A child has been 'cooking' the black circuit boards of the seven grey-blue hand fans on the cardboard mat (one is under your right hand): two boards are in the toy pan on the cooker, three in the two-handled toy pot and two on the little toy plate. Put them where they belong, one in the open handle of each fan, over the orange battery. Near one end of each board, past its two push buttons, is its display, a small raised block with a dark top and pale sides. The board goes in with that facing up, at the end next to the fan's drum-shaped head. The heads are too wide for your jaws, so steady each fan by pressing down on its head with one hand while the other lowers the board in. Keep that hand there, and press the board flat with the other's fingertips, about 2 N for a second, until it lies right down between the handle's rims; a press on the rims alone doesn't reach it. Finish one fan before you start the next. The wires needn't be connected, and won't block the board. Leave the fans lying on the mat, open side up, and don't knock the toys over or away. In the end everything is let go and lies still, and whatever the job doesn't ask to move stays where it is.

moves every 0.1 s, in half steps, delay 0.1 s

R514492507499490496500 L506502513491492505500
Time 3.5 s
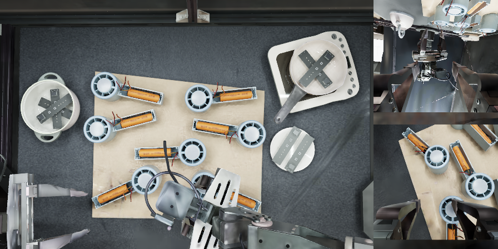C587 R495655216455589507465490407054 L452632215597524506490514599054

R527484511499480490500 L512504529482484510500
R560484531498456479493 L520504549470474515494
R584480544498436470493 L524502566460466515494
R602478555502424465490 L525506579453456516492
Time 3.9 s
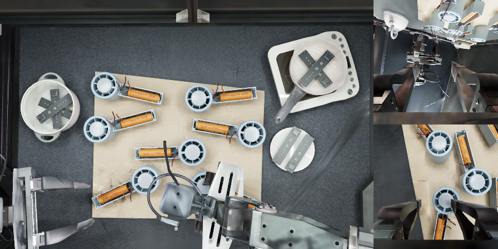C587 R504657219466594500486495401049 L454634220594533512478526594050

R607476556506418461493 L524506587450452519494
R608476553514414464491 L520508588442446518492
R609478555521412466494 L515510592439442518494
R612480558528410471491 L509510592436438515491
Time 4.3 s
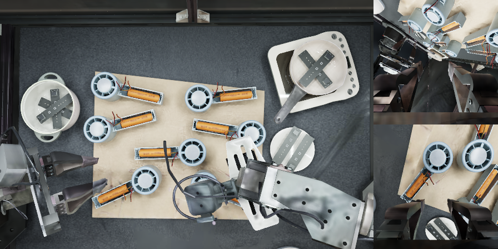C587 R524656229494600495539498408037 L457637234582551525448550569040

R617486561534410472493 L505510590436436515494
R597506549530426480494 L500510584437434512491
R574526537525444487500 L496510579438434510494
R538536517513468494500 L492506575440434509491
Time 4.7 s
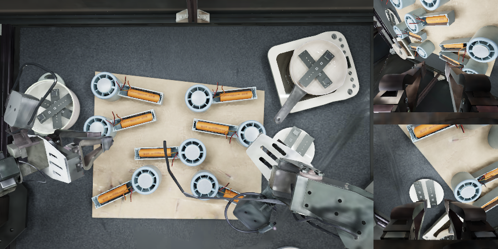C587 R543656239508599514579502439028 L457641249564571530424562517029

R517540504506484498500 L491504573441434508494
R502540499503494500500 L489502567443434507491
R500544497 L486500564441434505494
R500544494 L487498558444436505491
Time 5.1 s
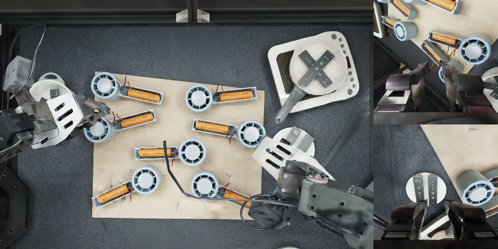C587 R546662241508598520585504448028 L455644261547585523425552460019

R500540494 L484494555446436504494
R503528495 L484496550449438504494
R503514495 L483498548449440504500
R503508495 L482500544451444504500
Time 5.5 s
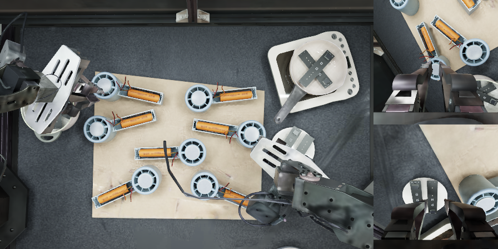C587 R546668241507598520585504448028 L452646270537593508448527419008

R502504496 L482504544453444503500
R502504496 L487512532467462502494
R502504496 L494518521482478500494
R502504496 L502522512493490498500
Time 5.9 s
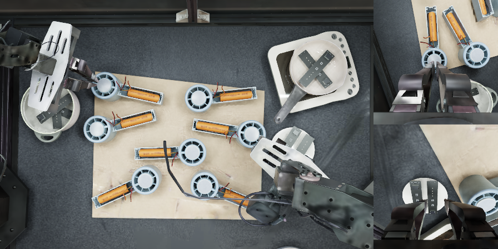C587 R546668241507598520585504448028 L448651276533594493473502404000

R502504496 L505522509500494497500
R500504494 L502512506
R500504494
R500502494 L498494501
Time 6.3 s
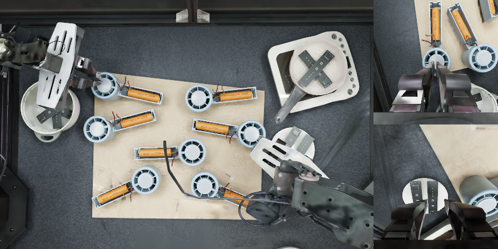C587 R546668241508598520585504448028 L449655277534594493477501403000

R502502496 L498492501
R502502496 L498490501
R502502496 L498490501
R502502496 L498490501
R502502496 L498490501
R502502496 L498490501
R502502496 L498490501
L498492501
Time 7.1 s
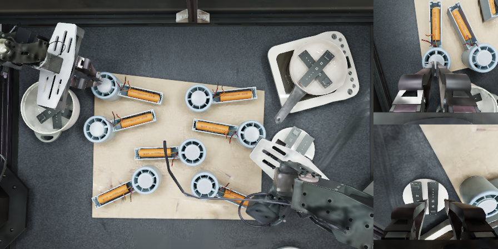C587 R546668241508598520585504448028 L449655277534594492477501403000

L498492501
L498492501
L498496501
hold
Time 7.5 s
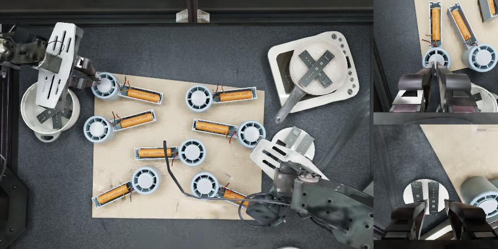C587 R546668240508598520585504448028 L449655277534594493477501403000

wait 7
R500512500
R504524502
R504526499
R503524500
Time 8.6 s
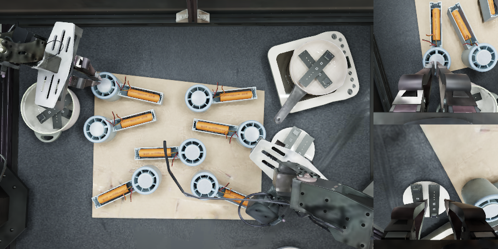C587 R546671240508598519585503448028 L449654277534594493477501403000

R503520503
R501518502
R501510502
R501504502
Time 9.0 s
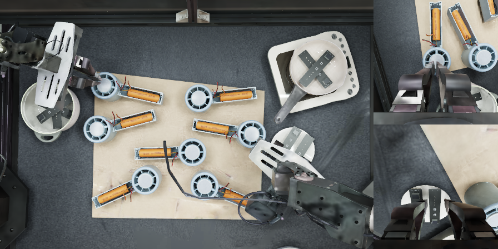C587 R546674240508598519585503448028 L449654277534594493477501403000

hold
hold
R500500503502500499472
R500502503502500499472
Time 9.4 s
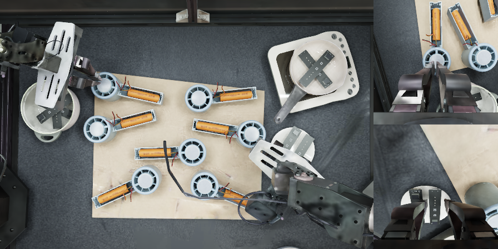C587 R547674240508598520585503448023 L449654277534594493477501403000

R500500503500500500481
R498500501500500500481
R498500501500500500481
R498480501
R498460501
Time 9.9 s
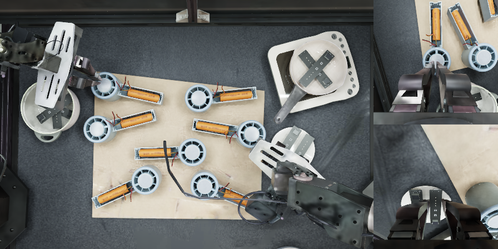C587 R547674240509598520585503448019 L449654277534594493477501403000

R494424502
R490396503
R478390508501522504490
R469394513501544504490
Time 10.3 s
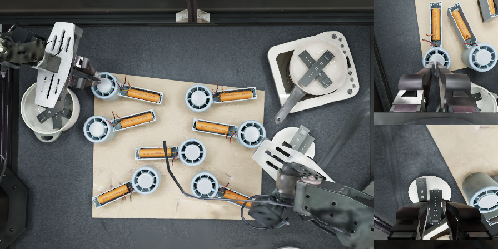C587 R547663240511597519584501446010 L449654277534594493477501403000

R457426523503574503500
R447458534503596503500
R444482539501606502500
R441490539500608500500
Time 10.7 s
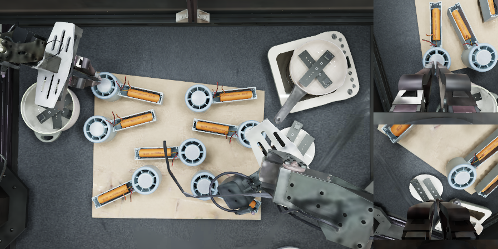C587 R540653243519597514550503414000 L449654277534594493477501403000

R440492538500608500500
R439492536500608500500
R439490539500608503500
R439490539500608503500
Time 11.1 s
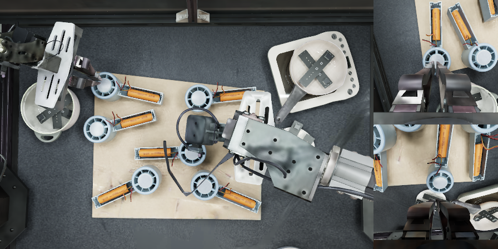C587 R530653247525597499483503401000 L449654277534594493477501403000

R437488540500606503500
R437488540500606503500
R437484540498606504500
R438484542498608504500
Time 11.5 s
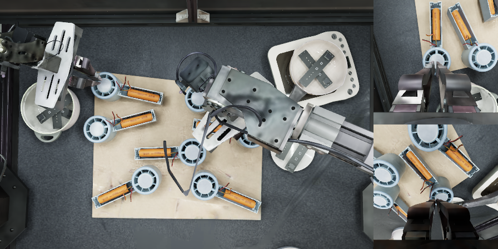C587 R519653252520596483424504435000 L449654277534594493477501403000

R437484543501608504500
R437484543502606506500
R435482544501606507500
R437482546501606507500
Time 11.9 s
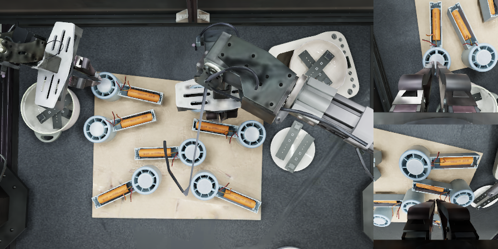C587 R509654257506596473400505498000 L449654277534594493477501403000

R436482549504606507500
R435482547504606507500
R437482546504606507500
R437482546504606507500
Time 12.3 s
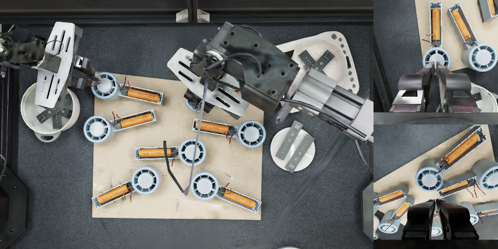C587 R498654263488596476422505562000 L449654277534594493477501403000

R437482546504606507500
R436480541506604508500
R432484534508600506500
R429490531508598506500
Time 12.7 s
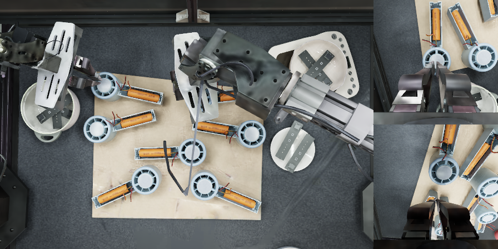C587 R488654271475596491482505598000 L449654277534594493477501403000

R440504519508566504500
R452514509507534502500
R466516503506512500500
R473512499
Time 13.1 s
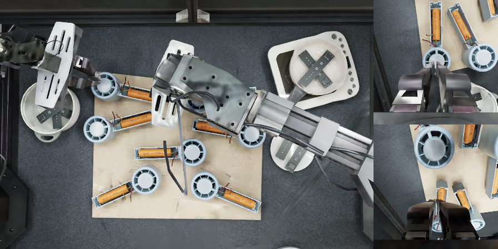C587 R479659272475597503520503598000 L449654277534594493477501403000

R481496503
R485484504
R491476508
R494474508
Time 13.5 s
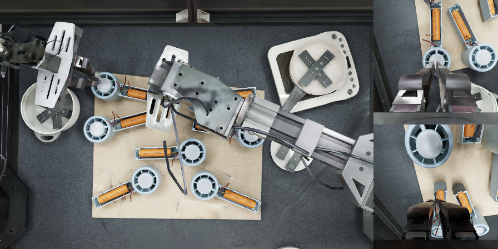C587 R477663272476597503521502598000 L449654277534594493477501403000

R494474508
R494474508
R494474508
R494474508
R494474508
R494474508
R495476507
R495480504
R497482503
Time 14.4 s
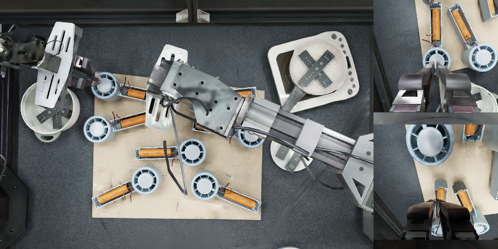C587 R476662272475597504521501598000 L449654277534594493477501403000

R497484503
R497484503
R497484503
R498484501
R498486501
R498486501
R500486503
R498486501
R500486503
R498486501
R500486503
R498486501
R498486501
R500486503
R500486503
R503466500500498503514 L496504498500498497500
R507448496500496503505 L493510498500496494500
R547446484501478502500 L493508498
R585456473501462502500 L496502501
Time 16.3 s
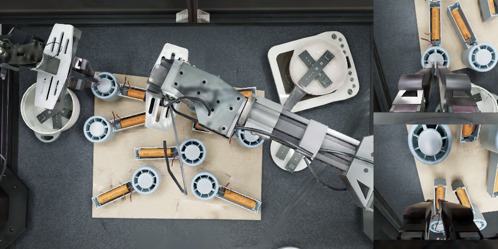C587 R478658271475597503518501598003 L448655277536593493478502402000

R621472463500450500508
R645490461497446497508
R654498456497444497509
R659500452497444497506
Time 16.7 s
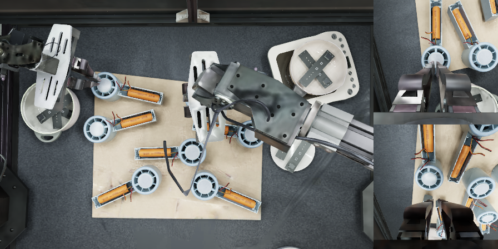C587 R497654263476597496484501599007 L448656277536593494479502402000

R658504448497442497507
R658506448497442497505
R658508448498442494507
R658510448498442494505
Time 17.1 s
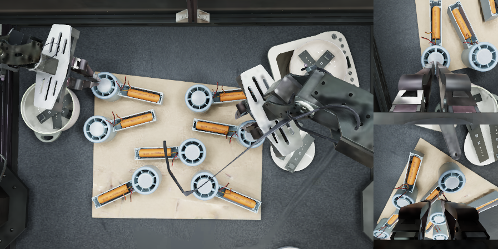C587 R524652254480597488448500585016 L448656277537593494478502402000

R656512446496444493507
R652512447498446494505
R621530458498456494505
R594546468498468494500
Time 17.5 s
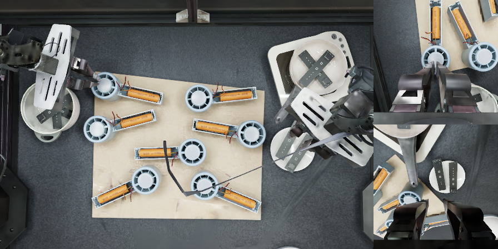C587 R549652245487598483420500561025 L448656277537593494478502402000

R555556482496484493500
R531558490496494495500
R516558494496500495500
R513562497495500494500
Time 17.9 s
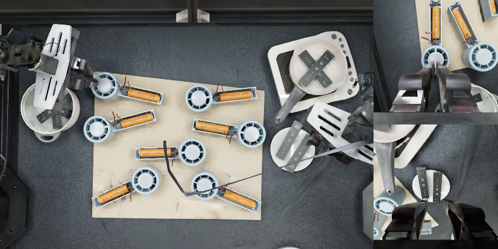C587 R557659243490598482414500552026 L448656277537593494478502402000

R512560495495500494500
R512558495495500494500
R513542494495502494500
R514528491493500495500
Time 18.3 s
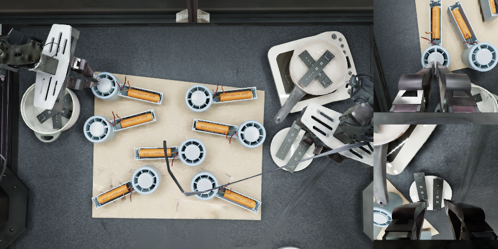C587 R557665243490598483414500552026 L448656277537593494478502402000

R514522491493500495500
R513520494493500495500
R513520494495502494500
R513518494495502494500
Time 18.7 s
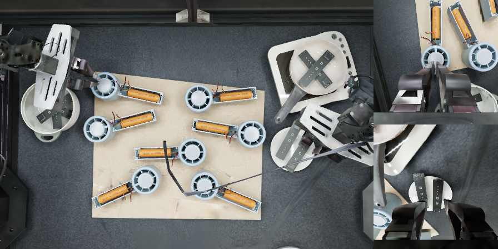C587 R557666243490598482414500551026 L448656277537593494478502402000

R513518494495500494500
R513518494495500494500
R513518494495500494500
R513518494495502494500
R513518494495502494500
R512518492495502494500
R513518494495500494500
R510530494493502495500
R508540494495502497500
R508544494495500497500
R510542494495500497500
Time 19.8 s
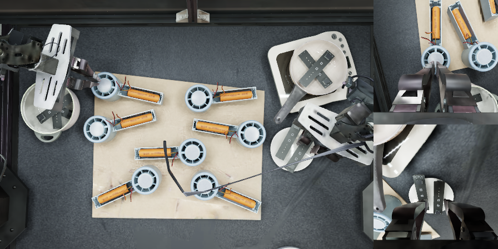C587 R556669243489598482415500552026 L448656277537593494478502402000

R512538492495500494500
R515534493495502494500
R515528493495502494500
R515522493495500494500
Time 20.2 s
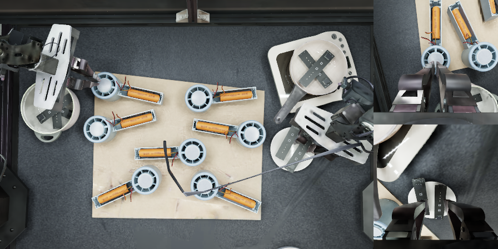C587 R556672244489598483415499552026 L448656277537593494478502402000

R515520490493500495500
R515520490493500495500
R515518493495500494500
R516518491495500494500
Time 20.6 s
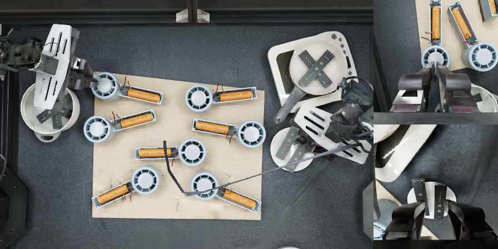C587 R556672243489598482414499552026 L448656277537593494478502402000

R515518493495502494500
R515518493495502494500
R515518493495500494500
R515518493495500494500
R515518493495500494500
R515518493495502494500
R515518493495502494500
R516520491493500495500
R518522490493500495500
R519524489495502494500
R521526490495502494500
R519524489495500494500
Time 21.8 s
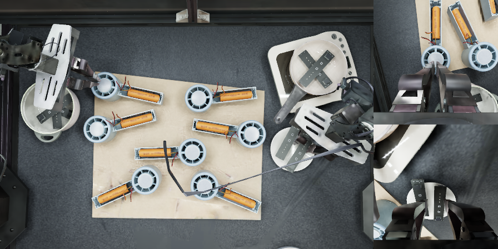C587 R556673243489598482414499552027 L448656277537593494478502402000

R518522490495500494500
R518522490495500494500
R518522490495500494500
R518522490495500494500
R518522490495500494500
R518522490495500494500
R518522490495500494500
R519522489495500494500
R519522489495500494500
R518522490495500494500
R518522490495500494500
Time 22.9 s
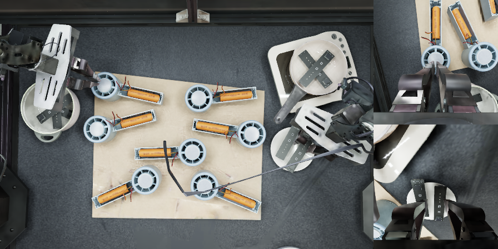C587 R556673243488598483415499552027 L448656277537593494478502402000

R518522490495500494500
R521526488495500494500
R525530487495500494500
R527532485494500492500
R530536483494500492500
R527534482492500491500
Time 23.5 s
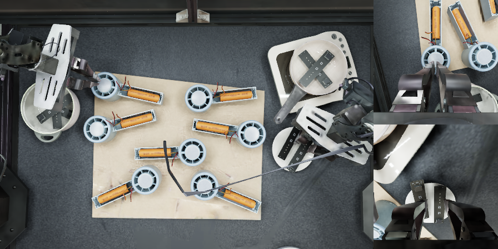C587 R557673243487598483415498552027 L448656277537593494478502402000

R525532484492498491500
R525532484492498491500
R525532484492498491500
R527532482492498491500
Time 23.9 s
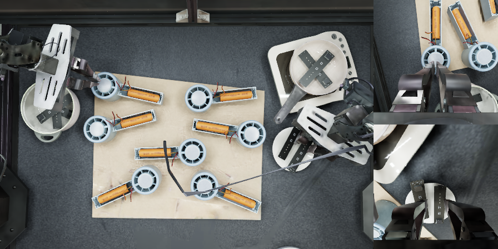C587 R557673243486598483415497552027 L448656277537593494478502402000

R527532482492500491500
R524530485492500491500
R524530485492500491500
R524528485492500491500
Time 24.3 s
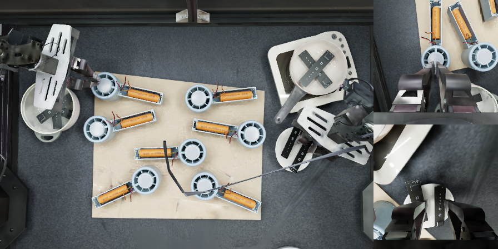C587 R557673243487598483415497552027 L448656277537593494478502402000

R524528485492500491500
R524528485492500491500
R524528485492500491500
R524528485492500491500
R524528485492500491500
R524528485492500491500
R524528485492500491500
R524528485492500491473
R524528485492500491473
R527528482492500491485
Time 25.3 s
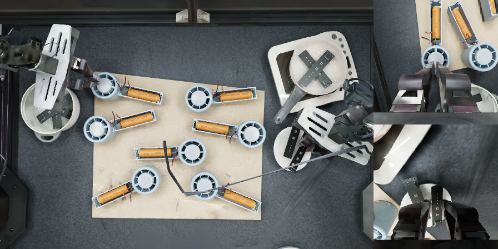C587 R557673243487598483415497552010 L448656277537593494478502402000

R527528482492500491494
R527526482492498491495
R527528482491498489500
R524528482491498489496
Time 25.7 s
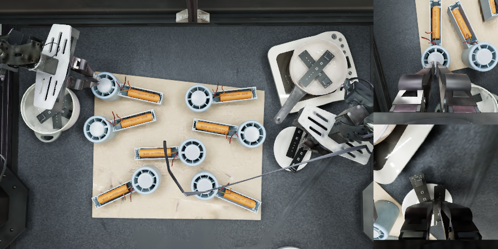C587 R557673243486598484415497552002 L448656277537593494478502402000

R524508482492498491500
R524488482492500491500
R521454485492500491500
R512426492496500495500
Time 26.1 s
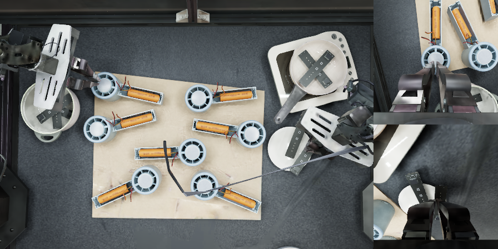C587 R559671242489598481415501552000 L448656277537593494478502402000

R507430496
R506444498
R506472498
R504492499
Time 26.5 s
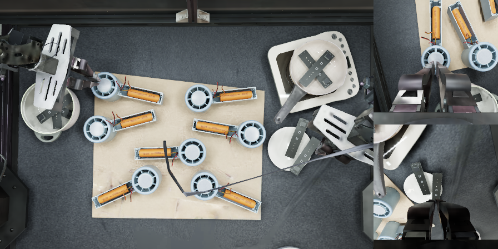C587 R560659241490598481414501552000 L448656277537593494478502402000

R503504500
R503506500
R501508502
R503508500
R503508500
R503508500
R503508500
R503508500
R503508500
R503508500
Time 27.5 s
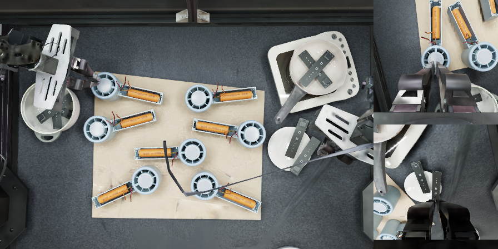C587 R560658241490598481414501551000 L448656277537593494478502402000

R503504500
hold
hold
R505520503499504498520
R510538505499506498520
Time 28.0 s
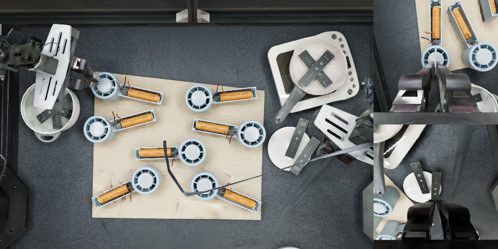C587 R560658241491598480414502551003 L448656277537593494478502402000

R513554502499506498527
R514558501499504498515
R512550498499502498508
R509540495
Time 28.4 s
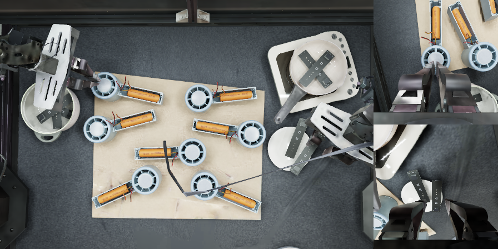C587 R561666243490598481416502554032 L448656277537593494478502402000

R508526494
R508514494
R508508494
R508506494
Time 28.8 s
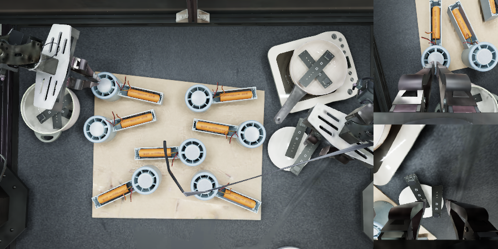C587 R561669243490598481416502555033 L448656277537593494478502402000

R508506494
R508506494
R508506494
R508506494
R505504496
R503504497
R502502499
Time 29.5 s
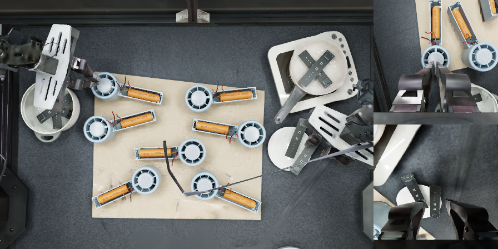C587 R562670242490598481416503555033 L448656277537593494478502402000

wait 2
R502508499
R502512499
R502516499
R503518497
R502518499
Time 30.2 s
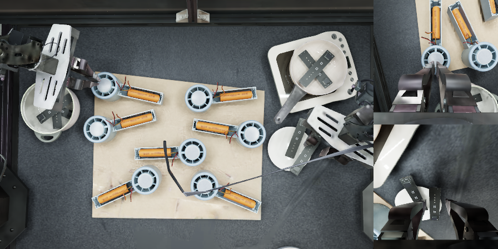C587 R562672242491598481416503554033 L448656277537593494478502402000

R502518499
R502512499
R502504499
hold
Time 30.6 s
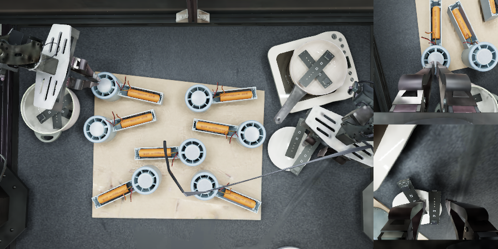C587 R562674242490598481416503554033 L448656277537593494478502402000

hold
hold
R500502500500500500467
R500502500500500500467
R501500502500500500481
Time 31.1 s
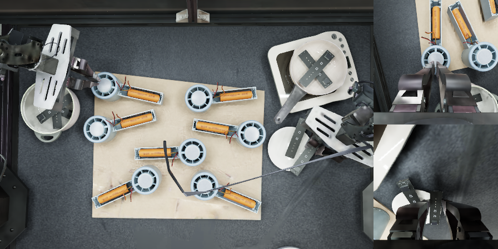C587 R562674242491598480416503554019 L448656277537593494478502402000

R501500502500500500481
R500500500500500500481
R500484500
R500466500
R498438501
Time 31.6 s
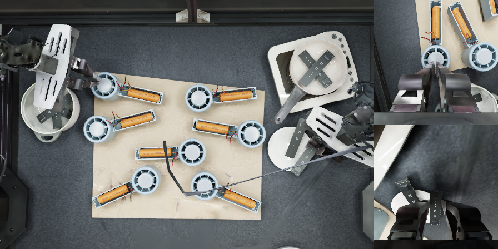C587 R563673241491597479416504554019 L448656277537593494478502402000

R494416508
R494422508
R495436507
R495460507
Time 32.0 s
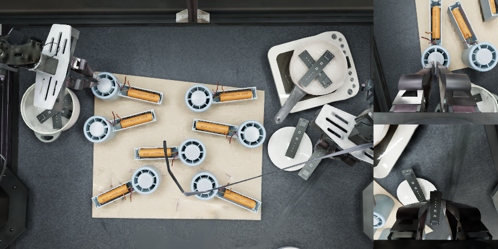C587 R563662241491597479416504554019 L448656277537593494478502402000

R494478508
R494488508
R494488508
R494488508
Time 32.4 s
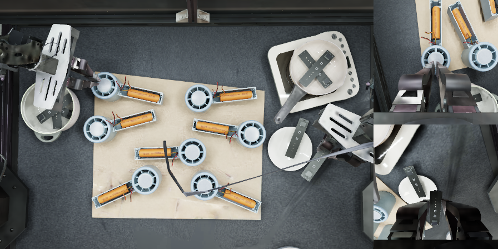C587 R563660241492597479416504554019 L448656277537593494478502402000

R492488509
R492490509
R494490508
R494490508
R494490508
R494490508
R494490508
R494494505
R495496504
R498498501
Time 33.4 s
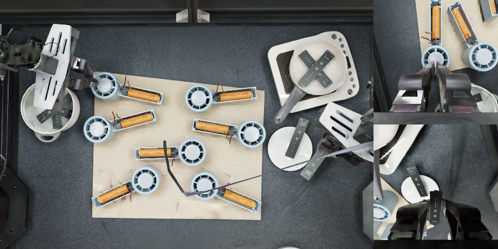C587 R563659241491598480416503554019 L448656277537593494478502402000

R498498501
R498498501
R498498501
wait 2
R493478504500502500490
R485456504498504501490
R443454519498522501490
R405464533497538503490
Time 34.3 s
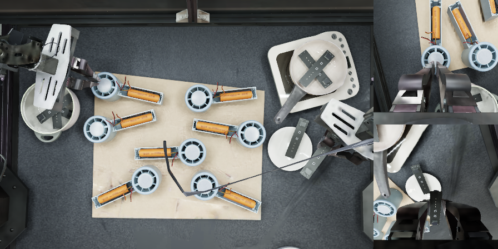C587 R560654243489598481419503558019 L448656277537593494478502402000

R368484546497550503490
R350496551495556504490
R339502555497558505490
R336502554497560505490
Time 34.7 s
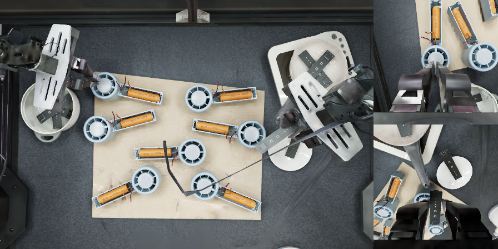C587 R538650253481597484444503583019 L448656277537593494478502402000

R336502554498560507490
R336500554500560506490
R338500556500558506490
R338500556502558506490
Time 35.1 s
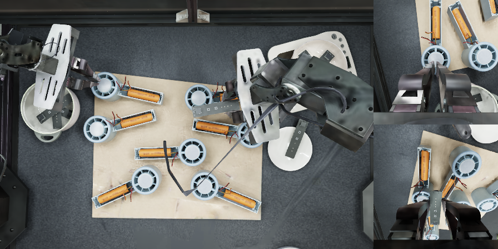C587 R510650264473596492482503598019 L448656277537593494478502402000

R350504548502554506490
R360506539503548503490
R398520516501528502490
R432532497502512499490
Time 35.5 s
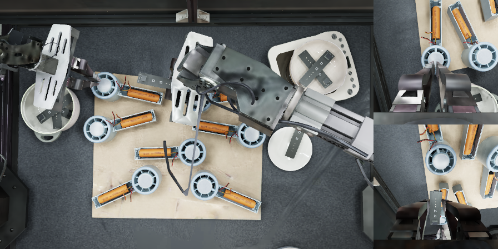C587 R484652274470595503517503598019 L448656277537593494478502402000

R457534486
R470532483500500497490
R481514484
R490502488
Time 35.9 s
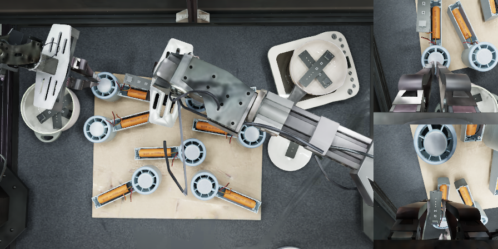C587 R477659274471596504522502598019 L448656277537593494478502402000

R494494490
R495494491
R495494491
R495494491
R495494491
R495494491
R496494493
R496496493
R496496493
R496496493
R496496493
R496496493
R498496494
R498496494
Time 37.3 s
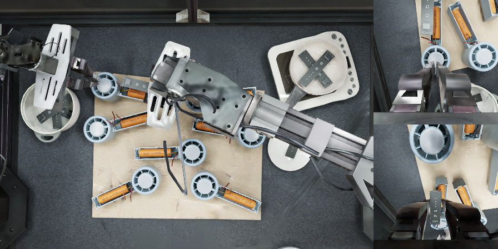C587 R477659272472596504521502598019 L448656277537593494478502402000

R499496498
R499496498
R499496498
R499496498
R499496498
R499496498
R500496500
R499496498
R499496498
R500496500
R500496500
R500496500
R500496500
R500496500
R500496500
R496504495500498497490 L500512500
R492512494498496494490 L500520500
R489522491496496493490 L499528498
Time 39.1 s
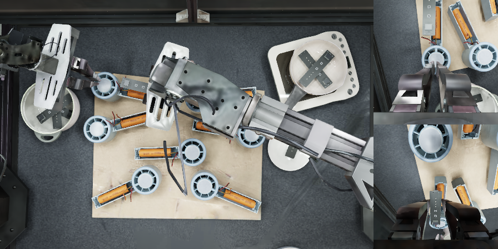C587 R476659272472596504520502598019 L448656277537593494479502402000

R491526492498498491490 L496532498
R492522491499498493490 L495532497
R494520492 L493528498
R493514495499500496490 L495522497
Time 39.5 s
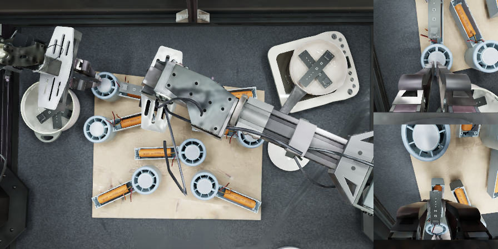C587 R474662271476597502519503598019 L448660277537593495479503402000

R493514498 L496514495
R496512498 L496512495
R499508498 L496512495
R499504498 L496512495
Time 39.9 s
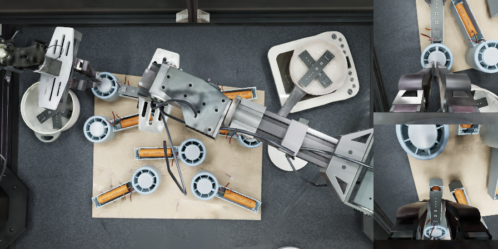C587 R474664270478597502519503598019 L448660277538592495479503402000

R500504500 L496512495
R500504500 L496512495
L496512495
R502504499 L496514495
R502504499 L496512495
R502504499 L496510495
R502504499 L496510495
R502504499 L496510495
R502504499 L496512495
R502504499 L496512495
R502512499 L496510495
R499520498 L496510495
R500520497 L496510495
R503514497 L496512495
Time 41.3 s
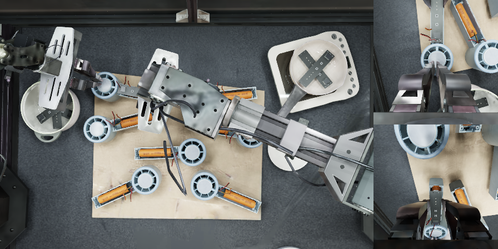C587 R473665270477597502519503598018 L448660278538592495479503402000

R503508497499500498514 L496512495
R503508497499500498508 L496510495
R503506497499500498506 L496510495
R503506497 L496510495
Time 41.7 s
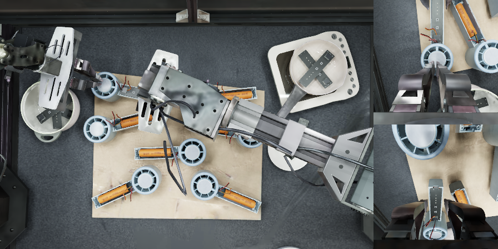C587 R473666270477597502519503598027 L448660278538592495479503402000

R503506500 L496512495
R503506500 L496512495
R502506499499500498473 L496510495
R503504500500500500473 L496510495
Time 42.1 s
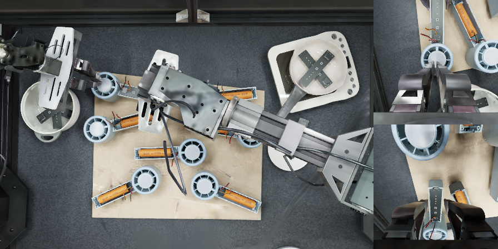C587 R473666270478597502519503598020 L448660278538592495479503402000

R501502502500500500487 L496510495
L496512495
L496512495
L496510495
R490500503 L496510495
R478500505 L496510495
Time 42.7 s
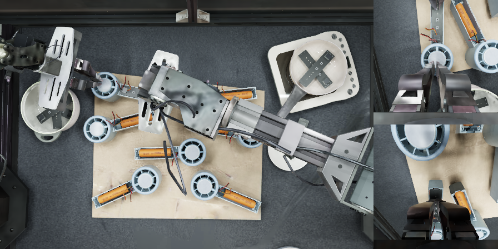C587 R473666270478598502519503598000 L448660278538592495479503402000

R475504505 L496512495
R476506502 L496512495
R486512499 L496510495
R493520498 L496512495
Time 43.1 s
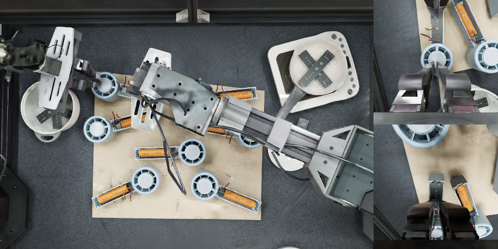C587 R470667271478597502519503598000 L448660278538592495479503402000

R496520498 L496512495
R496522498 L496512495
R495522497 L497510497
R493520498 L496510495
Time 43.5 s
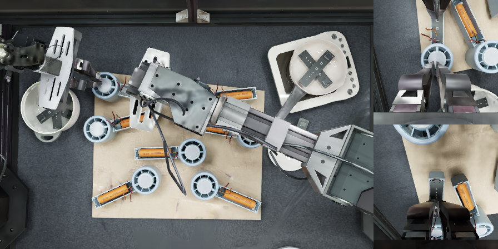C587 R469667271477597502519503598000 L448660278538592495479503402000

R495520497 L496512495
R499520496 L496512495
R500520494 L496510495
R500520494 L496510495
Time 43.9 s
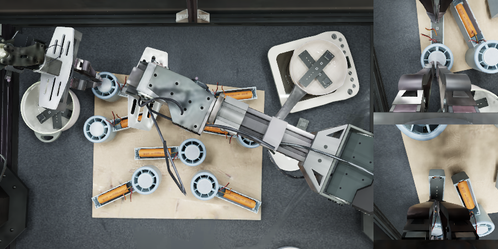C587 R468667272477597502519503598000 L448660278538592495479503402000

R500520494 L496510495
R500520494 L496512495
R502520493 L496512495
R500520494 L496512495
R500520494 L496510495
R502520493 L496510495
R502520493 L496510495
R502520493 L496512495
R502520493 L496512495
R502520493 L496512495
R502520493 L496510495
R502520493 L496510495
R502520493 L496510495
R505500490 L496512495
R508476491 L495512494
R517440489500494497514 L495488494
R521406488500488500505 L496464495
R538402483501450504500 L495444457498480501500
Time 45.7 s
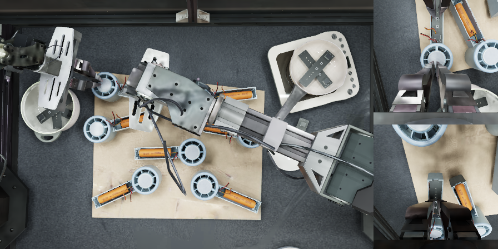C587 R470665270480598500518503598004 L447660277537593493479502402000

R554418480502414509500 L499426428503458497500
R568446484501400510507 L501450387503442495500
R577466492499400508507 L500480364502436496500
R579472491496398508507 L500514398503456497500
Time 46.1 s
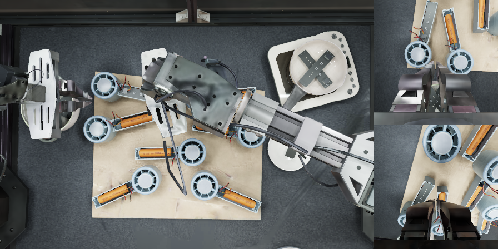C587 R479657264481598490464503593003 L445651264537593504510500401000

R576474485495396507500 L501534439504480499500
R576476485497396505505 L499530477503492500500
R575476484497396505500 L499512490
R576474485497396505500 L502502493
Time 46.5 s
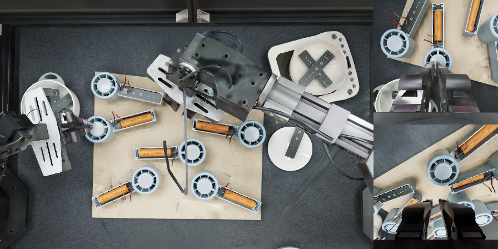C587 R492656260492597477412504548010 L445655254537592511526502403000

R576476485495396504500 L503502495
R578476487497396503506 L505500493
R578478489497394503506 L505500493
R578476487498394501506 L505500493
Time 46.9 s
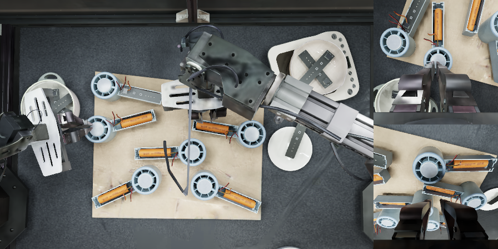C587 R506656256509596473402504480015 L444655254537592512526502403000

R574478482498394501500 L505500493
R572480476498392501505 L505500493
R572482476498392501500 L505500493
R571482479500390500500 L505500493
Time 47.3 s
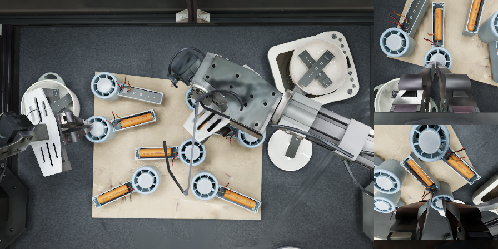C587 R520655253526595482437503422021 L444655254537592512526502403000

R571484482501392502500 L503500495
R571484482501392502506
R571486482503392500506
R571488482503390500506
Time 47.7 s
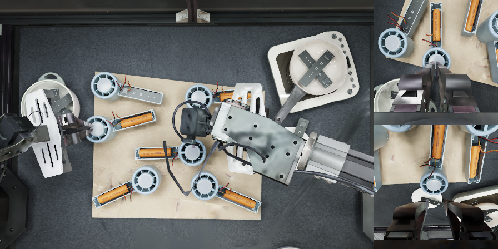C587 R532654250533594502503501400026 L445655253537592511525502403000

R568492482503390500500
R570494483503390500500
R571496482504390499500
R565512481504398499505
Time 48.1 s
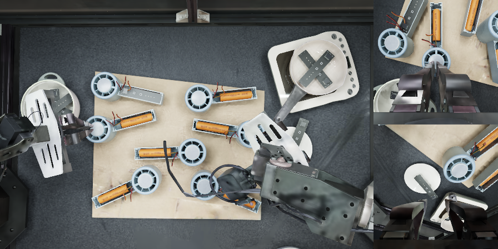C587 R545653246524594524567502426030 L445655253537592511525502403000

R561526482503406500505
R539540491502442499500
R520546496502474499500
R510550499499492498500
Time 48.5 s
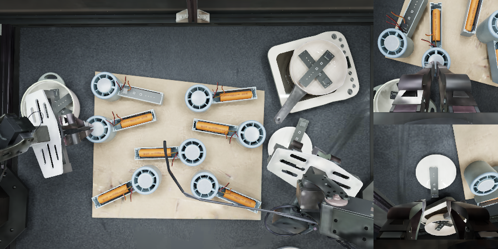C587 R553657244509594534594503466034 L445655253537592511525502403000

R507552499
R507552499
R508550501
R508536501
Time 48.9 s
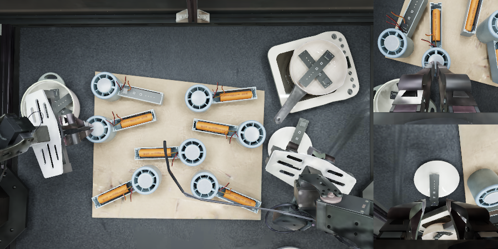C587 R553664244508594534595504469034 L445655253537592511525502403000

R507522502
R507512502
R510510502
R510510502
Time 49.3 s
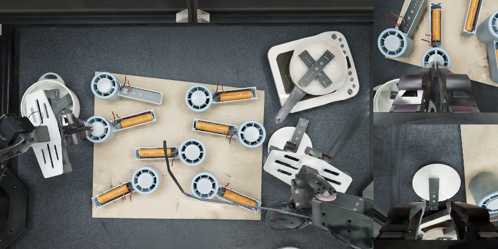C587 R552666244508594534595504469034 L445655253537592511525502403000

R508510501
R508510501
R508510501
R508510501
R508510501
R508508501
R507508502
R504504502
R504504502
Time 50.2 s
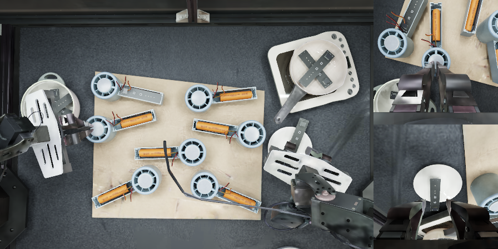C587 R553667244509594534595503469034 L445655253537592511525502403000

R504504502
R504504502
R504504502
R504504502
R504502502
R504502502
R504502502
R504502502
R504502502
R504502502
R505516503
R505530503502500499500
R503534503
R500530503
R500524500
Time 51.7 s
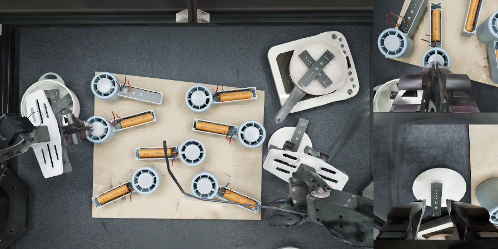C587 R554672244509593534595502469034 L445655253537592511525502403000

R501520502
R500512500
R500506500
hold
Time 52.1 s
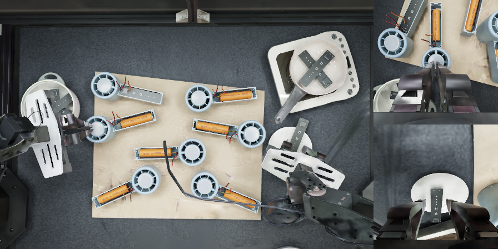C587 R554675244509594534595502469034 L445655253537592511525502403000

hold
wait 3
R500500500500500500465
R500500500500500500465
R500500500500500500479
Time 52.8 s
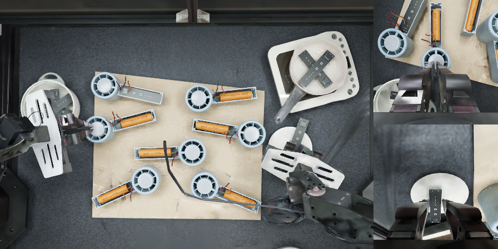C587 R554675244509593534595502469020 L445655253537592511525502403000

R500500500500500500482
R500500500500500500482
R500500500500500500482
R500482500
R500464500
R497432500
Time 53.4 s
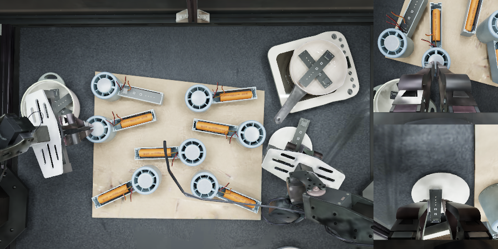C587 R554674244510593534595501469019 L445655253537592511525502403000

R491408502
R490414501
R490430501
R490458501
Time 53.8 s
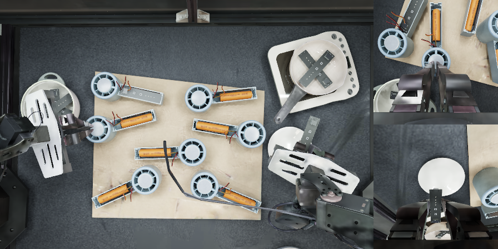C587 R555662244511593535595500468019 L445655253537592511525502403000

R490476501
R490486501
R489488499
R490488501
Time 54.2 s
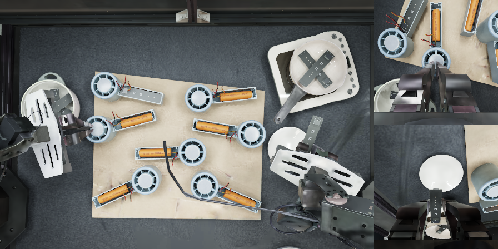C587 R555659244511593534595501468019 L445655253537592511525502403000

R493490501
R494492500
R493494498
R493494498
R494494500
R494494500
R494494500
R494494500
R494494500
R494494500
R494494500
R488472502500508503490
R484452503500518503490
R458450509500556503490
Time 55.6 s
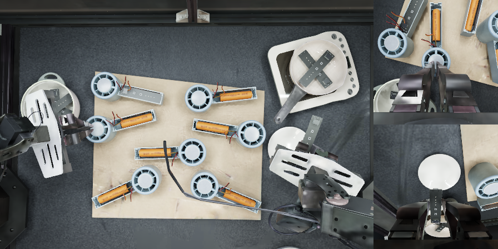C587 R554657244511593534594501466019 L445655253537592511525502403000

R438458516500590503490
R426478521498608501490
R426490521498612501490
R422496519498612501490
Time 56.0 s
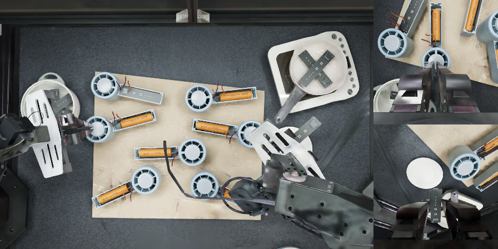C587 R544651246526594524563503422019 L445655253537592511525502403000

R420496520498612501490
R419494519498612501490
R417492520498612504490
R419492522498612504490
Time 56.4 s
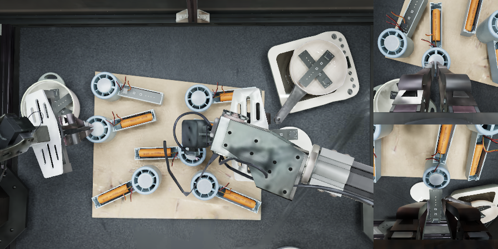C587 R530651249535594501495503400019 L445655253537592511525502403000

R416492521498612504490
R416490521500610506490
R416488521501610504490
R415486520502610506490
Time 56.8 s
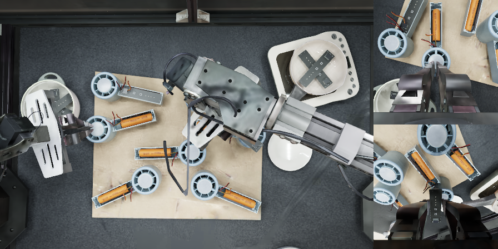C587 R516652253527594479430504429019 L445655253537592511525502403000

R413486521502610506490
R413486524502610506490
R413486524502610506490
R414484525504610507490
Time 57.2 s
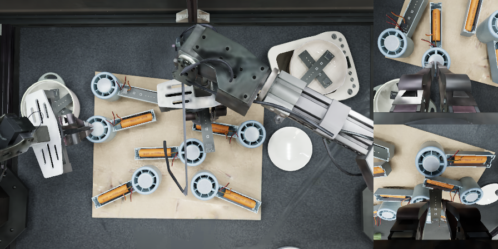C587 R502652256507594468400506494019 L445655253537592511525502403000

R411484525504610507490
R413484527505610506490
R413482524505610506490
R410484518507608505490
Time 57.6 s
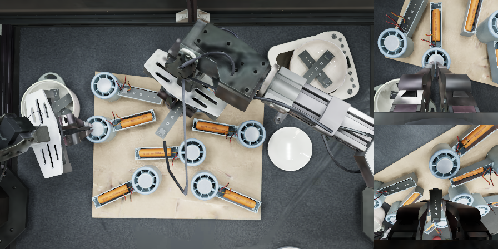C587 R487653261485595473422505562019 L445655253537592511525502403000

R406488509507604505490
R424506494505570503490
R443520482507538502490
R465522480506516500490
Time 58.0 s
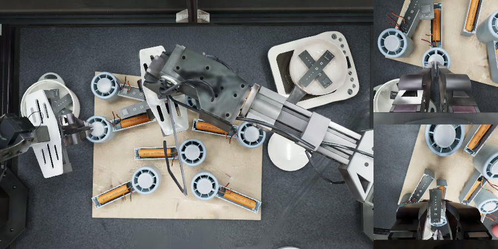C587 R474655263474596487469504595019 L445655253537592511525502403000

R475518479506504500490
R483502486
R488492492
R490484495
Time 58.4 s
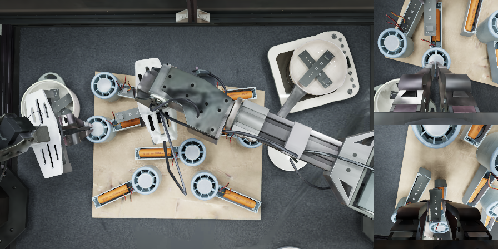C587 R471661261475596490473503596019 L445655253537592511525502403000

R490482495
R489482493
R490482495
R492480494
R492480494
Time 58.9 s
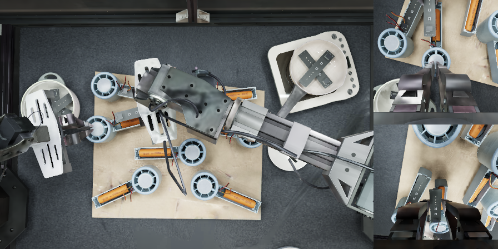C587 R471661261475596490474503596019 L445655253537592511525502403000

R492482494
R492480494
R492482494
R492482494
R492482494
R495482497
R496484501
R497486503
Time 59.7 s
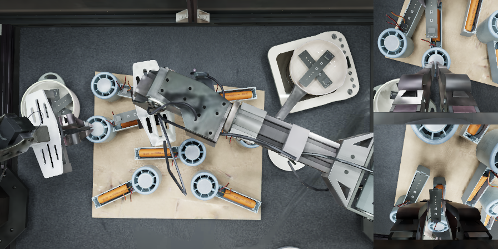C587 R470661260475596490473503596019 L445655253537592511525502403000

R500486503
R500488503
R500488503
R500488503
R500488503
R500490503
R500490500
R498490501
R500492500
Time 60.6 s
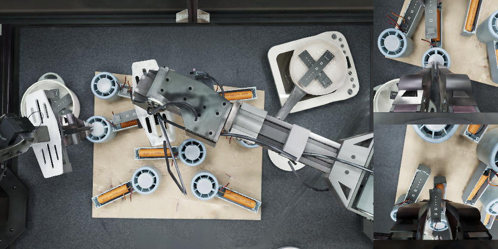C587 R470660261474596491473502596019 L445655253537592511525502403000

R500492500
R500492500
R500494500
R500494500
R501494502
R500494500
R500494500
R501494502
R501494502
R500494500
R500492500
R501494502
R500494500
R500492500
R500494500
R498504494500502497490 L498508501
R495514491500504494490 L497518500
R493520485502502493490 L493528498
R493534485502502490490 L492528499
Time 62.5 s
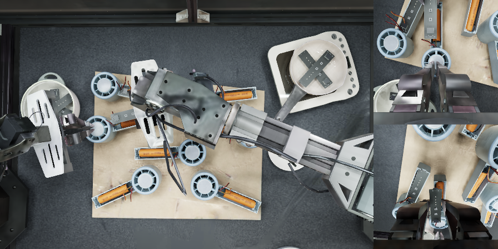C587 R470659260475596492475501597019 L445657253537592511525502403000

R494538487501500492490 L492526499
R497536490501500492490 L492524499
R498530494499500493490 L492516499
R502524496 L493512501
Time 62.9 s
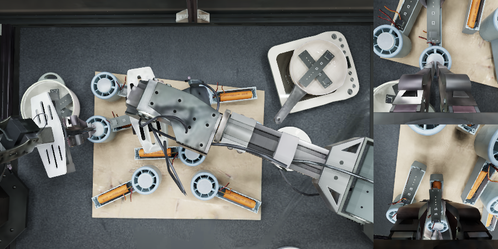C587 R468662258477597493476501597019 L445660253538592512525502403000

R502520499 L490512501
R502520499 L490510501
R502520499 L490510501
R502520499 L490510501
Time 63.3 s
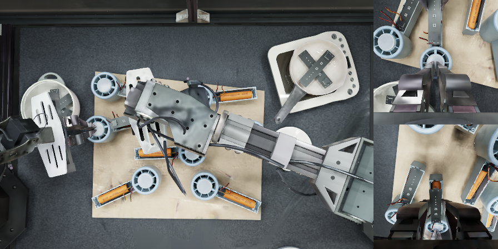C587 R468662258478597493476501597019 L445660253538592512525502403000

R502520499 L490510501
R503522497 L490510501
R503520497 L490510501
R503520497 L492508499
R503522497 L492508499
R503520497 L493508501
R503520497 L493508501
R503520497 L492508499
R503522497 L492508499
R503522497 L492508499
R503520497 L492508499
R503520497 L492508499
R503522497 L492508499
R503520497 L492508499
R503522497 L492508499
R503526497 L492508499
R505530496 L492508499
R505534496 L492508499
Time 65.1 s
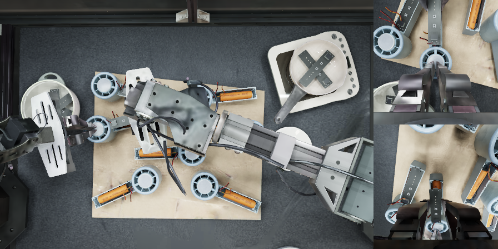C587 R468662258478597493476501597019 L445660253539592512525502403000

R506534495 L492508499
R506528495 L492508499
R506526495 L492508499
R506526495 L492508499
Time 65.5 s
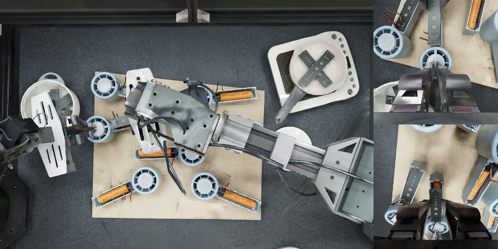C587 R468663258477597494476501597019 L445660253539592512525502403000

R506526495 L492508499
R506526495 L493506501
R506522495 L493506501
R503514497 L492508499
R503508497 L492508499
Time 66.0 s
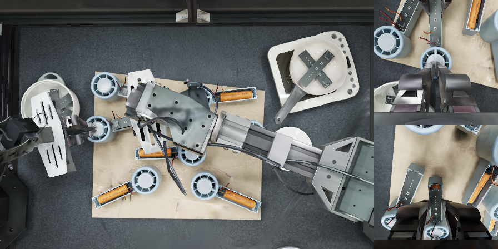C587 R468665258479597493476502597019 L445660253539592512525502403000

R502506499 L492508499
R502504499 L493506501
R502504499 L492508499
R502504499 L492508499
L492508499
R502504499 L492508499
L492508499
L493506501
L492508499
L492508499
L493506501
L493506501
L492508499
R497500500 L492508499
R498500501500500500514 L493506501
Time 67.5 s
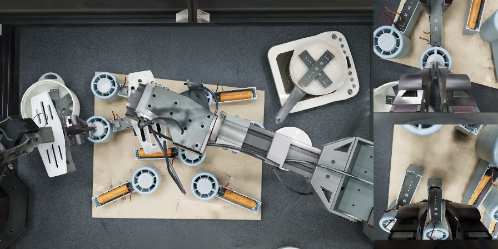C587 R469666258480598493476502597019 L445660253539592512525502403000

R498498501500500500508 L493506501
R497498500500500500506 L492508499
R496496501 L492508499
R496496501 L493506501
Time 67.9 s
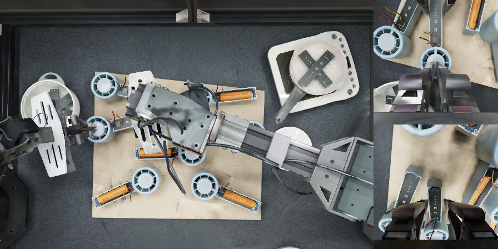C587 R469667257480598493476502597027 L445660253539592512525502403000

R496496501 L493506501
R496496501500500503473 L493506501
R496496501500500503473 L492508499
R498498501500500500482 L494506500
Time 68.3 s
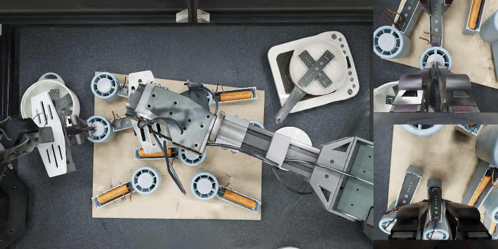C587 R469667258480598493476502597018 L445660253539591512525502403000

R498498501500500500482 L494506500
R498498501500500500482 L494506500
R483496496 L494506500
R472498495 L493506501
R474506494 L494506500
R477514491 L496508498
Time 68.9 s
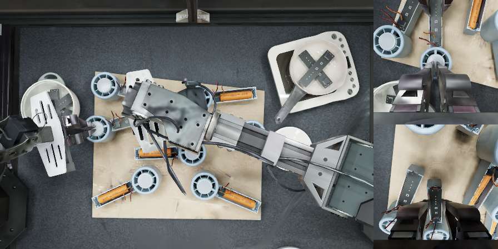C587 R468666258482598492475503597018 L445660253538592512525502403000

R480516488501500507490 L497506497
R481522487500500506490 L498508494
R478520487 L498506494
R477518485 L498506494
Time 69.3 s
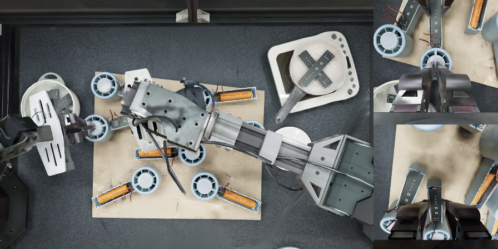C587 R467667259481598493476502597018 L444660254538592512526502403000

R479518484 L498506494
R481516484 L499508493
R483516483 L499508493
R482516481 L499508493
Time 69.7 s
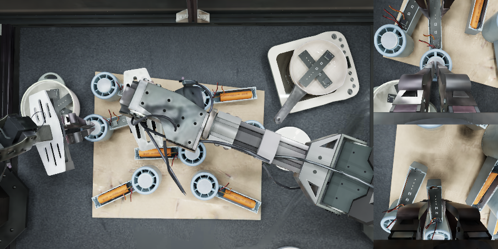C587 R467667259481598493476502597018 L444660254538592513526502403000

R482516481 L499508493
R482516481 L499508493
R483516480 L499508493
R483514480 L499508493
R483516480 L499508493
R483516480 L499508493
R483516480 L499508493
R483516480 L499508493
R483516480 L499508493
R483516480 L499508493
R483516480 L499508493
R483514480 L499508493
R483514480 L499508493
R494506490 L499506493
R502500499 L499508493
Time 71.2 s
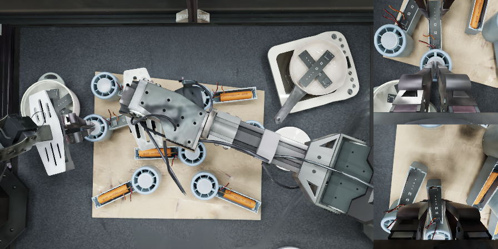C587 R466667259481598493476502597018 L444660254538592513526502403000

R503502500500500503514 L499508493
R502502499498500501507 L499508493
L499508493
L496508493
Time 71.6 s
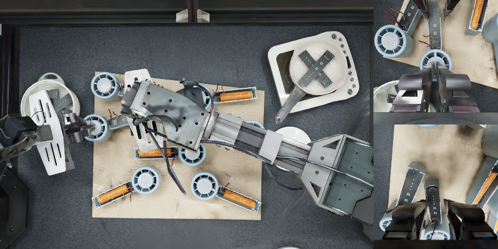C587 R467668259480598493476502597026 L444660254539591513526502404000

L498508491
L498508491
R498492501 L496508493
R497484500 L498508491
R496480501 L498508491
R493474501 L499508493
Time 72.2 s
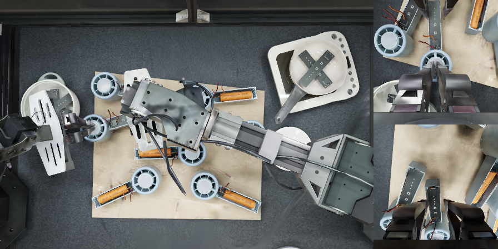C587 R466667258480598492476503597025 L444660254538592513526502403000

R493478501 L499508493
R494484502 L500506494
R494488502 L500506494
R495490504 L500506494
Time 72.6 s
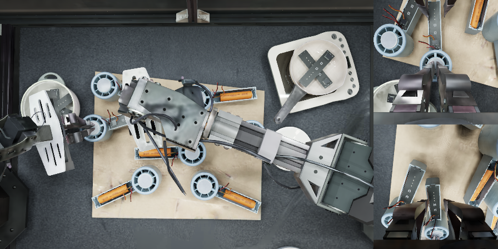C587 R466665258481598492475503597025 L444660254538592513526502403000

R496490501 L500506494
R496490501 L500506494
R497492503 L500506494
R496492501 L500506494
R496490501 L500506494
R496492501 L500506494
R496490501 L500506494
R496492501 L500506494
R496492501 L500506494
R497492503 L500506494
R496492501 L500506494
R496490501503500503474 L500506494
R496492501501500502474 L500506494
R497490503501502502488 L500506494
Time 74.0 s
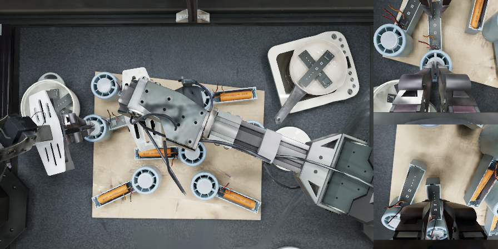C587 R466665258480598492475503597006 L444660254538592513526502403000

R497490503 L500506494
R496490501 L500506494
R494490500 L500506494
R484496500501500507500 L500506494
R472502498501500510500 L500506494
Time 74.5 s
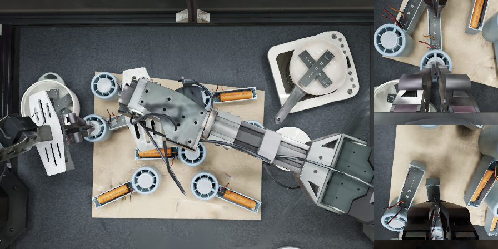C587 R466665258480598492475503597000 L444660254538592512526502403000

R476508499499500508500 L500506494
R485510497 L500506494
R492512499 L499506493
R494518500 L499506493
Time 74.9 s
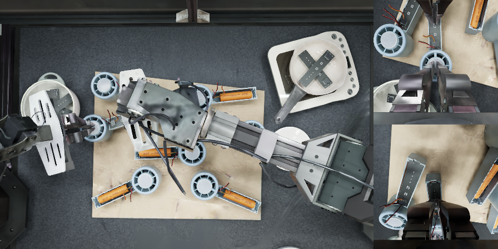C587 R463667258477597491476503597000 L444660254538592513526502403000

R498516501 L499506493
R500514500 L499506493
R500512497 L499506493
R502514499 L499506493
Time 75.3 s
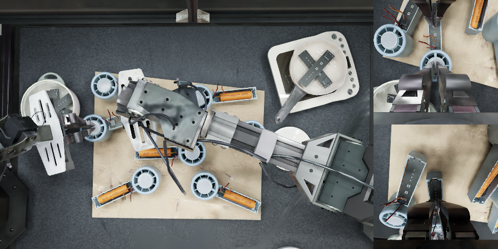C587 R462667258475597492476502597000 L444660254538592513526502404000

R502514499 L499506493
R502514499 L499506493
R502514499 L499506493
R502514499 L499506493
R503514497 L499506493
R503514500 L499506493
R502512499 L499506493
R502512499 L499506493
R502514499 L499506493
R502512499 L499506493
R502514499 L499506493
R502514499 L498508491
R503514497 L499506493
R506494495 L499506493
R510476497 L499506493
R519440494 L499486493
R526410491 L499466493
R558402472502508506500 L492446496498530504514
R589412456502516509500 L494424508501558502506
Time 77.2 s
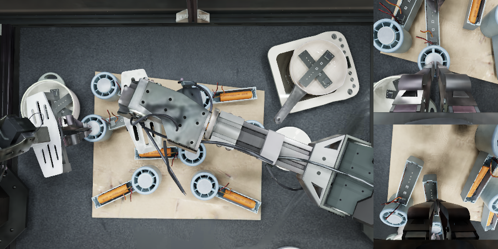C587 R467662256479597490475505597000 L442659252535593509522501402002

R613436441503520513500 L486438520502580499500
R625460431502522512500 L481458521500592497500
R618482435502520509500 L478476521500600497506
R607492441502518509500 L478482521499602498507
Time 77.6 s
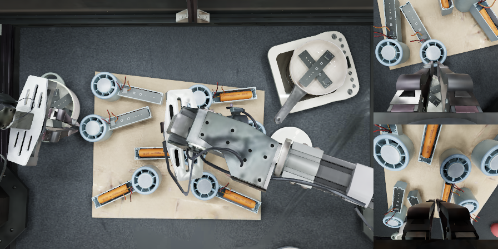C587 R487654246474596493487503599000 L438652254533594490469501405004

R571510463501512507500 L477484522502602499507
R537524482501508504500 L475484523503602500500
R515520496 L475486526504604499505
R504506499 L475486526506604498500
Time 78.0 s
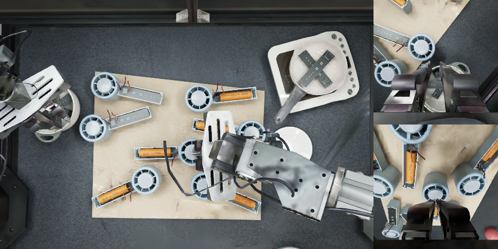C587 R499657240471596495493503600000 L432652255519594471416500446012

R500496500 L474486528507604496506
R497492500 L474484528509604498500
R497492500 L475484529509604498506
R497492500 L476486528509606498500
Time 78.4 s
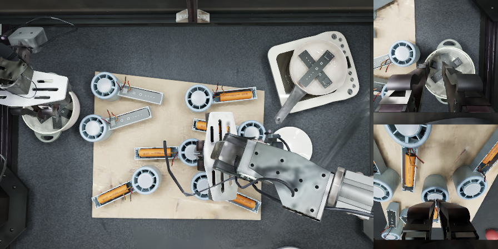C587 R499658240471596495494503600000 L425652258498594466400501509019

R497492500 L478488527509608495505
R497492500 L478492527509608495500
R497492500 L488510523509582495500
R498492501 L496530517507556496500
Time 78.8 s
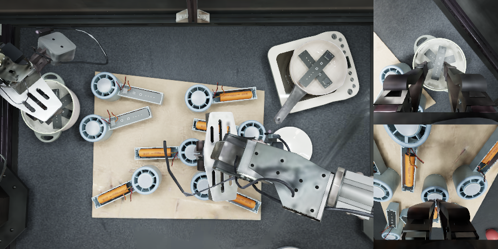C587 R499658240471596495494503600000 L419652262480595475427503568025

R498494501 L502538509506530495500
R498496501 L507534505505514496500
L510518502505506496500
L511502504
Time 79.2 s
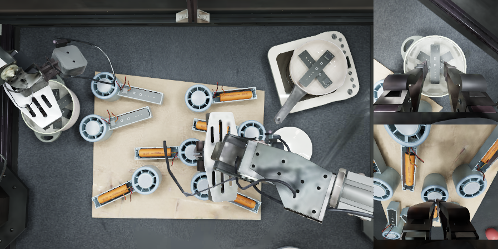C587 R499657240471595495494503600000 L417659263477595480440503580025

L511494504
L511492501
L511492501
L510492502
L511492504
L513492502
L510492502
L511492504
L513492502
L511492504
L511492504
L514502504
L517512504505502496500
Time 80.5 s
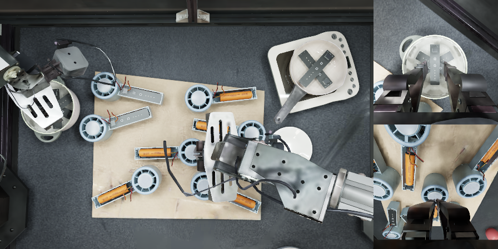C587 R499657240470595496494503600000 L417660263477595480440503580025

L518520506505502496500
L518524506505504496500
L518524506506504495500
L518522506506504495500
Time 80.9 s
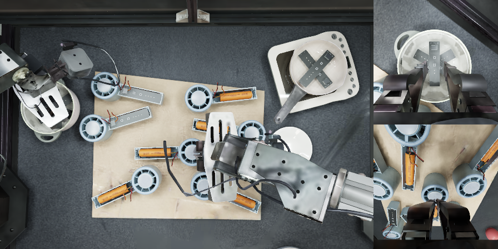C587 R499657240470595496494503600000 L418665264477595480441503581025

L518510506505502496500
L515500503
L514494501
L515490503505502496500
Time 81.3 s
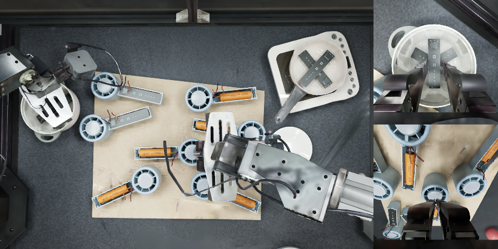C587 R499657240470595496494503600000 L418668264477595481441503581025

L514490504505502496500
L514490504505502496500
L514490504505502496500
L514490504505502496500
L514490504505502496500
L513492502
L511492504
L507492505
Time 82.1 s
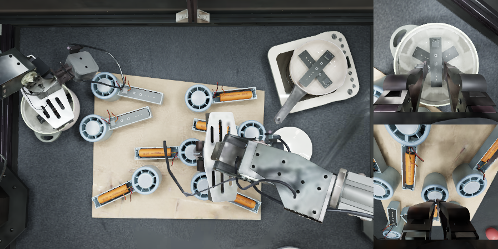C587 R499657240470595496494503600000 L419668264477596481442502582025

L505492506
L505492506
L505492506
L505494506
L504496505
L501498502
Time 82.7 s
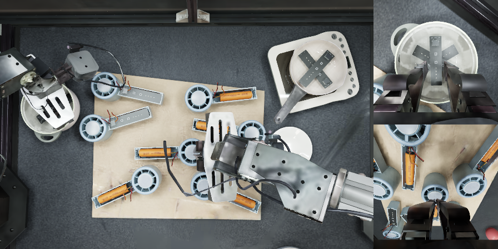C587 R499657240470595496494503600000 L420668264478596482442502582025

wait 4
L497508500
L494516500501498502500
L493522498
L490526495
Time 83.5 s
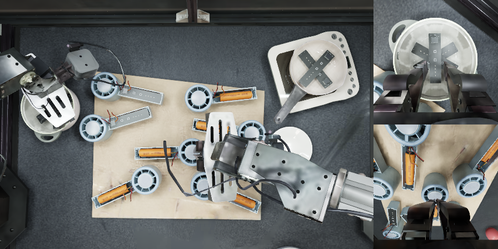C587 R499657240470595496494503600000 L420668265479597484442501581025

L491522492
L491516492
L491512492
L491510492
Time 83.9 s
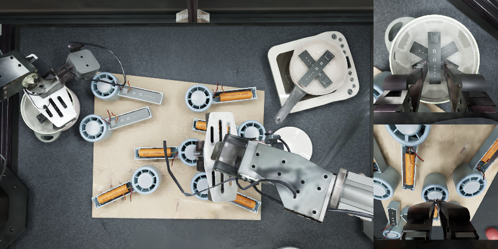C587 R499657240470595496494503600000 L420670265480597485442501581025

L491510492
L491510492
L491510492
L491510492
L493508495
L496506495
L499502498
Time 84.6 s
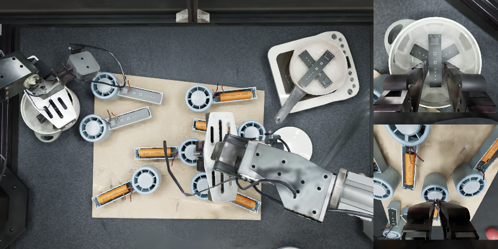C587 R499657240470595496494503600000 L420671264479596483442501581025

hold
L496502498
L497502497
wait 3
L500500500500500500476
L500500500500500500476
L500500500500500500483
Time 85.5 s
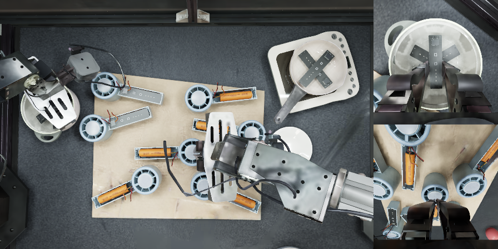C587 R499657240470595496494503600000 L419671264478596483442501581019

L500500500500500500483
L500500500500500500483
L500484500
L500468500
L503438503
L506416508
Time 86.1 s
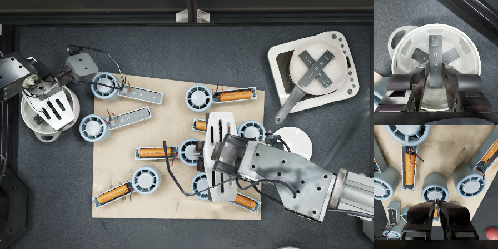C587 R499657240470595496494503600000 L418669263477596482441501581019

L506420508
L508434509
L506460508
L509476508
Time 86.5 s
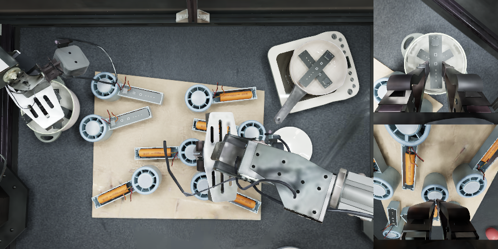C587 R499657240470595496494503600000 L418658263477595482440501580019

L509486508
L509488508
L508488506
L508488506
L508488506
L508490506
L509490508
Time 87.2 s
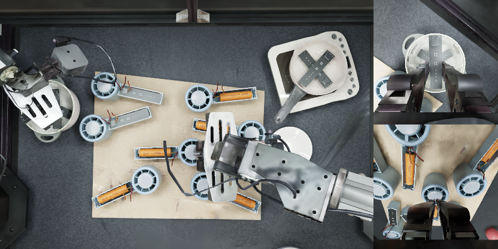C587 R499657240470595496494503600000 L418657263477596482441501580019

L507492505
L507492505
L505492503
L507492505
L507494505
L507494505
L505494503
L505494503
L507494505
L505494503
L505494503
L505494503
L505494503
L505494503
L505494503
L510476499502492499490
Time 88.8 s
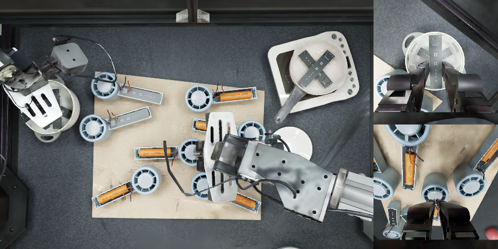C587 R499657240470595496494503600000 L419656264478596483441501581019

L515460496500484500490
L540460485498446501490
L562472474497414503490
L575486468494396502490
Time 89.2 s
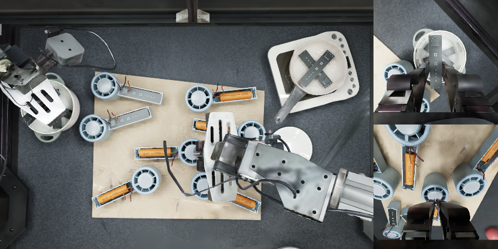C587 R499657240470595496494503600000 L423650263482596479425500566019

L579498467493394501490
L579502467492394499490
L581504468492394499490
L581504468493394498490
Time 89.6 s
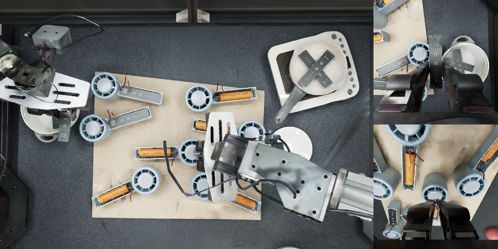C587 R499657240470595496494503600000 L437648257500595470400501503019

L581506466493394498490
L578504465493392498490
L575504465493394495490
L574502464495394494490
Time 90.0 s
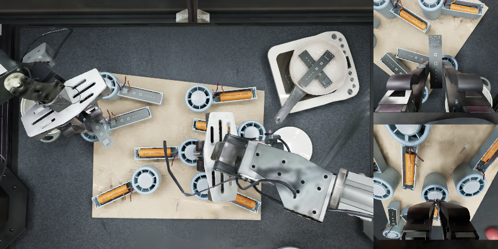C587 R499657240470595496494503600000 L453648253521594474422501438019

L572502465496394495490
L574512464498398494490
L574520464499402496490
L555534469500436500490
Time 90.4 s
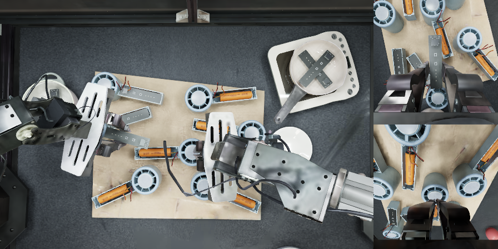C587 R499657240470595496494503600000 L467648248537593493480501402019

L538546473501470504490
L517556483501488507490
L510552487501496507490
L501538489498498507490
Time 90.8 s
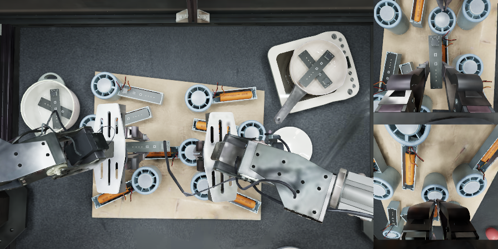C587 R499657240470595496494503600000 L474653244538592502501502400019

L495528494497498505490
L492520496
L492518496
L490518498497498505490
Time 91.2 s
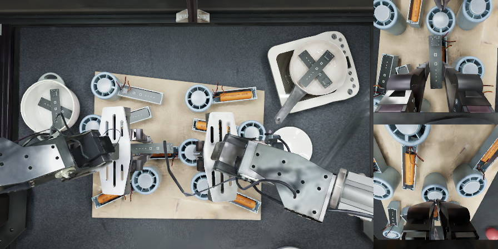C587 R499657240470595496494503600000 L475655243538593502501502400019

L490518498497498505490
L493514498
L493512498
L493510498
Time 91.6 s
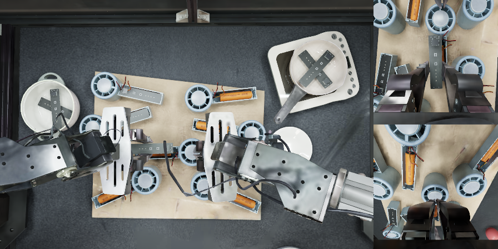C587 R499657240470595496494503600000 L475656243537593502501501400019

L494510500
L494510500
L493510498
L493510498
L494510500
L494510500
L493510498
L494510500
L494510500
R498512501 L496518495500500506490
R498524501 L499526493498500507490
R501530502 L499530490499500508490
R508538501 L502530490499500508490
R513538500 L505526490501500507490
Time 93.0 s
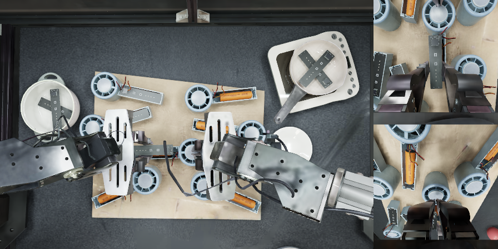C587 R498658240469595496495502600000 L475659242534594501501501400019

R513538500 L509520492500500506490
R511532501 L510514494
R510522502 L509512495500498506490
R510516502 L507508496
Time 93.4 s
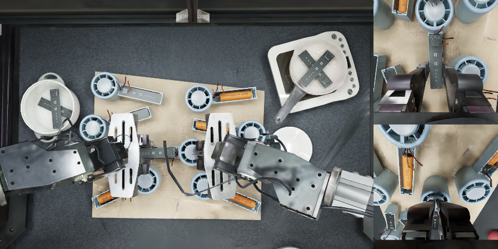C587 R498662240469595496494502600000 L476663241531595501501501400019

R508516501 L506504498
R508516501
R508516501
R510516502
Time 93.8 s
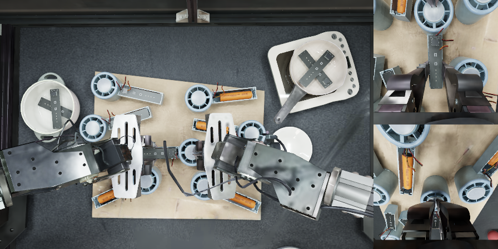C587 R498662240468595496494502600000 L477663240529596501501501400019

R510516502
R508516501
R508516501
R508516501
R508516501
R510516502
R509516498
R506512500
R507512499
R506512500
R506512500
R507512499
R506512500
R507512499
R506512500
R506512500
R506512500
R506516500
R506520500 L501502502
R507520499 L501502502500500500514
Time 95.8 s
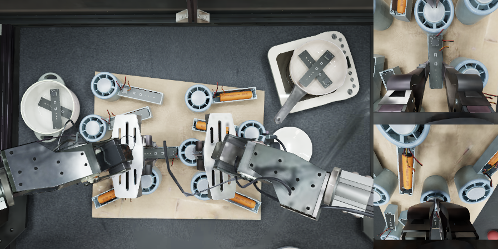C587 R498662240468595496494502600000 L477664240529596501501501400019

R508520501 L501502502500500500509
R510518499 L501500502500500500507
R510518499
R510518499
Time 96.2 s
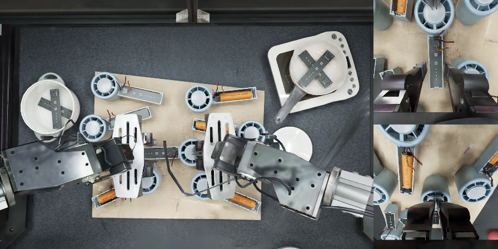C587 R498662240468595496494502600000 L477664240529596501501501400028

R510520499
R510520499 L500502500500500500473
R510520499 L500500500499500498473
R510520499 L500500500500500500487
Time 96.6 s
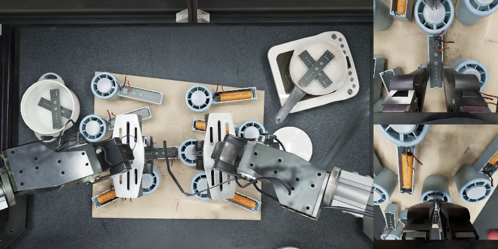C587 R498662240468595496494502600000 L477664240529596501501501400007

R510520499
R510520499
R510520499
R510520499 L498506501
R510520499 L503512503
R510520499 L503516503
R510520499 L501516502
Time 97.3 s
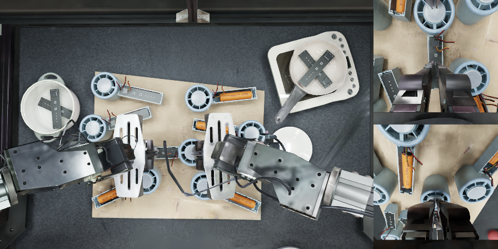C587 R498662240467594496494502600000 L477665240529596501501501400000

R510520499 L501514502
R512520498 L498516501
R512520498 L499516498
R510518499 L502514499
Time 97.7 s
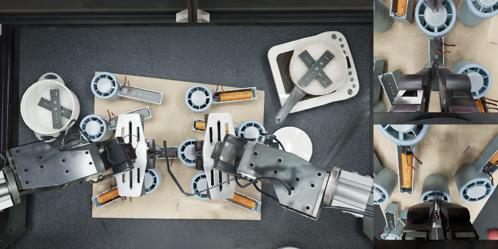C587 R498662240467594496494502600000 L478665241530595502502501400000

R511518501 L500512500
R513520500 L499512498
R513520500 L496514498
R513520500 L496512498
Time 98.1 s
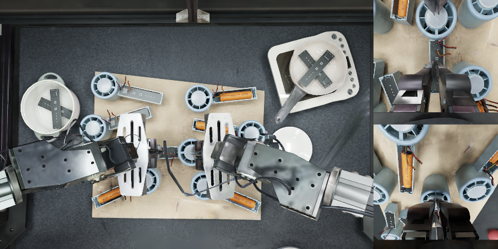C587 R498662240467594496494502600000 L479665241530595502502501400000

R513520500 L496512498
R513520500 L495512497
R511518501 L495512497
R513520500 L495514497
R513520500 L495514497
R513520500 L495512497
R511518501 L495512497
R511518501 L495512497
R513520500 L495512497
R513520500 L495512497
R513520500 L495512497
R513520500 L495512497
R511518501 L495512497
R513520500 L495514497
R513520500 L495492497
R513520500 L495470497
R511498501 L495474497
R511476501 L499480498
R522446508500478494514 L503486500
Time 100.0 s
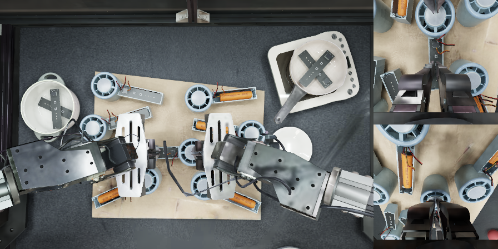C587 R498662240468595496494502600000 L478663241528596501501500400000

R527414516502458499506 L503488500
R535416536501430504500 L509452495502504496500
R545440543500410506500 L514416491500506497500
R551462548498400504505 L556424461501526492500
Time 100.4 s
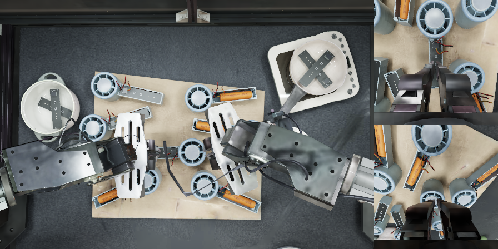C587 R505654241477596486459503591002 L479659240528596501500501400000

R551472548500398503506 L595452433500546487500
R553484544500396500506 L612484419500554487500
R553488544500396500500 L608502420498552488500
R556488547501396502505 L574522448498534491500
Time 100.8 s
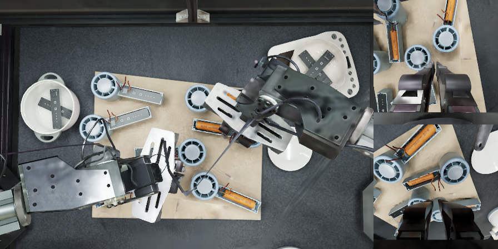C587 R516652248491596474410503544008 L494651230534594493474502403000

R555490550504396502500 L542536469499520496500
R555488550504394502500 L518528490499508498500
R555488550504394502500 L509512498
R557488552504394502506 L504502499
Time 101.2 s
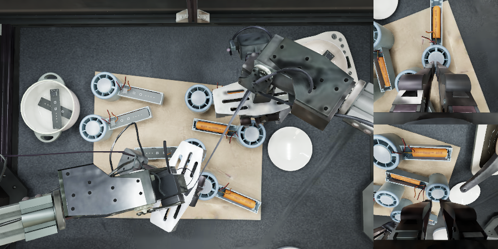C587 R527652255509596474403503475012 L502655224535593488463502407000

R556488554505396503506
R555490553505396503506
R555490553507396505500
R558486550507394505500
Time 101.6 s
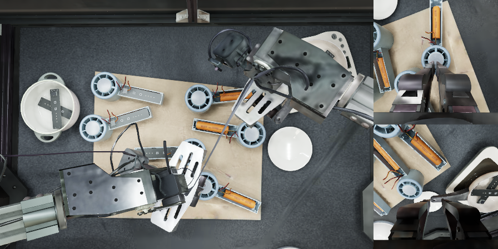C587 R538653263523596486443502418019 L502655224535593488463502407000

R557480552506394508500
R558480553505396509505
R558482550504396507505
R560482552504396507506
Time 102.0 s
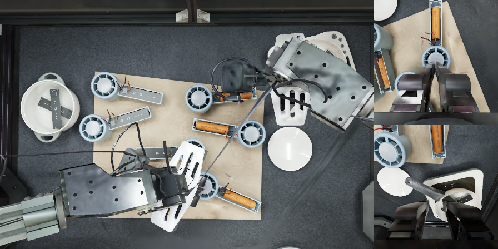C587 R548653271525597503510500401023 L502655224535593487462502407000

R558484550505396509500
R549504542504412507500
R540522535504430507500
R522532520504462505500
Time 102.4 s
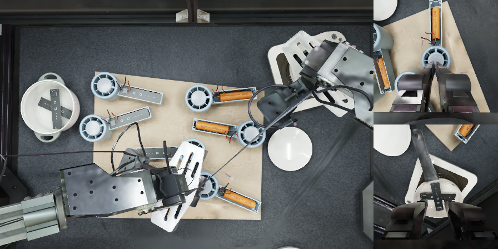C587 R557654279516597515567500426027 L502655224535593487462502407000

R509530511504488505500
R502514506
R503506503
R503500503
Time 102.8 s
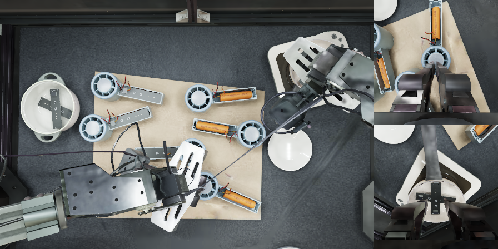C587 R559659281513598518575502434027 L502655224535593487462502408000

R503498503
R501498504
R501498504
R501498504
R501498504
R501498504
R501498504
R503498503
hold
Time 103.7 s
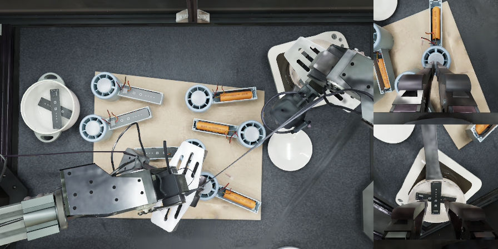C587 R559659281513598518575503434027 L502655224535593487462502408000

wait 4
R500510500
R501522502
R501528502
R502530499
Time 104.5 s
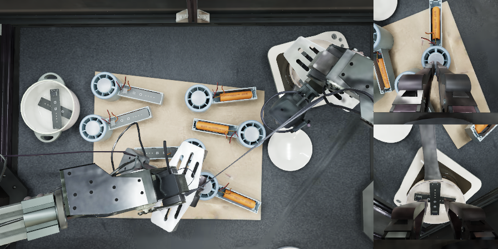C587 R559660281512598519575503434027 L502655224535593487462502408000

R503526497
R503522497
R502516499
R502510496
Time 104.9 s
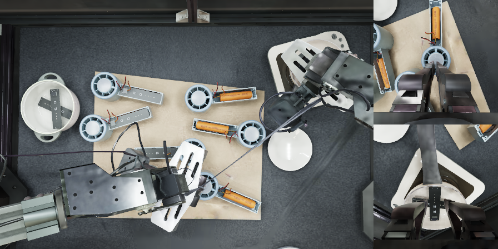C587 R559664282512598519575504434027 L502655224535593487462502408000

R502506496
R503506497
R503506497
R503506497
R503506497
R503506497
R502504499
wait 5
R500502497
R500504497
R499504498
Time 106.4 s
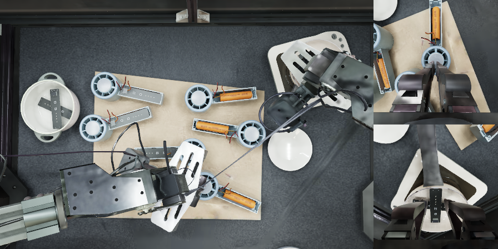C587 R560665281512598518575503434027 L502655224535593487462502408000

hold
hold
hold
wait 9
R500500500500500500472
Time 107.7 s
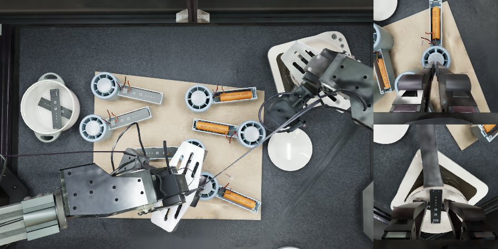C587 R560665281512598518575503434027 L502655224535593487462502408000

R502500499499500498472
R500500500500500500482
R500500500500500500482
R498500501500500500482
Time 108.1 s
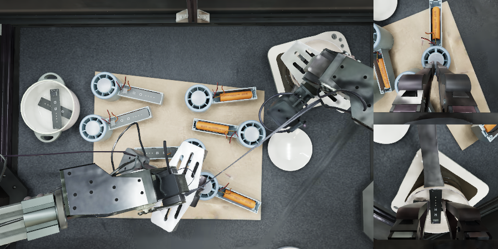C587 R560665281513598518575503434019 L502655224535593487462502408000

R500480500
R498460501
R497442503
R491432505
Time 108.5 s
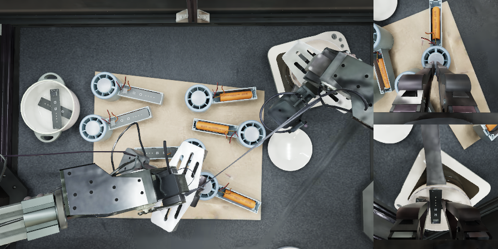C587 R561663281515598517574500433019 L502655224535593487462502408000

R491450505
R491470505
R491482505504498505490
R493484504504496505490
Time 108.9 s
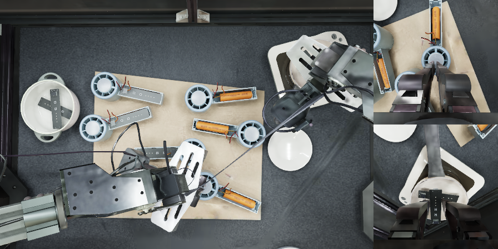C587 R561658281515598517574500433019 L502655224535593487462502408000

R493488504
R494490502
R496492501
R496492501
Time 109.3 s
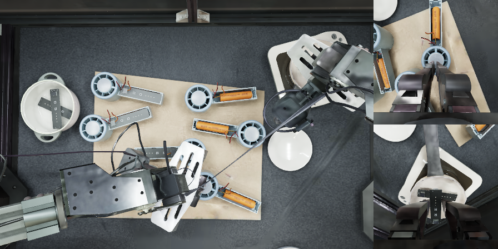C587 R560657281513598518575502433019 L502655224535593487462502408000

R496492501
R496494501
R496494501
R496496501
R496496501
R497496500
R497496500
R497496500
R497496500
R497496500
R497498500
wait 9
R497482497500496500490
R495464491500492500490
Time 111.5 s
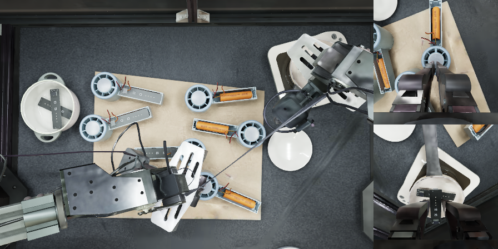C587 R560656281513597518575503434019 L502655224535593487462502408000

R481462453502462499490
R467470421503432497490
R458488389503410497490
R458502379505402496490
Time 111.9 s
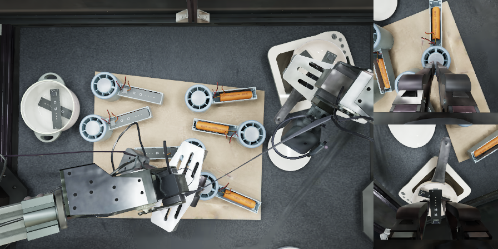C587 R555649272507597523591503459019 L502655224535593487462502408000

R459508375506398498490
R459510375506396498490
R459512375504398499490
R459512375504398499490
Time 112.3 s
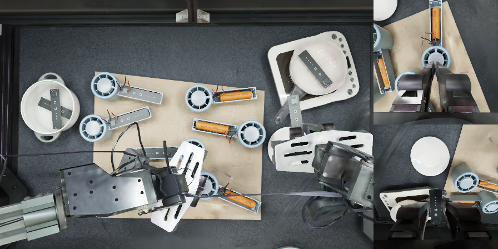C587 R545648250490596526597504523019 L502655224535593487462502408000

R459514375504398499490
R459514375504398499490
R461522386502410499490
R460530397502422499490
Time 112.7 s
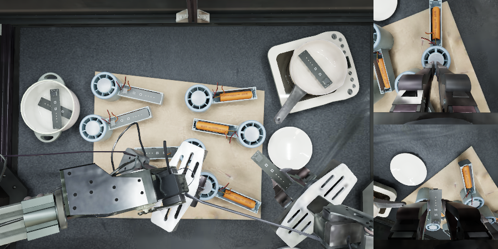C587 R536649227474595517562503578019 L502655224535593487462502408000

R470544434499452496490
R476554463498478491490
R486556486498494491490
R487552490498498491490
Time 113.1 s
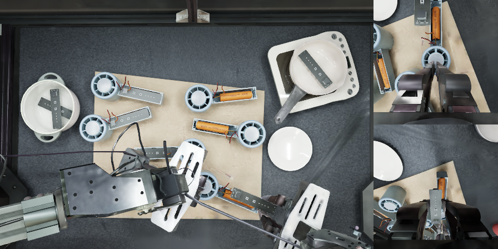C587 R530653215469595508538504593019 L502655224535593487462502408000

R492536496499500493490
R499524498500500494490
R500516500
R501514502
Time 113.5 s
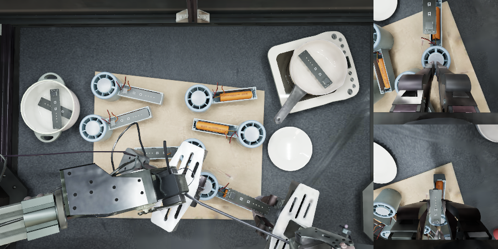C587 R528657214471595508537504593019 L502655224535593487462502408000

R503514503
R504514502
R504514502
R504514502
R504514502
R504514502
R504512502
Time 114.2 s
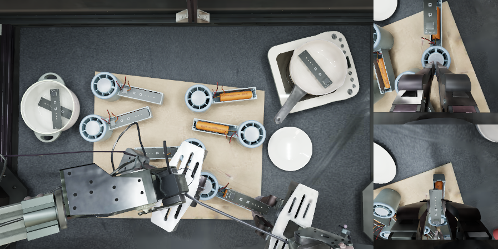C587 R528658214471595508537504593019 L502655224535593487462502408000

R501506502
R501504502
R501504502
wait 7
R496510498500502497490 L500512500
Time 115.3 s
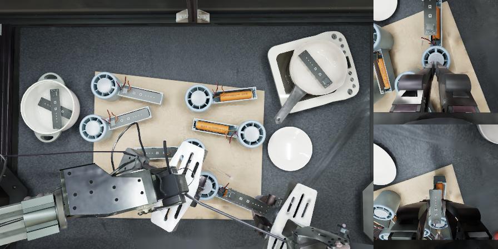C587 R529659214472596508537503593019 L502655224535593487462502408000

R490522498498502494490 L500522500
R486526496498502494490 L496530501
R485524494496502495490 L493530501
R483518496496500495490 L491530502
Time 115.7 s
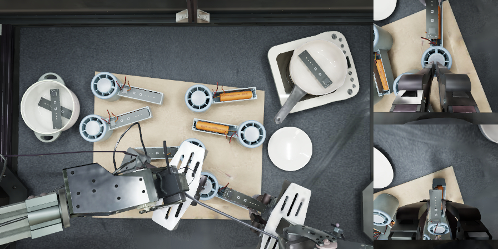C587 R528663214476597507538502593019 L502658224536593488462502408000

R483512496496500495490 L490528503
R489506499 L490522503
R493500501 L490518503
R497498503 L490514503
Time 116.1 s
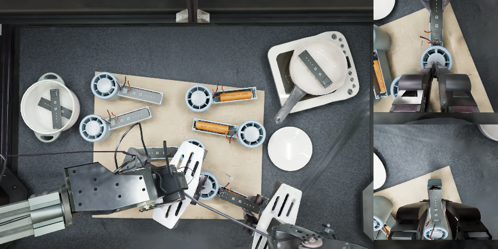C587 R526665213479598506538503593019 L503660224537592487462503408000

R497496503 L490516503
R497498503 L490516503
R498498504 L490516503
R497498503 L490516503
R498496504 L488518502
R498496504 L490516503
R497496503 L490516503
R497496503 L490514503
R497496503 L490514503
R497496503 L490514503
R497498503 L490514503
L490514503
L490514503
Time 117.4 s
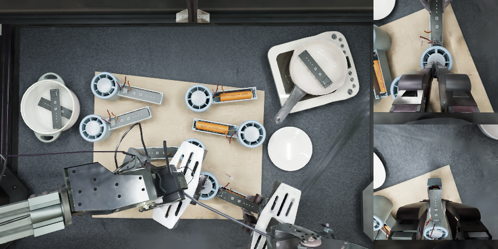C587 R525665213479598506538503592019 L503660224538592487462503408000

L490514503
R498502504 L490514503
R497502503 L490514503
R497502503 L490514503
L490514503
R498502501500500500514 L490514503
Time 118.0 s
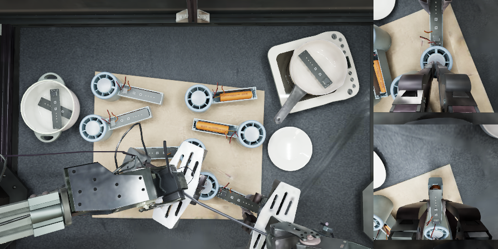C587 R525665214479598506538503592019 L503660224538592487462503408000

R500502500500500500508 L490514503
R500502500500500500505 L490514503
L490514503
L490514503
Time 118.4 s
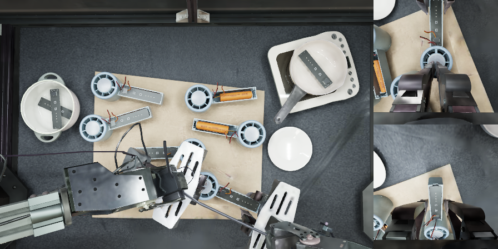C587 R525665214479598506538503592026 L503660224538592487462503408000

L490514503
L490514503
R500500500500500500473 L490514503
R500500500500500500474 L490514503
R500500500500500500488 L490514503
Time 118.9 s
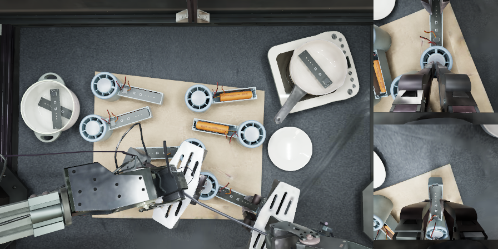C587 R525666214479598506538503592006 L503660224538592487462503408000

L490514503
L490514503
L490514503
R488502505 L490514503
R477504509 L490514503
R479508510 L490514503
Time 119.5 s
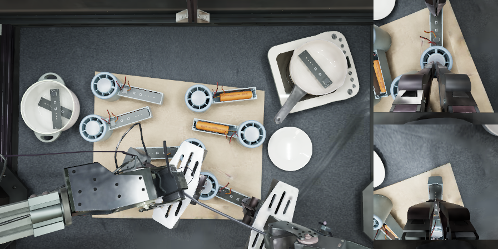C587 R524666214479598506538503593000 L503660224538592487462503408000

R490514503 L490514503
R494514500 L490514503
R497516500 L490516503
R496514501 L490516503
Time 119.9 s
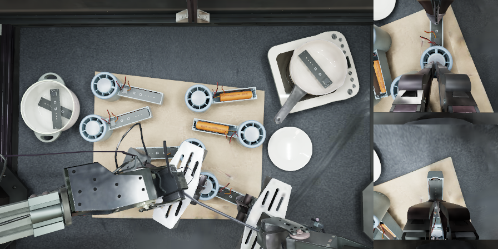C587 R521667215478597505538503593000 L503659224538592487462503408000

R497512503 L488518505
R497510503 L487518503500500506500
R500510503 L487518503500500506500
R503510503 L488518505500500506500
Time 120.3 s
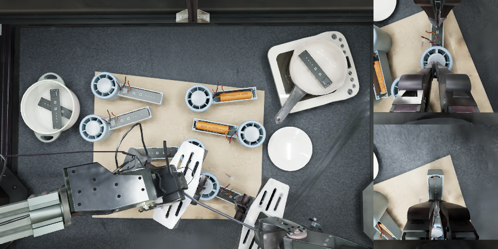C587 R520667215478597505538504593000 L503659224538591487462503407000

R503510503 L487518503501500507500
R503510503 L487518503501500507500
R505510503 L488518505500500506500
R505510503 L487518503500500506500
R505510503 L487518503500500506500
R505510503 L487518503500500506500
R505510503 L487518503500500506500
R505510503 L487518503500500506500
R505510503 L487518503500500506500
R505510503 L487518503500500506500
R505510503 L487518503500500506500
R505510503 L487518503500500506500
R505510503 L487518503500500506500
R505510503 L487518503500500506500
R505488503 L487518503500500506500
R505468503 L487518503500498506500
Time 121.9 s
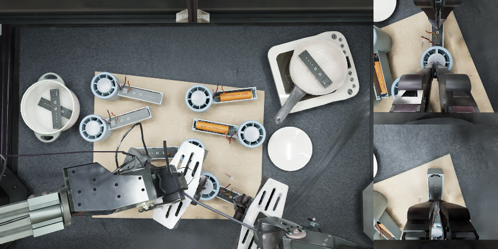C587 R520667215477597505538504593000 L503659224538591488462503408000

R505432506500504497500 L488498505500498506500
R504402507500508500500 L491476502
R514408532500544503514 L489452525500492506500
R529428556501580504506 L494426552498484501500
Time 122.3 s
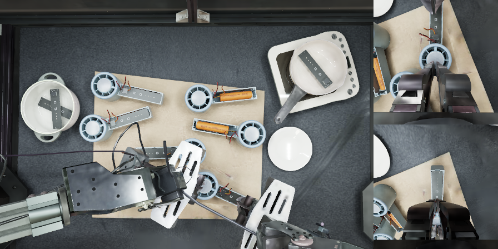C587 R521658216480598507543502590002 L501659224535593487462502408000

R536458574503600503500 L500434602500468497500
R539476580503604503500 L498454640502456496500
R540486581501604502506 L497474660503452495500
R540488581501604502507 L496482663502450496500
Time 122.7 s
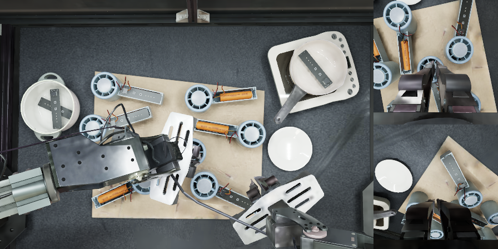C587 R528651229487598517587503549003 L499652241536593494480501402000

R540492579503606500507 L498494646500456497500
R540498579502606499500 L498500628500460497500
R542498577502606499505 L500512584500474497500
R540498579502606499500 L503524547500486497500
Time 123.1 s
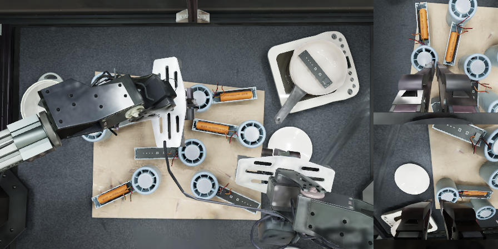C587 R536651243501597522598503483011 L498653265536593503506501400000

R540496576500606500505 L508514519502494496500
R540496576500608500500 L506502508
R538496576500608500500 L503496503
R538496576500608500500
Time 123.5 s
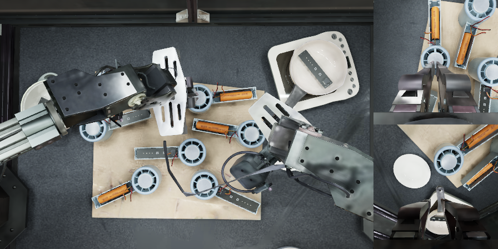C587 R544651257515597517565503424016 L498656269537593505509502400000

R539496574498606501506 L501496502
R539496574498606501506
R536494574501606502506
R536494574501608502500 L501496502
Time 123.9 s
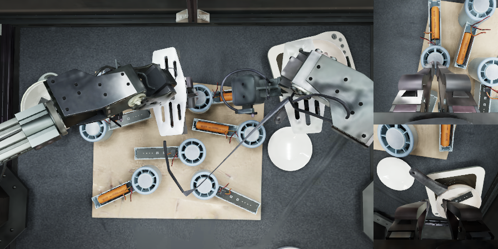C587 R551651270523597503502503400022 L498656269537593505509502400000

R535494575500608503505 L501496502
R535494575500608503500 L501496502
R529512562500588503500 L501496502
R521532550501568502500 L501496502
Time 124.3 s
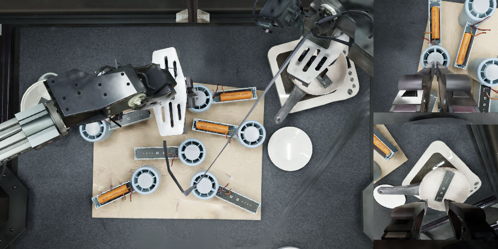C587 R558652283520597488439503421028 L498656269537593505510502400000

R506536526501538502500 L501496502
R498534513501514502500 L501496502
R494518502
R496506498
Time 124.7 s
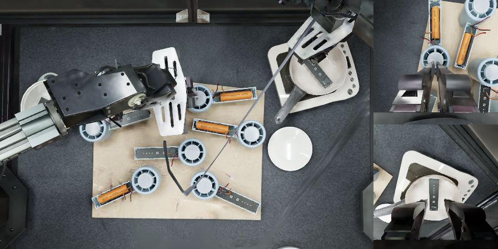C587 R560658288517597484423503436028 L498656269537593505510502401000

R498500494
R496498495
R498498494
R498498494
R499498496
R499496496
R499496496
R498496494
R498496494
R498496494
R498496494
R499496496
R498496494
R496510493
R496526493
R496532493
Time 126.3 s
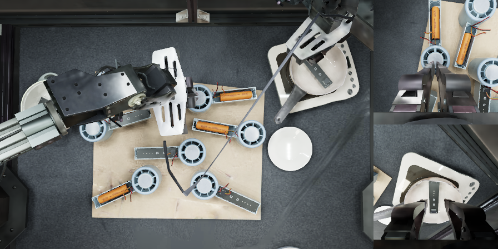C587 R560660289516597484423503436028 L498656269537593505510502401000

R496530493
R496524493
R496518493
R496508493
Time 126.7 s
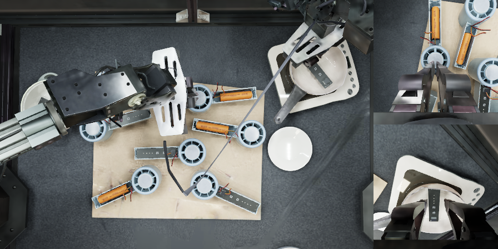C587 R560666288516597484423503436028 L498656269537593505510502401000

R498502494
R496498493
R496498493
R498498494
R495496494
R498496494
R498496494
R495496494
R495496494
R498496494
R495496494
R495496494
R496496495
R495496494501502502472
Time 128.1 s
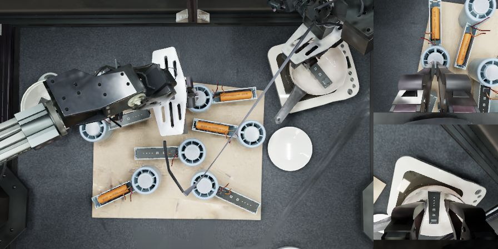C587 R560667288516597484423503436028 L498655269537593505510502401000

R495496494501502502472
R496496493501500502481
R496496493501500502481
R496496493501500502481
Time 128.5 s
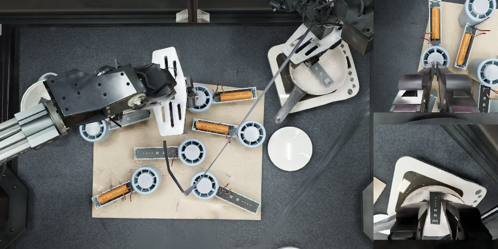C587 R560667288516597484423503436019 L498655269537593505510502401000

R496474493
R496452493
R496434495
R491420502505500503490
R491438502505500503490
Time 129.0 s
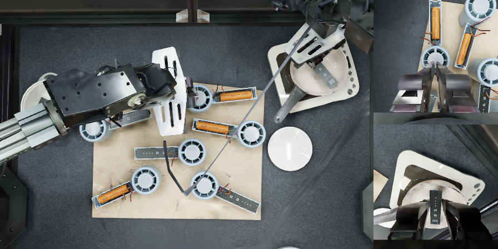C587 R561663287518597482423502437019 L498655269537593505510502401000

R491458502507500505490
R491474502507500505490
R491476502507500505490
R491476502505500503490
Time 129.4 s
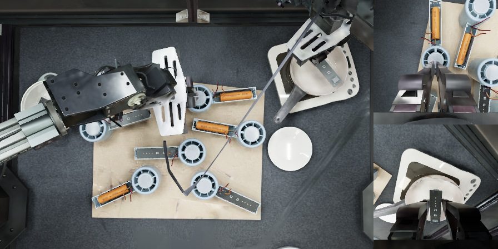C587 R561659287518597482423502437019 L498655269537593505510502401000

R493476501505500503490
R493478501505500503490
R493478501505500503490
R493478501505500503490
R491478502507500505490
R493478501507500505490
R493478501505500503490
R493478501505500503490
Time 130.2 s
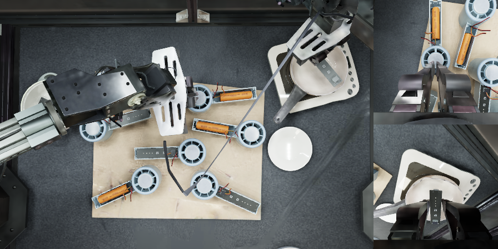C587 R561659287518597482423502437019 L498655269537593505510502401000

R493480501505500503490
R493480501505500503490
R493480501505500503490
R493480501505500503490
R493480501505500503490
R493480501505500503490
R489460499505510503490
R485444497504520502490
R468450490501554502490
R455464483498582501490
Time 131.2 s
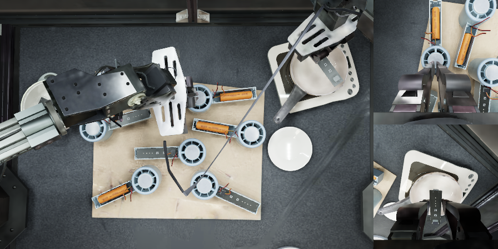C587 R559654287516597482416503446019 L498655269537593505510502401000

R446478480498598501490
R445486478496602501490
R445490481497602503490
R446494480497602503490
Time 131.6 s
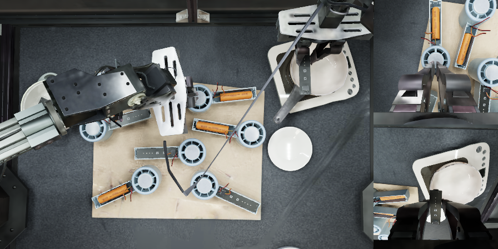C587 R550651284502597474400504506019 L498655270537593505510502401000

R448496479495602504490
R447498477497602505490
R444498474497602505490
R446498473497600505490
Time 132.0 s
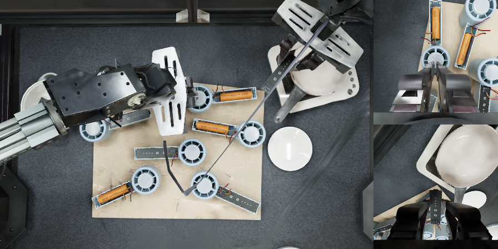C587 R540650282484596477426504568019 L498655270537593505510502401000

R443508470500598506490
R444516468500596506490
R454528468500562503490
R469538469502530499490
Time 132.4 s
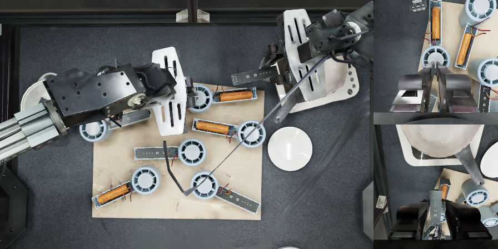C587 R530652278470595491480503598019 L498655270537593505510502401000

R482542476502510496490
R488544476
R496534483
R500526487498498494490
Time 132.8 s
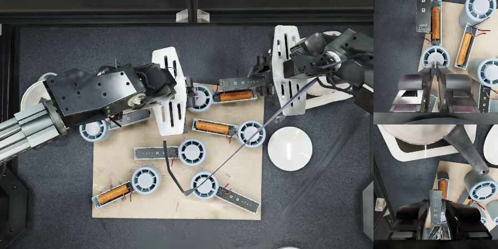C587 R526656275469595496489501599019 L498655270537593505510502401000

R504522489496498495490
R504520492496498495490
R504518492
R504518492496500495490
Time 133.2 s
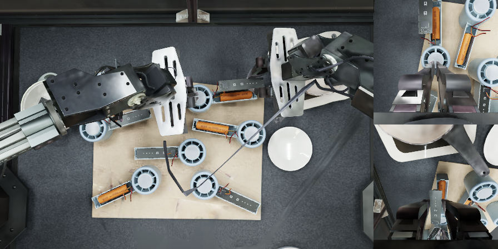C587 R526657275470595496489501599019 L498655270537593505510502401000

R504518492
R504518492
R502516490
R502516490
R504516492
R504516492
R502516490
R502516490
R502514493
R503510495
R503506497
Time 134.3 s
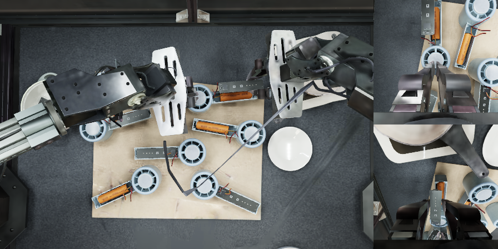C587 R526658274471595495489502599019 L498655270537593505510502401000

R502504499
R502504499
R502504499
R502504499
R502504499
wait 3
R499510496500498497490 L501510502
R495516494500498494490 L500524500
R492522491 L497530500
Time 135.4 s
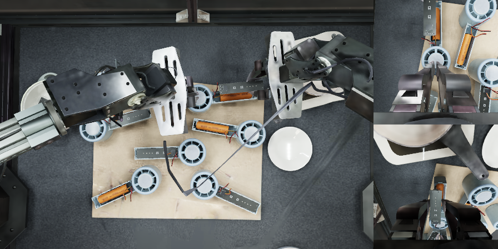C587 R526660274472596494489503599019 L499655270538592506510502401000

R492522491500500494490 L490540498
R492518494 L487542498
R492516494502500496490 L486544496
R493512495502498496490 L489536496
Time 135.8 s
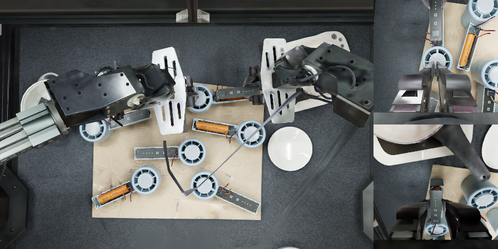C587 R525663272476597494489503599019 L498658270539592507511503401000

R493510495500498494490 L490528495
R493504498 L492526494
R494498502 L493524495
R494494505 L492524494
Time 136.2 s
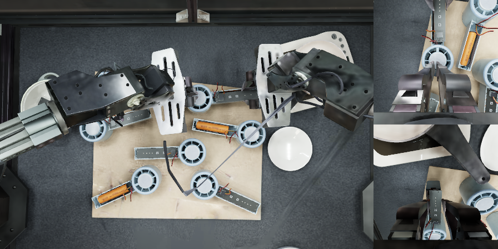C587 R525666270479598493488504599019 L498659270539592507511503401000

R494492505 L493524495
R494492508 L493520495
R494492508 L493520495
R494494505 L493520495
R495492507 L493520495
R494492505 L493520495
R494492505 L493520495
R495492507 L493520495
R494492505 L493520495
R494492505 L493520495
R495494504 L495518497
R497496505 L495516497
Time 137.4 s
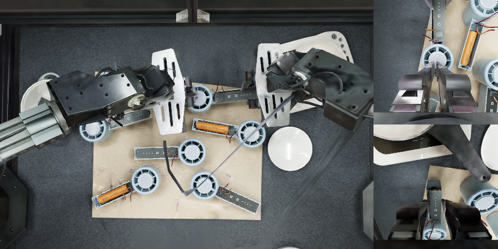C587 R524666270479598493488504599019 L498660270539592506511503401000

R498496504 L495516497
L495514497
L495514497
R498496504 L495514497
R498496501 L495514497
L496514498
L496514498
L495514497
L495514497
R497502503 L495514497
R496504501 L495514497
R496504501 L496514495
R497504500 L496514495
R497504500500500500514 L496514498
R497502500500500500508 L496514498
R497502500500500500505 L496514495
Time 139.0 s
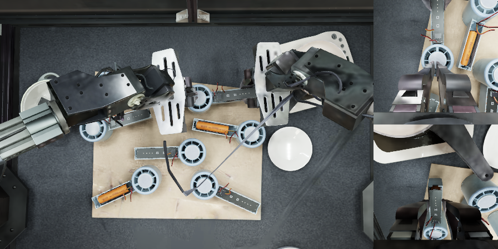C587 R524665271478597494488503599024 L498660270539592506510502401000

L496514495
L496514498
L495514497
R500502500500500500473 L496514495
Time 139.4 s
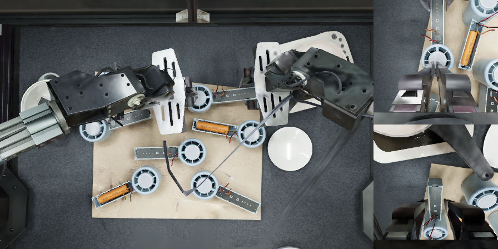C587 R524665271478597494488503599026 L498660270539592506510502401000

R500502500500500500473 L495514497
R498500501500500500487 L496514495
L496514495
L495514497
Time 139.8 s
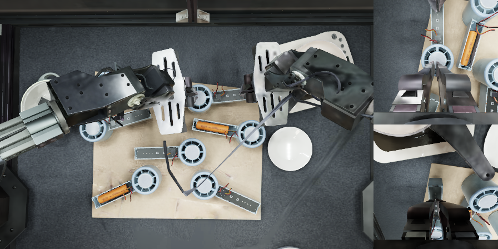C587 R523666271478597494488503599000 L498660270539592506510502401000

L496514495
R487502498 L496514495
R473504496 L496514495
R476510497 L496514495
R487514498 L496514495
R496516501 L495514497
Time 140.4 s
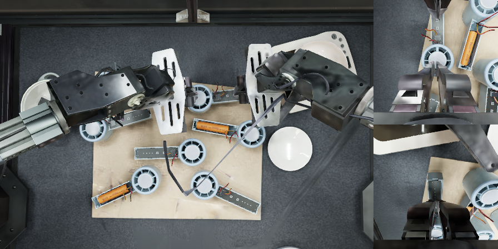C587 R520667271478597494488503599000 L498660270539592506511502401000

R497516503 L495514494
R497516500 L493516495
R496516498 L495514497
R497514497 L495514497
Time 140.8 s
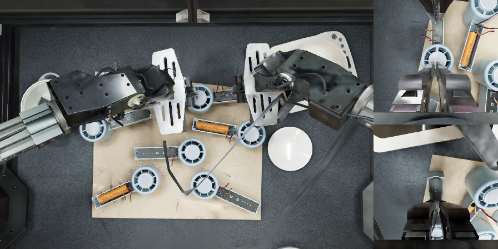C587 R519667271478597495488503599000 L498660270540592506511502401000

R498512494 L493514495
R498512494 L493514495
R498512494 L493514495
R499514493 L492514496
R499514493 L493514495
R499514493 L493514495
R499512493 L493514495
R500512494 L493514495
R500512494 L493514495
R500512494 L493514495
R500512494 L493514495
R500512494 L493514495
R500512494 L493514495
R500512494 L493514495
R500512494 L493514495
R500512494 L493514495
R502512493 L493514495
R501494492 L493514495
R500474494 L493514495
R500478494 L493492495
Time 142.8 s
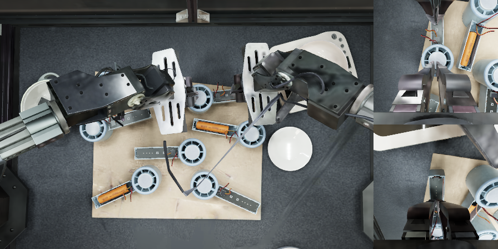C587 R519667271478597494489503599000 L498660270539592506511502401000

R500482497 L495470497
R498484501 L479448494500532503514
R498484501 L468424496500560500506
R497484503 L454428502500584497500
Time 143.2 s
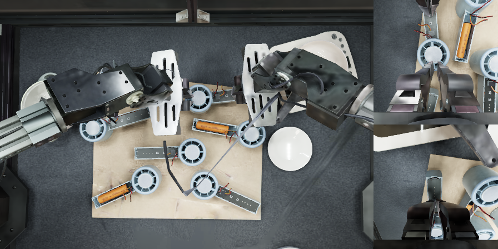C587 R519666270480598493488505599000 L495658268535594500497501400006

R497484503 L444448502500596497500
R498486501 L442464497499604496505
R498486501 L441472495499606496505
R498486501 L441478495500608497505
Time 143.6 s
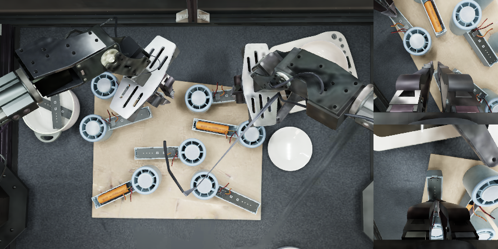C587 R519666270480598493488505599000 L484652268528594479437501422005

R498486501 L438486495500608500500
R498486501 L438488495503608500500
R498486501 L436488499503608500500
R498486501 L438490500503610500505
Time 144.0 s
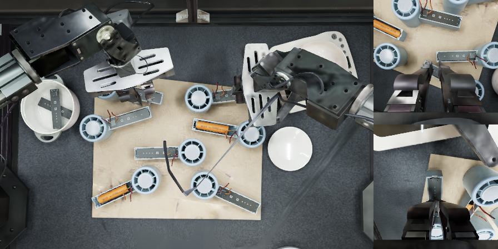C587 R519666270480598493488504599000 L472651265508593465402501482007

R498488501 L436490502504610502505
R500492500 L438490500506610500500
R500496500 L439488496506610498500
R499462498 L440486494506612498500
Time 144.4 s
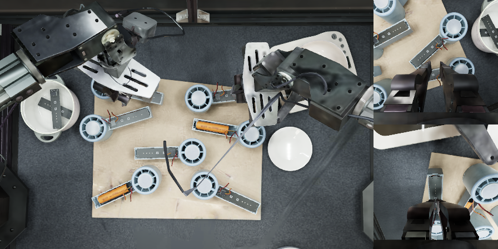C587 R519665271479597494488504599000 L459652266484593468413502550012

R497428497 L440482494507612496500
R466426466501492504500 L439482496506610495506
R434444435501484504500 L439484496506610495506
R406472404501478504500 L441486498506610495505
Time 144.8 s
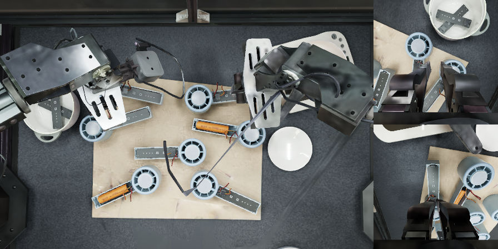C587 R516655268478597494486503599000 L446652265468594486468503595016

R396488392500476506500 L442488497505612493500
R394506390498476504500 L442488497505612493500
R394512393497478503500 L442490497505612493500
R394512393497478503500 L444492495503612495505
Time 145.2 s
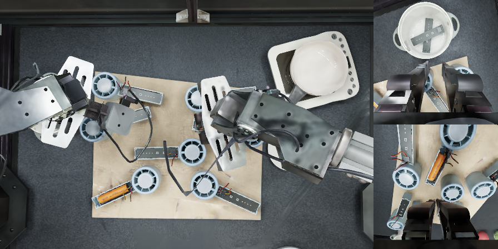C587 R497650249474596491472502596000 L434651265470595509538504592019

R396514392497478503500 L442494497503612495505
R405516403497480503500 L442496497500610494505
R416522414497482503500 L441500498500608494500
R446536446498488501500 L452522502502582496500
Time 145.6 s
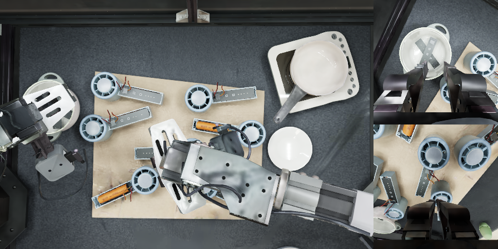C587 R480651231473595486460502592000 L424650264486596525591502542025

R471546472500494500500 L464542501502556496500
R488536495 L483550499499528498500
R496522501 L494546500499510498500
R497516500 L500530497
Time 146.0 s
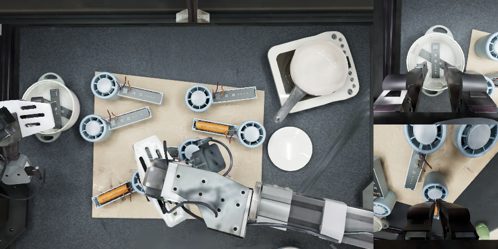C587 R474655225473595485456502590000 L418656265497596529599500510025

R499514498 L502516499
R499512498 L499508498
R499512498 L499506498
R499512498 L499506498
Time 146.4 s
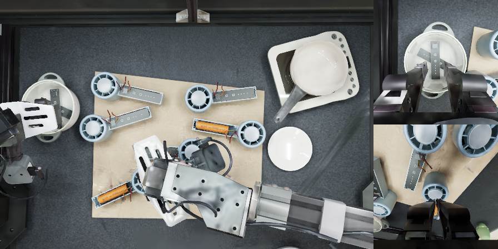C587 R474656226473595485457502590000 L418659264497596529600500509025

R499512498 L500504500
R499512498
R499508498
R500504500 L500504500
L500504500
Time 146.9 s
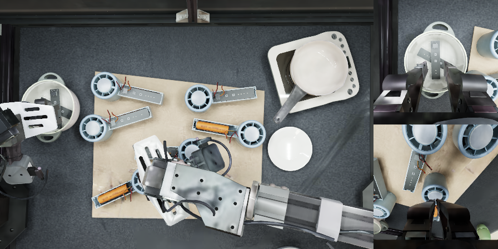C587 R474657225474595485457502590000 L418659264497596528600500509025

hold
hold
hold
hold
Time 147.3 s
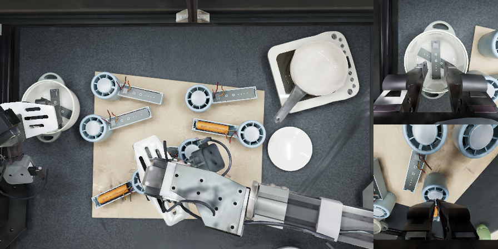C587 R474657225473595485457502590000 L418659264497596528600501509025

hold
L501512502
L500526503
L498536501
L497540500
L497540500
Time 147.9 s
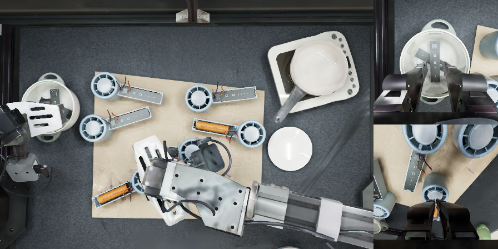C587 R474657225473595485457502590000 L418663265497596528600500509025

L497540500501500502500
L497534500
L496528498
L497522497
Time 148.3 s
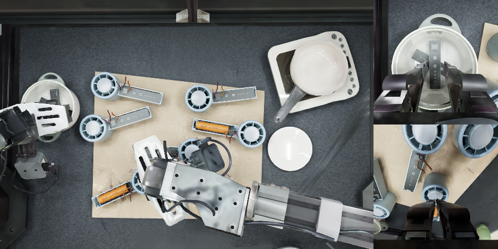C587 R474657225473595485456502590000 L418670265497596529599501510025

L497520497
L497514497
L497508497
L497502497
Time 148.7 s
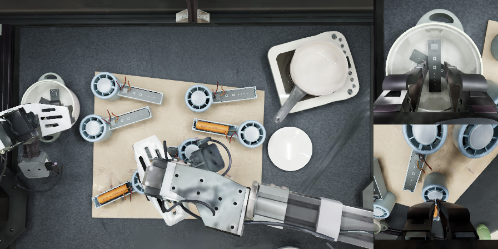C587 R474657225473595485456502590000 L418672265497596529600501510025

L497502497
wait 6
L499500498500500500475
L499500498500500500475
L499500498498500501483
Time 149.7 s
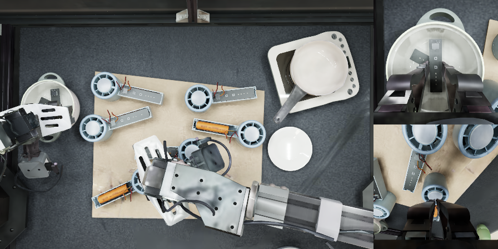C587 R474657225474595485456502590000 L418673265496596529600501509019

L499500498498500501483
L500500500500500500483
L500480500
L500462500
L503432500
L508410506
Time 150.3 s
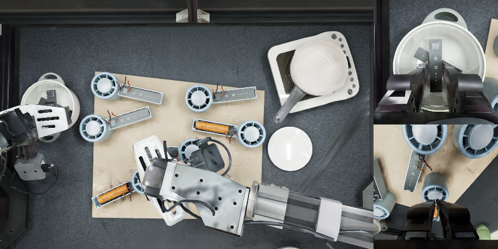C587 R474657225474595485456502590000 L417669264495596528599502510019

L511416507
L511432507
L511458504
L511474504
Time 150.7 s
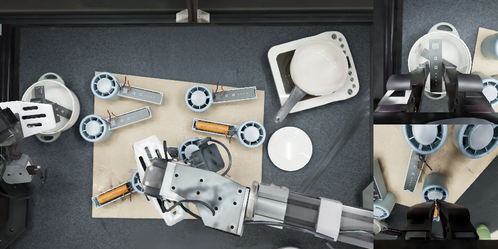C587 R474657225474595485456502590000 L416658264494596528599502511019

L511486504
L512488505
L512488505
L512488505
L511490504
L512490505
L512488505
L511490504
L511490504
L512488505
L512488505
L512490505
L516470500503508497490
L519452492503512497490
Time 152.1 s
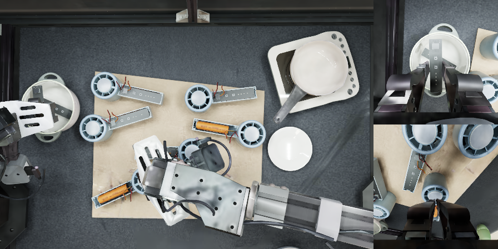C587 R474657225474595485456502590000 L416657264494596528599503511019

L543450455505542496490
L565460422507570496490
L584476389509594495490
L586490370507606496490
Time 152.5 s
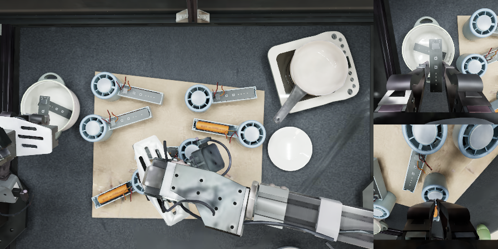C587 R474657225474595485456502590000 L423650255504595531598502482019

L589494364506610495490
L588496363506610495490
L583504375505598493490
L575512387503586495490
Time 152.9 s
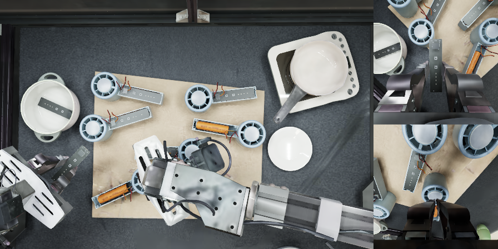C587 R474657225474595485456502590000 L439649232526593525566502425019

L557526425500554497490
L543536455498526501490
L533536480498510501490
L528532487
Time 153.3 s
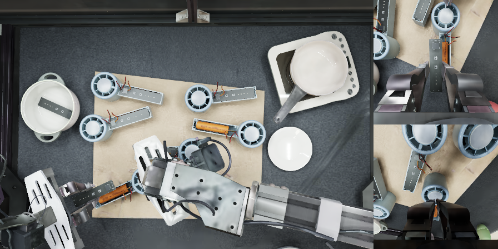C587 R474657225474595485456502590000 L449654220533593516541502409019

L521516490
L510506494
L507498496
L506498495
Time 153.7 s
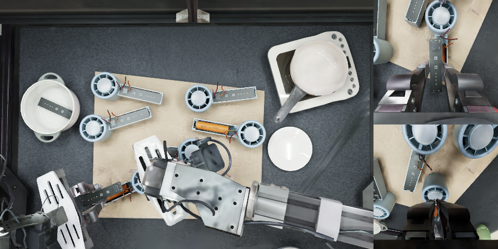C587 R474657225474595485456502590000 L451658220533593515539501408019

L506498495
L505498496
L506498495
L506498495
L506496495
L506496495
L503498495
L503498495
L506496495
L506496495
L503498495
L505498496
L506496495
L503498495
L505498496
L506496495
R497514500 L510506494498500504490
R497526500 L515518493497500505490
R500532500 L523518493497500505490
R506532500 L528514492498500504490
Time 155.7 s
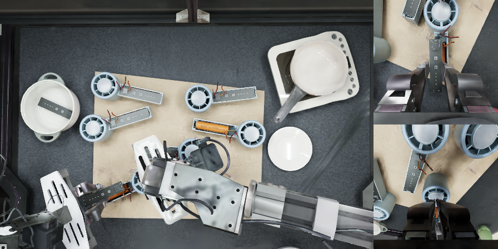C587 R474659226473595485457502590000 L451661219529595515540502408019

R507530502 L526510494497500503490
R508528501 L523506493497500503490
R508522501 L520500496
R508518501 L516496497
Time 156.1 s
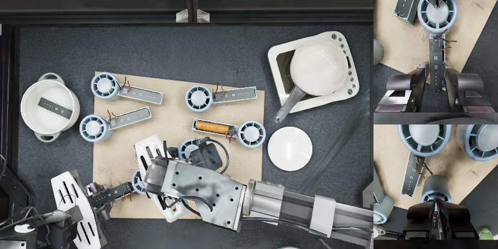C587 R473662226472595485456501590000 L454664218526596513541502409019

R510518502 L512494498
R510520502 L512492498
R510518502 L512492498
R510518502 L512492498
R510518502 L512492498
R510518502 L512492498
R510518502 L512492498
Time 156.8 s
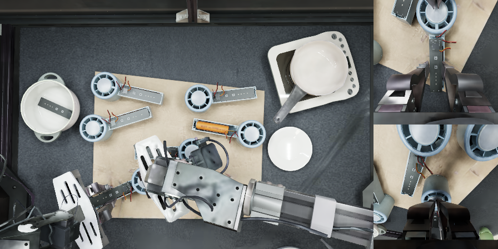C587 R473662225471595485456501590000 L454664218525596513541502409019

R510520502 L509492498
R510518502 L506496498
R511518501 L504498499
R510518502
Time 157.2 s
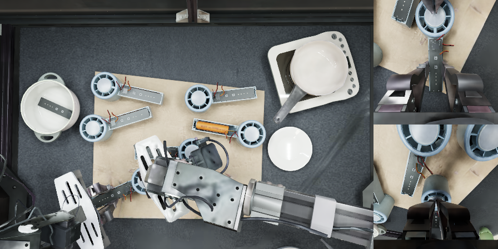C587 R473662225471595485456501590000 L455663218526596513540501408019

R511520501
R511520501
R510518502
R510518502
R510518502
R510518502
R510518502 L500502500
R510518502
R510518502 L500504500500500500514
R510518502 L500502500500500500509
R510518502 L498502501500500500506
R510518502
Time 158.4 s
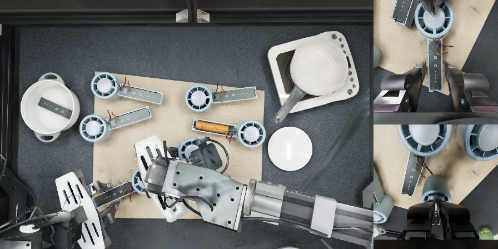C587 R473662225471595485456501590000 L456663218526596513540501408028

R510518502
R511520501
R510518502 L497502500500500500473
R510518502 L497502500500500500473
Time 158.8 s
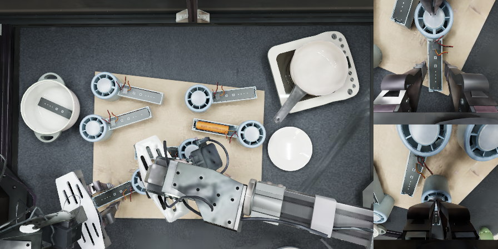C587 R473662225471595485456501590000 L456663218526596513540501408021

R510518502 L497502500500500500487
R510518502 L497502500
R510518502 L496502501
R510518502 L496502501
R510518502 L496510501
R510518502 L494516502
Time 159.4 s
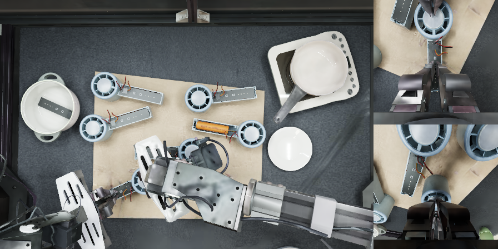C587 R473662225471595485456501590000 L456663218527595513540501408000

R510518502 L493522501
R510518502 L491524502
R510518502 L491518502
R510518502 L488514502
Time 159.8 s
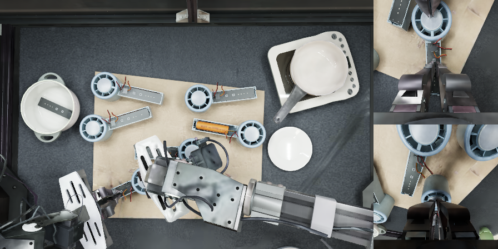C587 R473662225471594485457501590000 L457665218529595513539501408000

R510518502 L487514503
R510518502 L486514502
R510518502 L487514503
R510516502 L488514502
R510518502 L488514502
R510518502 L488514502
R510518502 L487514503
R510518502 L487514503
R510518502 L487514503
R510518502 L487514503
R510518502 L487514503
R510518502 L487514503
R510518502 L487514503
R510518502 L487514503
R510518502 L487514503
R510518502 L487492503
R510518502 L487472503
R510500502 L488438505500490506514
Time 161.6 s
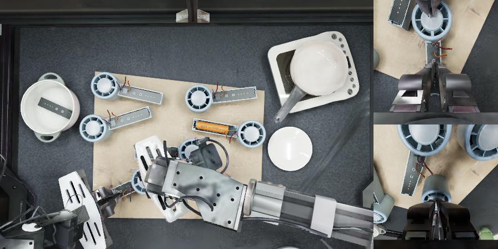C587 R473662225471594485457501590000 L456664218528595513539501408000

R510478502 L495406507500482500505
R533452511499506496500 L489420517499446498500
R549426521499514498500 L479446528499414498500
R587430541500528503500 L475474532501398502506
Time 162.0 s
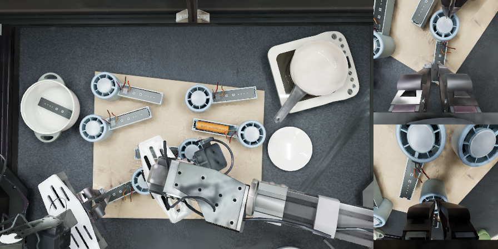C587 R477660226475596484457504590000 L453653220522596517560501420002

R619452557501540504500 L474486535501396502506
R635472564501546504500 L473494533501396502506
R641480564501546504500 L473496536501394502505
R642486563503544503500 L474496538501392502505
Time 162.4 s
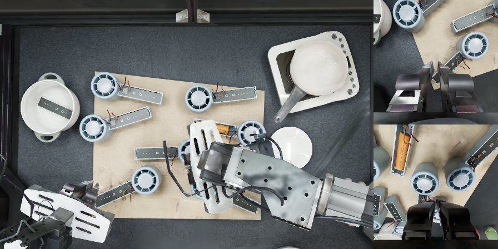C587 R498654235472596491479504598000 L448650225506596527597501474005

R644488562503546503500 L474496540500392500500
R630494555501542502500 L473496539498390501500
R618502550501538502500 L471498537497390500500
R577520532501524502500 L473496536499388498500
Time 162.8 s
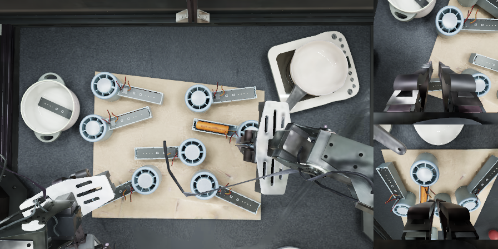C587 R522653246470595499505503600000 L443650231487596525591502541008

R541534518501514502500 L473496536499388498500
R517526504498506501500 L474498535499390498505
R507512502 L474498535499390498505
R504506502 L476496533499390498500
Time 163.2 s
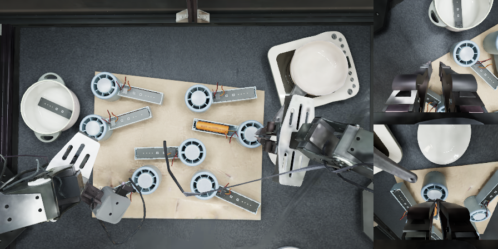C587 R529657249469595502513502599000 L438651236475596510543501590011

L477496535500390497500
L477496535500390497500
L477496535500390497500
L477494535500390497505
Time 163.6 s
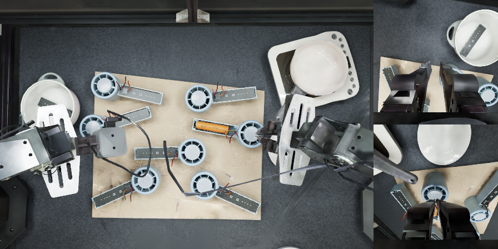C587 R530657249469595502514502599000 L433651242475596492475501597012

L477494535502390496506
L477496535502388496505
L477494535502388496500
L474496535503390497500
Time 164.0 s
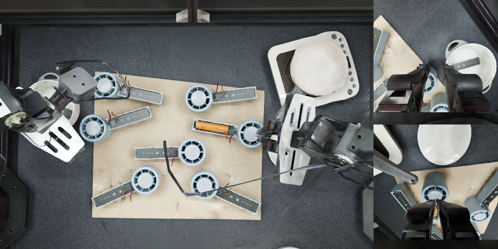C587 R530657249469595502514503599000 L430651248486597479418501558018

L472498535503390497500
L470498533503390497500
L473498533503390497500
L473498533503390500506
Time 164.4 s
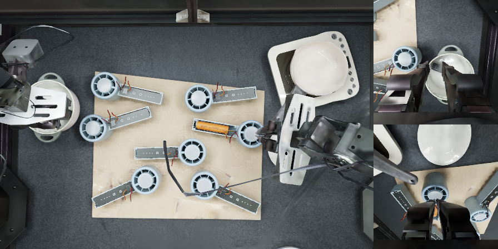C587 R530657249469595502514503599000 L427650254503597477400501492019

L473498533503390500506
L472500535503390500505
L469502534503390500500
L474522528503414500500
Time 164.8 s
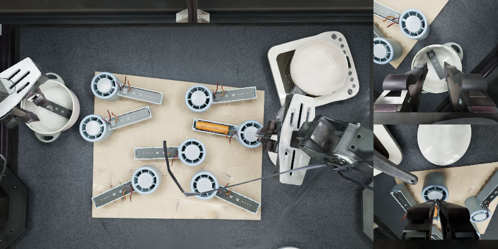C587 R530657249469595502514503599000 L423650261517597485429501429025

L480542520503438500500
L488548508500466500500
L493546501498486501500
L493530498498494501500
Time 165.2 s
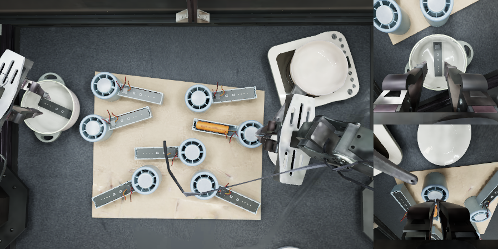C587 R530657249469595502514503599000 L421656265521598493457503410026

L493516498
L493508495
L492506496
L492506496
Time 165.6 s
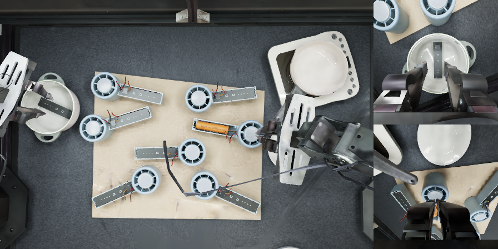C587 R530657249469595502514503599000 L421658265521598494458503409026

L495504497
L495504497
L493504498
L493504498
L495504497
L495504497
L495504497
L493504498
L495520497
L492534496
L492544496
L493546498
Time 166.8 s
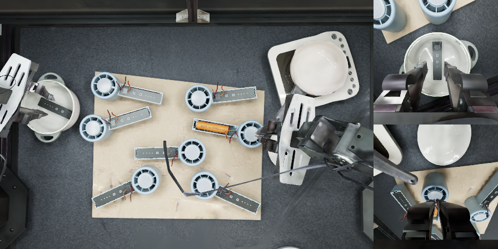C587 R530657249469595502514503599000 L420662265521598493459503409026

L495546497
L493546498
L495542497
L493536498
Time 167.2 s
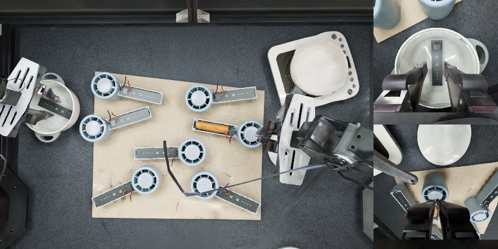C587 R530657249469595502514503599000 L420669265521598493459503409026

L495528497
L495524497
L493516495
L493508495
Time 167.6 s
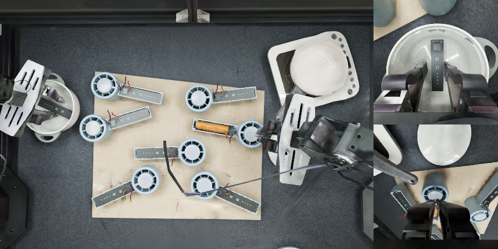C587 R530657249469595502514503599000 L420674265521598494459503409026

L495504497
L495504497
L495504497
L495502497
L495502497
L495502497
L495502497
L495502497
L496502495
hold
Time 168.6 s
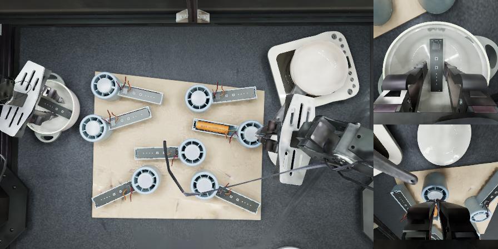C587 R530657249469595502514503599000 L420675265521598493459502409026

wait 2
L499500498500500500475
L499500498500500500475
L498500501500500500482
L498500501500500500482
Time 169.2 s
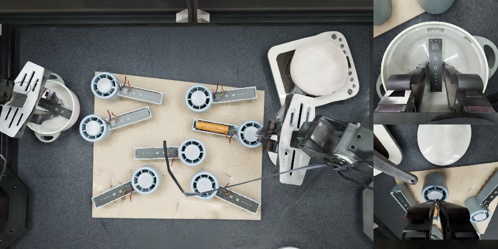C587 R530657249469595502514503599000 L419675264521598493459502409019

L498500501500500500482
L498480501
L501458502
L501426504
L505402509
L505410509
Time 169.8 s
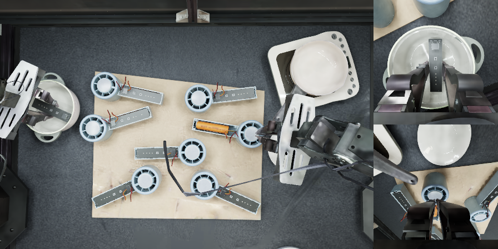C587 R530657249469595502514503599000 L419667263520598492459501409019

L505426509
L505454509
L505474509
L505486509
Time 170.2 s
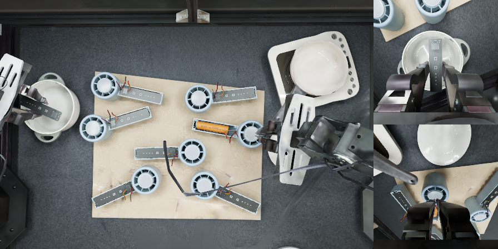C587 R530657249469595502514503599000 L418657263520598492459501409019

L505488509
L508490509
L506490510
L506490510
L508490509
L508490509
L506490510
L506490510
L506490510
L506490510
L508490509
L505492506
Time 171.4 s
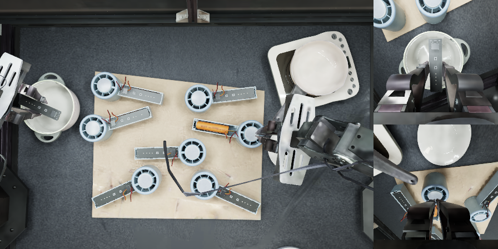C587 R530657249469595502514503599000 L419657264520598492459501409019

L504494505
L503496503
L503496503
L503496503
L503496503
L501496502
L501496502
hold
hold
L504498502
L504498502
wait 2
L508480501
L516460500
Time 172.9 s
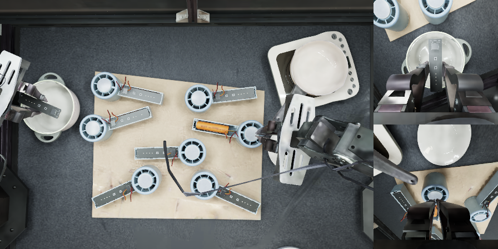C587 R530657249469595502514503599000 L419655264521598493460502408019

L561460495499496496490
L604472493498494494490
L643488489498494491490
L660496488497492490490
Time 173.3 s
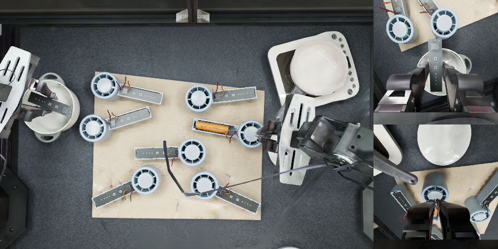C587 R530657249469595502514503599000 L431649264523597493464502407019

L667498490497492490490
L668500491497490490490
L670500490497490490490
L668500489497490490490
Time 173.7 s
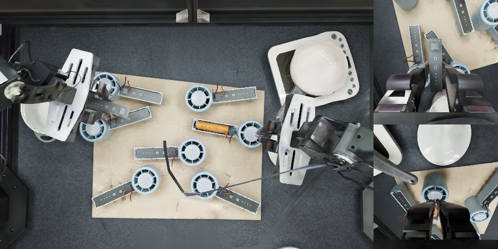C587 R530657249469595502514503599000 L460649263529595493471502404019

L668498489499490490490
L668498489499490490490
L656502486499492490490
L642506485499494493490
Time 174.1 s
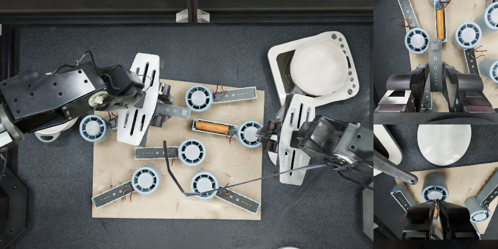C587 R530657249469595502514503599000 L489649262535594494479502402019

L598518483500496497490
L560530478501500502490
L532534479503500503490
L523530481503500503490
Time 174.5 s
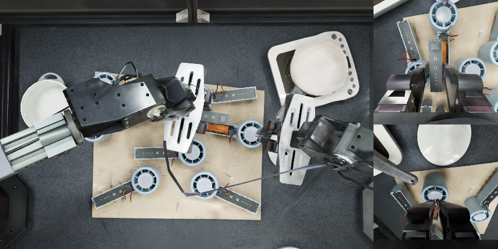C587 R530657249469595502514503599000 L505654259535593495481502402019

L514514486
L509500492
L505492496
L504492499
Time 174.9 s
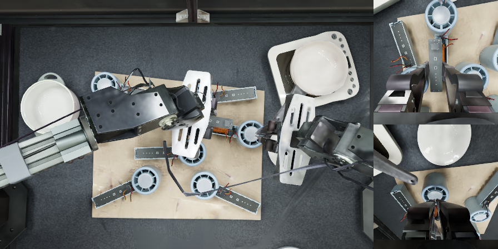C587 R530657249469595502514503599000 L507658257534594496481502402019

L504492499
L502494499
L503492497
L502492499
L502492499
L502492496
L502492496
L502492499
L500494497
L502492499
L502492499
R499510498 L505502493501502504490
R499520498 L508512488502502509490
R500524500 L510518481503502513490
R503526500 L512516480503502513490
R504524499 L513512481502502512490
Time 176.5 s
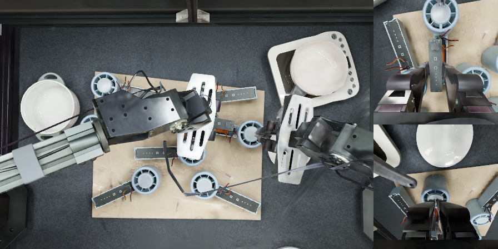C587 R530660249469595502514503599000 L508661256528596497481502402019

R504520499 L510508487503502510490
R503514500 L506502492502502506490
R504512499 L503494495
R506510500 L503492497
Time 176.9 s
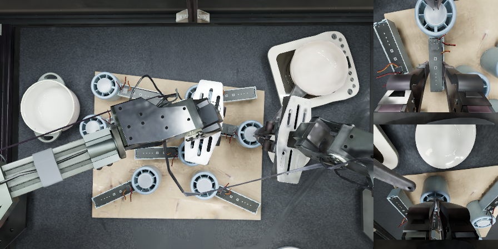C587 R530662249468595502514502599000 L510664254522597498481502402019

R506510500 L503490497
R506510500 L502492496
R506510500 L503490495
R506508500 L503490495
R506510500 L503490495
R504508499 L503490495
R504508499 L503490495
R504508499 L503492497
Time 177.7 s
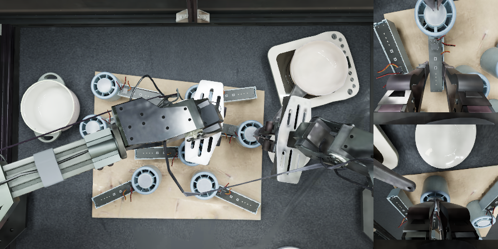C587 R530662249468595502514502599000 L510664254522598498480502402019

R506508500 L502492499
R506508500 L500494500
R504508499 L500494500
R504508499 L500494500
R506508500 L500494500
R506508500 L500494500
R504508499 L500494500
R504508499 L500494500
R504508499 L500494500
R504508499 L500496500
R504508499 L500496500
R504508499 L500496500500500500514
R504508499 L500496500500500500509
R504508499 L500496500502500499480
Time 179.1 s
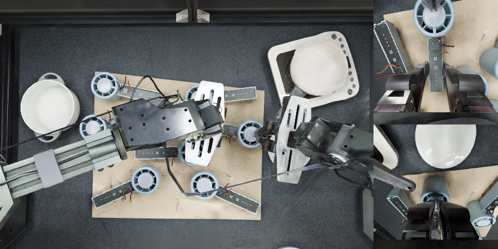C587 R530662249468595502514502599000 L510664254522598498480502402024

R504508499 L501496502502500499473
R504508499 L500498500500500500487
R504508499
R504508499
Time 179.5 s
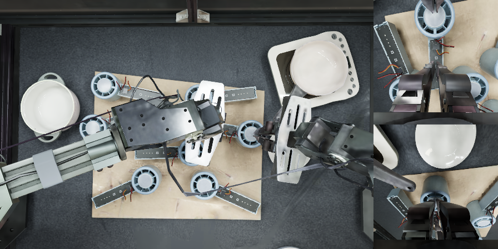C587 R530662249468595502514502599000 L510663254522597498480503402000

R504508499
R504508499 L500508500
R504508499 L501518502
R504508499 L501526502
R504508499 L497532500
R506508500 L494532500
R504508499 L493528498
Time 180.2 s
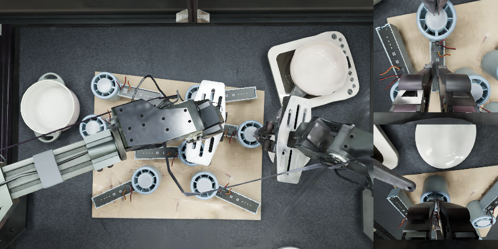C587 R530662249468595502514502599000 L511664255524597499481504402000

R504508499 L493524498
R504508499 L493524498
R504508499 L493524498
R504508499 L493524498
R504508499 L493524498
R504508499 L493524498
R504508499 L493522498
R504508499 L493522498
R504508499 L493522498
R504508499 L493522498
R504508499 L493522498
R504508499 L494518500
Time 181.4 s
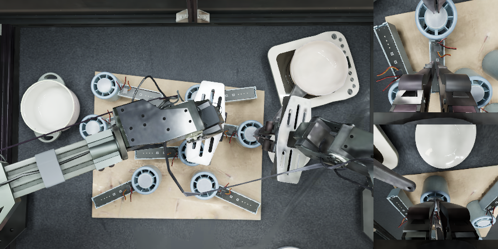C587 R530662249468595502514502599000 L511665254524597499481504402000

R504508499 L494518500
R504508499 L494518500
R504508499 L494518500
R506510498 L494516500
R506510498 L494516500
R506510498 L494514500
R506510498 L494514500
R507510499 L494514500
R507510499 L494514500
R507510499 L494514500
R507510499 L494512500
R507510499 L494512500
R507510499 L494512500
R507510499 L494512500
R507510499 L494514500
R507510499 L494496500
R507510499 L494474500
R507490499 L494442500
R507472499 L498408501
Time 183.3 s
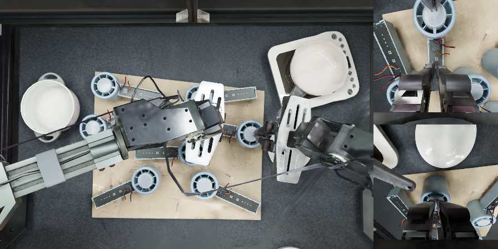C587 R530662249468595502514502599000 L510665254521598497480502402000

R512438495500500497514 L478388495502498496514
R510404497501500502506 L453382488504498492507
R541402481504500505515 L413412474502498493507
R577418464503500503512 L385442463
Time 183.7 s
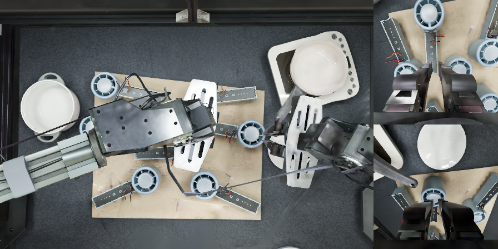C587 R534653247471596501513503599008 L503651252520598497480501402009

R593440455503502503524 L371462459502498496511
R598458454501502502516 L367470458502500496508
R577472464501502502514 L366474456502500496511
R557482475500502500507 L366478456503500497508
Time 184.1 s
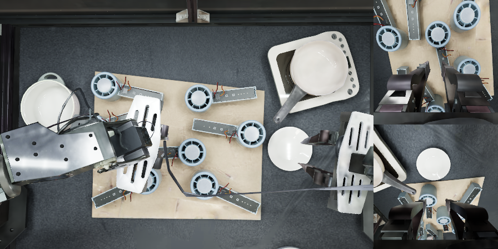C587 R549643240470595502513502599034 L481645244521598497480502402020

R531490487 L366480456502500499511
R512494495 L366484456502500499508
L376486461502500499510
L384490465500500500507
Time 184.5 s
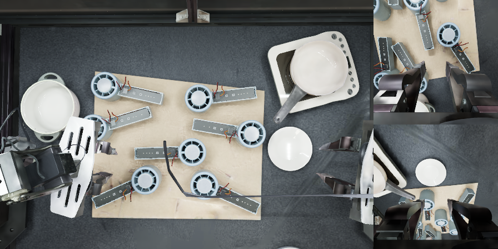C587 R554642237470595502513502599039 L457642235523597498480502402033

L413494474500500500506
L433498483
L464502494
L484504500
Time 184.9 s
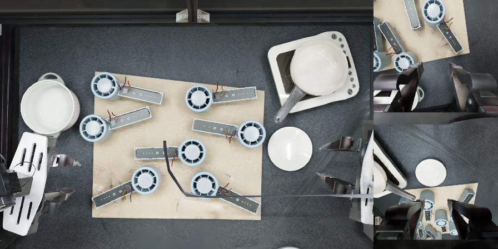C587 R555642237470595502514502599039 L443640230524597498479503402040

L495504507
L498504507
L498504507
L498504507
L497504505
L497504505
L498504504
L498504504
L498504504
L498504504
L498504504
L498504504
L498504504
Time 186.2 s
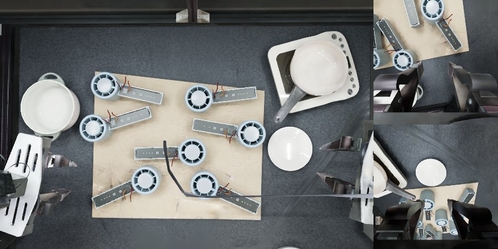C587 R554641238470595502514502599039 L441640230524597498480503402040

L500504503
hold
hold
hold
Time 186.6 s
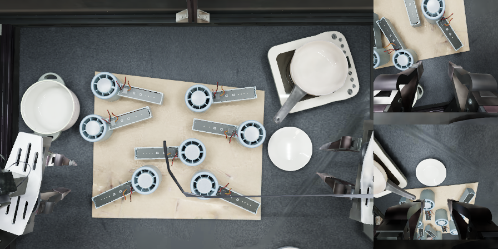C587 R554641238470595502514502599039 L441640230524597498480503402040

hold
hold
hold
hold
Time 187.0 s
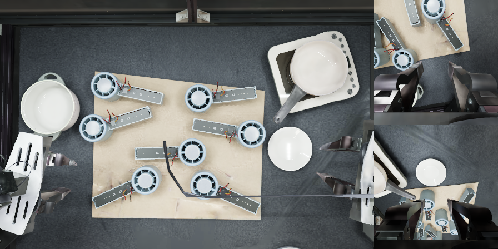C587 R554641238470595502514502599039 L441640230523597498480503402040

done
